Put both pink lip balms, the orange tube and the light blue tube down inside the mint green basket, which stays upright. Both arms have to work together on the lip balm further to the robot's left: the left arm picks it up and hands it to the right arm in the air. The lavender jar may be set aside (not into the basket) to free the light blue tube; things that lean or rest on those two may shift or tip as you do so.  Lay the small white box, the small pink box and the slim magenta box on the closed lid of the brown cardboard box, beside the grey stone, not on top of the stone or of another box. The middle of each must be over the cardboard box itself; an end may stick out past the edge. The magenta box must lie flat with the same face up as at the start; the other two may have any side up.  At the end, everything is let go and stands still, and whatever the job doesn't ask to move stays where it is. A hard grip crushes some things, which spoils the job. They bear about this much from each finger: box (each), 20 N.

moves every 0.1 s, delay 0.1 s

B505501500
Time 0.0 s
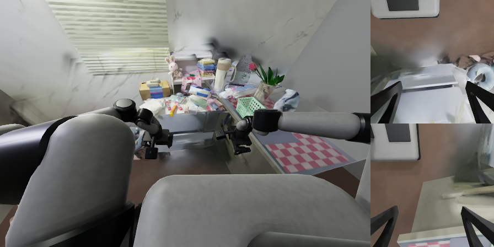C546 R560615320502600500503500600089e613526267 L468613318499600500400499503089e407542262

B509502500
B514504500
B517505500
B518505500
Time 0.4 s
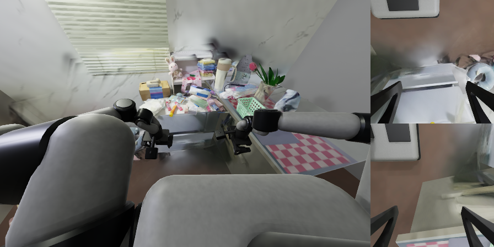C546 R563619323502600500502500600089e617530270 L471617321499600500400499502089e411546265

B519505500
B519505500
B519505500
B518506500
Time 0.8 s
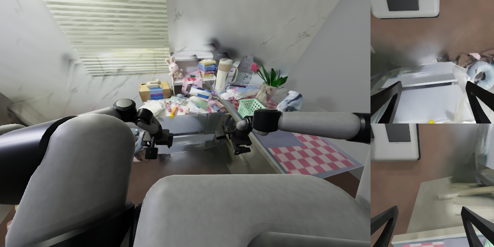C546 R561615322502600500503500600089e615527269 L469614320499600500400499503089e409542264

B518506500
B518506500
B518505500
B518505500
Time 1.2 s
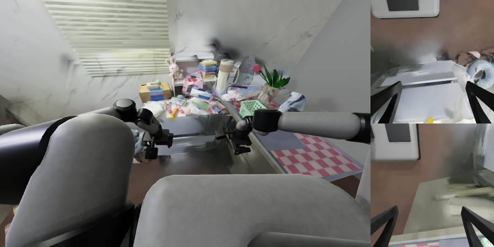C547 R562616325502600500503500600089e616528272 L470615324499600500400499503089e409543268

B518505500
B519505500
B519506500
B519506500
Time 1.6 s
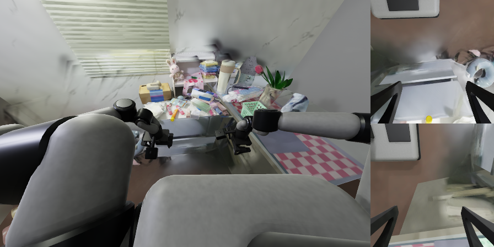C546 R560616323502600500502500600089e614528269 L468615321499600500400499503089e408543265

B519506500
B518505500
B518505500
B518505500
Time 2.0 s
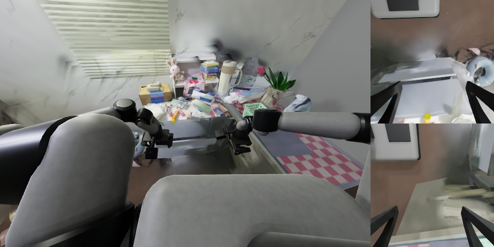C546 R561615325502600500502500600089e615527272 L469613323499600500400499502089e409542267

B518505500
B518506500
B518506500
B518506500
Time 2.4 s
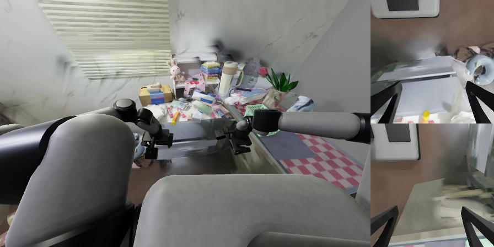C546 R563616324502600500500500600089e618528272 L471615320499600500400499500089e412544262

B518505500
B519505500
B519505500
B519505500
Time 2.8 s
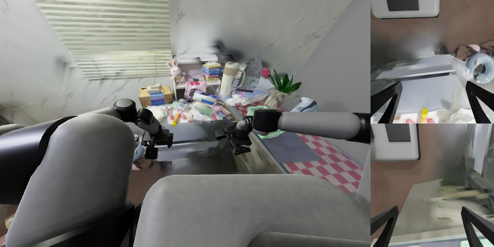C546 R560610324502600500502500600089e614522271 L468609322499600500400499502089e407538266

B518506500
B518506500
B518506500
B518505500
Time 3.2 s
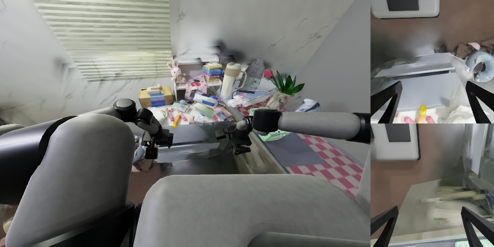C546 R560615323502600500502500600089e614527270 L468614321499600500400499502089e408543264

B519505500
B519505500
B519505500
B518506500
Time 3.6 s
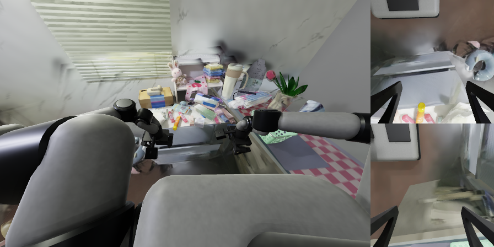C547 R562618321502600500501500600089e616530268 L470617318499600500400499502089e410545261

B518506500
B518506500
B518505500
B518505500
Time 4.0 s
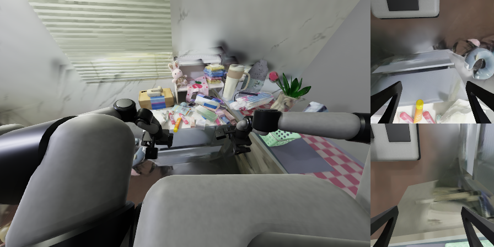C546 R561615321502600500502500600089e615527268 L469614320499600500400499503089e409542263

B518505500
B518505500
B519505500
B519505500
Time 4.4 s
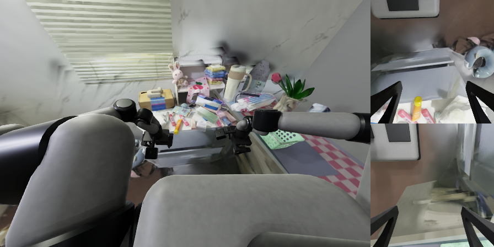C546 R561615320502600500503500600089e614527267 L469614319499600500400499503089e408543263

B519506500
B519506500
B518506500
B518505500
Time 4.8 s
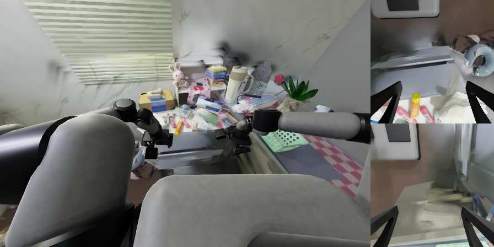C546 R564620323502600500502500600089e618532271 L472619321499600500400499502089e412547264

B518505500
B518505500
B518505500
B518506500
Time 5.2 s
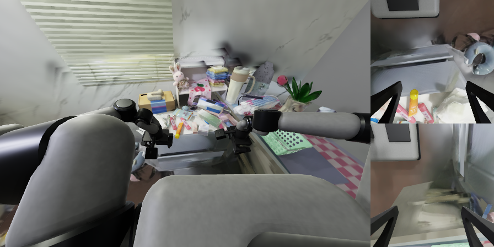C546 R565612320502600500502500600089e619524268 L473611318499600500400499502089e413539261

B518506500
B519506500
B519505500
B519505500
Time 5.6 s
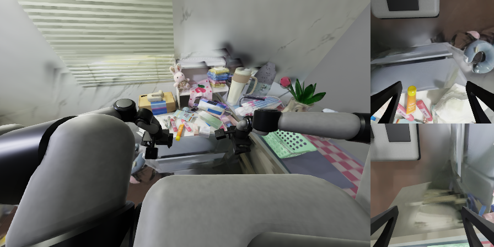C546 R562620318502600500502500600089e615532265 L469619316499600500400499502089e409547259

B519505500
B518505500
B518506500
B518506500
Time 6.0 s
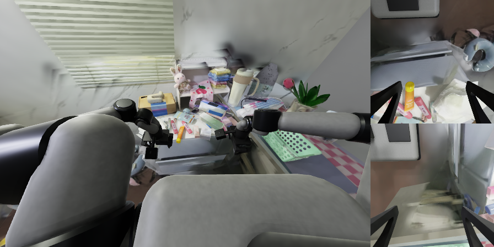C546 R560616320502600500503500600089e613528266 L468615319499600500400499504089e407543263

B518506500
B518505500
B518505500
B519505500
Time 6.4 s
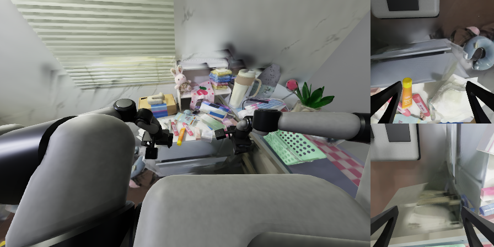C546 R562615323502600500502500600089e615526270 L469613321499600500400499502089e409542265

B519505500
B519505500
B519506500
B518506500
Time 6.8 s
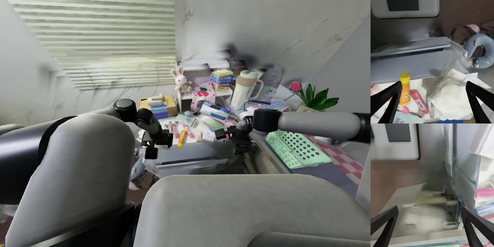C546 R563617320502600500503500600089e617528266 L471615318499600500400499503089e410544262

B518506500
B518505500
B518505500
B518505500
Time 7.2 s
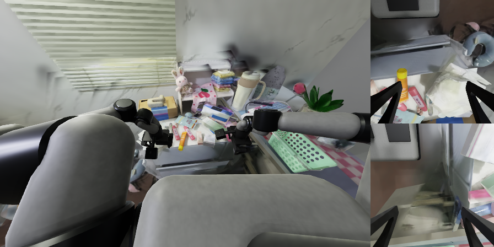C547 R558618316502600500504500600089e610530262 L465617316499600500400499504089e404545261

B518505500
B518506500
B518506500
B519506500
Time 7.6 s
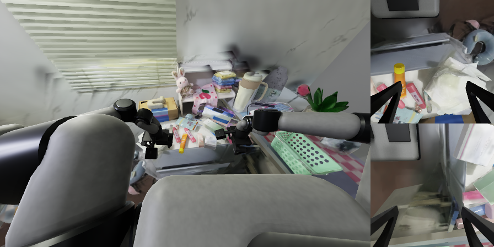C546 R559615321502600500502500600089e613527268 L467613319499600500400499503089e407542263

B519505500
B519505500
B519505500
B518505500
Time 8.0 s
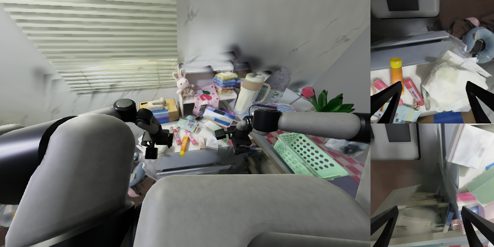C546 R561615320502600500502500600089e614527267 L469614318499600500400499503089e408542262

B518506500
B518506500
B518506500
B518505500
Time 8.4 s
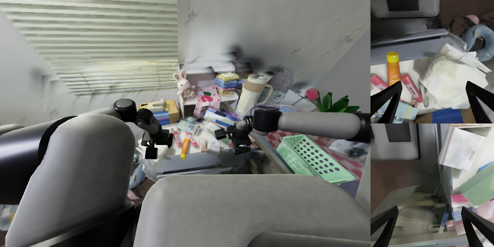C547 R560617324502600500502500600089e614529271 L468616322499600500400499502089e408544265

B518505500
B518505500
B519505500
B519505500
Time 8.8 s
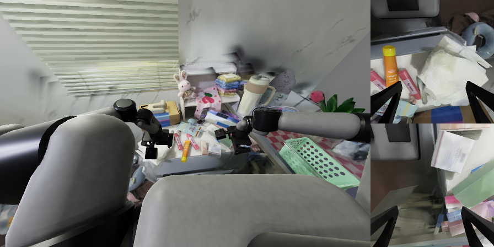C546 R559619325502600500502500600089e613531272 L467618323499600500400499502089e407546266

B519506500
B519506500
B518506500
B518505500
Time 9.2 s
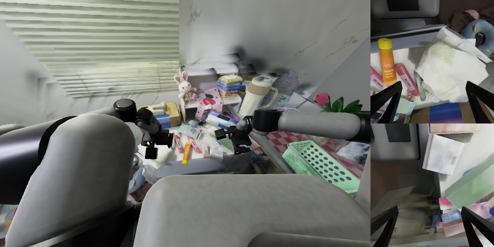C546 R561618322502600500502500600089e615530269 L469617320499600500400499502089e409545263

B518505500
B518505500
B518505500
B518506500
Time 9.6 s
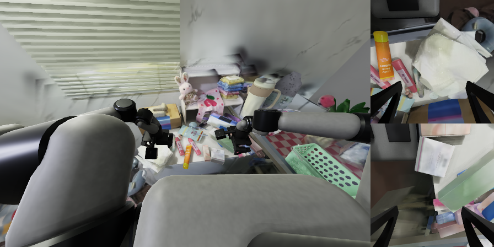C546 R560612321502600500502500600089e613524268 L468611319499600500400499502089e407539262

B514504500
B509503500
hold
hold
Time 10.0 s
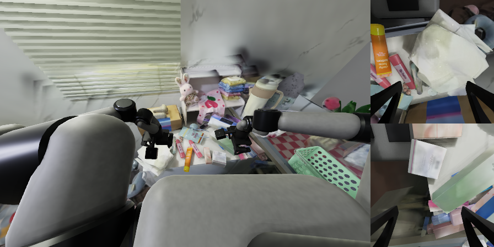C547 R561615319502600500503500600089e614527266 L469614318499600500400499503089e408542262

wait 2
R495501499500496500500 L495500500500500500486
R489503499500491500500 L489500500500500500486
R485504497500489500500 L485500500500500500479
R485503499501489499500 L483501500500500501486
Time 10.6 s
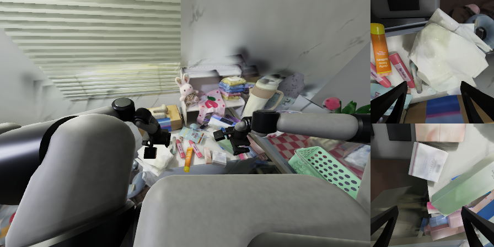C547 R559616318502600501496500600089e614527266 L468614318500600500400500504071e408541261

R486503499501489499494e492493510 L483502500500500501479
R485503499500489499494e491491511 L483501501500500501486
R486500503501490499494 L488501500500500501493
R485500503502489500500 L494501500e501490500
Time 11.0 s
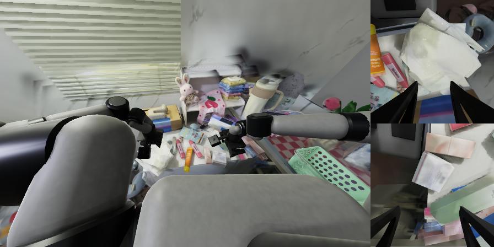C547 R553618317503600501482500598083e611526270 L462614318499600501400499504045e407537260

R486504498500489500500 L498501499e502492501
R487504498500489499500 L498498503
R486503499501489499500e491495511 L498497506
R486503498500489499500e490493511 L499500503
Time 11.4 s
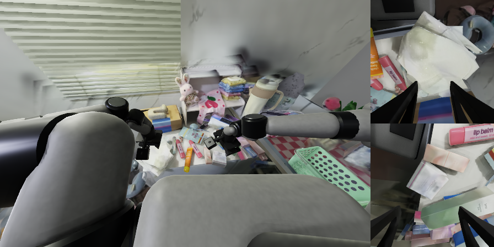C547 R548619317504600503467498594081e609527273 L461614318499600500400499504045e407535260

R485502501501489500493
R485502502501489500493
R486504498500489499495
R487504498500489499500
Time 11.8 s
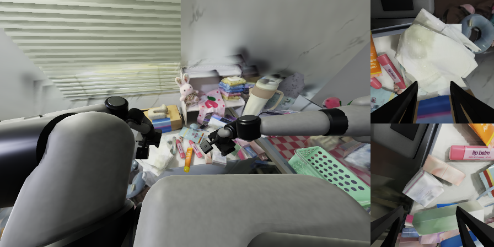C547 R542620317503600504453498588074e606526277 L461614318498600501400498504045e408534260

R486503498501489499500 Le502493501
R487504498501489499500 Le502492502
R487504498500489499495e489496511 L501496504
R487504499500489499495e489496511 L501497504
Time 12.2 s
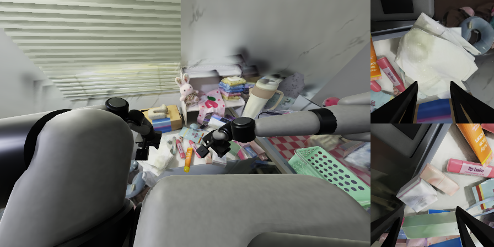C547 R536621316504600506440498580072e603526280 L460614318498600500400498504045e408533260

R486502501501489499495 L502501497
R485502499501488499500 L501501497
R487504498500488499500
R487504498500488499500
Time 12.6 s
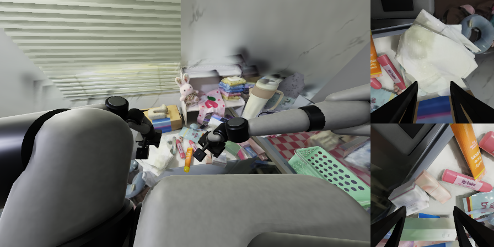C547 R530623316503600507429498570066e600526284 L461614318498600500400498504045e408533260

R487504499501488499494
R487505498501487499494
R487505498500487498495
R488505498500487498500 Le502494502
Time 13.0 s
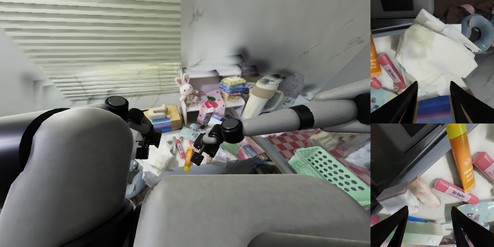C547 R525624315503600508418498557060e596527287 L461614318498600500400498504045e408532260

R487504499501488499500 Le503494502
R488505498501489499500 L500498503
R487505498500492499500 L500498503
R487505498500495499500 L501502497
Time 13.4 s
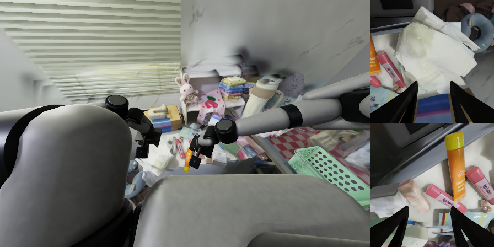C547 R519626315503600510410498543059e593528291 L460613319498600501400498504045e409531260

R487506498500496499500 L501502496
R487506498500496499500
R487507498500495500500
R487507498500495500500
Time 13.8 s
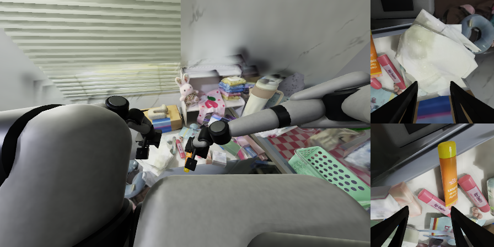C547 R514627314503599510407499538059e589530294 L461614318498600500400498504045e409531260

R487508498500495499500
R487508497500494499500 Le503494502
R488507497500494500500 Le503494502
R491506497500496500500 L500497504
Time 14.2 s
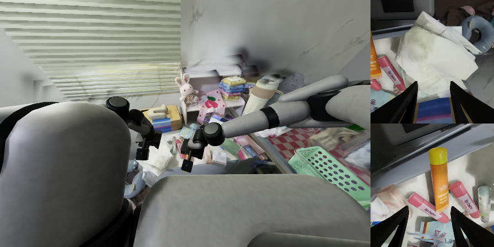C547 R509630314502599511405499532059e585533297 L461615317498600499400498504045e409530260

R493506497500497499500 L500498503
R496505497 L501502496
R497504498499498499500 L501502496
R498504499500498499500
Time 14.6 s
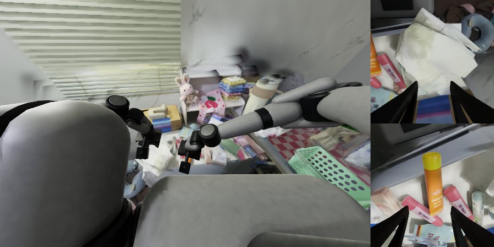C547 R506631313502599511404499528059e582534298 L461614318498600501400498504045e409529261

R496504499500498500500
R496504498500498500500
R496504498500497499500
R497504498
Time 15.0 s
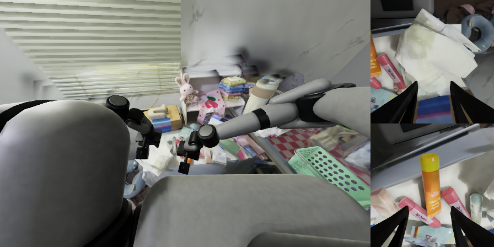C547 R505632313502599511403499526059e581535299 L461614318498600500400498504045e409529261

R499503498
R501503498 Le502495501
R501502499 Le502495501
R501502499 L499498503
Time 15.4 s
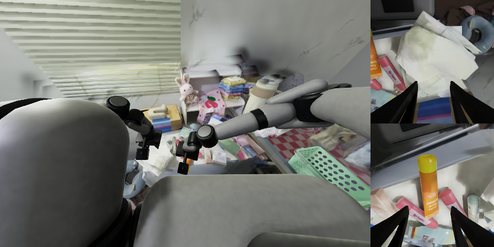C547 R504632313502599512403499525059e580536299 L461615317499600499400499504045e410529261

R501501499 L500499503
L500502498
L500502497
hold
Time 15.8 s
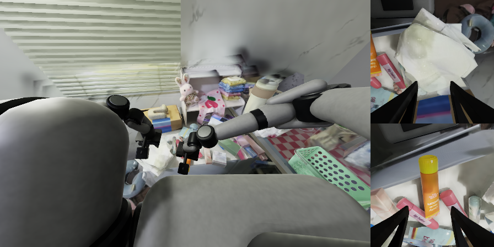C547 R504633313502599512403500524059e580536299 L461614318498600500400498504045e410528261

hold
hold
hold
hold
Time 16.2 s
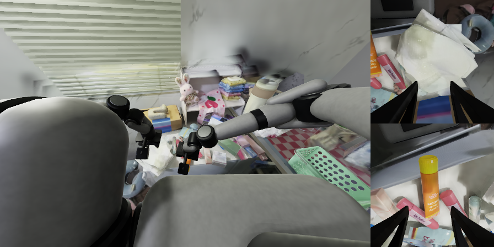C547 R504633313503599511403500524059e580536299 L461614318498600500400498504045e410528261

R499504495499495501500
R498509489499490501500
R499512493500494501500
R498512499
R498512503
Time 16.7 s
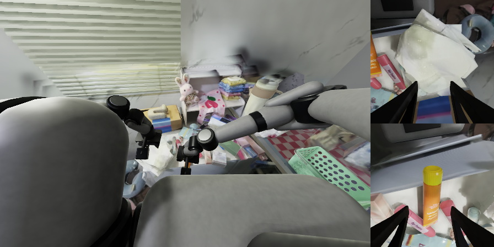C547 R504637310502599511401500516059e580537299 L461614318498600500400498504045e410528261

R499513502
R498512502
R499512503
R498507502
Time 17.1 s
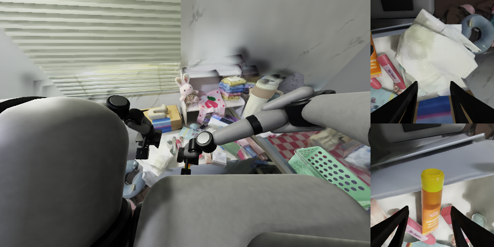C547 R504642311502599511401500516059e579540300 L461614318498600500400498504045e410528261

R499507501
R498507502
R499508502
R498504501
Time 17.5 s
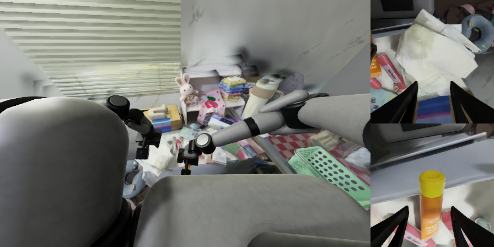C547 R504645311502599511401500516059e578543300 L461614318498600500400498504045e410528261

R498503500
R499504502
R500506502
R499506501
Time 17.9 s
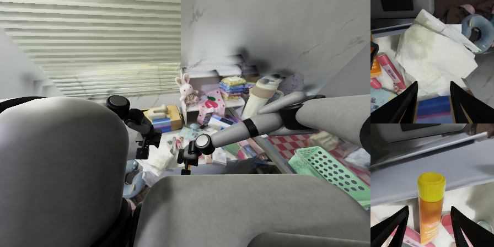C547 R504646311502599511401500516059e577544300 L461614318498600500400498504045e410528261

R498505501
R498503501500500501494
R499501501500500501494
R498500501500500501489
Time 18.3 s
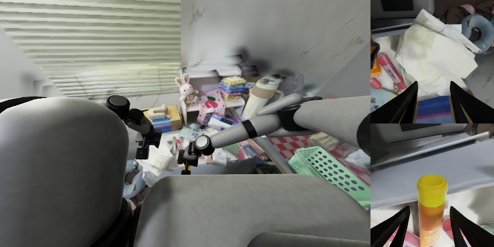C547 R504648311502599511401500516054e577545300 L461614318498600500400498504045e410528261

R499500501500500500489
R499499501500500500489
R499499501500500501489
R499499502500500501489
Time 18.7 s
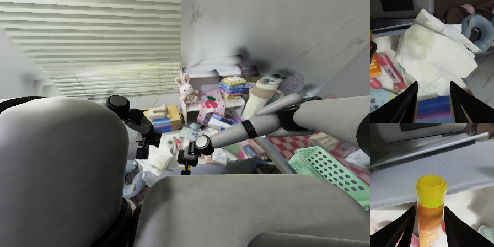C547 R504648311501599511401500516037e577545300 L461614318498600500400498504045e410528261

R499499501500500500489
R500500501500500500489
R500500501500501500494
R501500501500501500494
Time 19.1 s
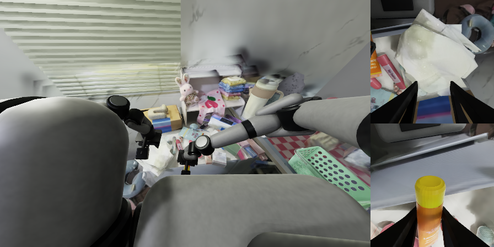C547 R504648311501599510401499515031e577545300 L461614318498600500400498504045e410528261

R501500501500500500494
R500500501500500500505
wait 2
R501494499
R500488498
R499484497
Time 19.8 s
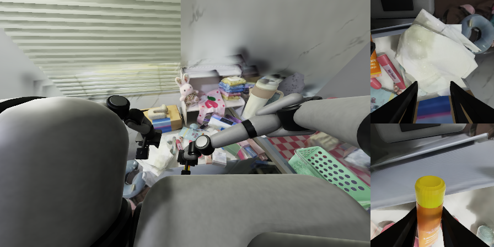C547 R504647311501599510401499515031e577544300 L461614318498600500400498504045e410528261

R498483498
R499473500
R500463501
R517458505502497499500
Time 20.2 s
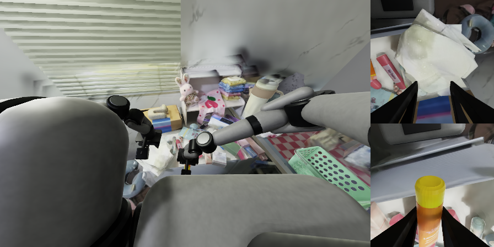C547 R504639309501600509401500515031e580538299 L461614318498600500400498504045e410528261

R535459508501494498500
R542469510501495497500
R536478511502496498500
R532482507501494499500
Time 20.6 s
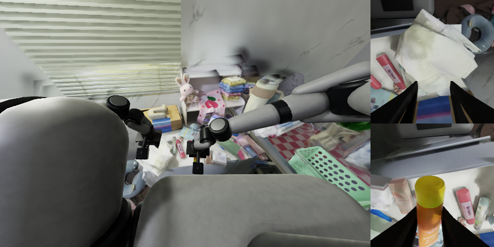C547 R517626312504599510400503509031e588524293 L461614318498600500400498504045e410528261

R520487503501496500500
R523489504501496499500
R527487502500494499500
R534484505501494498500
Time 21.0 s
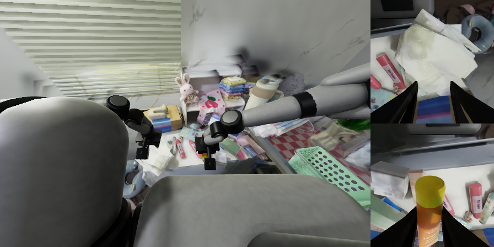C547 R526621313504599510400504501031e593517286 L461614318498600500400498504045e410528261

R524489505502497499500
R524491503501497499500
R529490500500495499500
R537488503501495498500
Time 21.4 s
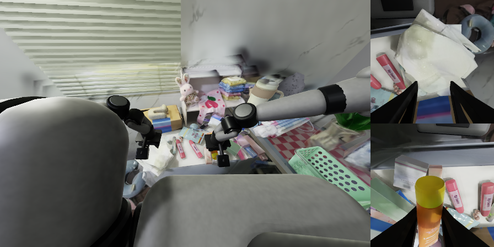C547 R537616314505599511400505495031e598511279 L461614318498600500400498504045e410528261

R526491504501497498500
R525493503
R529493500499499498500
R539491501499501497500
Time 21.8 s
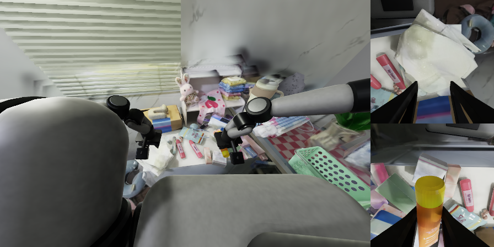C547 R549613315506599511401507491031e601507272 L461614318498600500400498504045e410528261

R526493502
R525495500500500498500
R530496498
R539494500500501497500
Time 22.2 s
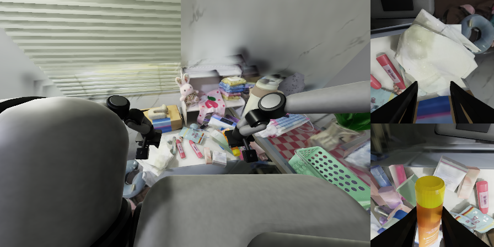C547 R560611315509599509401510491031e603505266 L461614318498600500400498504045e410528261

R527495500
R524496499499500498500
R529496498
R539495499500500497500
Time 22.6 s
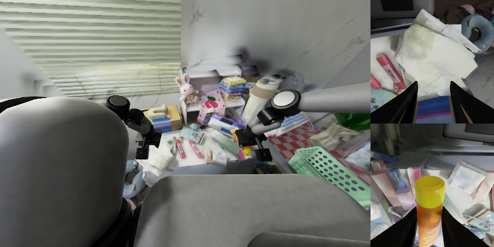C547 R572609315512599508401513491031e605504260 L461614318498600500400498504045e410528261

R527495499
R524496498499500499500
R530495498499500498500
R539494500499501497500
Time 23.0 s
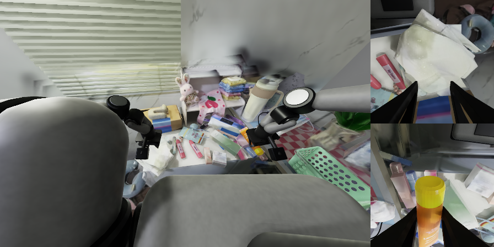C547 R585607315515599507402515491031e606503256 L461614318498600500400498504045e410528261

R525495500
R524496499500500498500
R528495499
R537493500500500498500
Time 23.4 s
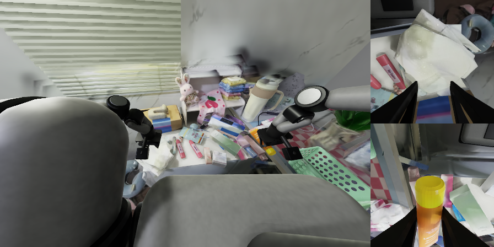C547 R597606314517598505402518491031e607503253 L461614318498600500400498504045e410528261

R526494501
R522496497499500498500
R527497493
R537496492499500497500
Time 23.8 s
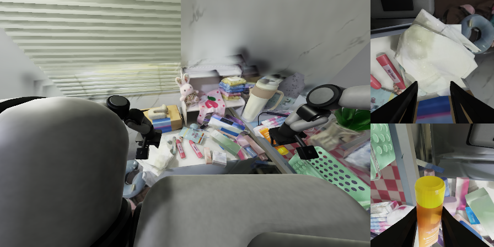C547 R608604313520598504402520491031e607503250 L461614318498600500400498504045e410528261

R525498493
R520500489
R524500484
R532500479
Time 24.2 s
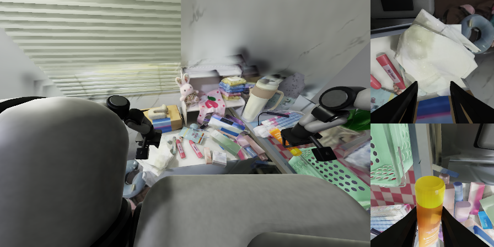C547 R619603310522597504403522491031e608503247 L461614318498600500400498504045e410528261

R523501485
R519502484
R521502481
R527502474
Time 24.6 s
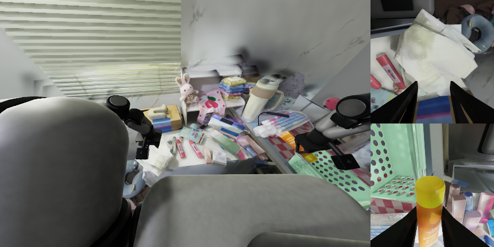C547 R630603303522597503403522491031e609504241 L461614318498600500400498504045e410528261

R518501483
R518500485
R521501481
R527502475
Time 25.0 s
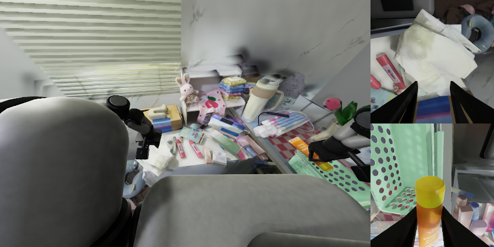C547 R638604295522598503403522490031e609504235 L461614318498600500400498504045e410528261

R519502481
R517501484
R519501483
R521501479
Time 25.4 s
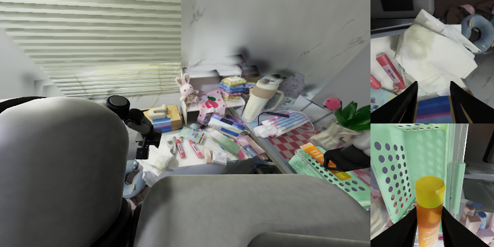C547 R647605286522598503403522491031e609505231 L461614318498600500400498504045e410528261

R517502482
R509501492
R507501493
R507502492
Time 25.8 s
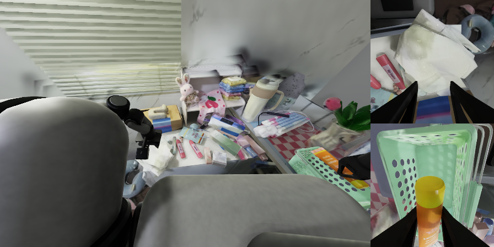C547 R653605281522597503403523491031e609505228 L461614318498600500400498504045e410528261

R508502490
R506502492
R504502494
R503501495
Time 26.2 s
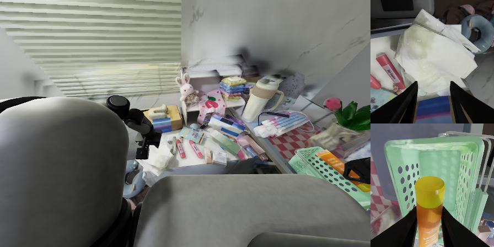C547 R656605278523597503403523492031e609506227 L461614318498600500400498504045e410528261

R503502495
R503502495
R503501496
R503500498
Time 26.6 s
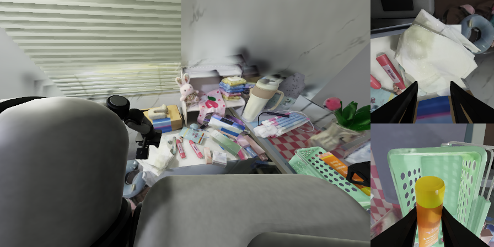C547 R658606275523597503403523492031e609506226 L461614318498600501400498504045e410528261

R501497500e500501496
R497498503e500504494
R496500502e499506493
R497502498e499506493
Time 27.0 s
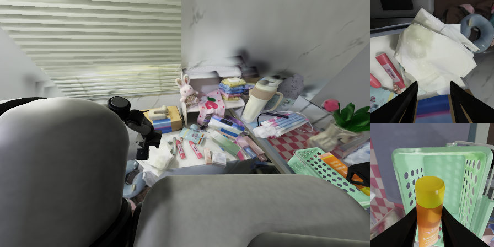C546 R658608277523597503403523491031e609507229 L460616319498600501400498504045e409530262

Re499506493
R498500502e499506494
Re498506493
Re498507493
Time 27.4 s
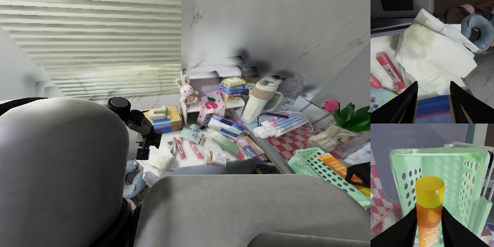C546 R658608277522597503403522491031e609507229 L460617319498600501400498504045e409530262

Re498507494
Re498507494
Re498507494
Re498507494
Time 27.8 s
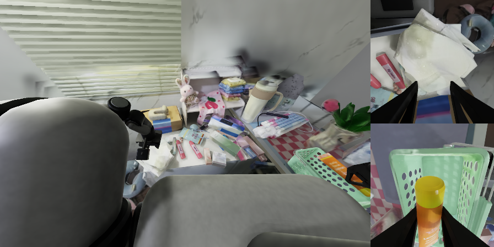C546 R658608277522597503403522491031e609507229 L460617319498600501400498504045e409530262

Re498507494
Re498507494
Re498507494
R505512500
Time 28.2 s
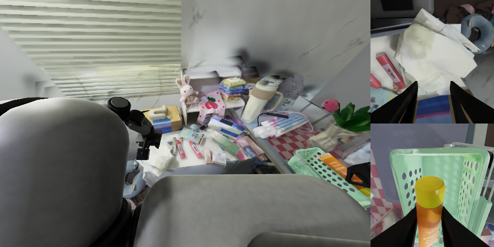C546 R658608277522597503403523491031e609507229 L460617319498600501400498504045e409530262

R510524500
R513533500
R512535501
R507524499
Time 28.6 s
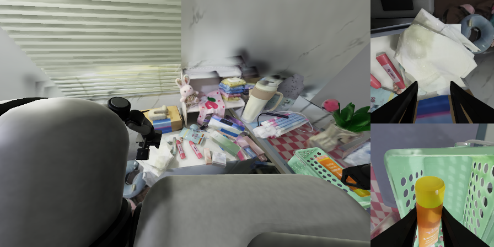C546 R662616278522597504403522491031e611509236 L460617319498600501400498504045e409530262

R505521497
R505521501
R505520499
R503517500
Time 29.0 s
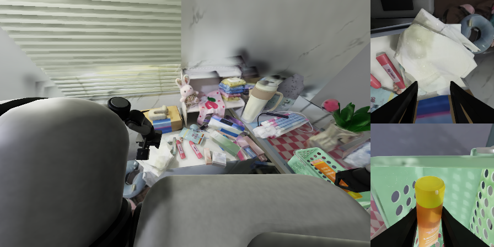C546 R664625277522598503403522491031e613513243 L460617319498600501400498504045e409530262

R504515501
R504513501
R502509502
R502507503
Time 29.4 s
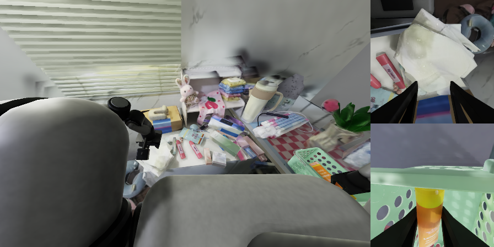C546 R664630276522598502403522490031e614515247 L460617319498600501400498504045e409530262

R503507503
R502507503
R502507502
R502506502
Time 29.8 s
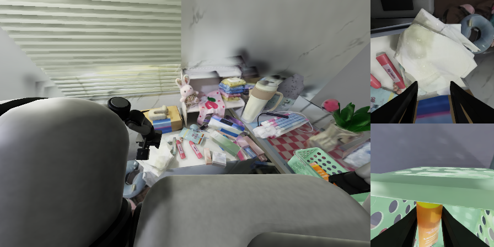C546 R664632277522598502403522490031e614517248 L460617319498600501400498504045e409530262

R502506502
R502504503
R502502503501501499514
R503501503501501499513
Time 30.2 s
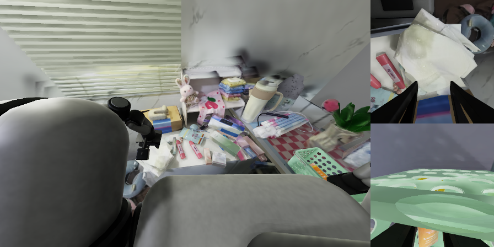C546 R664634276522598502403522490033e614518249 L460617319498600501400498504045e409530262

R503501503501500499509
R502501502
R501501502
R501501502
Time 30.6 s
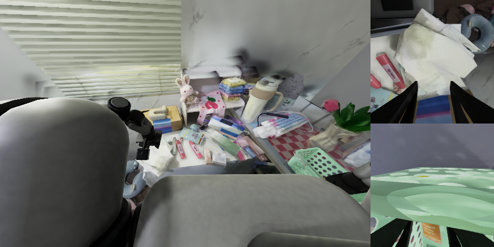C546 R665634277522597503403522491043e614518249 L460617319498600501400498504045e409530262

R500501502
hold
hold
hold
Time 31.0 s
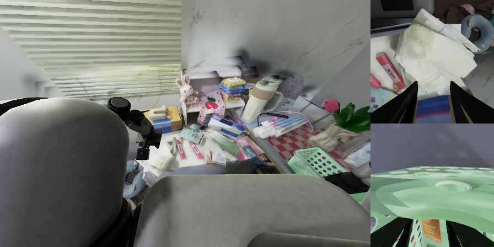C546 R665634277522597503403523491043e614518249 L460617319498600501400498504045e409530262

R500492500
R500484500
R497475499501500501500
R495470497502500502500
R491459495504499502500
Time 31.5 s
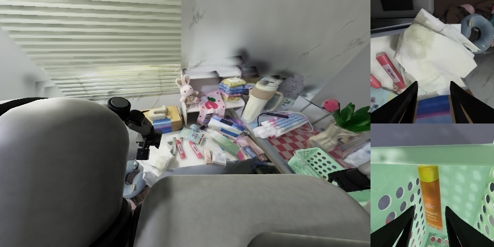C546 R664627279522597506403522491043e613514244 L460617319498600501400498504045e409530262

R487451494505499503500
R477455504505500503500
R468463514505500502500
R463482520503499502500
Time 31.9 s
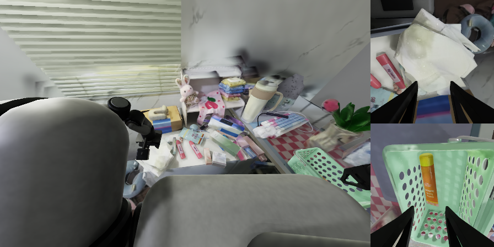C546 R657610279519597511402520492043e609507229 L460617319498600501400498504045e409530262

R468495519
R471500518
R480501513
R479500515
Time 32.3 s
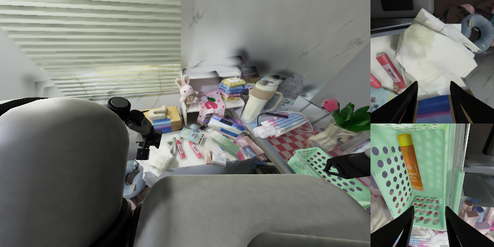C546 R644607287518597513402519492043e608506226 L460617319498600501400498504045e409530262

R475500516
R466501521
R479500516
R480501513
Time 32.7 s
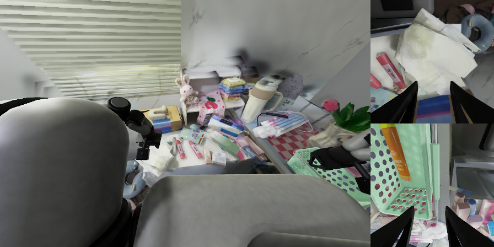C546 R635607294518597514402519492043e609506228 L460617319498600501400498504045e409530262

R475501514
R465502520
R477501514
R479502510
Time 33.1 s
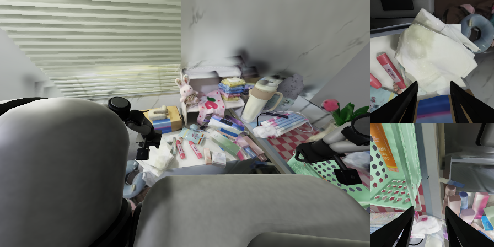C546 R625608300518597514402519492043e610506233 L460617319498600501400498504045e409530262

R474503512
R464504517499498501500
R476503510499497501500
R478505506498496501500
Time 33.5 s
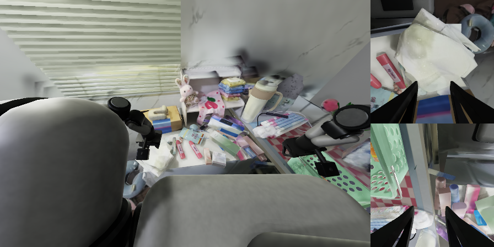C546 R615608306518597514402519492043e610506237 L460617319498600501400498504045e409530262

R472507508498496501500
R463508512498495502500
R474505508499496502500
R477507505498496502500
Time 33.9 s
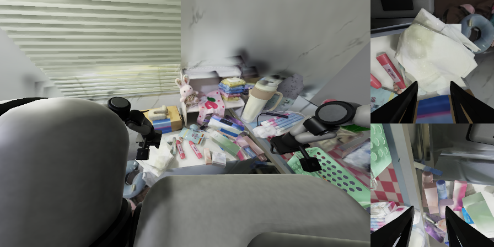C546 R605610310516598513402517487043e611507243 L460617319498600501400498504045e409530262

R471508507499496502500
R463510510499495502500
R475506506499496502500
R476507506499496502500
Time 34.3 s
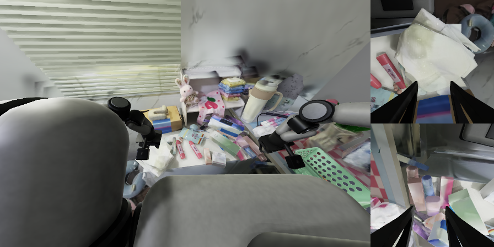C546 R595613313513598513403515482043e611509250 L460617319498600501400498504045e409530262

R471508507499496502500
R462511509499495502500
R475507505499496502500
R475507505499496502500
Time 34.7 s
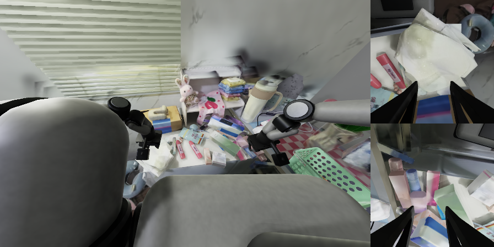C546 R584616316510599512403513477043e610511257 L460617319498600501400498504045e409530262

R471508507499496502500
R463510509498494502500
R477507505499496501500
R478507506499497501505
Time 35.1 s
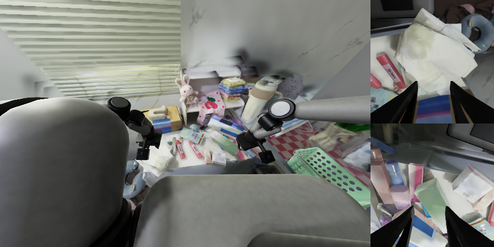C546 R573618319507599511405510472043e609514265 L460617319498600501400498504045e409530262

R472509507499497502505
R463510509499495503500
R477507504499496501500
R479507505499497501500
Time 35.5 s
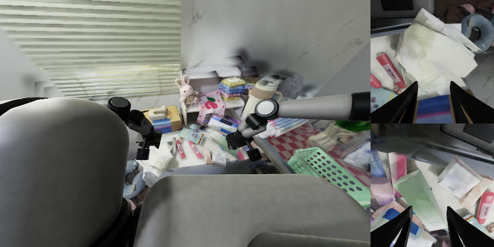C546 R562621322504599511406508467047e606517273 L460617319498600501400498504045e409530262

R473509508499497501500
R463510509499495502500
R475507504499496502500
R478508504499497502500
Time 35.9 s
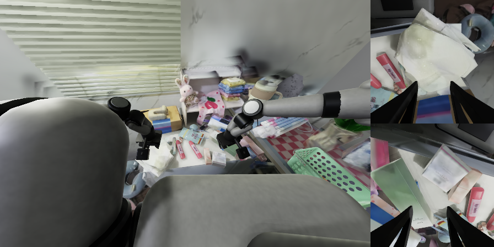C546 R551624325502600510407506463047e602521280 L460617319498600501400498504045e409530262

R474510508499496501500
R464511509499495502500
R475507503499496502500e492515514
R478508503499497501500e491516513
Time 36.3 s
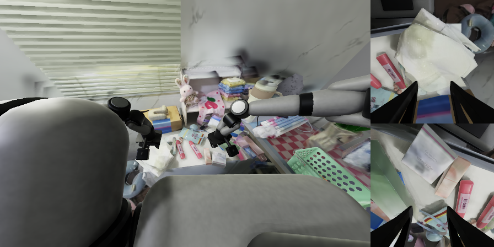C546 R541627328499600509409503459047e597526288 L460617319498600501400498504045e409530262

R474511505
R464513506498497501500
R475508502498497501500
R480508503499498501500
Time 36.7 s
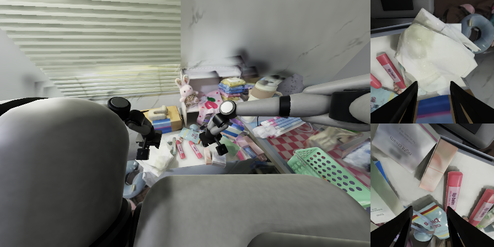C546 R530630331498600508410502457047e592532294 L460617319498600501400498504045e409530262

R480510505499498500500
R476510505
R477507501499497501500
R486506500
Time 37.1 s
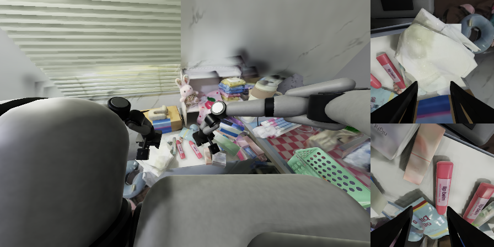C546 R522633334498600508410501456047e587536298 L460617319498600501400498504045e409530262

R491506501
R492505502499498500500
R491504501
R493503500
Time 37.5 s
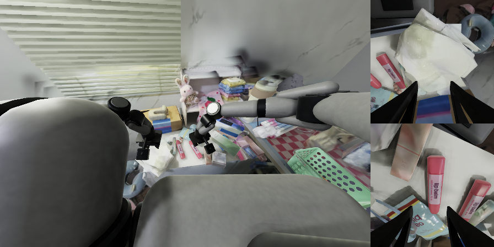C546 R518635335497600507411500455047e583539300 L460617319498600501400498504045e409530262

R494503500
R496503501
R496503501
R496503500
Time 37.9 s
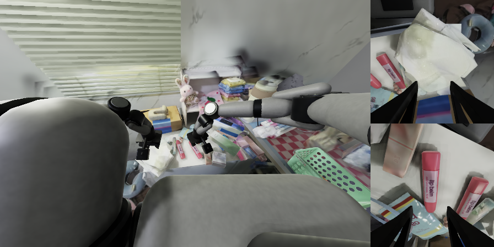C546 R516636335496600507411500454047e581540301 L460617319498600501400498504045e409530262

R496503499
R498502499
hold
hold
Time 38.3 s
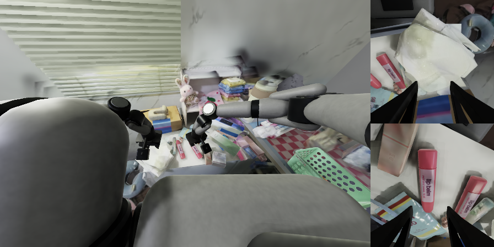C546 R514636335496600507411500454047e580541302 L460617319498600501400498504045e409530262

hold
hold
R505505496
R509509493500499500500
R507513493
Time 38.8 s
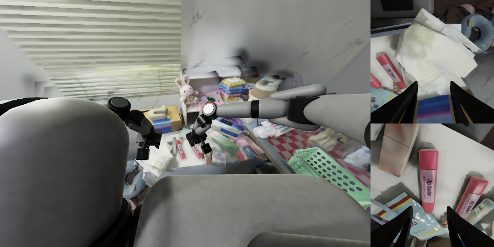C546 R515637335497600507412500453047e580541301 L460617319498600501400498504045e409530262

R504515496
R501516497
R501516498
R498516497
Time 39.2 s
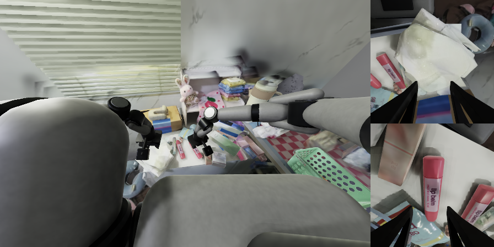C546 R517641335497600507412501453047e581544301 L460617319498600501400498504045e409530262

R498516498
R499510498
R499509498
R499510499
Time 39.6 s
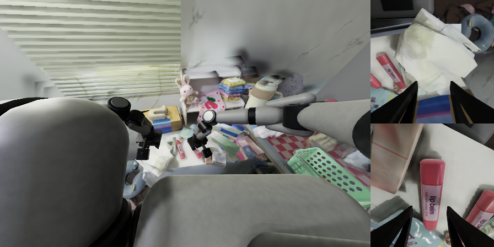C546 R517646335497600507412500453047e580547301 L460617319498600501400498504045e409530262

R499511498
R499507498
R499506498
R499506499
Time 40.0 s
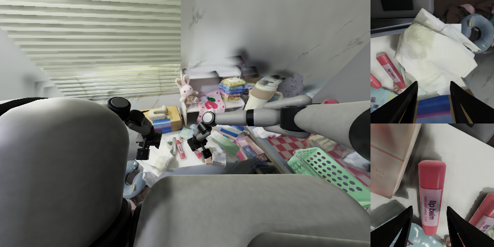C546 R517648335497600507412500453047e579549301 L460617319498600501400498504045e409530262

R500508498
R499508498
R499508498
R499505498500499501494
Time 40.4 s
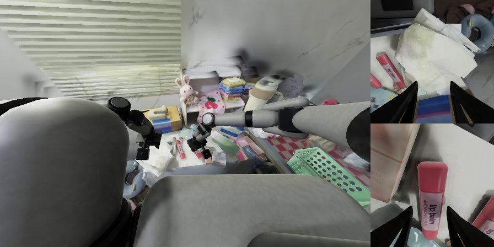C546 R517650335497600507412500453047e579550301 L460617319498600501400498504045e409530262

R499503498500499501494
R500502498500500500488
R500502498500500500488
R500502498500500500488
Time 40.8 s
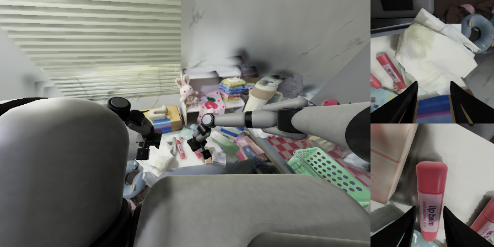C546 R516651335496600507412500453034e579550301 L460617319498600501400498504045e409530262

R501502499500500500488
R500501499500500500488
R500501499500500500488
R500501499500500500488
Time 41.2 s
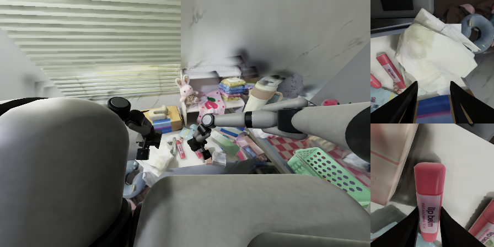C546 R516651335496600507412500453027e579550301 L460617319498600501400498504045e409530262

R500501499500500500494
R500501499500500500494
R500501500500500500494
R500501500500500500504
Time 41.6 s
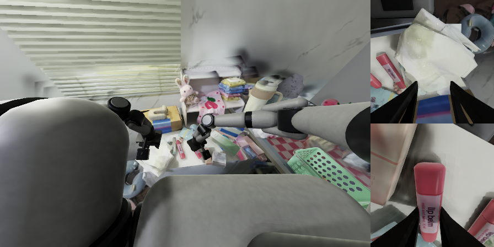C546 R516651335496600507412500453026e579550301 L460617319498600501400498504045e409530262

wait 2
R499498497
R498494494
R498489496
R501485503
R502480505
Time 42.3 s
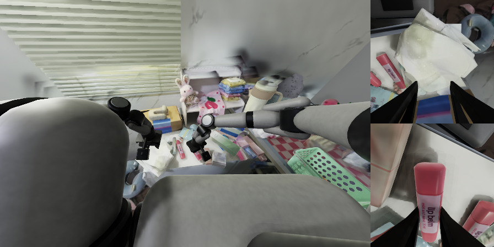C546 R515649332496600506412499452026e580549301 L460617319498600501400498504045e409530262

R502477504
R509466502
R518457500501502499500
R529464500502506498500
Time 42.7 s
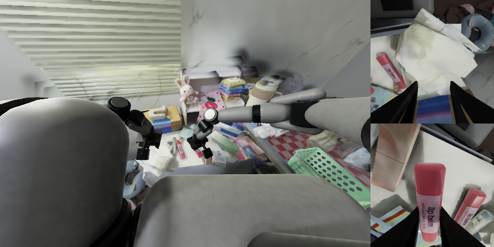C546 R516638331495600506412499453026e583542300 L460617319498600501400498504045e409530262

R534476500502509498500
R537483496502510497500
R524489498501506498500
R523487500502506499500
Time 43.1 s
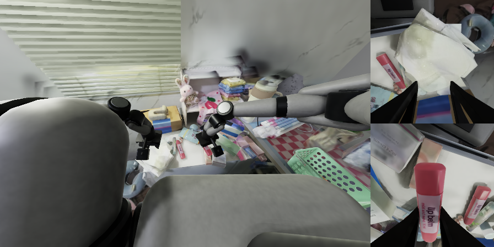C546 R528629329499600508407502462026e593531293 L460617319498600501400498504045e409530262

R528485497502508499500
R536483495502509498500
R525489500502506498500
R524490500501506499500
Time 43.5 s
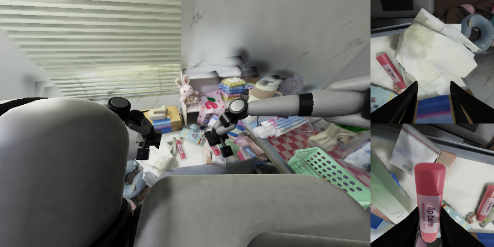C546 R539624327501600509404504471026e599525286 L460617319498600501400498504045e409530262

R528488497501507499500
R536485496502509499500
R523489499502506499500
R522491499501504499500
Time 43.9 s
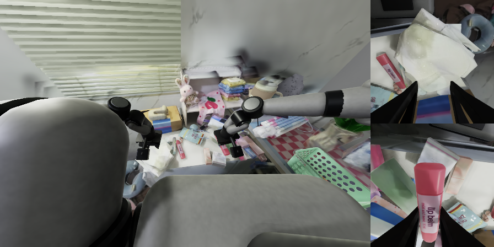C546 R550620325504599511402506480026e604520278 L460617319498600501400498504045e409530262

R528490498501504499500
R538487497501505498500
R526491499501503498500
R523492500501501498500
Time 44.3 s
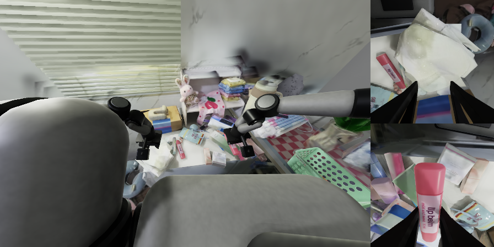C546 R561616324506599511401508487026e607516271 L460617319498600501400498504045e409530262

R528493499
R538491499500500497500
R527494501
R526494502500500498500
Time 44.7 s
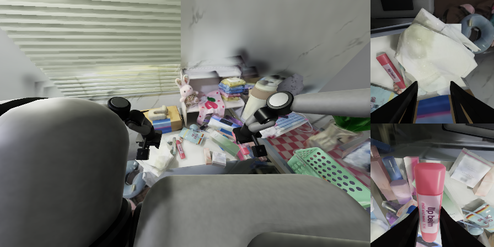C546 R571614323509599511401510486026e608513265 L460617319498600501400498504045e409530262

R531493501500500498500
R541491503501501496500
R528493504501501497500
R525493503
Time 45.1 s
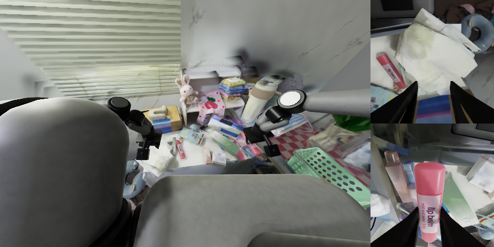C546 R583612322512599510402513486026e609511261 L460617319498600501400498504045e409530262

R530492504501500498500
R541491503501501496500
R527493503
R525492503501500498500
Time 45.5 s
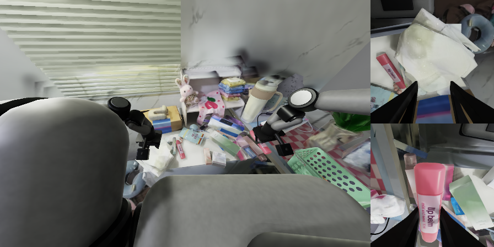C546 R594611322515598510402516486026e610510258 L460617319498600501400498504045e409530262

R531492502501500497500
R540491502501501496500
R527493501
R525494498
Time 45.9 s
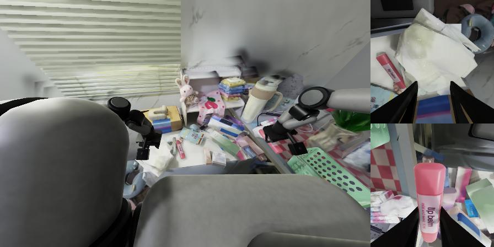C546 R606608322519598510403520486026e611510255 L460617319498600501400498504045e409530262

R530495493500500498500
R540495491500501497500
R527496494
R524498490
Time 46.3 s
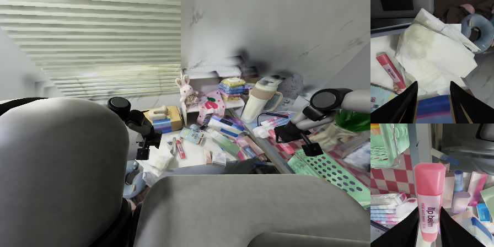C546 R617607320521597511403522486026e611509251 L460617319498600501400498504045e409530262

R527499486
R534499482
R524500487
R522500485
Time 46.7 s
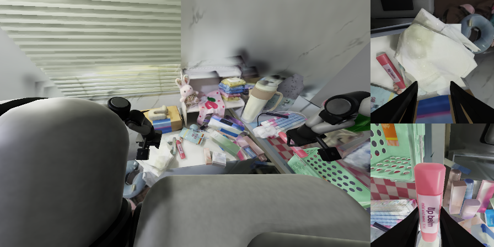C546 R627606315521597511404522486026e612508247 L460617319498600501400498504045e409530262

R524501482
R531502475
R523501483
R521500485
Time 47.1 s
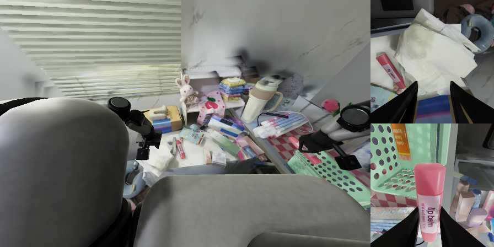C546 R636607307521597511403522486026e612508242 L460617319498600501400498504045e409530262

R524501482
R532502474
R524501481
R521501484
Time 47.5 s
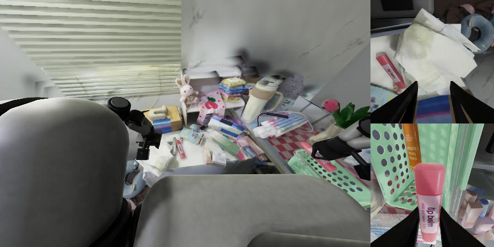C546 R645607300521597511403522486026e611508238 L460617319498600501400498504045e409530262

R523502483
R531503474
R525514476499502504500
R514526483499502507500
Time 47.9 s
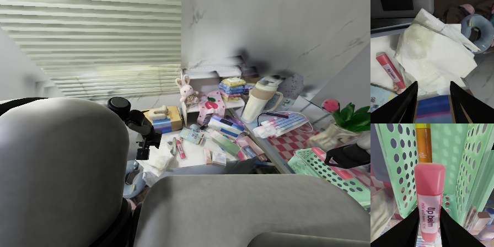C546 R655609293520597512403521486026e612508237 L460617319498600501400498504045e409530262

R503518490497500507500e511494521
R496518499498500508500 L500499502
R497511497498499508500
R497520486495501508500e513491532 L501498499
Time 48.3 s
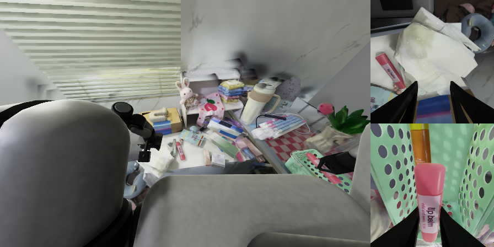C546 R655623294512599512402514486026e615512247 L459621321498600501400498503045e409533264

R499510490496500508500e509486533
R501509490495499506500e508488533 L500503501
R497522487494497505500e509501530 L500504499
R492532489494496504500e509515520
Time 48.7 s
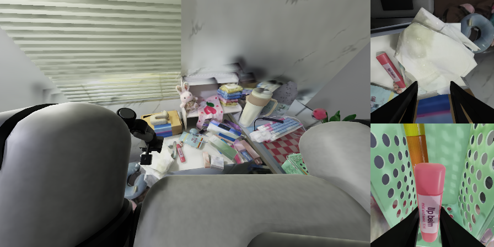C546 R661631295508599512401509487026e621517254 L463629319498600501400498502045e413538264

R490531487495498504500e507518507
R494521490498501502500 L500505501
R501511501 L499506501
R504506507 L499505500
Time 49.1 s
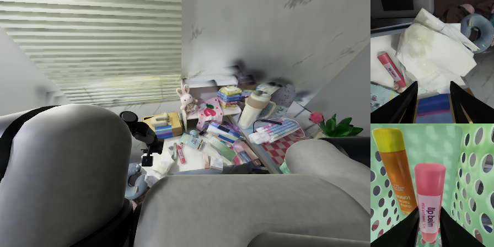C546 R656648287502600507401503486026e623528255 L463633318498600501400498504045e413541264

R504504505 L499503500
R502505501
R503504502
R503503504
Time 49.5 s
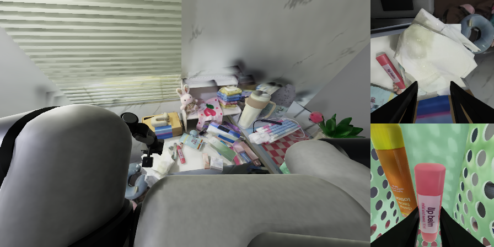C546 R657650288503600508401504486026e623530255 L463634318498600501400498504045e413542264

R503503504
R504503504
R504503503
R503501502500500499514
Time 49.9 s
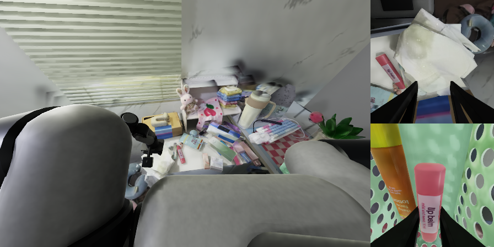C546 R657652288503600508401504486026e624532255 L463635318498600501400498504045e413542264

R503499502500500499513
R504498503500499499509
R504498503
R502499501
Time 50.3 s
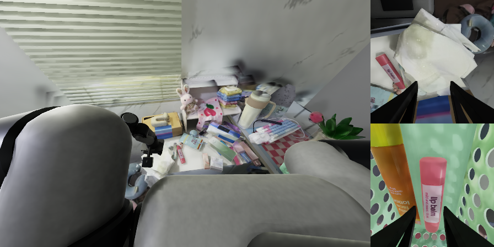C546 R657652289504600508401505486038e624533255 L463635318498600501400498504045e413542264

hold
hold
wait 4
R500491500
R499482500
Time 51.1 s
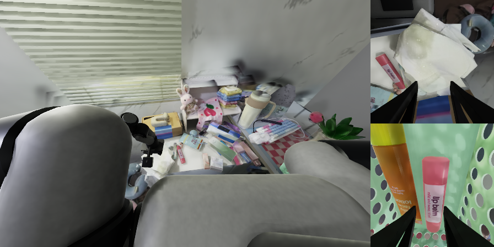C546 R658652289504600508401505485038e624532255 L463635318498600501400498504045e413542264

R501472501501500498500
R504466503502500496500
R507455505504500492500
R508446505505501490500
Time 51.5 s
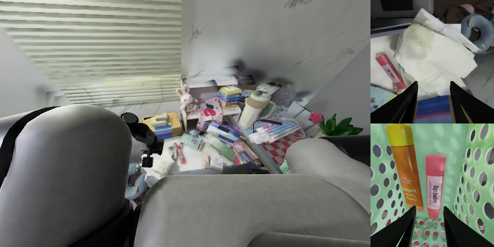C546 R658643288507599508401508485038e621523256 L463635318498600501400498504045e413542264

R494449513506500491500
R481456522507499492500
R469477523506499496507
R469493518503500499507
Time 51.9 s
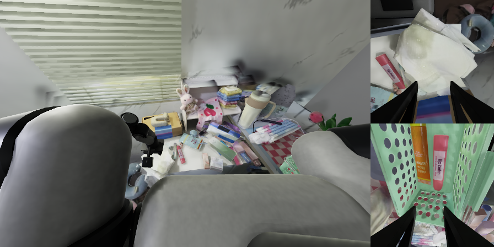C546 R653625294517597516403520485040e615507254 L463635318498600501400498504045e413542264

R469500516502500500500
R466501520503499500500
R466500522504499500500
R467500520504499500500
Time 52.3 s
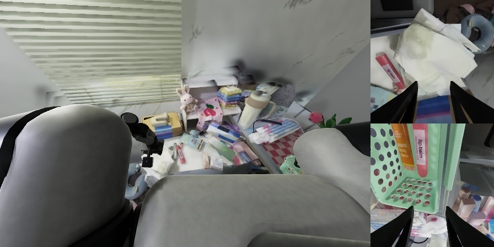C546 R641626300518597519403521485044e615505253 L463635318498600501400498504045e413542264

R467500519503499500507
R466500520503499501507
R466500521504499501505
R466501520503500500505
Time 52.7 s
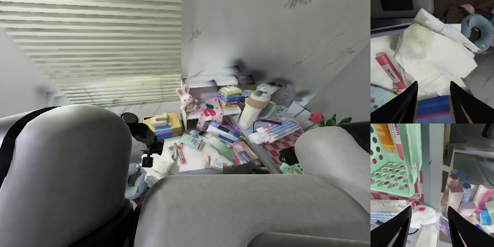C546 R628627308518596523404522484050e616506253 L463635318498600501400498504045e413542264

R465501519503499500500
R465500519503499501500
R466501518503499501505e509519497
R465500520504499501500e510523498
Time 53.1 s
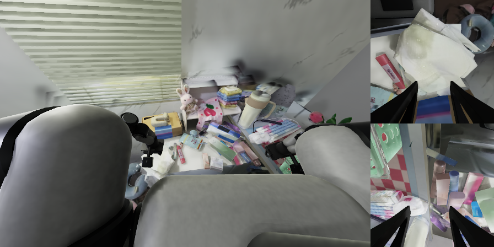C546 R615628315518595527404522484055e618512253 L463635318498600501400498504045e413542264

R463500521504499501500
R465504521503499501500
R466509521503499501500
R468511519503499502500
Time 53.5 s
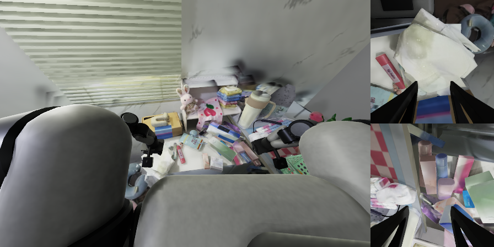C546 R603629324518593532404524484058e622522254 L463635318498600501400498504045e413542264

R478520514
R491523512
R498523509
R495518507
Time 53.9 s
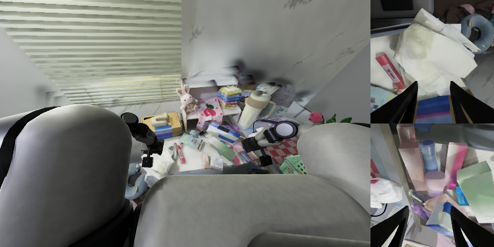C546 R596637329516593533404522483058e624537256 L463635318498600501400498504045e413542264

R497511507
R499509505e497509505
R501508504e497506505
R499505505
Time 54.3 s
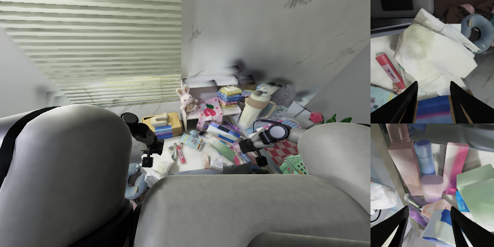C546 R596643331516593532404522483058e623544258 L463635318498600501400498504045e413542264

R498502507
R499503505
R500503503
R499503502
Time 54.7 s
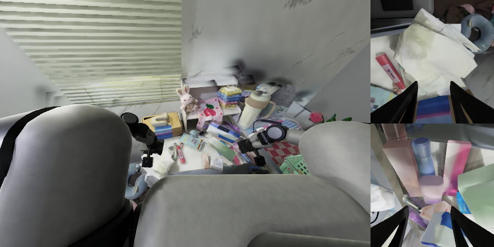C546 R595645333516593533404522484058e623547258 L463635318498600501400498504045e413542264

R500504501
R500503501
hold
hold
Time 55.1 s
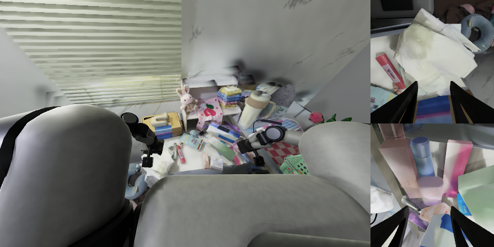C546 R595646333516593533404522484058e623549259 L463635318498600501400498504045e413542264

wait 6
R502508503500499499500
R504517505500497499500
R503520503
R500516501
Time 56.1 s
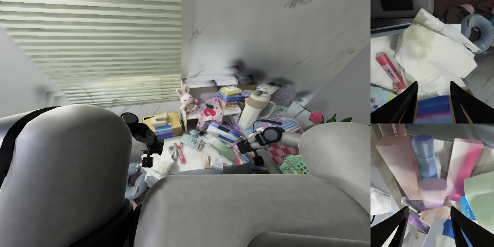C546 R597650335516593534405524481058e622553259 L463635318498600501400498504045e413542264

R500513504
R501512506
R499508502
R498506501
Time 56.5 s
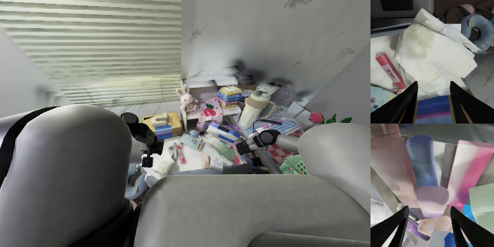C546 R598656336516593534405523481058e620558260 L463635318498600501400498504045e413542264

R500507503
R501508503
R499505501
R499503501
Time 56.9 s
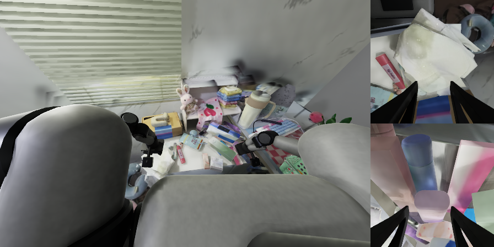C546 R598659337516593534405523481058e619561260 L463635318498600501400498504045e413542264

R500503501
R501504501
R500505501
R500505501
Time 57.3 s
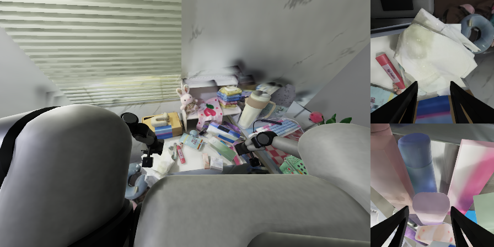C546 R598660338516593534405523481058e619563260 L463635318498600501400498504045e413542264

R500503501
R499501500500500500495
R499500500500500500495
R500499500500500500490
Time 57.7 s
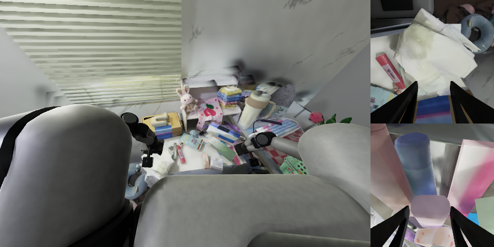C546 R598661338516593534405523481055e618564261 L463635318498600501400498504045e413542264

R500499500500500500490
R500499500500500500490
R500499500500500500490
R500499500500500500495
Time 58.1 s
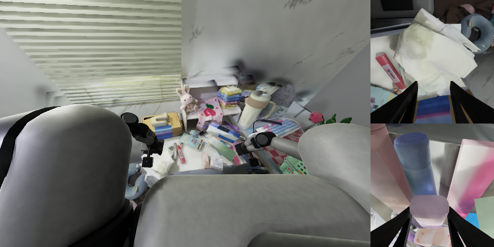C546 R598661338515593534405523481048e618564261 L463635318498600501400498504045e413542264

R500499500500500500495
R500499500500500500495
R500499500500500500505
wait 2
R501497495
R502495489
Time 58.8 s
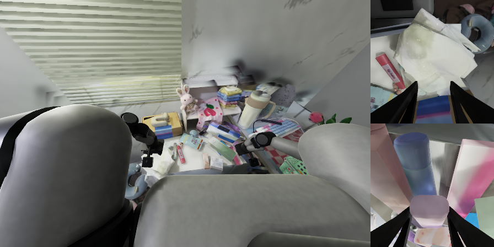C546 R598661338515593534405523481048e619564260 L463635318498600501400498504045e413542264

R502494486
R502493487
R500492486
R499491484
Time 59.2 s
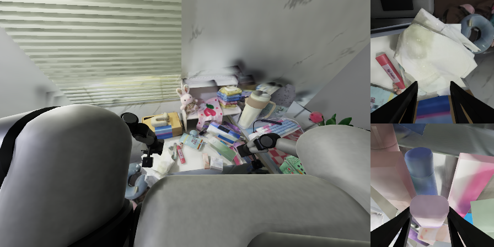C546 R599659334516593534405523481048e621558258 L463635318498600501400498504045e413542264

R499480477
R500470470
R492466466
R485467466
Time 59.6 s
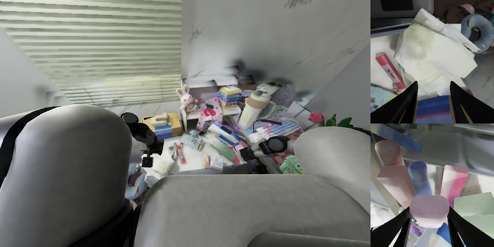C546 R597651323514593534404522480048e624546256 L463635318498600501400498504045e413542264

R473478479
R469491490
R464498494
R471499493
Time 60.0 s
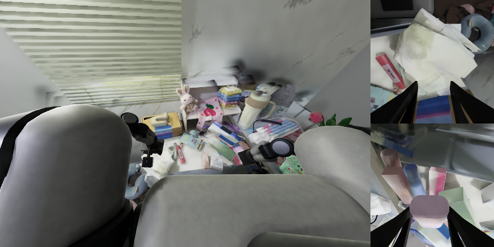C546 R588644316517592534405525481048e624537254 L463635318498600501400498504045e413542264

R471499496500502504500
R470501496500505505500
R458501495501505507500e495512507
R470500496501503505500e494504507
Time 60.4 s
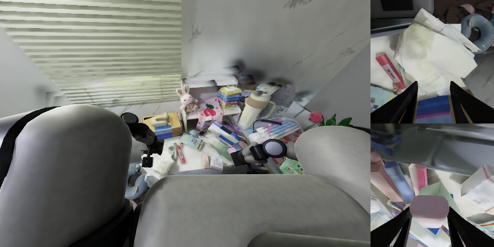C546 R575645313514594533403519485048e623543255 L463635318498600501400498504045e413542264

R476495509504502503500
R474492516506504503500
R461500500502504506500
R470500496500502505500
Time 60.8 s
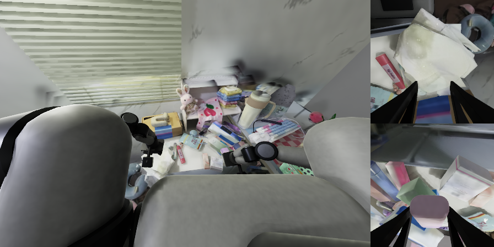C546 R565645314510593536402515489048e622547257 L463635318498600501400498504045e413542264

R471500496500503504500e493508510
R467501497501504504500e491510512
R460498503503504506500
R474495506503503504500
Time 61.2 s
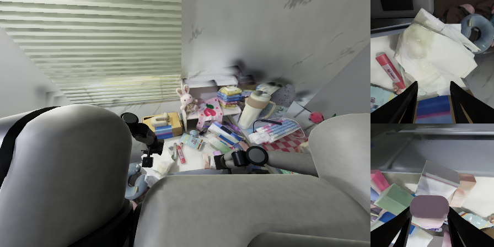C546 R552647312506594535401509493048e619554260 L463635318498600501400498504045e413542264

R475500500501503504500
R469504497501504505500
R459504496501504506500e486521513
R461509497500503504500e482521517
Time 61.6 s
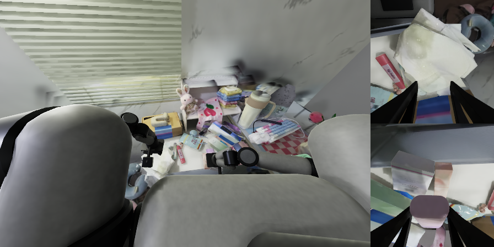C546 R540647312502593537400503498048e616562263 L463635318498600501400498504045e413542264

R465509505
R466511509
R466516505
R471519502
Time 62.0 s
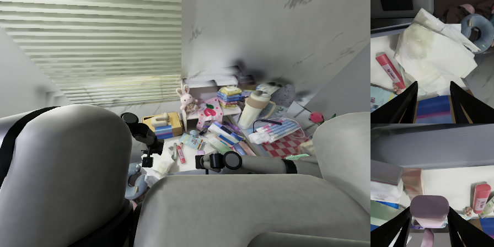C546 R527653313501593537400501500048e608572268 L463635318498600501400498504045e413542264

R477516503
R485509504
R492509503
R495510503
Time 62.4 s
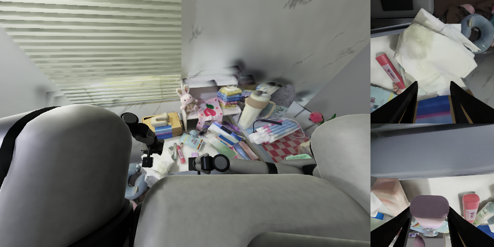C546 R519659314500593537400500500048e601580270 L463635318498600501400498504045e413542264

R497507501
R496505501
R497506502
R498508501
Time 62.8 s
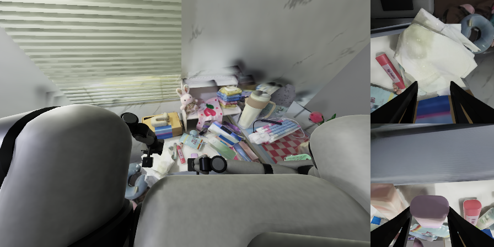C546 R519663314501593537400501500048e600582270 L463635318498600501400498504045e413542264

R499504500
R498502501e499498503
R498503501
R499504501
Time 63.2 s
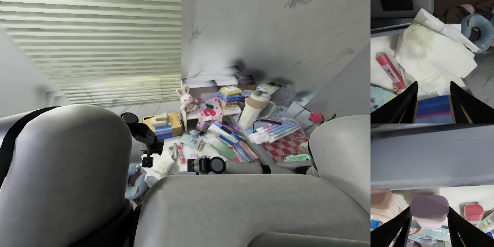C546 R519665314501593537400501500048e599583270 L463635318498600501400498504045e413542264

R499505499
R499505498
R499504499
R499502498500500501517
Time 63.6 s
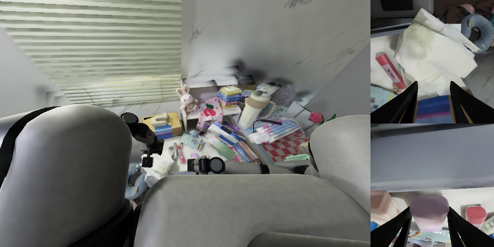C546 R518666315501593538400501500048e598583270 L463635318498600501400498504045e413542264

R500501498500501501517
R500500498500501501512
hold
hold
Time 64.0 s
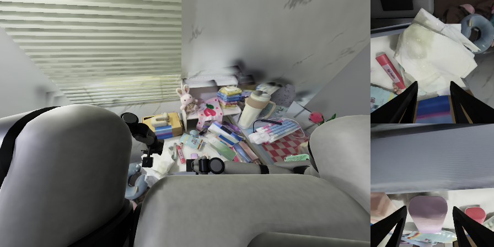C546 R518667315500593538400500501064e598584270 L463635318498600501400498504045e413542264

hold
hold
hold
hold
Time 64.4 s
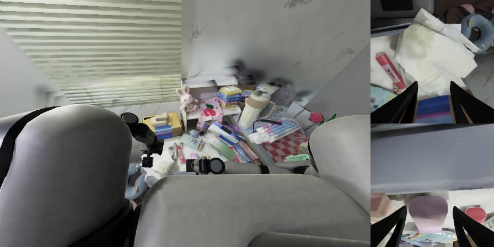C546 R518667315500593538400499501064e598584270 L463635318498600501400498504045e413542264

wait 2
R500495498
R500491496
R499487496
R501487497
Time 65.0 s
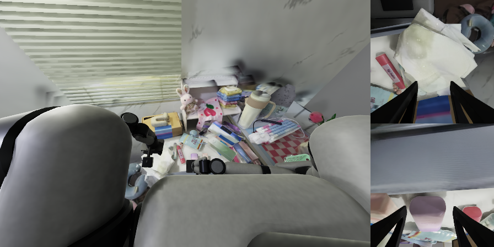C546 R518665313499593538400499500064e599583270 L463635318498600501400498504045e413542264

R501486498
R502486497
R501485496
R502485496
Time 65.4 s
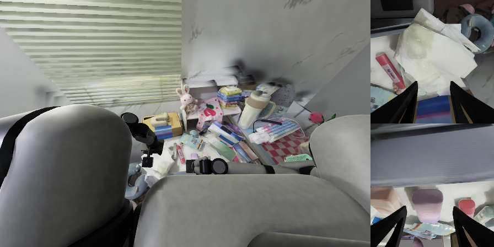C546 R518660311499593538400499500064e601581269 L463635318498600501400498504045e413542264

R502485498
R503484500
R503484503499500501500
R503485505499499503500
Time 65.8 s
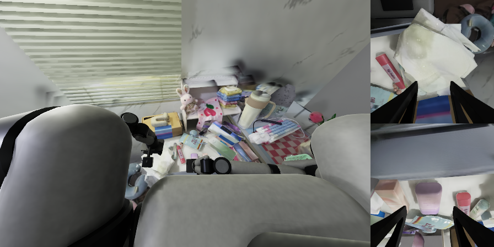C546 R518655310499593537400498501064e603578269 L463635318498600501400498504045e413542264

R504486508498499507500 L505501501501498500500
R504486511498498510500 L511503501502496500500
R506487514498498509500 L514505500502496500500
R505488512498498508500e509478506 L516505498502497500500
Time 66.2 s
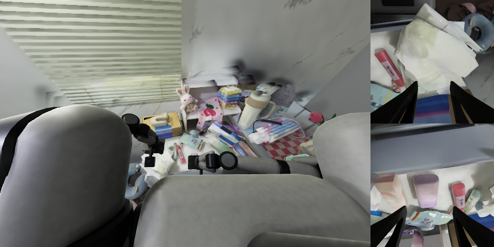C546 R518650312487593534401487499064e607573269 L465636319498600503400498499045e413543264

R504487513498499508500e508479506 L514505500503497501500
R505487514498499508500 L515505500503497500500
R507490513498499507500 L515505500503497500500
R506490513498498507500 L514505500503497501500
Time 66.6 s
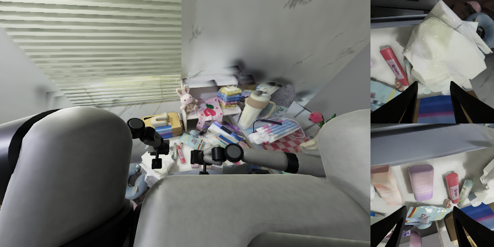C546 R519646315474592530404474498064e610566270 L470638320498600507400498494045e413547265

R506489514498499508500 L515504499502497500500
R506489514498499508500 L515504499502497500500
R506490513498499507500 L514504500503497501500
R506489513498499508500 L515505500503497500500
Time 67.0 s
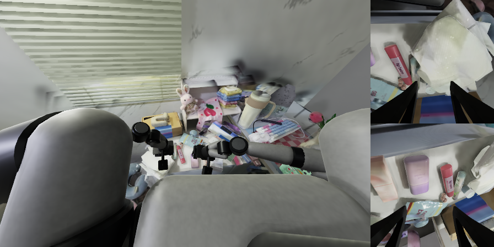C546 R520642320463589526408462497064e612562270 L475640320496599510401498488045e414551265

R505488513498498508500 L515505499503497500500e504505504
R506489513498498508500 L514504500503496500500e505505505
R505489513498499508500 L513503502503496501500
R505489513498499508500 L510502508505496501500
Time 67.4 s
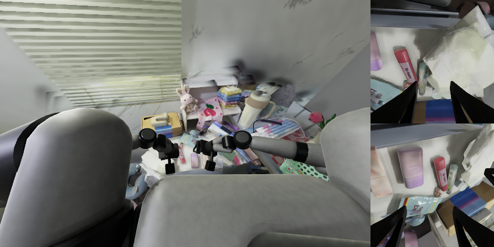C546 R521638324451584523413451496064e613559271 L481643319496599513401499483045e416555266

R505488513498499508500e500490505 L514504502504496500505
R505488513498499508500e500491505 L515506498503496500505
R504487513498498508500 L516504498503496500500
R502488511497498508500 L515504500503495500500
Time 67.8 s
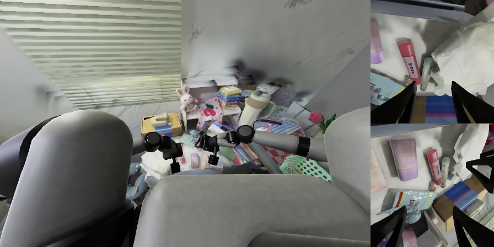C546 R523634328441578519420441496064e614557272 L485645321494598519403499476049e418560267

R503488513498499508500 L515504500502497500500e507508506
R501485513498499509500 L515505499e508507507
R502486513498498509500 L511505503502499501500
R502486513498498509500 L509504507503498501500
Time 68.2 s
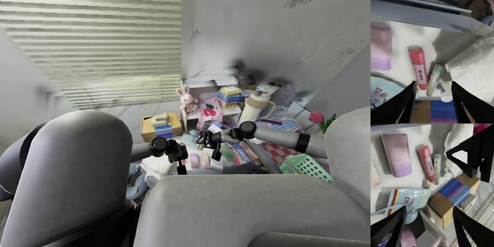C546 R525631332432572515427431498064e613557273 L492648320494598520404500473049e420564269

R501486513498499509500 L511507502
R500485513498499509500 L511509499500498501500
R500490509499499506500 L506505499
R500490508499499505500 L506504499
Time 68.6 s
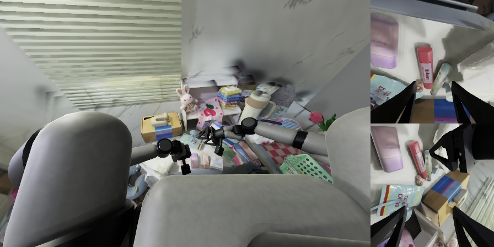C546 R526627336424564512436424499064e612558275 L496650322493597523404500471049e423569270

R499490508499498506500 L505505501501499501500
R501489510499499506500 L506505500
R500492506500500503500 L504503498
R499493505500500503500 L502503500501499500500
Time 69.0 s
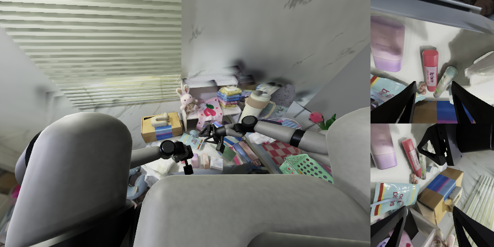C546 R526625338420559509441419499064e611559276 L498652322493597523405500470049e425572270

R500492506500499504500 L502503501
R500492507499499504500 L503504499
R500493506499499503500 L504503499
R499493505500499503500 L503503500500499501500
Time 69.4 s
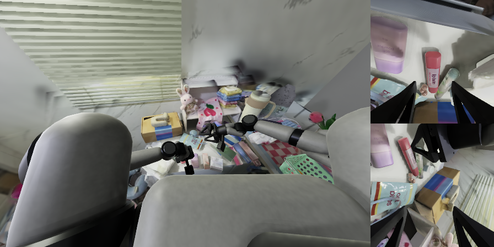C546 R527624339417556508444417500064e610560277 L499653322493597524405501469049e426573270

R500492506500500503500 L503502500
R500494504
R500496503
R499496502 L498501499
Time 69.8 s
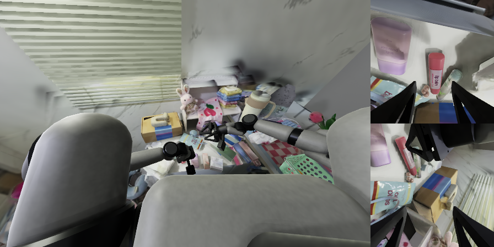C546 R527623340416554508446416500064e610560277 L501654323492597524405500469049e427575271

R499495502 L498501499
R499495503
R499495502
R499497502
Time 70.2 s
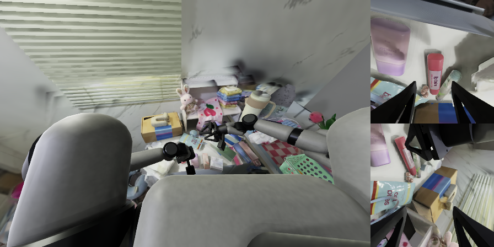C546 R527622340416553508447416500064e610560278 L500654322492597524405500469049e427575271

R500498501
R500498501
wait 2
L498507502
L496514503501501500500
L497516503
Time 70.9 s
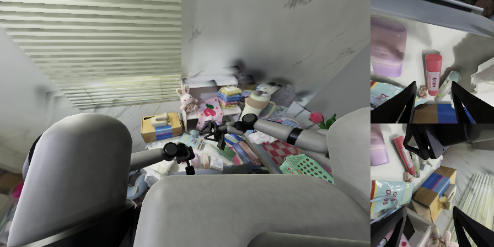C546 R527622340416553508447415500065e610561278 L499657323491597524405499468049e428575271

L501512503
L503510505
L502510506
L502505504
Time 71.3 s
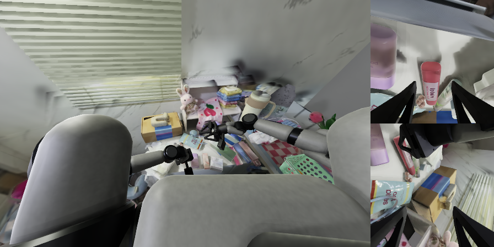C546 R527622340416553508447415500065e610561278 L498663324490596525405499469049e429577270

L503505502
L503505504
L502506504
L502502503
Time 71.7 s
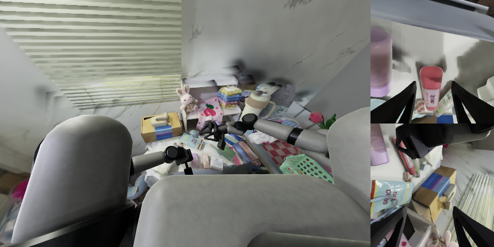C546 R527622341416553508447415500065e610561278 L498666324490596525405499469049e430579270

L503501502
L502502503
L502503503
L502503503
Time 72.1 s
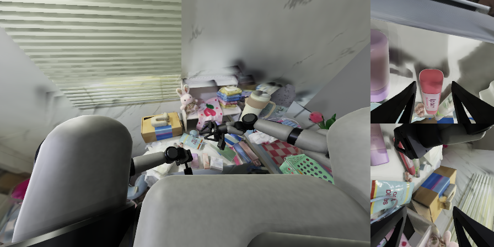C546 R527622341416553508447415500065e610561278 L498667325490596525405499469049e431580270

L503503503
L502502502
L502499502500501499491
L502498502501501499491
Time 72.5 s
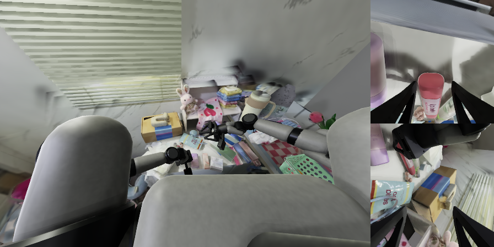C546 R527622341416553508447415500065e610561278 L497669325490596524405499469047e431581271

L502498503501500499482
L502498502500500499482
L502498502500500499482
L502498502500500499482
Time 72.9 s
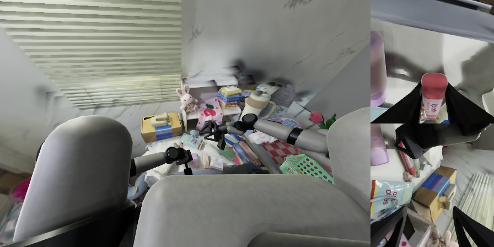C546 R527622341416553508447415500065e610561278 L498669325491596525405499469029e431581270

L502498501500500499491
L501498501500500499491
L500499500500500500491
hold
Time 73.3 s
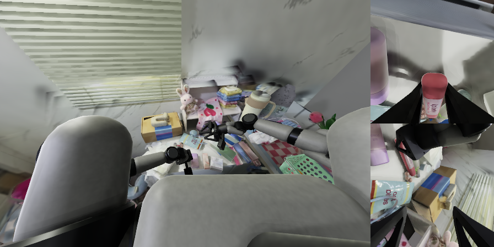C546 R527622341416553508447415500065e610561278 L498669326491596526405500469029e431581271

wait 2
L500493500
L500487500
L501483499
L497483500
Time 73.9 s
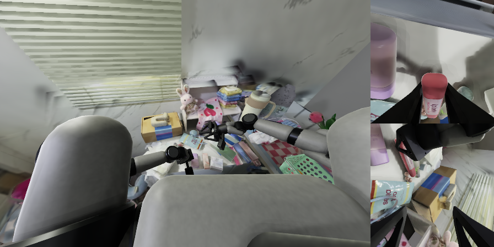C546 R527622341416553508447415500065e610561278 L500666326492596526405501469029e431580271

L497477500
L500469500
L502472502501502493490
L502481503503504486490
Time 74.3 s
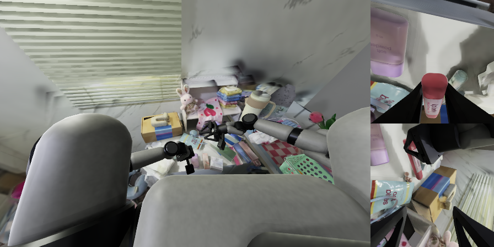C546 R527622341416553508447415500065e610561278 L501656326495596526405503470029e428576271

L499488502503504484490
L500488500502504483490
L505486500502505482490
L504487499502505482490
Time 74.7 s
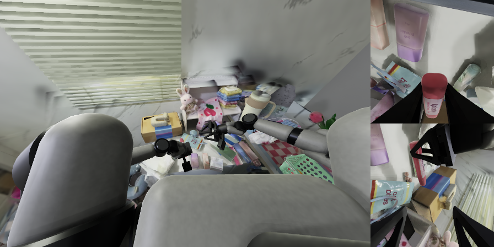C546 R527622341416553508447415500065e610561278 L503650328520593530406527477029e422569268

L505486499502505482490
L505485500502505482490
L505485501503504482490
L504487501502504482490
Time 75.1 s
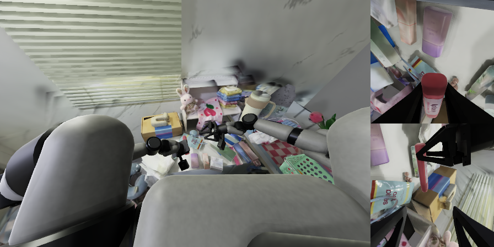C546 R527622341416553508447415500065e610561278 L506644329546583531416552487029e419565266

L503489499501505482490
L503488501502504482490
L504487501502504482490
L504488500502505482490
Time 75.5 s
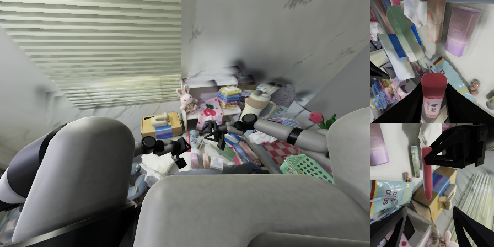C546 R527622341416553508447415500065e610561278 L509638330569566530432573495028e418565265

L505487501502505482490
L507486502503504482490
L505492501502502490490
L502499499
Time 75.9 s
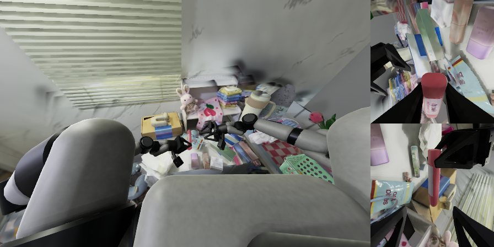C546 R527622341416553508447415500065e610561278 L510632330584547527452587501028e419568264

hold
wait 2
R490504500
R480507501
R473511501
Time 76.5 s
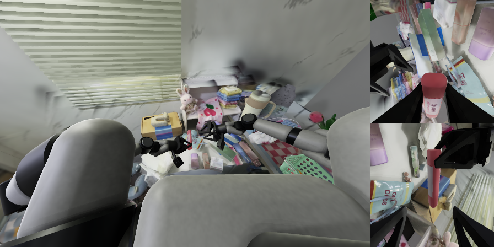C546 R525622341416553508447415500065e609562278 L511632330585545527453588501028e419569264

R473513499
R483512497
R487510497
R488510500
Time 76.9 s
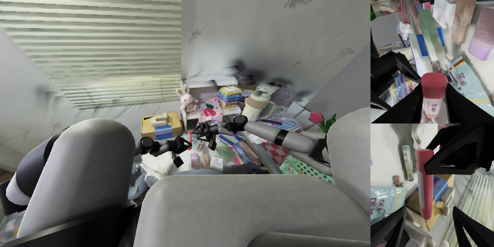C546 R516625342415552508448415500065e605566281 L511632330585545527453588501028e419569264

R491509498
R490508497
R491510498
R491510498
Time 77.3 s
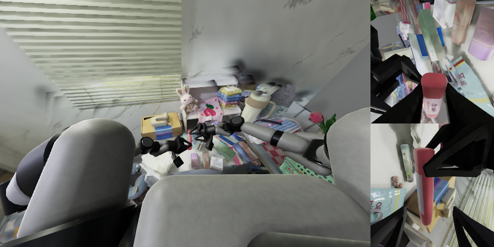C546 R513627343415552508448415500065e603568282 L511632330585546527453588501028e419569264

R494507497
R496507498
R496507498
R495507498
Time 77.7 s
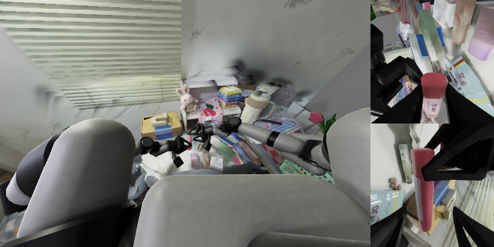C546 R510628343415552508448415500065e601570283 L511632330585546527453588501028e419569264

R494507497
R495507497
R495508497
R497507498
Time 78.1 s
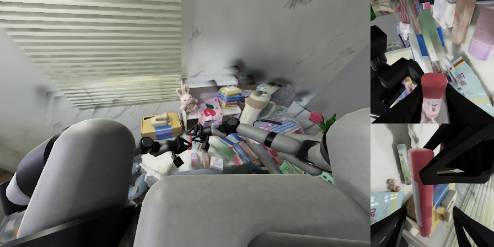C546 R508629343415552508448415500065e600571283 L511632330585546527453588501028e419569264

R498505497499500499492
R499504497500500499492
R500504497500500499485
R500503497499500500485
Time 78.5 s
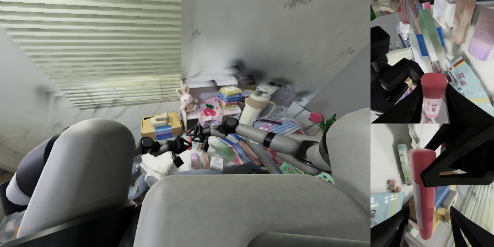C546 R508630343415552508447415500054e599572283 L511632330585546527453588501028e419569264

R500503497499499500485
R500502497500499500485
R499500498500500500485
R499499499500500500485
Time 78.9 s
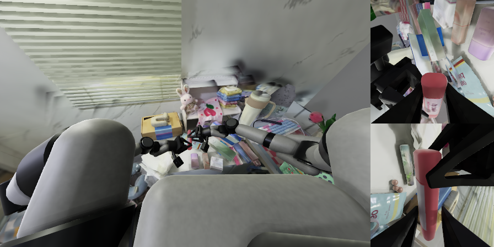C546 R508631343416553508447415500029e599572283 L511632330585546527453588501028e419569264

R498497499500499501485
R498497499500499501485
R498497499500500501486
R498497499500500501492
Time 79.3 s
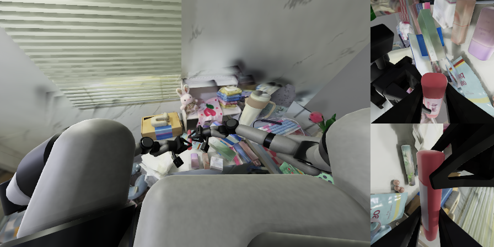C546 R509632343416554508446416500023e599572283 L511632330585546527452588501028e419569264

R498497500500500501492
R498497500500500500492
R498497499
R498497499
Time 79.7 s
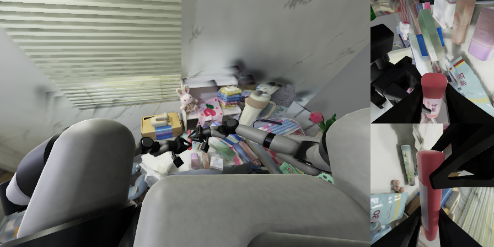C546 R509632343416554508446416500023e599572283 L511632330585546527453588501028e419569264

R498498499
R498498500
R498498500
R498498499
R499498499
R499498499
R498498499
R499498499
R499498499
R499498499
R499498499 L500499500500501500540
R499498499 L500499500500500500540
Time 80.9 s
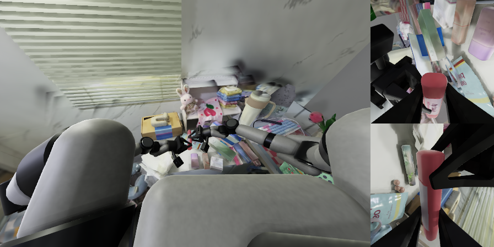C546 R508631342416553508447415500023e600572283 L511632330585545527453588501033e419569264

R503502502 L500500500500500500537
R509507504 L499500501500500500517
R509506504 L499499501500500500505
R506504503
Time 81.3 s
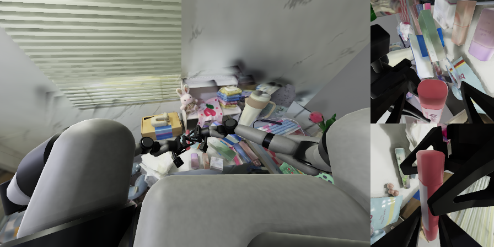C546 R506630341415552507448414500023e599572283 L511632330585545526453588501074e419569264

R504502502
R502500501
hold
hold
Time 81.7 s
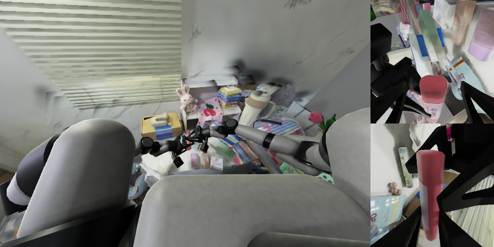C546 R507631342415553507447415500023e599572283 L511633330585546526453588501075e419569264

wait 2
R507501502
R514503503
R518504503
R518503501
R518501499500500495490
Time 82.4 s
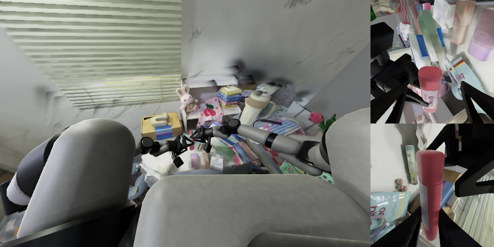C546 R512632343416553507447416500023e601571282 L511633330585546526453588501075e419569264

R520501498500500489490
R521496496501500484490
R520493494501500482490
R524494494501501481490
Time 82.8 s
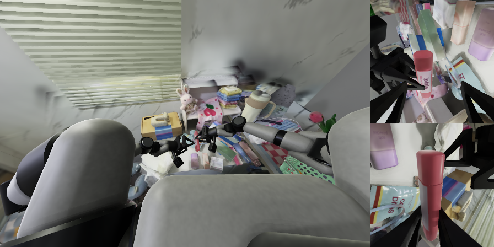C546 R521633341426567507433426500022e605565281 L511633330585546526453588501075e419569264

R527496494501501480490
R531496492502499481490
R534496490502497481490
R522498494501499489490
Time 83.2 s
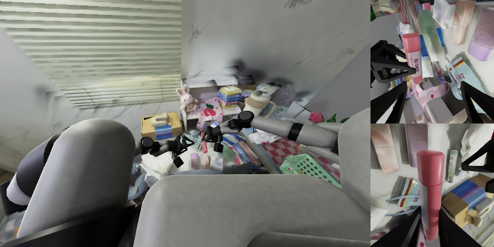C546 R532632338448585509415448498022e610554279 L511633330585546526453588501075e419569264

R521498494501499490490
R527499489501497487490
R524499491501498488490
R527498493502498488490
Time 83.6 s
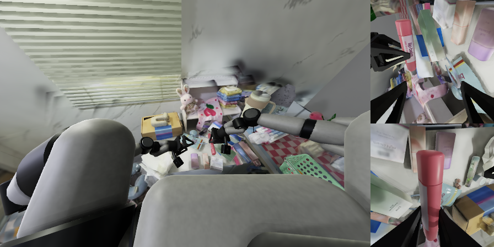C546 R542632335463593509407464495022e613547277 L511633330585546526453588501075e419569264

R531499489501497485490
R525499491501497488490
R526498493501497488490
R530498490501497485490
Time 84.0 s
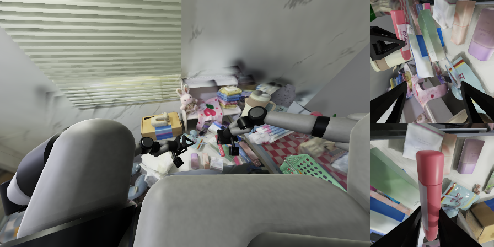C546 R554632332480598510402481491022e614542274 L511633330585546526453588501075e419569264

R525498492501498488490
R525496494501497489490
R531496492501496486490
R525498493501498489490
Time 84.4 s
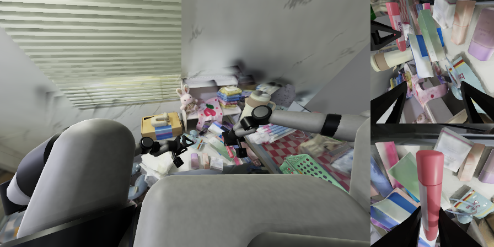C546 R565632330498599511401500488022e615537272 L511633330585546526453588501075e419569264

R525496495500500494490
R530495494500500497490
R538495494500500497490
R523496496
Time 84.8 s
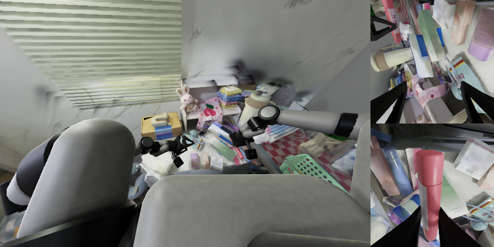C546 R577631328507599512401509487022e617533269 L511633330585546526453588501075e419569264

R521495497499500498490
R528493498500499498490
R539492500500500496490
R529494500500501497490
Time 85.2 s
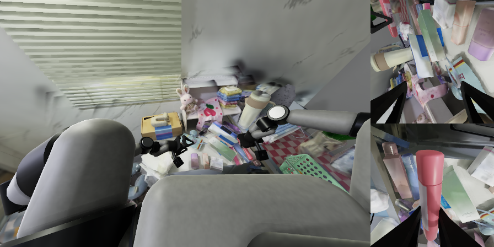C546 R587629326511599511402512485022e618530265 L511633330585546526453588501075e419569264

R525493500500501498490
R529492499500500498490
R538491500500501497490
R527494499
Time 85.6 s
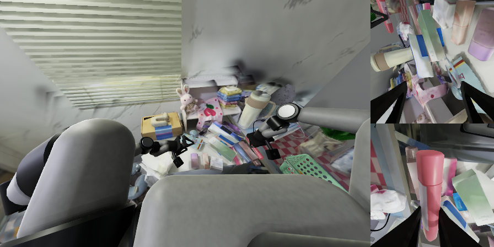C546 R599627326514598511402516486022e619527262 L511633330585546526453588501075e419569264

R525495497500501498490
R529495494500500497490
R538494493500500496490
R527496494
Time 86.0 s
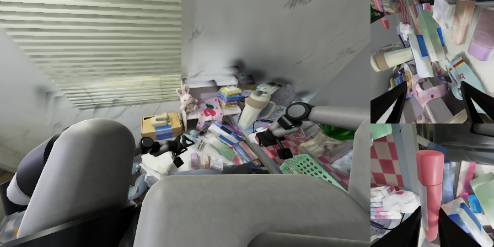C546 R611625325519598512403520486022e619524259 L511633330585546526453588501075e419569264

R523498490
R526498486
R534498483500501499490
R524499488
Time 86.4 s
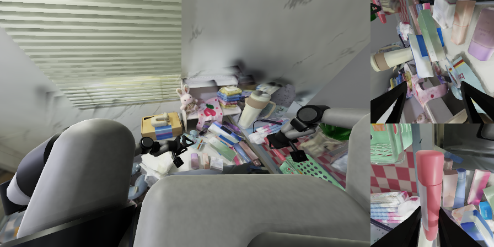C546 R622624321520597511403522485022e620521255 L511633330585546526453588501075e419569264

R521501485
R523502480
R530503472
R521502480
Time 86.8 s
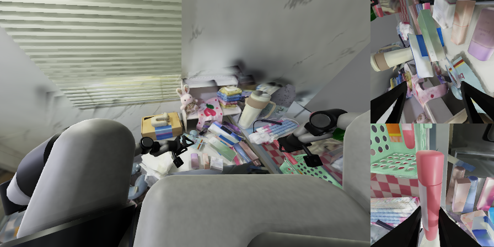C546 R632623315521597512404523486022e620518251 L511633330585546526453588501075e419569264

R519502481
R521503479
R528504470
R521502478
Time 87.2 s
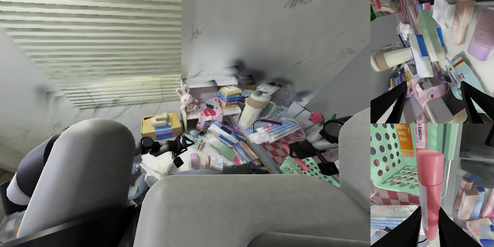C546 R641624308521597512404523486022e619516248 L511633330585546526453588501075e419569264

R519502480
R521503479
R528504470
R521502477
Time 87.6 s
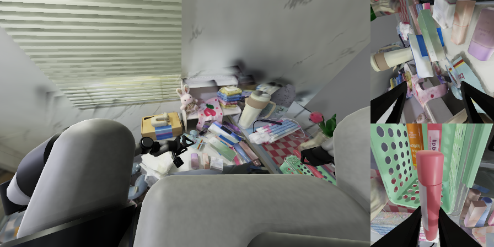C546 R650625300521597512404523486022e619514246 L511633330585546526453588501075e419569264

R517507481
R519512480499500503490
R519513477498500503490
R509523486498500505490
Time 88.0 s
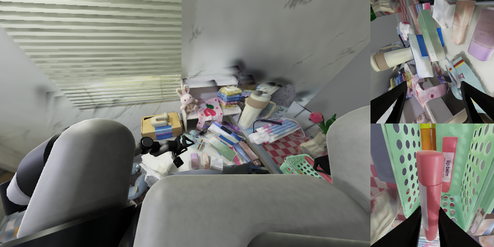C546 R660627292521597511403522487022e619515246 L511633330585546526453588501075e419569264

R500533496499500508490
R497526498499500507490
R496521501500499504490
R498520504
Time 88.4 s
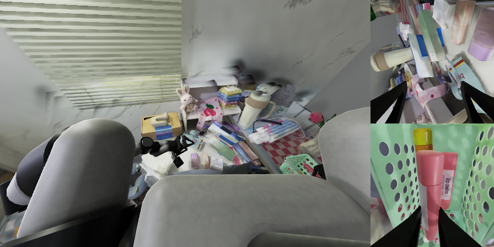C546 R662637289514599509402515487022e621522250 L511633330585546526453588501075e419569264

R500519502
R496518500
R499514502
R501511502
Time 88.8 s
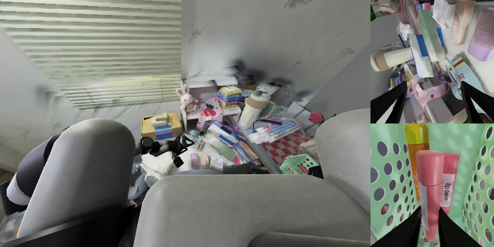C546 R662643289513599509402514486022e622527252 L511633330585546526453588501075e419569264

R500509502
R499508502
R500506502
R500506501
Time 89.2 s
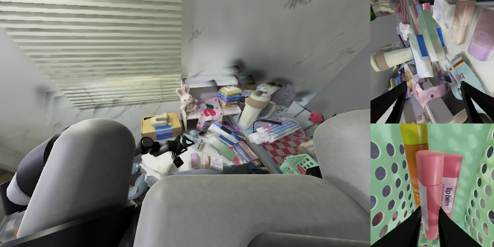C546 R662647289513599509402514486022e622530253 L511633330585546526453588501075e419569264

R500506501
R499506502
R499506502
R500504502
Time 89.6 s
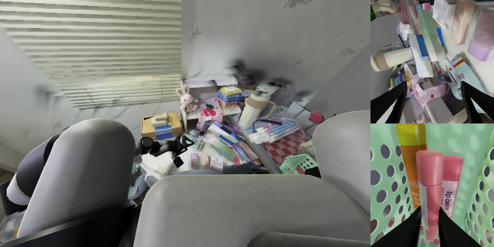C546 R662649289513599509402514486022e622531254 L511633330585546526453588501075e419569264

R500502501500500500514
R500500502500500500514
R500500502500500500510
hold
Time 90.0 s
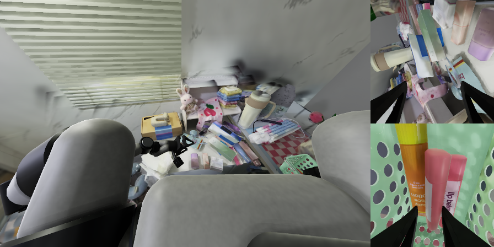C546 R662649290513599509402514486034e622532254 L511633330585546526453588501075e419569264

hold
hold
hold
hold
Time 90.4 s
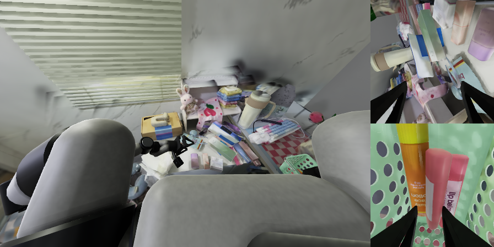C546 R662650290513599509402514486034e622532254 L511633330585546526453588501075e419569264

hold
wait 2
L495501498500501504500e498494501
L479505494500504513500e492477502
L456507489499507526500e486455503
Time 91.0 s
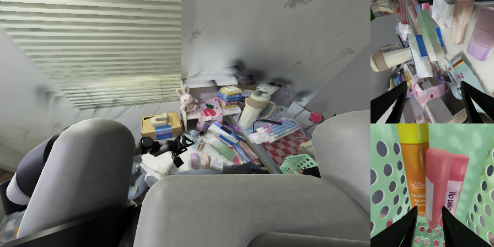C546 R662650290513599509402514486034e622532254 L510633329584549525450586501075e418566264

L428505488499508538500e483435499
L406496489500506544500e485423491
L392485488501502545500e490419480
L390474486501499543500e496424471
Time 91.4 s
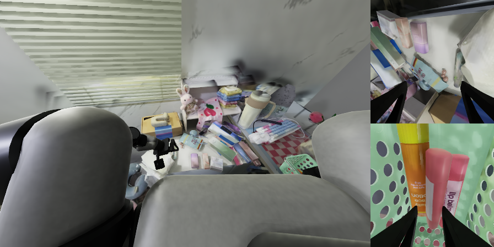C546 R662650290513599509402514486034e622532254 L480636323550585517413550505075e413543263

L399467485501497538500e501435467
L422466486501496530500e505451469
L452476489501497518500e504470479
L482488496501499507500e502487490
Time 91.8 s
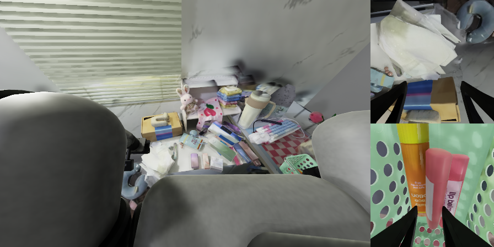C546 R662650290513599509402514486034e622532254 L444625317504598517400504501075e413521252

L497497498
L501499498
L502499498
L502499498
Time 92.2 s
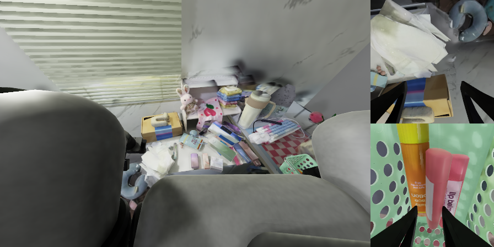C546 R662650290513599509402514486034e622532254 L441623316500598518400500500075e414518250

hold
hold
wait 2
R500491500
R500482500
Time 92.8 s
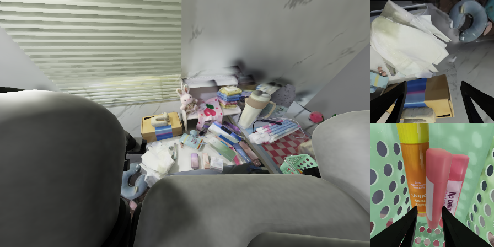C546 R662650290513599509402514486034e622531254 L442623316500598518400500500075e414518250

R499472500501499500500
R499466498502500499500
R495457496502500497500
R493447499504500496500
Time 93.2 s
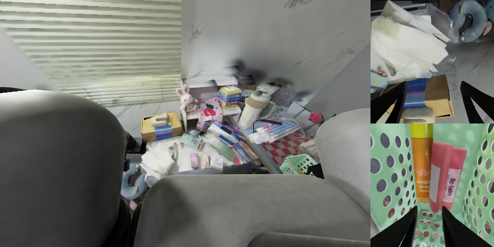C546 R661639290514598511402515485034e621524250 L442623316500598518400500500075e414518250

R484458505504500497500
R476475506502501497500
R466488506
R463494507
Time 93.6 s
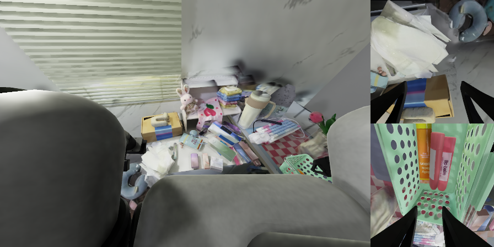C546 R653625293518597515403520485034e618512243 L442623316500598518400500500075e414518250

R467496509
R465499508
R475501503
R476501505
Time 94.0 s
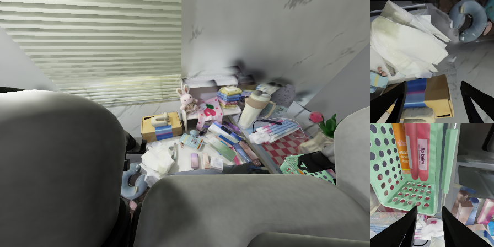C546 R640624296518597515403520486034e617510241 L442623316500598518400500500075e414518250

R471503506
R459504510
R472503506
R476506505501500502500
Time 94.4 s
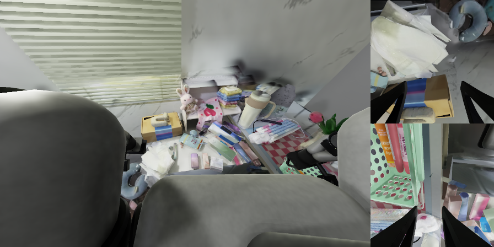C546 R630625300518597515403520486034e617511242 L442623316500598518400500500075e414518250

R472509506501500502500
R461512509501499504500
R472508507501499503500
R477512505503499505512
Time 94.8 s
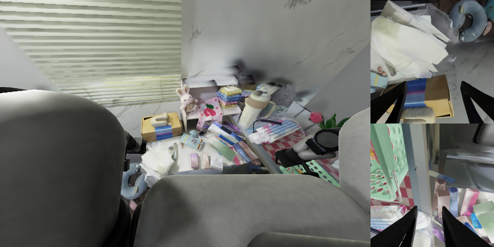C546 R620628303516597517403519485034e618513244 L442623316500598518400500500075e414518250

R474517507506499507512
R467522508506498508507
R478515503503498505500
R481516505504498506510
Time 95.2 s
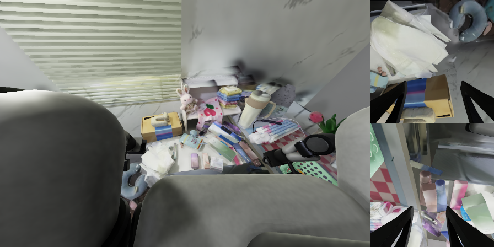C546 R610634307508597524402512484045e619517247 L442623316500598518400500500075e414518250

R478521508507498507510
R472528506507497509506
R473528504504498508500
R479524504502499505500
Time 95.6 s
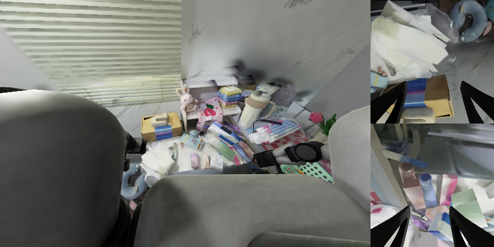C546 R602642312499594533402506482055e620524250 L442623316500598518400500500075e414518250

R482519504502499504500
R486515504502499503500
R491511503
R492509504502500501500
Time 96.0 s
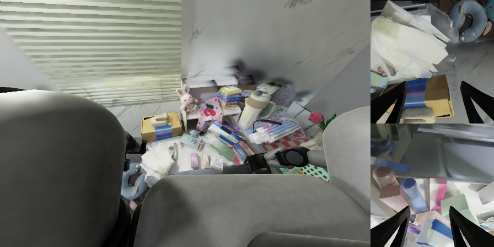C546 R596650313494594535402501480055e621531254 L442623316500598518400500500075e414518250

R493507505
R495507502
R496505502
R497504503501500501500
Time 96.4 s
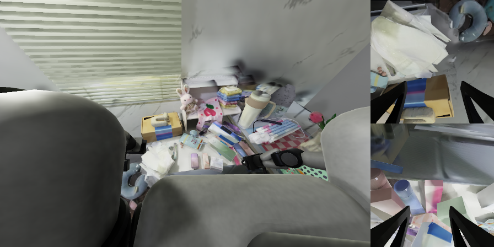C546 R594653314493593536402500480055e621534255 L442623316500598518400500500075e414518250

R497503503
R497503502
R495504502501500501500
R497503501
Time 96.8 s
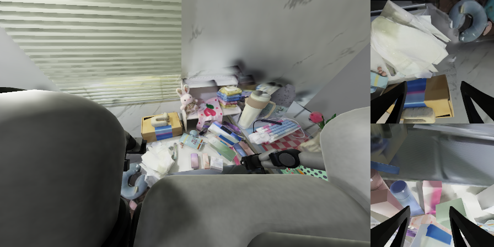C546 R593654315493593537402500480055e621536256 L442623316500598518400500500075e414518250

hold
hold
hold
hold
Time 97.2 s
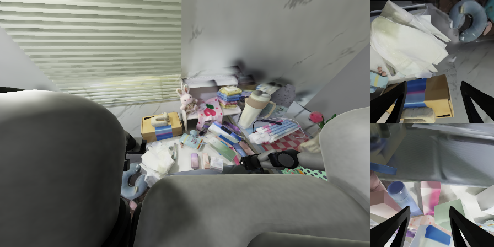C546 R592655315492593537402500480055e621536256 L442623316500598518400500500075e414518250

hold
hold
R499507505
R498514509
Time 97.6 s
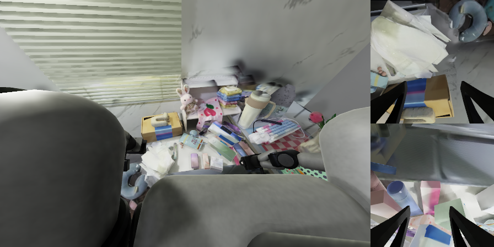C546 R592655315492592537402500480055e621537257 L442623316500598518400500500075e414518250

R496515509
R494513506
R497513504
R498512504
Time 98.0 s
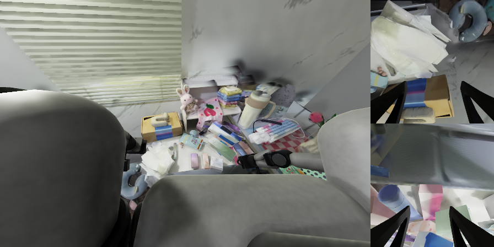C546 R592661319492592538402500480055e620543259 L442623316500598518400500500075e414518250

R498507502
R497506502
R498507503
R498508502
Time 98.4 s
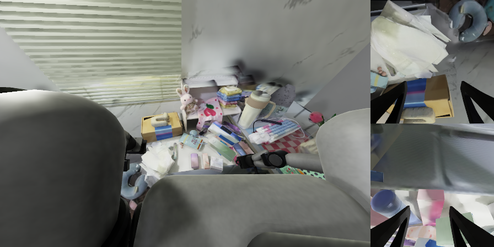C546 R591665320493592538402500480055e620546261 L442623316500598518400500500075e414518250

R497504501
R497503501
R498503502
R498504501
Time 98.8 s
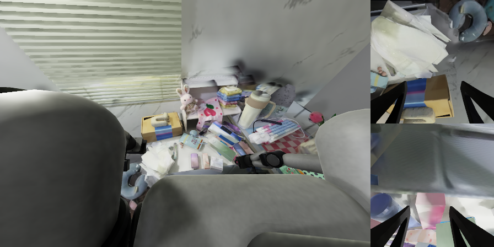C546 R591667321493592538402500480055e619549261 L442623316500598518400500500075e414518250

R498505500
R498505501
R498503500
R498500500500499501495
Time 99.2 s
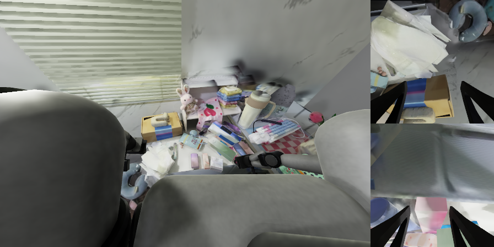C546 R591669322493592538402501481055e619550262 L442623316500598518400500500075e414518250

R498499499500499501495
R499499499500499501495
R499499499500500501495
R500499500500500501495
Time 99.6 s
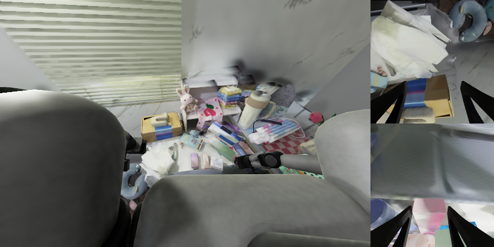C546 R590669321492592538402500479048e619551262 L442623316500598518400500500075e414518250

R500499500500500500495
R500499500500500500495
R500499501500500500495
R500499500500500500495
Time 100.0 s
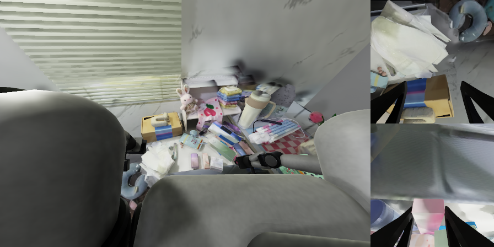C546 R590669321492592538402499479040e619551262 L442623316500598518400500500075e414518250

R500499500500500500495
R500499500500500500495
R499499500500500500495
R500499500500500500495
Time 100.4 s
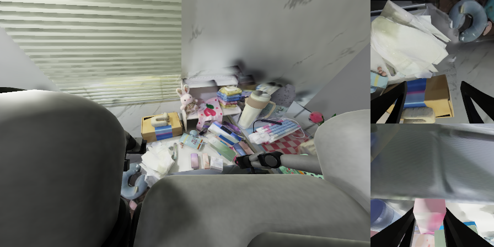C546 R590669321492592538402500479036e619551262 L442623316500598518400500500075e414518250

R500499500500500500495
R500499500500500500507
hold
hold
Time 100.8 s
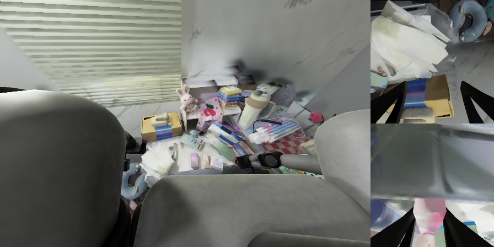C546 R590669321492592538402500479036e619551262 L442623316500598518400500500075e414518250

hold
R503499493
R506499485
R508499480
R507501476
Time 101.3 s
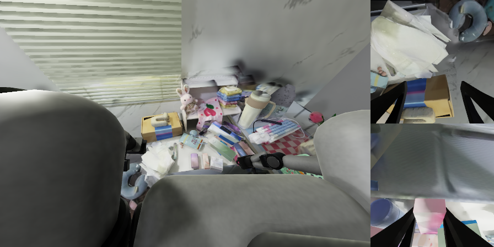C546 R592668320492592539402500480036e619549261 L442623316500598518400500500075e414518250

R506500477
R506499479
R506500478
R506500478
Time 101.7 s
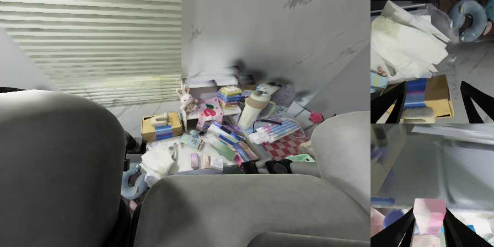C546 R595668312492592539402500480036e621546258 L442623316500598518400500500075e414518250

R506500477
R506499478
R504495483
R502490488
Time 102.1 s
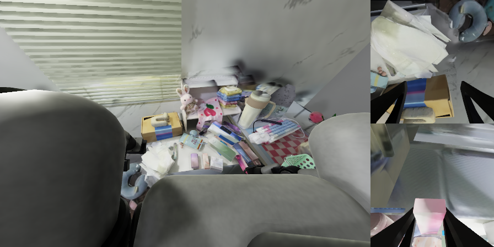C546 R598668305492592539402500480036e621543256 L442623316500598518400500500075e414518250

R500485494
R499483498
R500473500
R500465499
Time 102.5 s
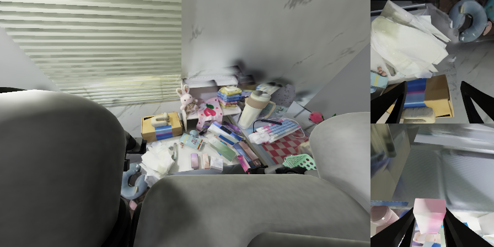C546 R598663303492592539402500480036e621538254 L442623316500598518400500500075e414518250

R490458502
R480455508
R470468513
R470484514499500500500
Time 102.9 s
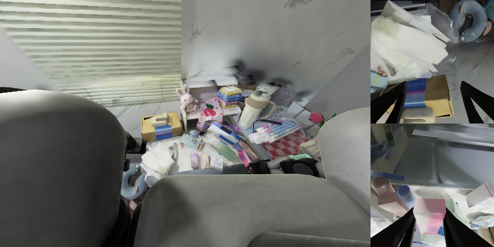C546 R592647305491592539402500479036e621527250 L442623316500598518400500500075e414518250

R469493511
R475494509
R474492513
R472494512500499500500
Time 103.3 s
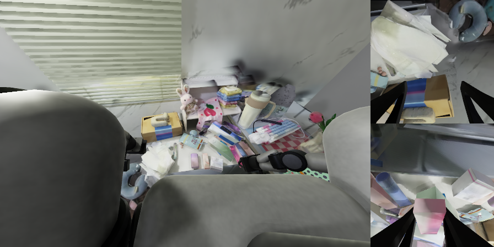C546 R581644309491593537402499479036e621528252 L442623316500598518400500500075e414518250

R463492515
R472494511
R475495511
R472494512499499499500
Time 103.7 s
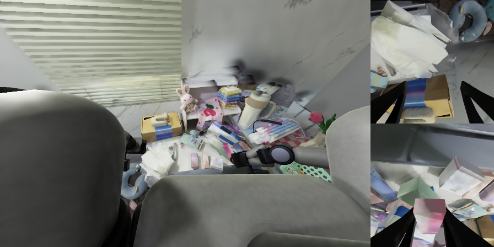C546 R571642313491593537402499479036e621532256 L442623316500598518400500500075e414518250

R462491516e494511521
R472493511e494505516
R476494511
R475495513
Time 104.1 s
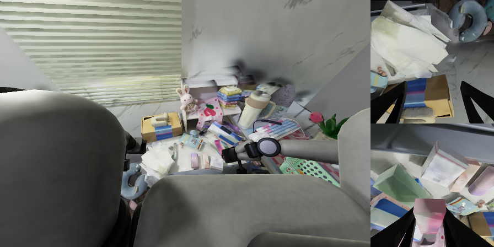C546 R559640318490593536403499478036e619537262 L442623316500598518400500500075e414518250

R464494514499499501500
R474494511
R477495511
R474496512
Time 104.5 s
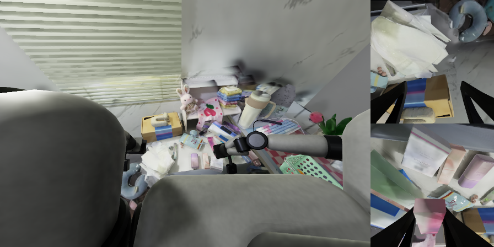C546 R548638322490593535403498478036e616542268 L442623316500598518400500500075e414518250

R464493515
R474494509
R477495510e488505518
R474495512499499499500e484507522
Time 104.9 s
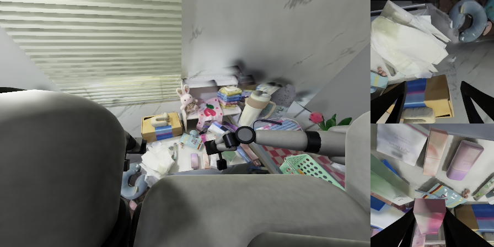C546 R538637327490593535403498478036e612547275 L442623316500598518400500500075e414518250

R464492514
R472494508
R476495511
R474495512
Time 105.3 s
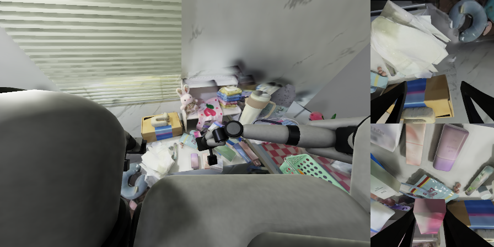C546 R527635331489593535403498477036e606551282 L442623316500598518400500500075e414518250

R464492514499499500500
R473493509
R476494511
R474496513
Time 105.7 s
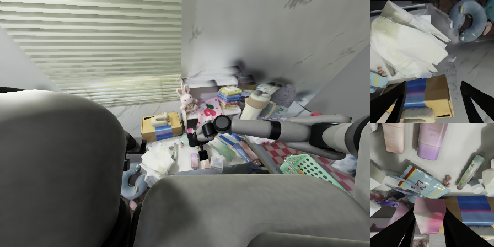C546 R516633335489594534403497476036e599556289 L442623316500598518400500500075e414518250

R465493516
R473493509
R477495512500498501500
R478497520
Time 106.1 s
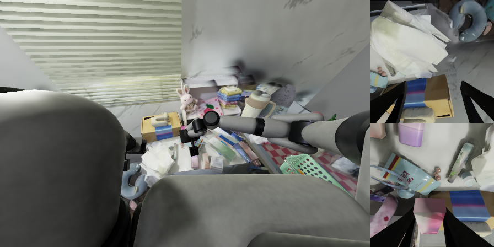C546 R505632340489594533403497476036e591559295 L442623316500598518400500500075e414518250

R475495522
R475494519
R479496520
R484498525
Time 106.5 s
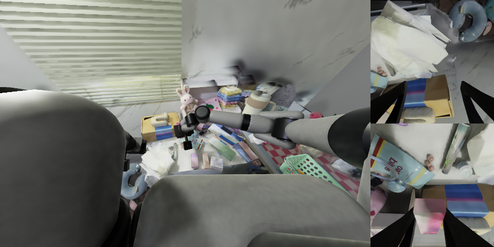C546 R497631349489594533403498476036e582561299 L442623316500598518400500500075e414518250

R484497525
R485498526
R488498527e473492511
R489499527e472491510
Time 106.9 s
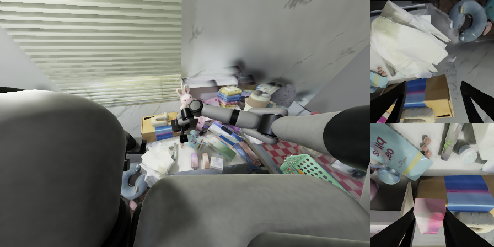C546 R493632360489594533403497476036e572560303 L442623316500598518400500500075e414518250

R489498528
R488498528
R488498527
R488500525
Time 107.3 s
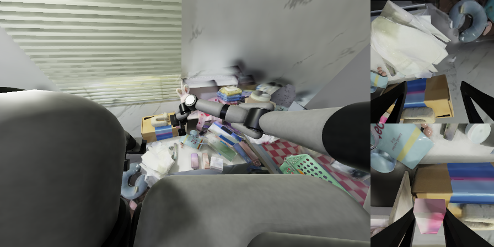C546 R490632372490594533403498477036e561558306 L442623316500598518400500500075e414518250

R488501522
R490500512
R491504503
R494509502
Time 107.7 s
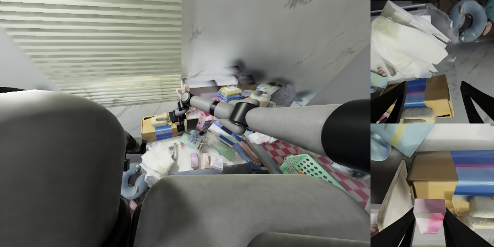C546 R488634380489594534403498476036e549555308 L442623316500598518400500500075e414518250

R498510501
R498510498
R496508498e489499499
R498507499e489499499
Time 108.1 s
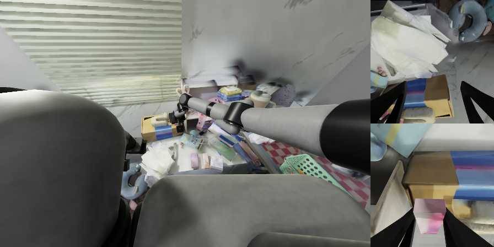C546 R487637380489594533403497476036e545555307 L442623316500598518400500500075e414518250

R499504500
R498503500
R497503500
R498505499
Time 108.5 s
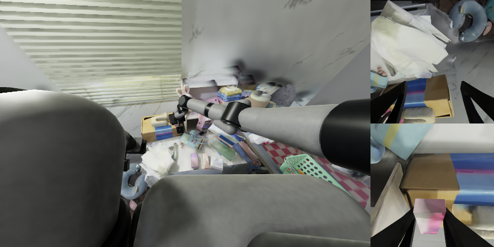C546 R487639380489594533403498475036e543555307 L442623316500598518400500500075e414518250

R498505499
R498505500
R499502500499500500515
R498500499499500500515
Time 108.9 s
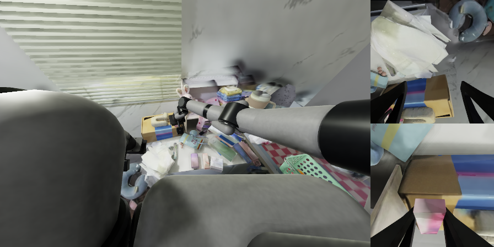C546 R487641381490594534403498476038e541555307 L442623316500598518400500500075e414518250

R497499498500499500510
R498500498
hold
hold
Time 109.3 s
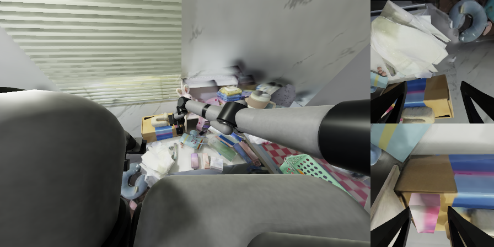C546 R486641380489594533403498475050e540555307 L442623316500598518400500500075e414518250

hold
hold
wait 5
R500495499
R500491497
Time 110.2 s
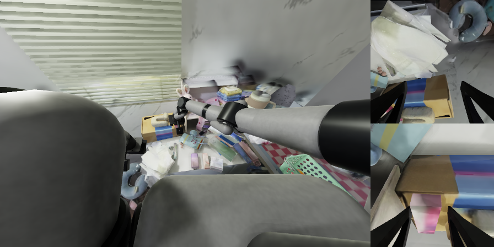C546 R486641379489594533403497475050e541555307 L442623316500598518400500500075e414518250

R503487499
R505486501
R506482498
R506476495
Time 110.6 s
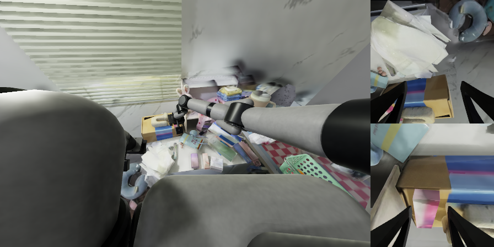C546 R486637377488594532403497474050e547555307 L442623316500598518400500500075e414518250

R508476486
R512480477
R515486474
R520494475
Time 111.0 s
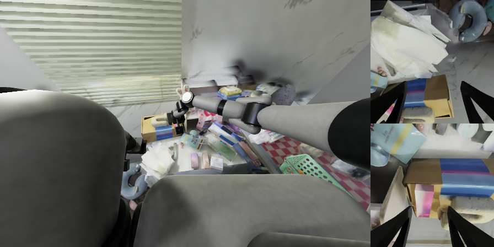C546 R487628369488594533404496474050e561553307 L442623316500598518400500500075e414518250

R521498474
R520501469
R514500482
R519500487
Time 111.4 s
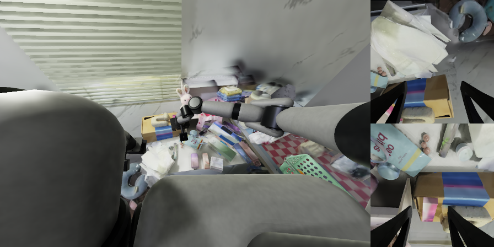C546 R493627357488594533404497474050e574553304 L442623316500598518400500500075e414518250

R526500484500501498500
R532502477500500496500e528485490
R524500490501501497500e517487493
R524496494501501498500
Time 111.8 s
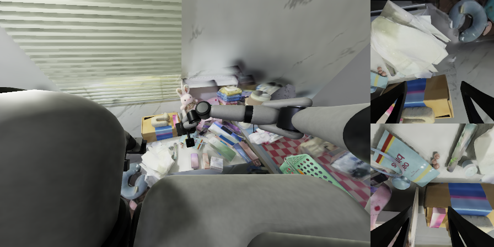C546 R502629349491594532404500474050e583550301 L442623316500598518400500500075e414518250

R528496492501501498500
R534498487501500497500
R525500492
R524498494501500498500
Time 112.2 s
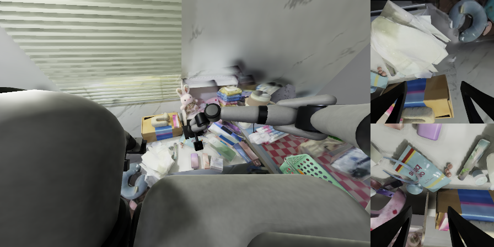C546 R513629344495594533403503474050e591546297 L442623316500598518400500500075e414518250

R528497493502500498500
R535499489502500497500
R526499495
R524498494501500498496
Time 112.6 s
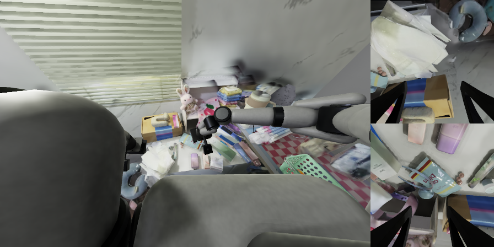C546 R524629340498594534404507474050e598542291 L442623316500598518400500500075e414518250

R527497491
R536499488501499497500
R527499495501500497500
R524497494501500498500
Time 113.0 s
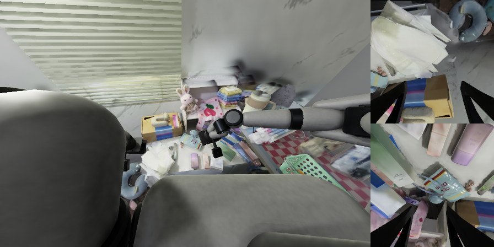C546 R535629336500594534404510474046e604537285 L442623316500598518400500500075e414518250

R527497489501499498500
R536500486501499497500
R526499494
R524498493501500497500
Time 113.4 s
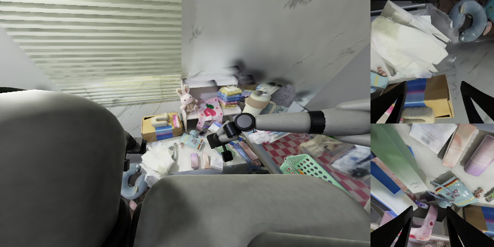C546 R546629331502594535405513473046e609533279 L442623316500598518400500500075e414518250

R527498490501499497500
R535499486500499497500
R526498493
R524498493501500498500
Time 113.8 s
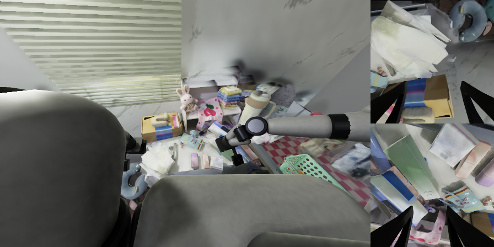C546 R557629327505593535405516473046e613528272 L442623316500598518400500500075e414518250

R527498490501499498500
R536499486501500496500
R526498493501500497500
R523498492501499498495
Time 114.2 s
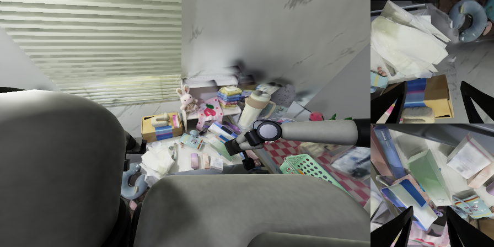C546 R568629322509593536406520472046e615524264 L442623316500598518400500500075e414518250

R528498490501498498495
R537499486500500497500
R525498493
R524498493501500497500
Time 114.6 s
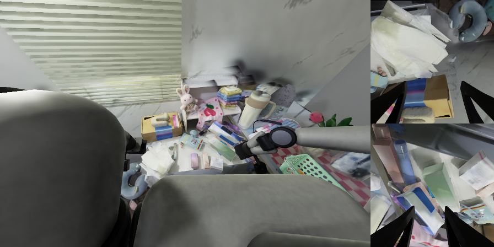C546 R578629318510592537407522471041e616520257 L442623316500598518400500500075e414518250

R530499490501499497500
R538500486501500496500
R526499494501500497500
R523508498
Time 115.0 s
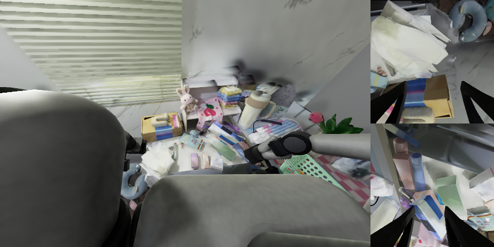C546 R589630313514592537408526470041e617518251 L442623316500598518400500500075e414518250

R524517499501499498500
R530523494501500497500
R517529497
R506530505
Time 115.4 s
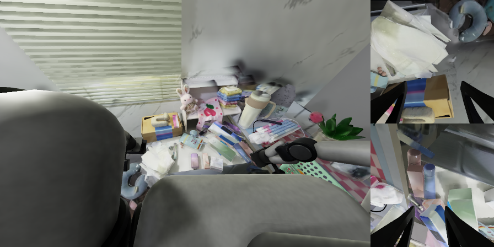C546 R599636312517591539409529471041e617519251 L442623316500598518400500500075e414518250

R500527507
R499520509
R502513508
R501511507
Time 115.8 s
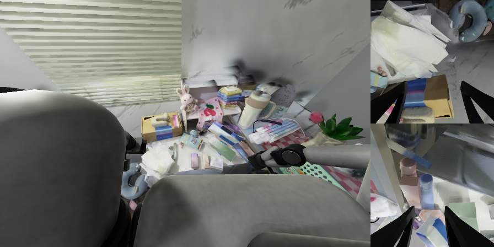C546 R600646313516591538409528471041e618525257 L442623316500598518400500500075e414518250

R501509508
R501508508
R500506507
R501505507
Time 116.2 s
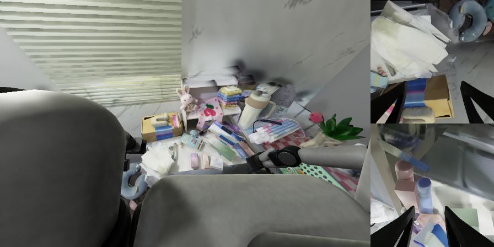C546 R600650313516591537409528470041e617528260 L442623316500598518400500500075e414518250

R501504507
R501504507
R501504507
R501503507
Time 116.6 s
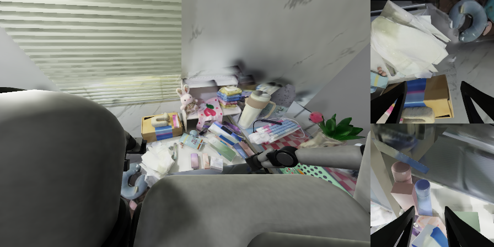C546 R600653314516591537409528470041e617530261 L442623316500598518400500500075e414518250

R501501506
R501499506
R502499505
R501499505
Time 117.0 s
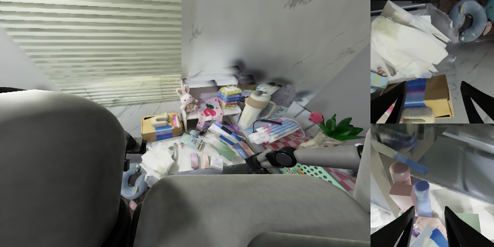C546 R600653315516591538409528470041e617531261 L442623316500598518400500500075e414518250

R501499503
R500499502
R501499502
hold
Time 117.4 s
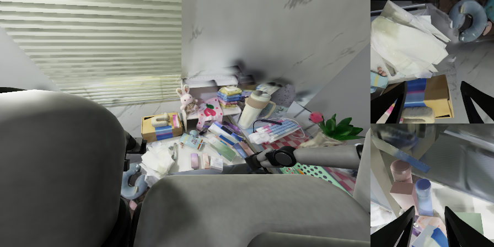C546 R601653315516591538409528470041e617531262 L442623316500598518400500500075e414518250

hold
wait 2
R501507505
R502514511
R501516510
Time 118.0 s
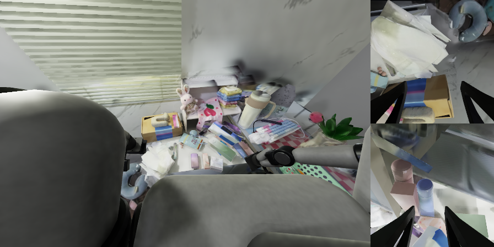C546 R602655317517591539409530471041e617533263 L442623316500598518400500500075e414518250

R498514505499500500500
R500513503
R501512504
R503509504
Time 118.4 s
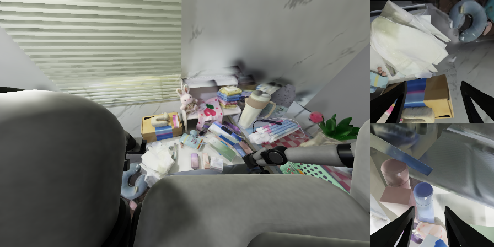C546 R603661321518591539409530471041e616538267 L442623316500598518400500500075e414518250

R504507504
R505505504
R506504504
R503502502
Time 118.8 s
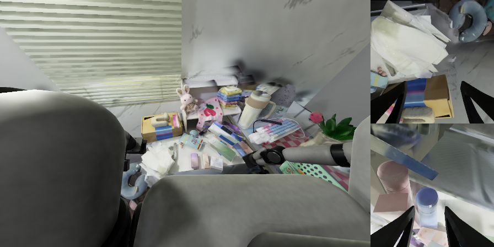C546 R605664322518591539409530471041e615541268 L442623316500598518400500500075e414518250

R501503502
R501504502
R501505502
R500503501
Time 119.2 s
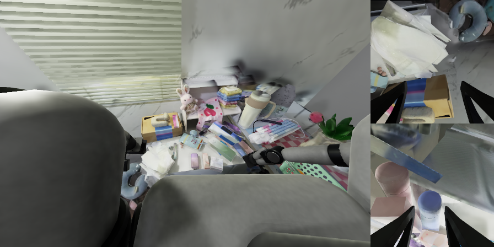C546 R606665323518591539409530471041e615542269 L442623316500598518400500500075e414518250

R499503501
R499503502
R500504502
R500504501
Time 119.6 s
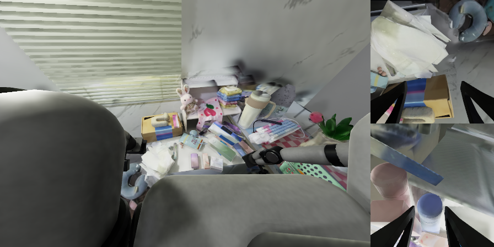C546 R606667324518591539409530471041e615543270 L442623316500598518400500500075e414518250

R499502500500500501460
R499500499500500501460
R499499499499500501467
R499499499499500501468
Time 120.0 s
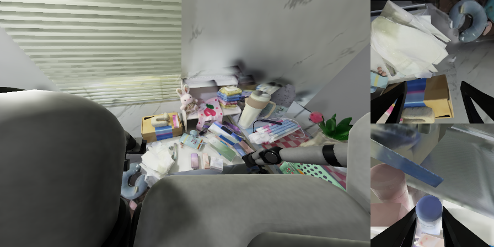C546 R606668325517591539409530471032e615544270 L442623316500598518400500500075e414518250

R500499499500500500468
hold
hold
hold
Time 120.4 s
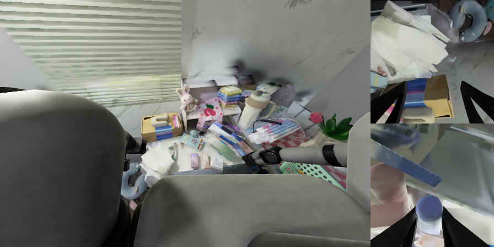C546 R606668325517591539409529471032e615544270 L442623316500598518400500500075e414518250

hold
R500498493
R500495487
R500493483
R502492483
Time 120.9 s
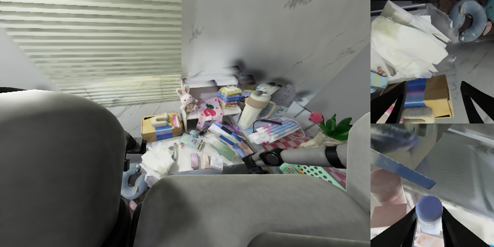C546 R605667321516591538409529471032e615543269 L442623316500598518400500500075e414518250

R499485482497505502490
R495481476493510504490
R494475473490513505490
R495472471489514506490
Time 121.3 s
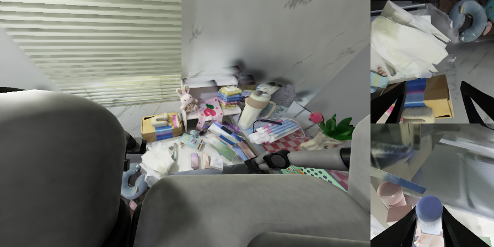C546 R603662312515594530405523477032e617537264 L442623316500598518400500500075e414518250

R499462477493509503490
R503453482498504500490
R511447484
R519445484
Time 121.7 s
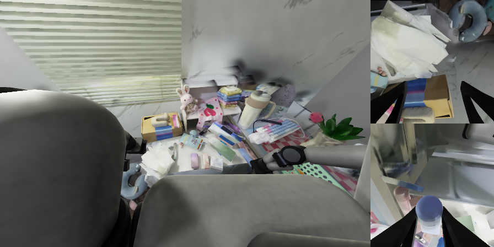C546 R601647302514597520403517485032e618524255 L442623316500598518400500500075e414518250

R530451480500501498490
R536456477500501497490
R534468476500501497490
R530476479500501497490
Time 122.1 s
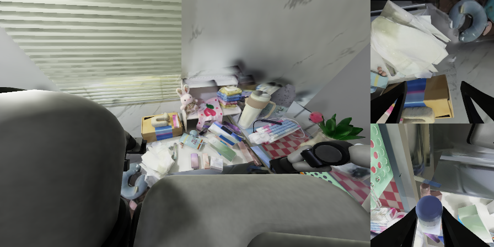C546 R613629294517597520403520486032e615511238 L442623316500598518400500500075e414518250

R526480481
R515486488
R520490488
R526492485500500499490
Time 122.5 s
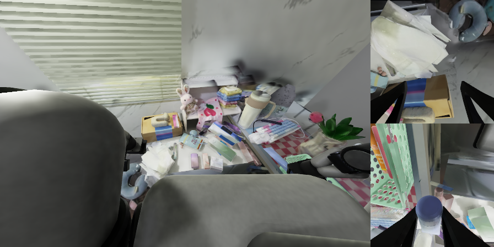C546 R622622288518596520403521486032e612507228 L442623316500598518400500500075e414518250

R536490481
R524493487
R522496490
R527499489
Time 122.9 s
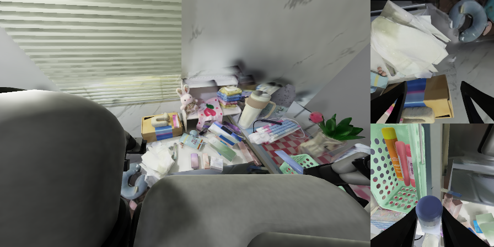C546 R633620282520596519404523486032e610505224 L442623316500598518400500500075e414518250

R537500485
R524500487
R522501489
R526502490
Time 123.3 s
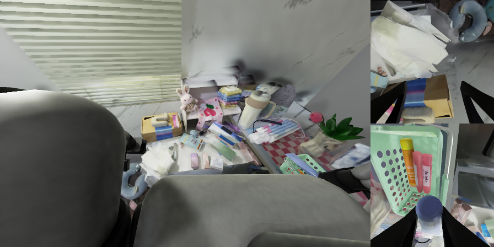C546 R644620278520596520404523486032e611505225 L442623316500598518400500500075e414518250

R537502484
R522502489
R519506491
R523510492500499502490
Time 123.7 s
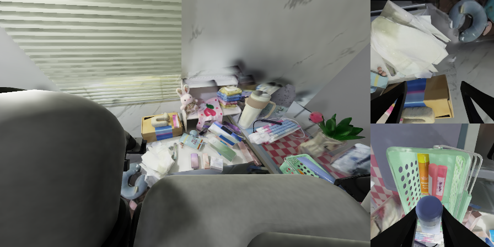C546 R656621273521596520404524487032e612506228 L442623316500598518400500500075e414518250

R527510488
R513520491498500505490
R500531497498500509490
R495525500498499507490
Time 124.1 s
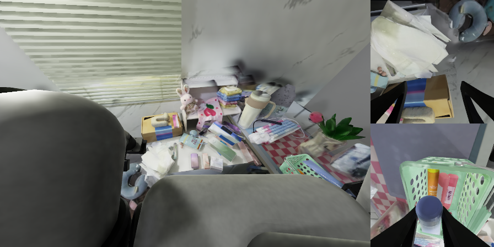C546 R664626270517597519403520487032e615510235 L442623316500598518400500500075e414518250

R495521499499499504490
R498519499
R499519496
R497517499
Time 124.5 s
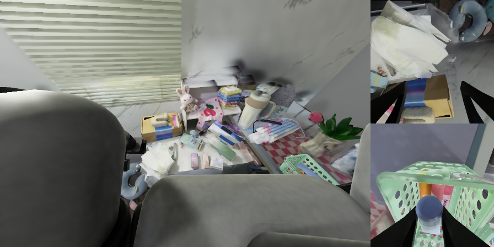C546 R663635270512598519402515486032e617516242 L442623316500598518400500500075e414518250

R500513499
R501511498
R500508499
R500507500
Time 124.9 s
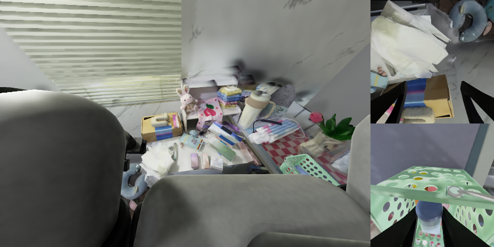C546 R662640270511598518402514485032e618520246 L442623316500598518400500500075e414518250

R501505501
R502505500
R501505500
R501505500
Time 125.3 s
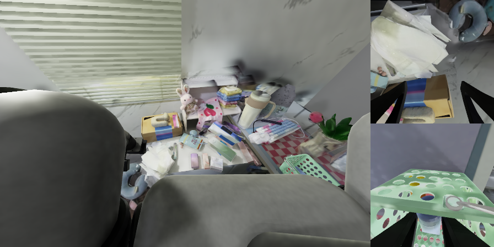C546 R662643270511598518402514485032e619522247 L442623316500598518400500500075e414518250

R501505500
R502502501
R502500502500501500514
R502499501500501500513
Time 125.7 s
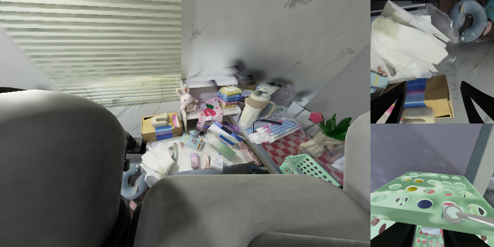C546 R662645269511598518402514485032e619523248 L442623316500598518400500500075e414518250

R501499501500500500512
hold
hold
hold
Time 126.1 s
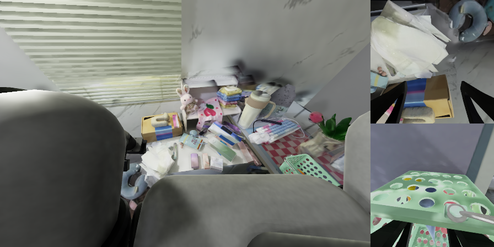C546 R662645270512598518402514486043e619523248 L442623316500598518400500500075e414518250

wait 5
R500492500
R500484500
R501473502500500499500
R503468500500501497500
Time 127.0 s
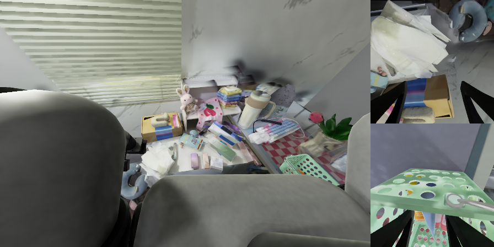C546 R662641270511598517402514486043e618521246 L442623316500598518400500500075e414518250

R497460503499502495500
R491455505498502494500
R481468514501502496500
R474484518502503498500
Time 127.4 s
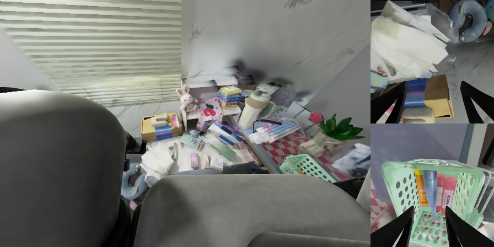C546 R659627272517598514403519487043e615511236 L442623316500598518400500500075e414518250

R469495518502504500500
R467497520503503501500
R470497518502503500500
R470498517502503500500
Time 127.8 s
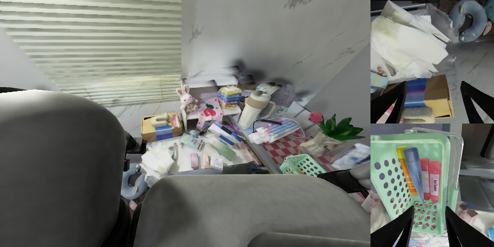C546 R647625278517597514402519492043e613508232 L442623316500598518400500500075e414518250

R469498519502503500500
R468498520502503500500
R467498521502503501500
R467498520502502501500
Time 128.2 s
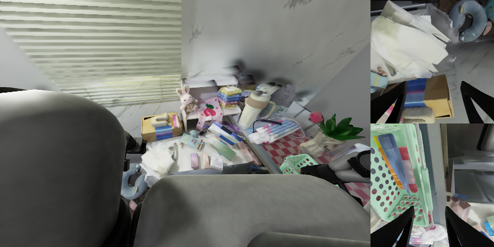C546 R635625285518597515402518498043e613508231 L442623316500598518400500500075e414518250

R467498520502502500500
R467499519502503500500
R466499520502502501500
R467499519502502501500
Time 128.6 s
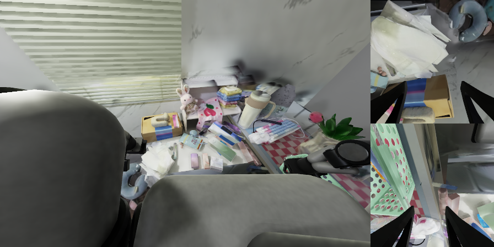C546 R622626292518597516402517502043e614509234 L442623316500598518400500500075e414518250

R467499520502502501500
R466500520502503500500
R467501522503503500500
R466502521502502501500
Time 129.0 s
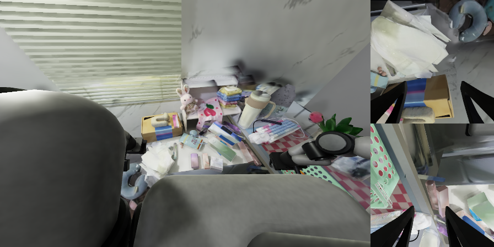C546 R609626299518597517402517507043e615511239 L442623316500598518400500500075e414518250

R470508520501502501500
R471514521
R473517520501501500500
R481520518
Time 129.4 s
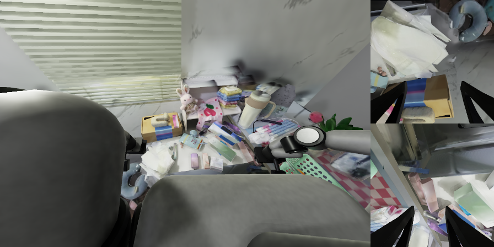C546 R597630308517597518402515509043e616515249 L442623316500598518400500500075e414518250

R487520516
R492518513
R492514510
R494511507
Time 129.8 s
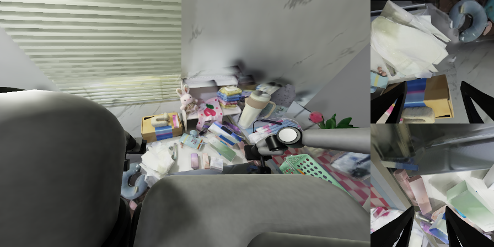C546 R592637314517597519402515510043e617522258 L442623316500598518400500500075e414518250

R496509506
R497507506
R498505506
R498504505
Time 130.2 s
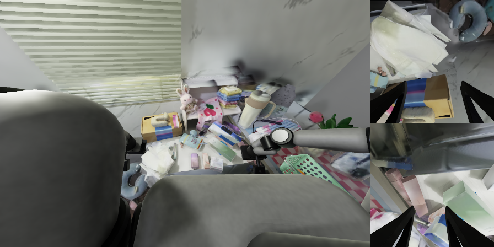C546 R590641316517597518402515509043e616525262 L442623316500598518400500500075e414518250

R499504504
R499504504
R499504503
R499503504
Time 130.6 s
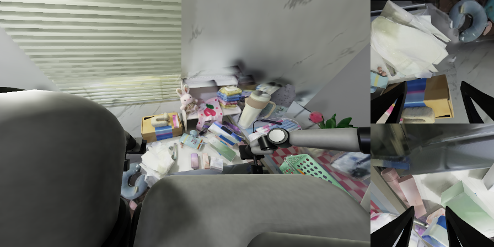C546 R589643317517597518402515509043e616527264 L442623316500598518400500500075e414518250

R500502503
R501500502
hold
hold
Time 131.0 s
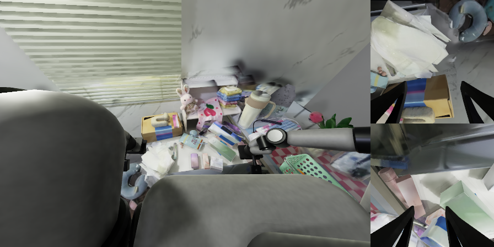C546 R589644318517597518402515509043e616528265 L442623316500598518400500500075e414518250

hold
hold
hold
hold
B501505503
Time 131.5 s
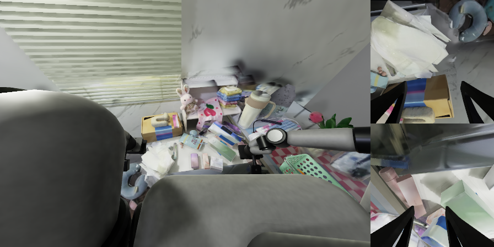C546 R589644318517597519402516510043e615528265 L442623316500598518400500500075e413518250

B501510505
B501515506
B501518507
B501519507
B501519507
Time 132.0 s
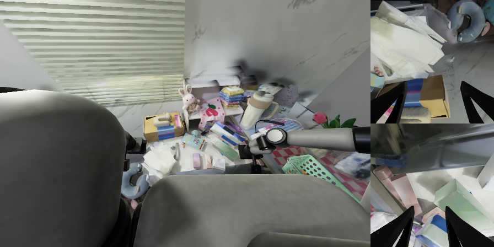C546 R589641325517597519402516509043e616525271 L441621321500598518400500499075e414516255

B501519507
B502519507
B502519507
B502519507
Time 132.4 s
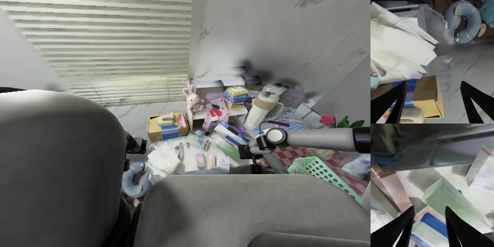C546 R588639323517597519402516509043e615523270 L440619319500598518400500499075e413514252

B501518507
B501518507
B501518508
B501519507
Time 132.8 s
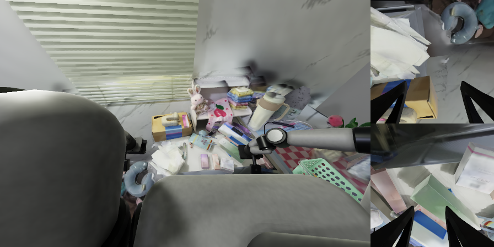C546 R585644321517597519402516510043e612528267 L438624318500598518400500500075e410518252

B501519507
B501519507
B501519507
B501519507
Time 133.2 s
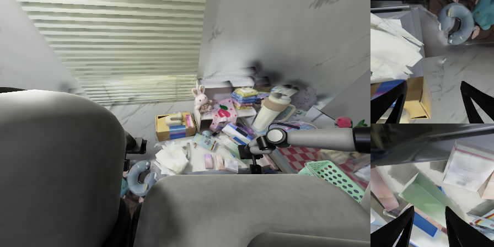C546 R590640320517597519402516510043e617524267 L443620317500598518400500500075e415514251

B501519507
B501519508
B501518507
B501518507
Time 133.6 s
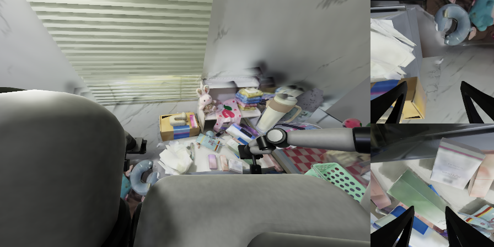C546 R586643322517597519402516510043e612527268 L438623319500598518400500500075e410518253

B501518507
B501519507
B500519507
B500519507
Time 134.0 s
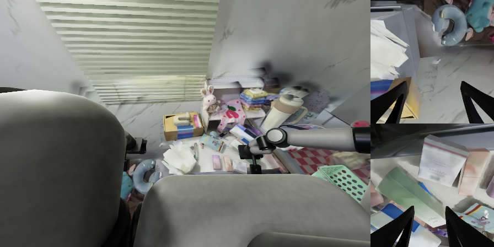C546 R586642319517597519402516510043e612526265 L438622317500598518400500500075e410517250

B500519508
B500519507
B500519507
B500519507
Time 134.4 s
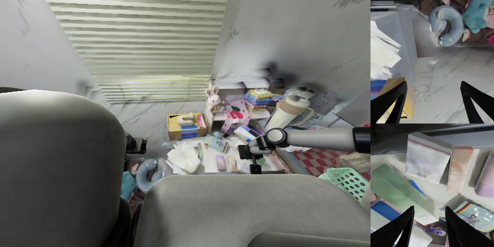C547 R587645317517597519402516509043e614529264 L439625314500598518400500499075e412519247

B500519507
B500519507
B500519507
B500519507
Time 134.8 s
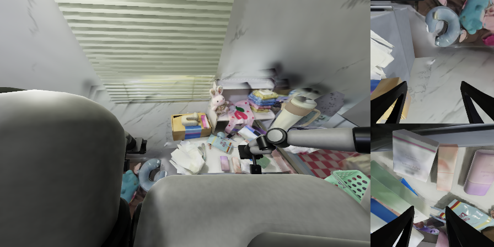C546 R585642319517597519402516509043e612526266 L437622316500598518400500499075e410517249

B500518507
B500518507
B500513505
B500509503
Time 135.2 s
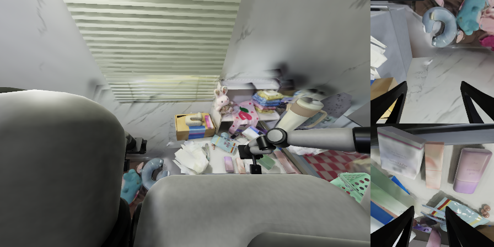C546 R586643321517597519402516509043e614527268 L439623317500598518400500499075e412518251

hold
hold
hold
hold
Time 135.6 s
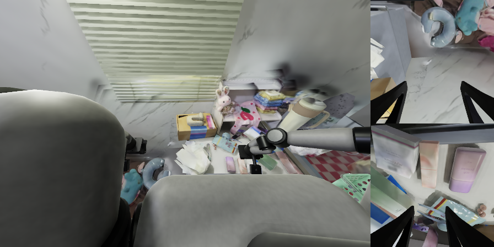C546 R589642320517597519402516509043e616526267 L441622316500598518400500499075e414516250

hold
R502509501
R504518502
R505525501499500501500
R503525503
R502523504
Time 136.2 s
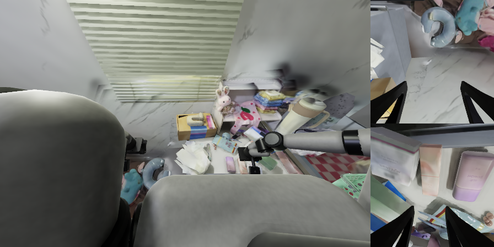C546 R591649320518597518402516510043e615530269 L441622316500598518400500499075e414516250

R501521503
R500517503
R500514504
R500512504
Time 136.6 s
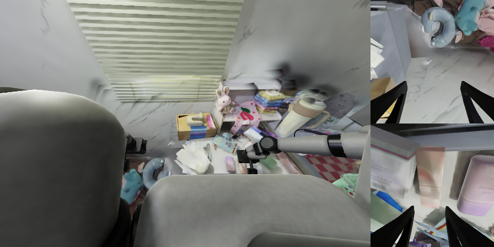C546 R592657321518597517402516510043e614536272 L441622316500598518400500499075e414516250

R500512505
R500508503
R499507503
R499507503
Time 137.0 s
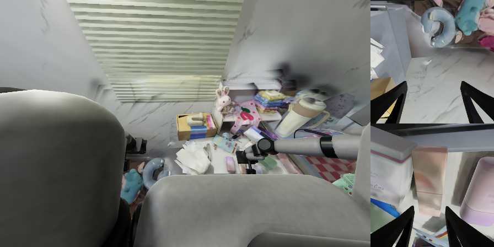C546 R593661321517597517402516510043e613539274 L441622316500598518400500499075e414516250

R500507504
R499504503
R499503503
R499504503
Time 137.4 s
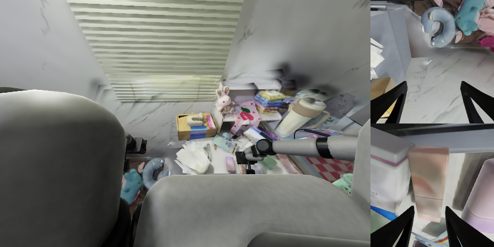C546 R593664322517597517402516510043e613541275 L441622316500598518400500499075e414516250

R499505503
R499505503
R499504503
R499502503501500501495
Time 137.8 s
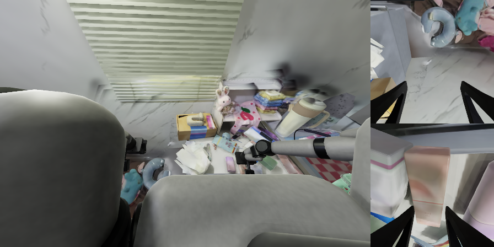C546 R594666322517597517402516510043e613543275 L441622316500598518400500499075e414516250

R499501502501500501495
R499500502500499501495
R500499502500499500495
R499499503501499500495
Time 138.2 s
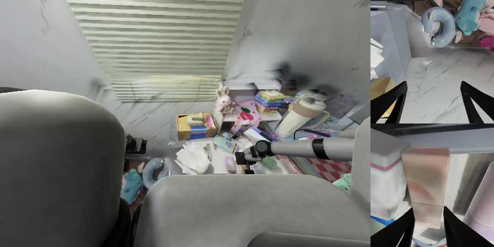C546 R594666322517597518402515511037e612543275 L441622316500598518400500499075e414516250

R499499502500499500495
R499499501500500500495
R499499501500500500495
R500500500500500500495
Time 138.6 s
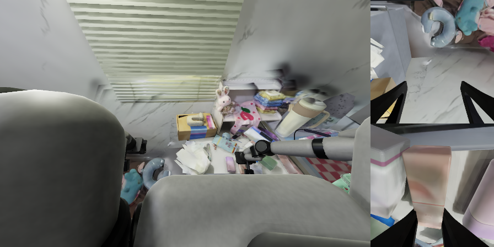C546 R593666323517597518402515510030e612543275 L441622316500598518400500499075e414516250

R500500500500500500495
R500499500500500500495
R500499500500500500495
R500499500500500500508
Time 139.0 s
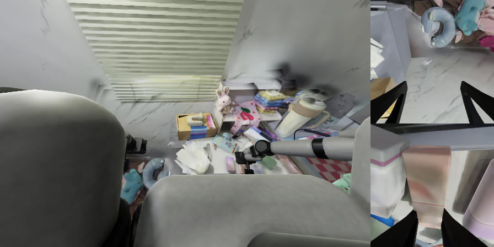C546 R593666323517597518402515510029e612543275 L441622316500598518400500499075e414516250

hold
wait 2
R498496502
R495493503
R496488502
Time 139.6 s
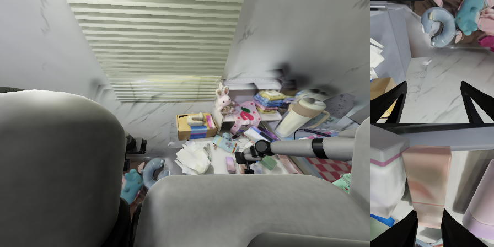C546 R593666323517597518402515510029e612543275 L441622316500598518400500499075e414516250

R498484502
R502480501
R504478499
R495469501
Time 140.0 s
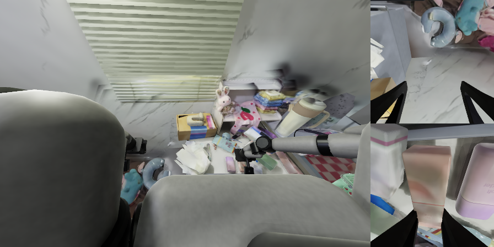C546 R591660325516597519402514510029e613539275 L441622316500598518400500499075e414516250

R488461502
R477468508500499501500
R473480511500498502500
R469488509499497502500
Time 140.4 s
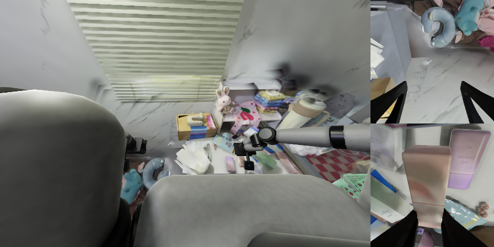C546 R585648327516597519401514509029e614532273 L441622316500598518400500499075e414516250

R477492506499497502500
R476491510
R473491510499498501500
R464489513500497502500
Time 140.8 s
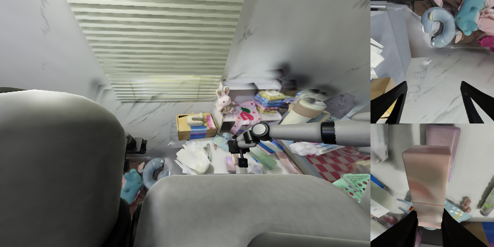C546 R576645330513598517401512507029e612533276 L441622316500598518400500499075e414516250

R476492509
R477493508500498502500
R473492510
R465489514500497502500
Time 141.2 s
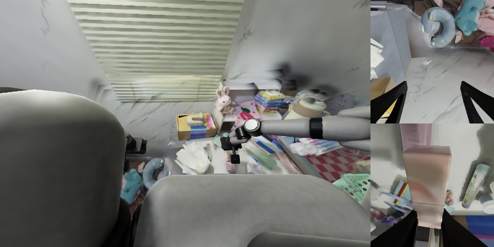C546 R565643333510598518401510504029e609535280 L441622316500598518400500499075e414516250

R477493509
R480494508
R476493509499499500500
R465489513499497502500
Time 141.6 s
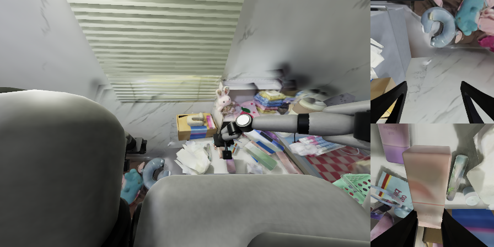C546 R555640337508598518400508502029e606537285 L441622316500598518400500499075e414516250

R476492508500497502500
R480494508
R476493510499499501500
R464490513499497502500
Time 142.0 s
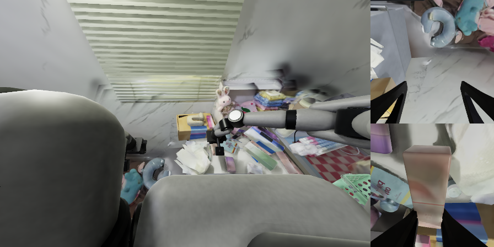C546 R544637341506598517400506499029e602539290 L441622316500598518400500499075e414516250

R476493507
R478495506500498501500
R475493510500498501500
R466490513500498502500
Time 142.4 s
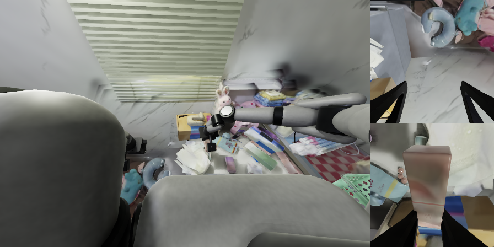C546 R534635345503598517400504496029e596541294 L441622316500598518400500499075e414516250

R476493505
R478494506499498501500
R475494510499498501500
R465490513499497502500
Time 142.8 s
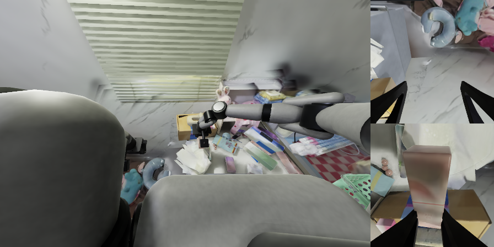C546 R524632349501599517400502494029e590543299 L441622316500598518400500499075e414516250

R475493504
R478495507
R476494513500498501500
R467491517500497503500
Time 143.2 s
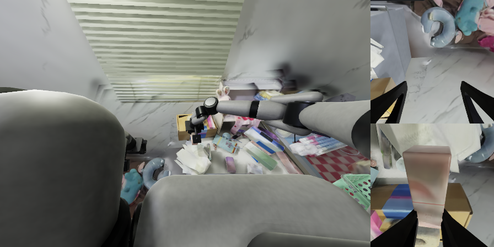C546 R513630354499599516400500492029e583545303 L441622316500598518400500499075e414516250

R476494507499497502500
R481498512
R480499520
R475497527501499500500
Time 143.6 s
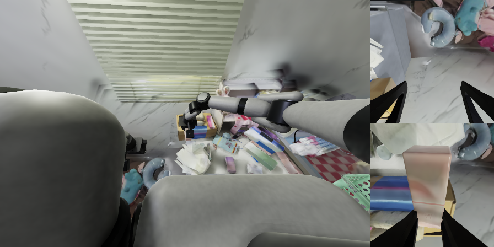C546 R504628360496599515401498490029e573547306 L441622316500598518400500499075e414516250

R475498525
R482501523
R489503520
R490502515
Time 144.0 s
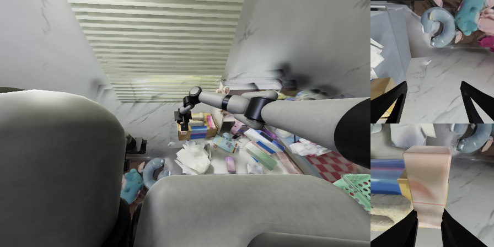C546 R497627371496599517401498489029e558548309 L441622316500598518400500499075e414516250

R490501510
R491500507
R493500507
R495501506
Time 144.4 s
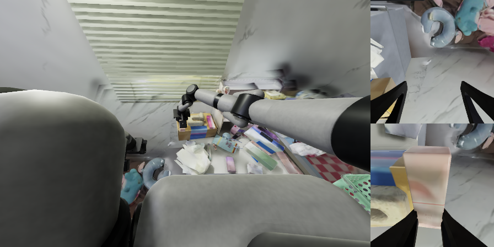C546 R495628377496599517401498489029e548547310 L441622316500598518400500499075e414516250

R494501503
R494501502
R496501502
R496502502
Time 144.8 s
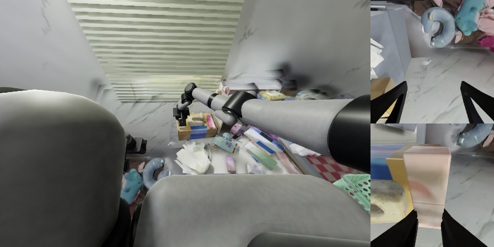C546 R494628380496598517401498489029e542547310 L441622316500598518400500499075e414516250

R496502501
R496502500
R495500500
R498498500
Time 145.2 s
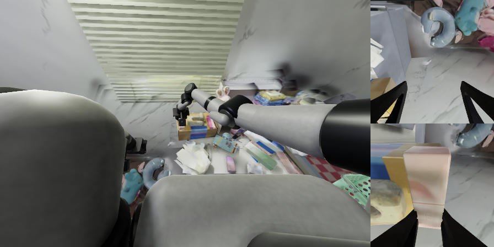C546 R494629381496599516401498489029e540550310 L441622316500598518400500499075e414516250

R498498499
hold
R502498502
R502499501
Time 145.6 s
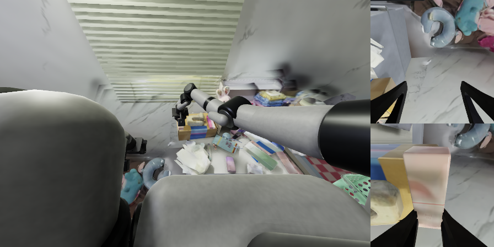C546 R493629380495599515401497488029e540551310 L441622316500598518400500499075e414516250

hold
hold
hold
hold
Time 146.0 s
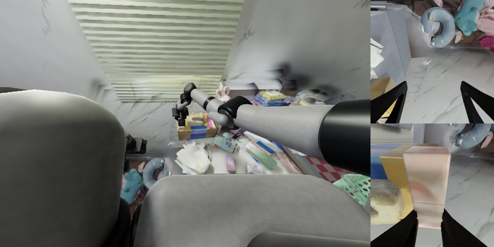C546 R493629380495599516401497488028e539551310 L441622316500598518400500499075e414516250

hold
R500506500
R500512501
R498515498
R493514494497499503500
R492506496498499503500
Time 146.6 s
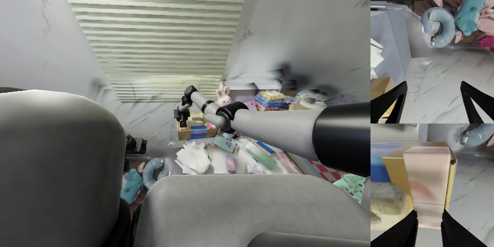C546 R495633381497599516401499489028e538555309 L441622316500598518400500500075e414516250

R494506500 L500502500
R496507500
R495506498
R495505497
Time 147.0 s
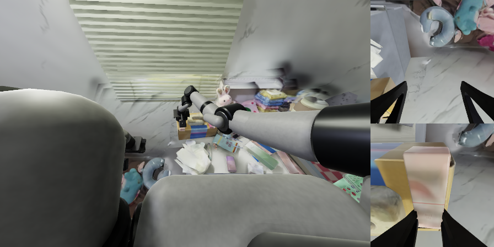C547 R493634386497599517401498490028e535556313 L438620321499598518400499500075e411516254

R496504499
R497506499
R498507499
R498505500
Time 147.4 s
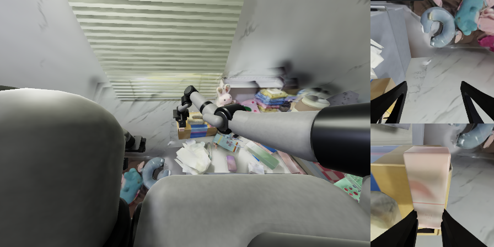C545 R492634382495599516401497489028e535557310 L439619317500598518400500500075e412516250

R499504499500500500519
R499502499500500500519
R499501499500499500512
hold
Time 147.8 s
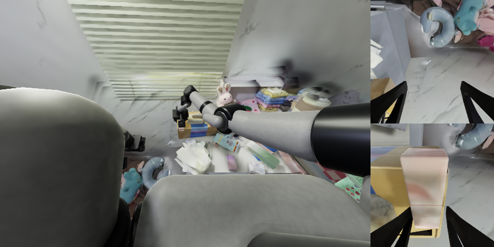C545 R491634381495599515401496489046e535556310 L439618317499598518400499500075e412515249

R501502500
hold
hold
hold
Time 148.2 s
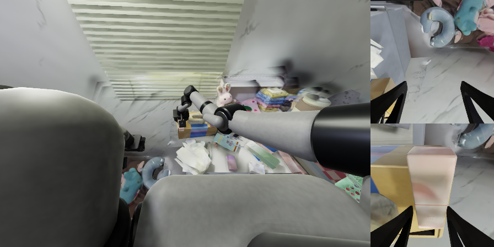C545 R493634382496599516401498489047e535556310 L439617317499598518400499500075e412515249

R498500499
hold
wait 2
R500497499
R500492498
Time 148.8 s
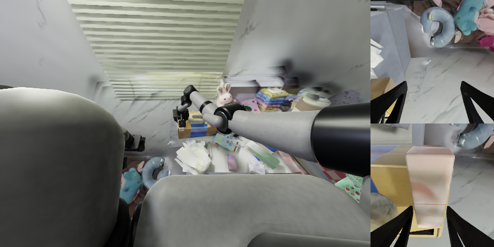C545 R491633381495599515401496488047e535556310 L439617317499598518400499500075e412514249

R504490499
R507488500e520500503 Le500501499
R508485502e524505503 L499501501e501504498
R511487504501502498500 L500504500
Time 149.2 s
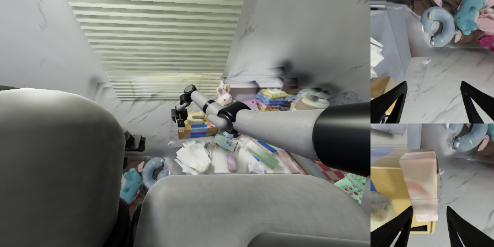C545 R489630379493599514401494487047e540557310 L439617318500598519400500500075e412515249

R513482494502502497500 L500505497
R509472484503501499500
R512484474505501501500 L498499501
R519503470507503500500
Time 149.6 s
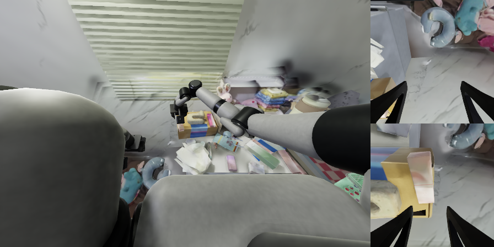C545 R489617375491598519401494486047e554561309 L440618317500598518400500500075e412515249

R518516461506502500500e556518481
R513513476503502499500e535500491
R517505483504502500500
R520500481507503502500
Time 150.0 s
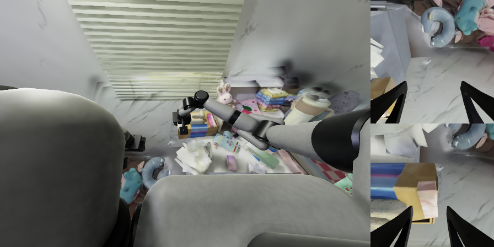C545 R494620363491596527401494488047e572568302 L439617317500598518400500500075e412515249

R520508467506501502500
R518516477e526500487
R523513484500504498507e524493491
R528505486502506498507
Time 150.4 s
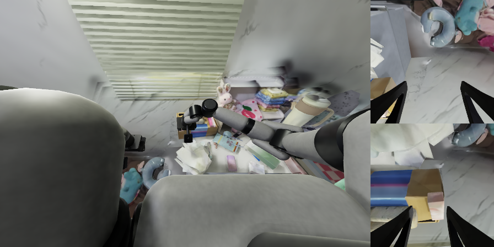C545 R500622354489594533401492489048e584570296 L440617317500598518400500500075e412515249

R531506479501506498500
R523512484499504497500
R525513487499505497506
R530510486500506498506e524489486
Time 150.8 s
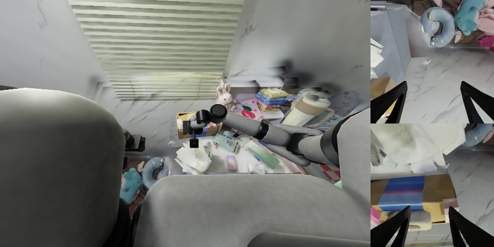C545 R508622348491593535400493495054e593568290 L439617317500598518400500500075e412515249

R537512481500506498500e529485481
R526510489500504498500
R524507491500504498506
R528508486500505499506
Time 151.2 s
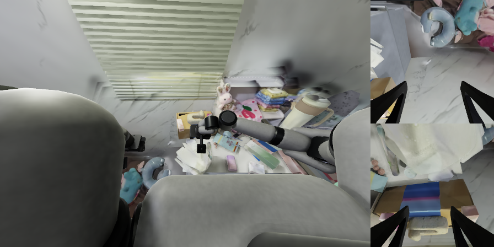C545 R519625343495593536400494501059e602564284 L439617317500598518400500500075e412515249

R536511482500506498500
R526511487499504498500
R524510487499503499506e514483489
R528509485501505499506e516477486
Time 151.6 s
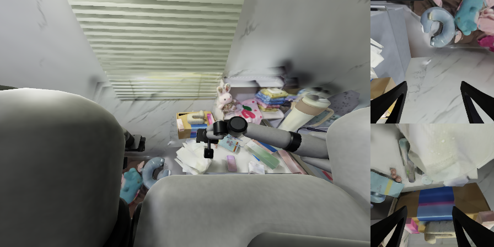C545 R529628337498593536400495506064e608560278 L439617317500598518400500500075e412515249

R537509483501506497500
R525505491501504498500
R523506489500504499506
R527510483499505499506
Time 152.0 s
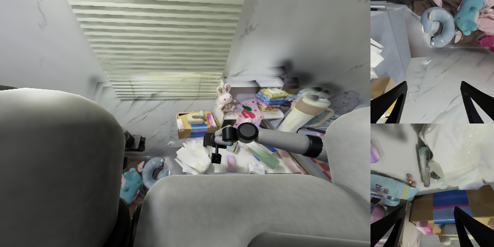C545 R539629333501593538401496511069e614552272 L439617317500598518400500500075e412515249

R537512480499506498500e510471483
R526508488500504498500e505476492
R526504493501504498506
R531504494503505498506
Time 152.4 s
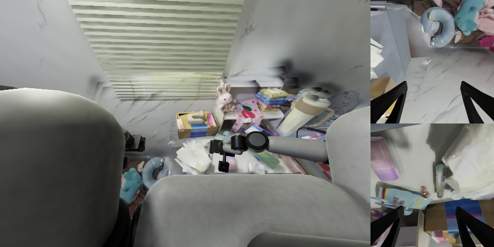C545 R548633326503593536401497516074e617544267 L439617317500598518400500500075e412515249

R538510482500506498500
R524508486499504499500
R523506487500504498506e500482492
R527507485501505499506e499479490
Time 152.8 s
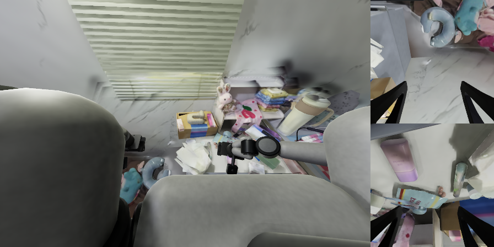C545 R558635321506593537402498522080e618538261 L439617317500598518400500500075e412515249

R539507487501506497500
R530502497502505497500
R525506490501504498505
R529509485501504499505
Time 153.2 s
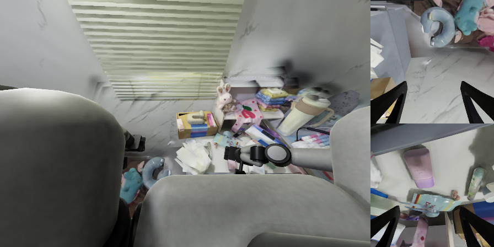C545 R568637317509592538404498527084e618531258 L439617317500598518400500500075e412515249

R539512480500506498500
R528509486499504498500
R525508487500503498500
R528509485
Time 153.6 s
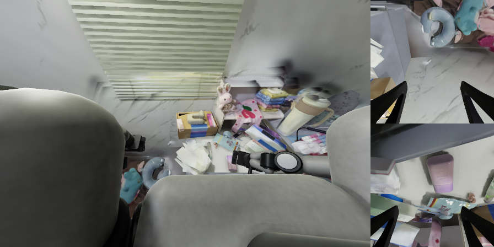C545 R578640312511592538405499531088e619527254 L439617317500598518400500500075e412515249

R538513479500504498500
R528509486500503498500
R523508487501502499500
R523508487501502499500
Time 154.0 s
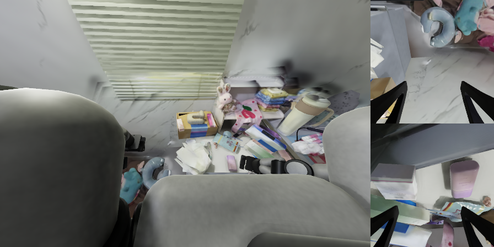C545 R587643307513591539406499533088e618525251 L439617317500598518400500500075e412515249

R529511483499503498500
R524508487500503498500
R517505491
R514505491
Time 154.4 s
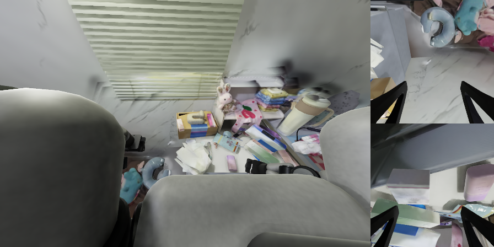C545 R595645303514591540406499535088e618524250 L439617317500598518400500500075e412515249

R514505492
R513505492
R511504493500502499500
R510503494
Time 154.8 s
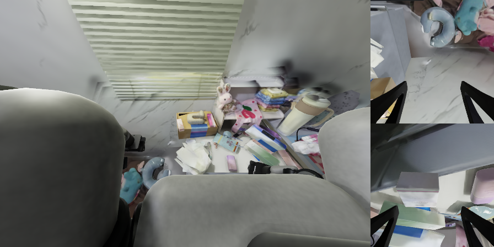C545 R598647301514591540407499536088e618524250 L439617317500598518400500500075e412515249

R510503494
R510503494
R509503494
R509503494
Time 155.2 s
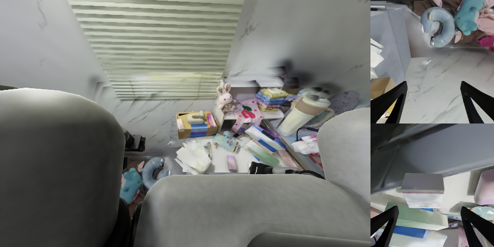C545 R600647301514590540407499536088e618524250 L439617317500598518400500500075e412515249

R508502495
R506502496
R504502497
R504501497
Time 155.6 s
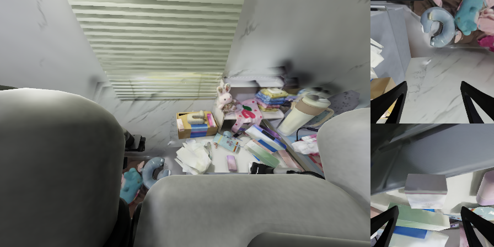C545 R601648300515591540407499536088e618524250 L439617317500598518400500500075e412515249

R504502497
R504502497
R504501498
R502501498
R502501499
hold
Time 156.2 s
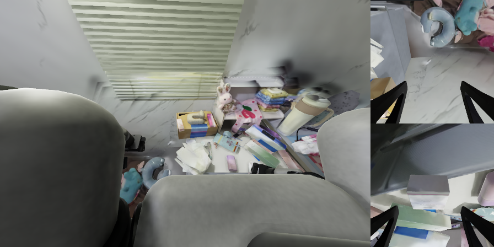C545 R602648299515590540407499537088e618524249 L439617317500598518400500500075e412515249

hold
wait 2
R503508502501501500500
R505515505
R502517505
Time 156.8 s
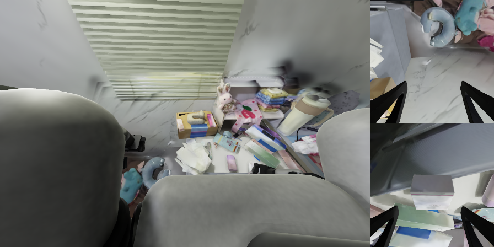C545 R604649299517590540408501538088e618525250 L439617317500598518400500500075e412515249

R497514510
R498513510
R499513509
R497508506
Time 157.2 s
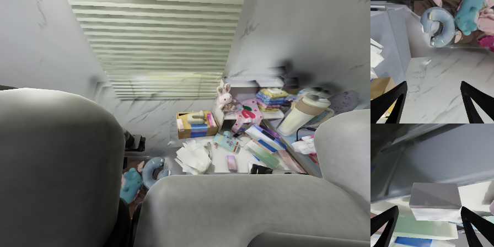C545 R605655300517590539408501538088e619530252 L439617317500598518400500500075e412515249

R497507507
R498507508
R499508508
R497505506
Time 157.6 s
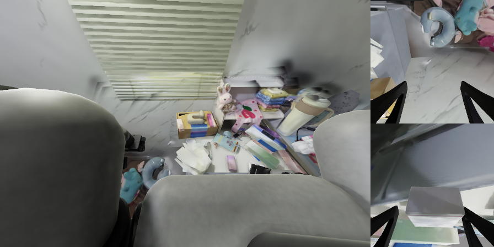C545 R606658302517590539408501538088e619533254 L439617317500598518400500500075e412515249

R497505504
R498505505
R499505506
R498505507
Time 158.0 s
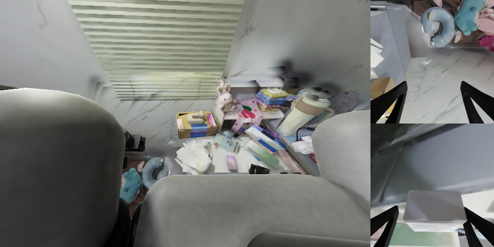C545 R606660302517590539408501538088e619535254 L439617317500598518400500500075e412515249

R497506506
R497504505
R497502504501500501495
R498500504501500501495
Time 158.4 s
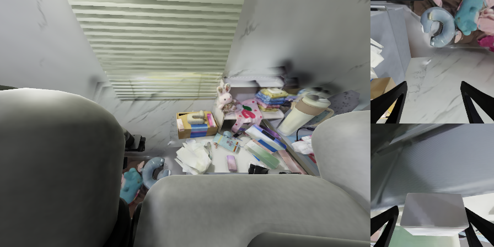C545 R606661303517590539408500538087e619536255 L439617317500598518400500500075e412515249

R498500504501499500495
R498501504501499500495
R498501504501500500495
R499500504501500500495
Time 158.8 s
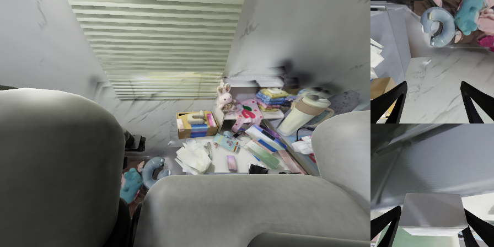C545 R606661303516590540408500538079e619536255 L439617317500598518400500500075e412515249

R500500502500500500495
R499501501500500500495
R500501501500500500495
R500501500500500500495
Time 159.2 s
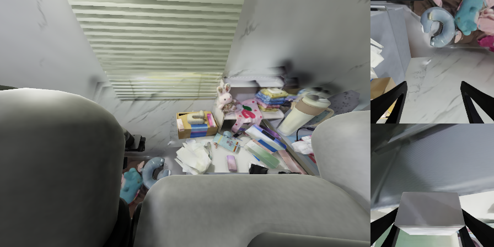C545 R605661304516590540408500538072e619537255 L439617317500598518400500500075e412515249

R500501500500500500495
R500501500500500500495
R500501499500500500495
R500501500500500500507
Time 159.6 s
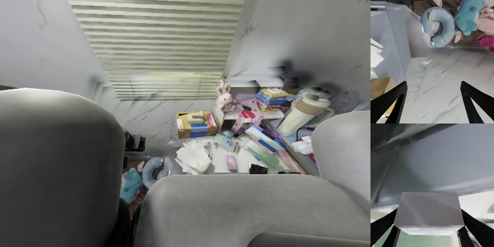C545 R605661304516590540408500538071e619537255 L439617317500598518400500500075e412515249

hold
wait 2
R500495499
R500489499
R500485500
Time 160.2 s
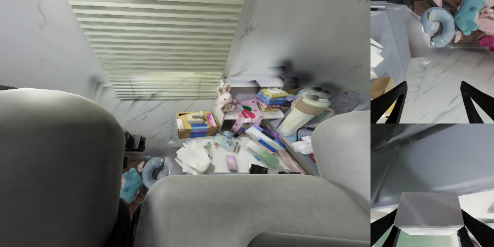C545 R605660304516590541408499538071e619536255 L439617317500598518400500500075e412515249

R501485500
R500478498
R500470497
R486465506500498500500
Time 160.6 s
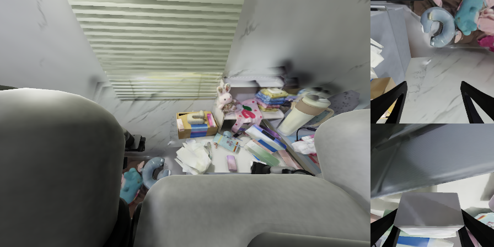C545 R605653304515590541407499537071e619530253 L439617317500598518400500500075e412515249

R473465513499496500500
R462475516500495501500
R465485516500495500500
R469492512499495499500
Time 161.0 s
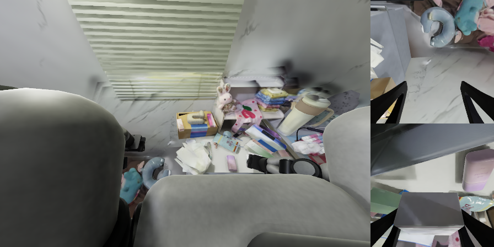C545 R594641309514590541406499533071e618522250 L439617317500598518400500500075e412515249

R476495509500497501500
R475493513501496501500
R473492514500496500500
R463489517501495501500
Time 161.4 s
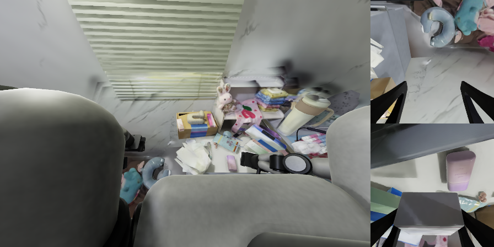C545 R585640312513591540404501529071e618525252 L439617317500598518400500500075e412515249

R473492512501496502500
R477494510500497501500
R473493512500496500500
R462490517501495501500e495508519
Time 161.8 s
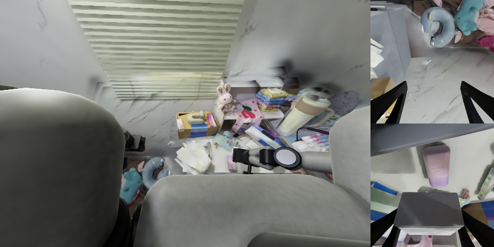C545 R575637316510591540403500524071e618528255 L439617317500598518400500500075e412515249

R473492511500496502500e495502515
R478492513501496500500
R475491517501496499500
R464491515500495501500
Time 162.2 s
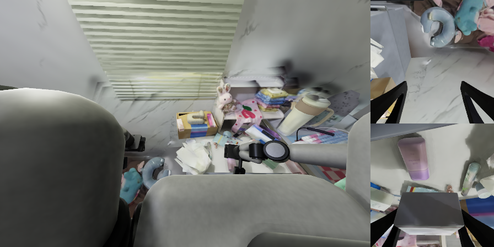C545 R564634321508591541402500519071e617530261 L439617317500598518400500500075e412515249

R474493510500497502500
R476493509500497501500
R472493511500496500500
R463490516500494501500e488507526
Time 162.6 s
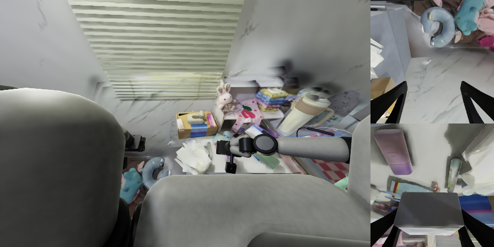C545 R554632325505591540401499515071e615534267 L439617317500598518400500500075e412515249

R476493510500496501500e490500519
R478493510501496499500
R473494510500496499500
R464493512499495501500
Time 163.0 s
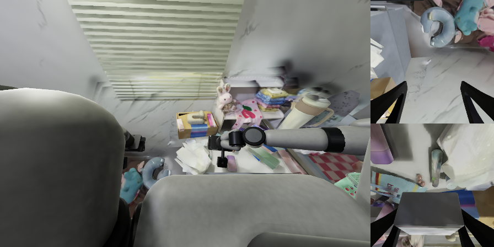C545 R543629330503591541400499509071e612536274 L439617317500598518400500500075e412515249

R476493511500496501500
R479494510500496500500
R474494511499496499500
R464490516501495501500
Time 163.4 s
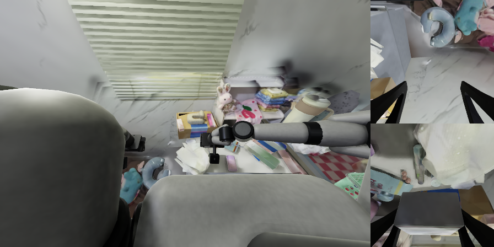C545 R533627334501592539400499504071e608540281 L439617317500598518400500500075e412515249

R475492509501496501500
R478495507500497500500
R475494511499496499500
R464489516500495501500e477504523
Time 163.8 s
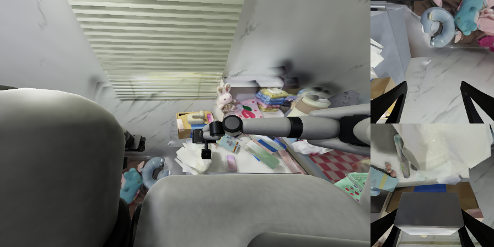C545 R522624338499592539400499500071e602543288 L439617317500598518400500500075e412515249

R475492509501496501500
R478494511501496500500
R475495515499495499500
R467491520500495500500
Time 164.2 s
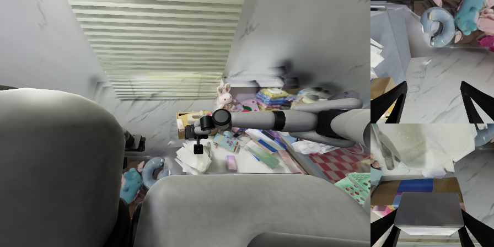C545 R512622343496592539400498494071e595545294 L439617317500598518400500500075e412515249

R477492511501496501500
R482497514
R482499523499498500500
R476495531500498501500
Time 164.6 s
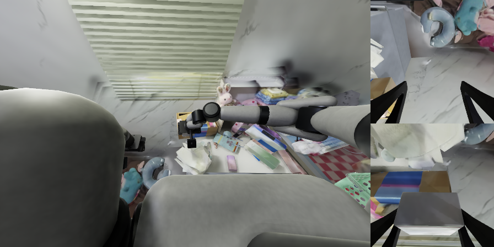C545 R504620350495592539400498490071e588547300 L439617317500598518400500500075e412515249

R481496515500497501500
R486499517
R488501527
R488499537
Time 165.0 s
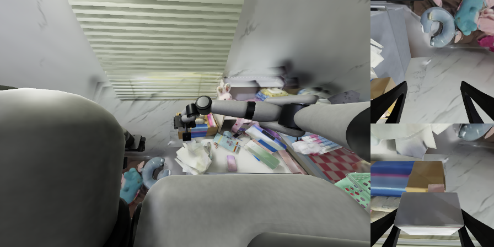C545 R498620360494592538401498489071e579549304 L439617317500598518400500500075e412515249

R489499520
R489500519
R490501528
R491501537
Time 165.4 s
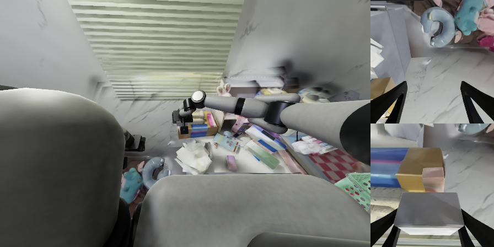C545 R495620371494592538401498489071e571549307 L439617317500598518400500500075e412515249

R491500520
R488499518
R489499524
R492500527
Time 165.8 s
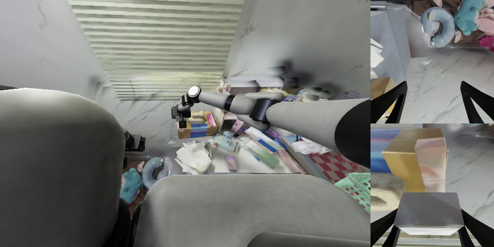C545 R493621382493592538401498489071e561549310 L439617317500598518400500500075e412515249

R491500519
R489498511
R491496510
R494498511
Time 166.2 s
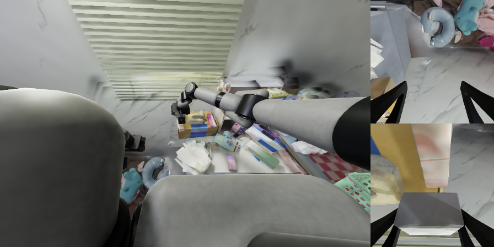C545 R491622389494592538401498489071e550548311 L439617317500598518400500500075e412515249

R495498510
R493498506
R493497505
R494498505
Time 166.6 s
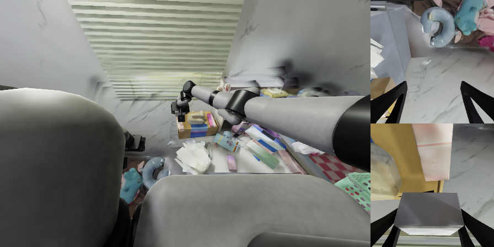C545 R491622393494592539401498489071e542546311 L439617317500598518400500500075e412515249

R495500504
R494501502
R495503501
R496502501
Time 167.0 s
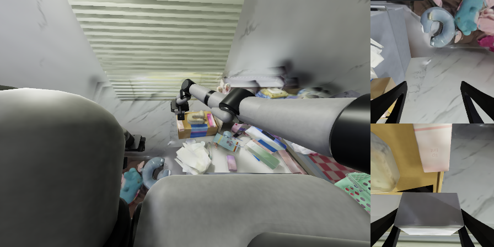C545 R490621396494592539401498489071e538546311 L439617317500598518400500500075e412515249

R495501499
R494498499
R496497501
R497497501
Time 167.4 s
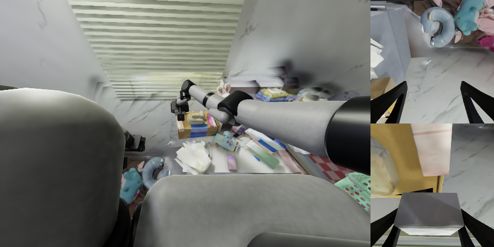C545 R490623395494592538401498489071e537548311 L439617317500598518400500500075e412515249

R497497501
R498499501
R500499502
hold
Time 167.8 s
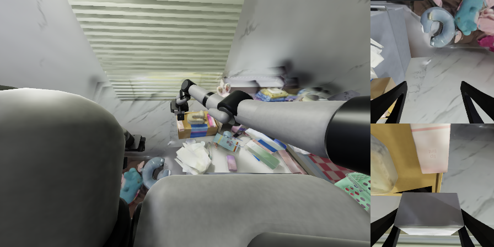C545 R489622396493592539401498488071e537548311 L439617317500598518400500500075e412515249

hold
hold
R499508499
R499516499
R500521498
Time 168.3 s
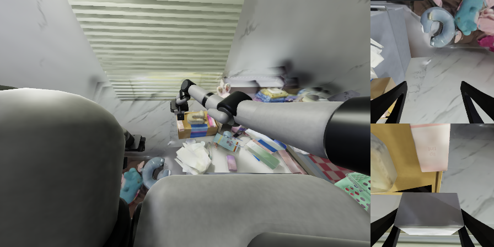C545 R489622396493592540401498488071e536549311 L439617317500598518400500500075e412515249

R499520497
R497514498
R498510500
R500509501 L502501500
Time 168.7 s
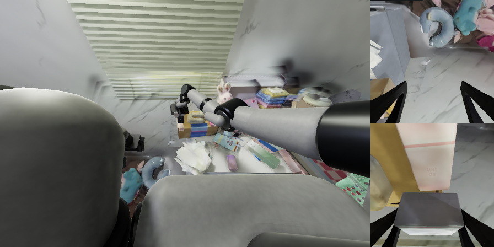C546 R489628394493592538401497487071e535554309 L438618316499598518400499500075e413515247

R501509501 L502500500
R501508501
R501506501
R501506501
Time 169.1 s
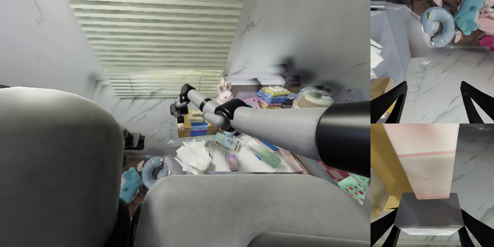C546 R489628394492592538401497488071e536554309 L440615317500598518400500500075e413514247

R502506502
R502508501
R502506501
R502504501500500500514
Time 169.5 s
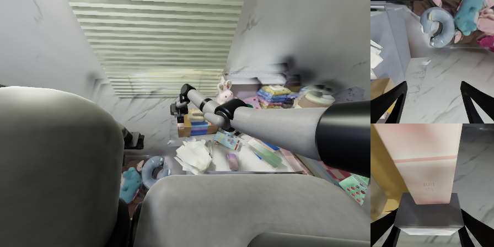C546 R489628394492592538401497488071e536554309 L439614317499598518400499500075e413513246

R502503502500500499514
R501502502500500499509
R503504501 L499501502
R502503500
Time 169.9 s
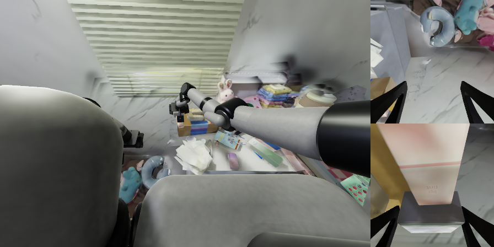C546 R487623396492592539401497488083e533550311 L437607319500598518400499501075e411508247

R503502500
R503501500
R502501500
R502502500
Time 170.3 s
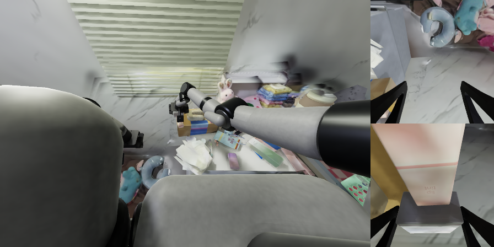C546 R486622396492592539401497488083e533550311 L437607319500598518400500501075e411508247

R502503500
R502502500
hold
hold
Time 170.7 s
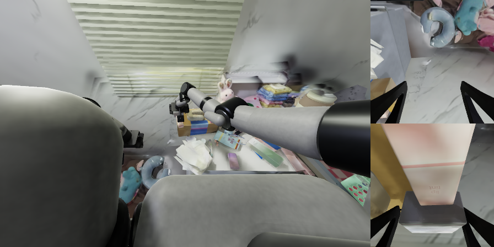C546 R487622397493592539401498488083e533549311 L437607319500598518400500501075e411508247

hold
hold
R500496499
R500491499
R503487502
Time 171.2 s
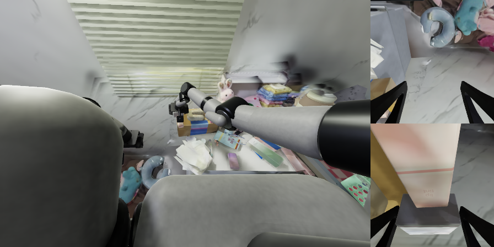C546 R486622395492593537401496487083e534549311 L437607319500598518400500501075e411508247

R504485505
R503486503
R502486502
R502486499
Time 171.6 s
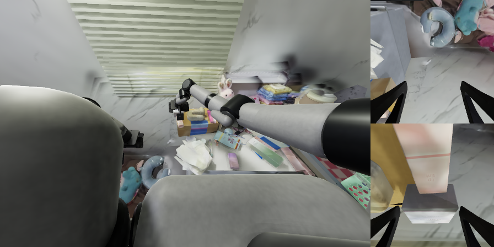C546 R487617395492592537401497488083e539548312 L437607319500598518400500501075e411508247

R503486497
R504483488
R506482480
R507482475
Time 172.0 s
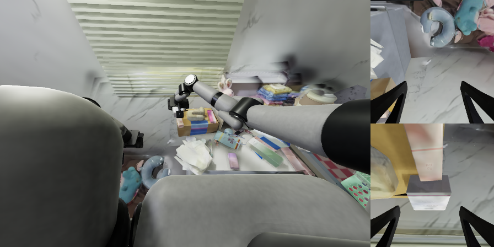C546 R486609391492592538401497487083e547550311 L437607319500598518400500501075e411508247

R510484475e537506495
R509484476e531500496
R508483480
R505488491
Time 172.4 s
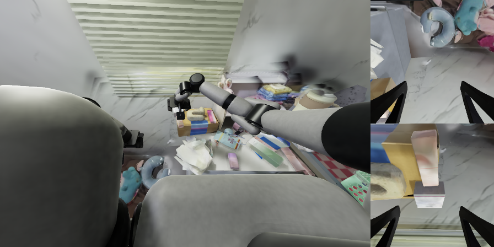C546 R488602381492592538401497488083e560554310 L437607319500598518400500501075e411508247

R502498497
R501502500
R500502500
hold
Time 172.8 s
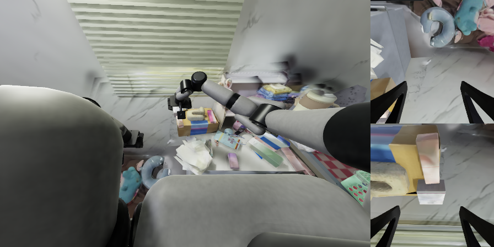C546 R489600379493592538401497488083e563553309 L437607319500598518400500501075e411508247

hold
hold
hold
hold
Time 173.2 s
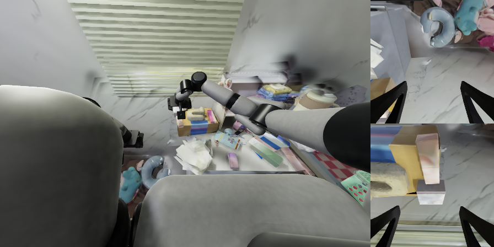C546 R489600379493592538401497488083e563553309 L437607319500598518400500501075e411508247

hold
hold
hold
hold
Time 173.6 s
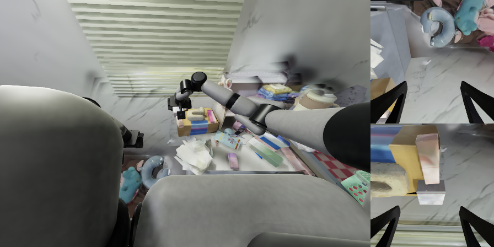C546 R489600379493592538401497488083e563553309 L437607319500598518400500501075e411508247

hold
hold
hold
hold
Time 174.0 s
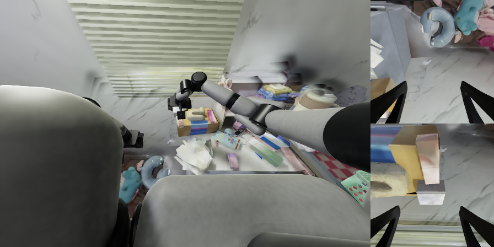C546 R489600379493592538401497488083e563553309 L437607319500598518400500501075e411508247

done
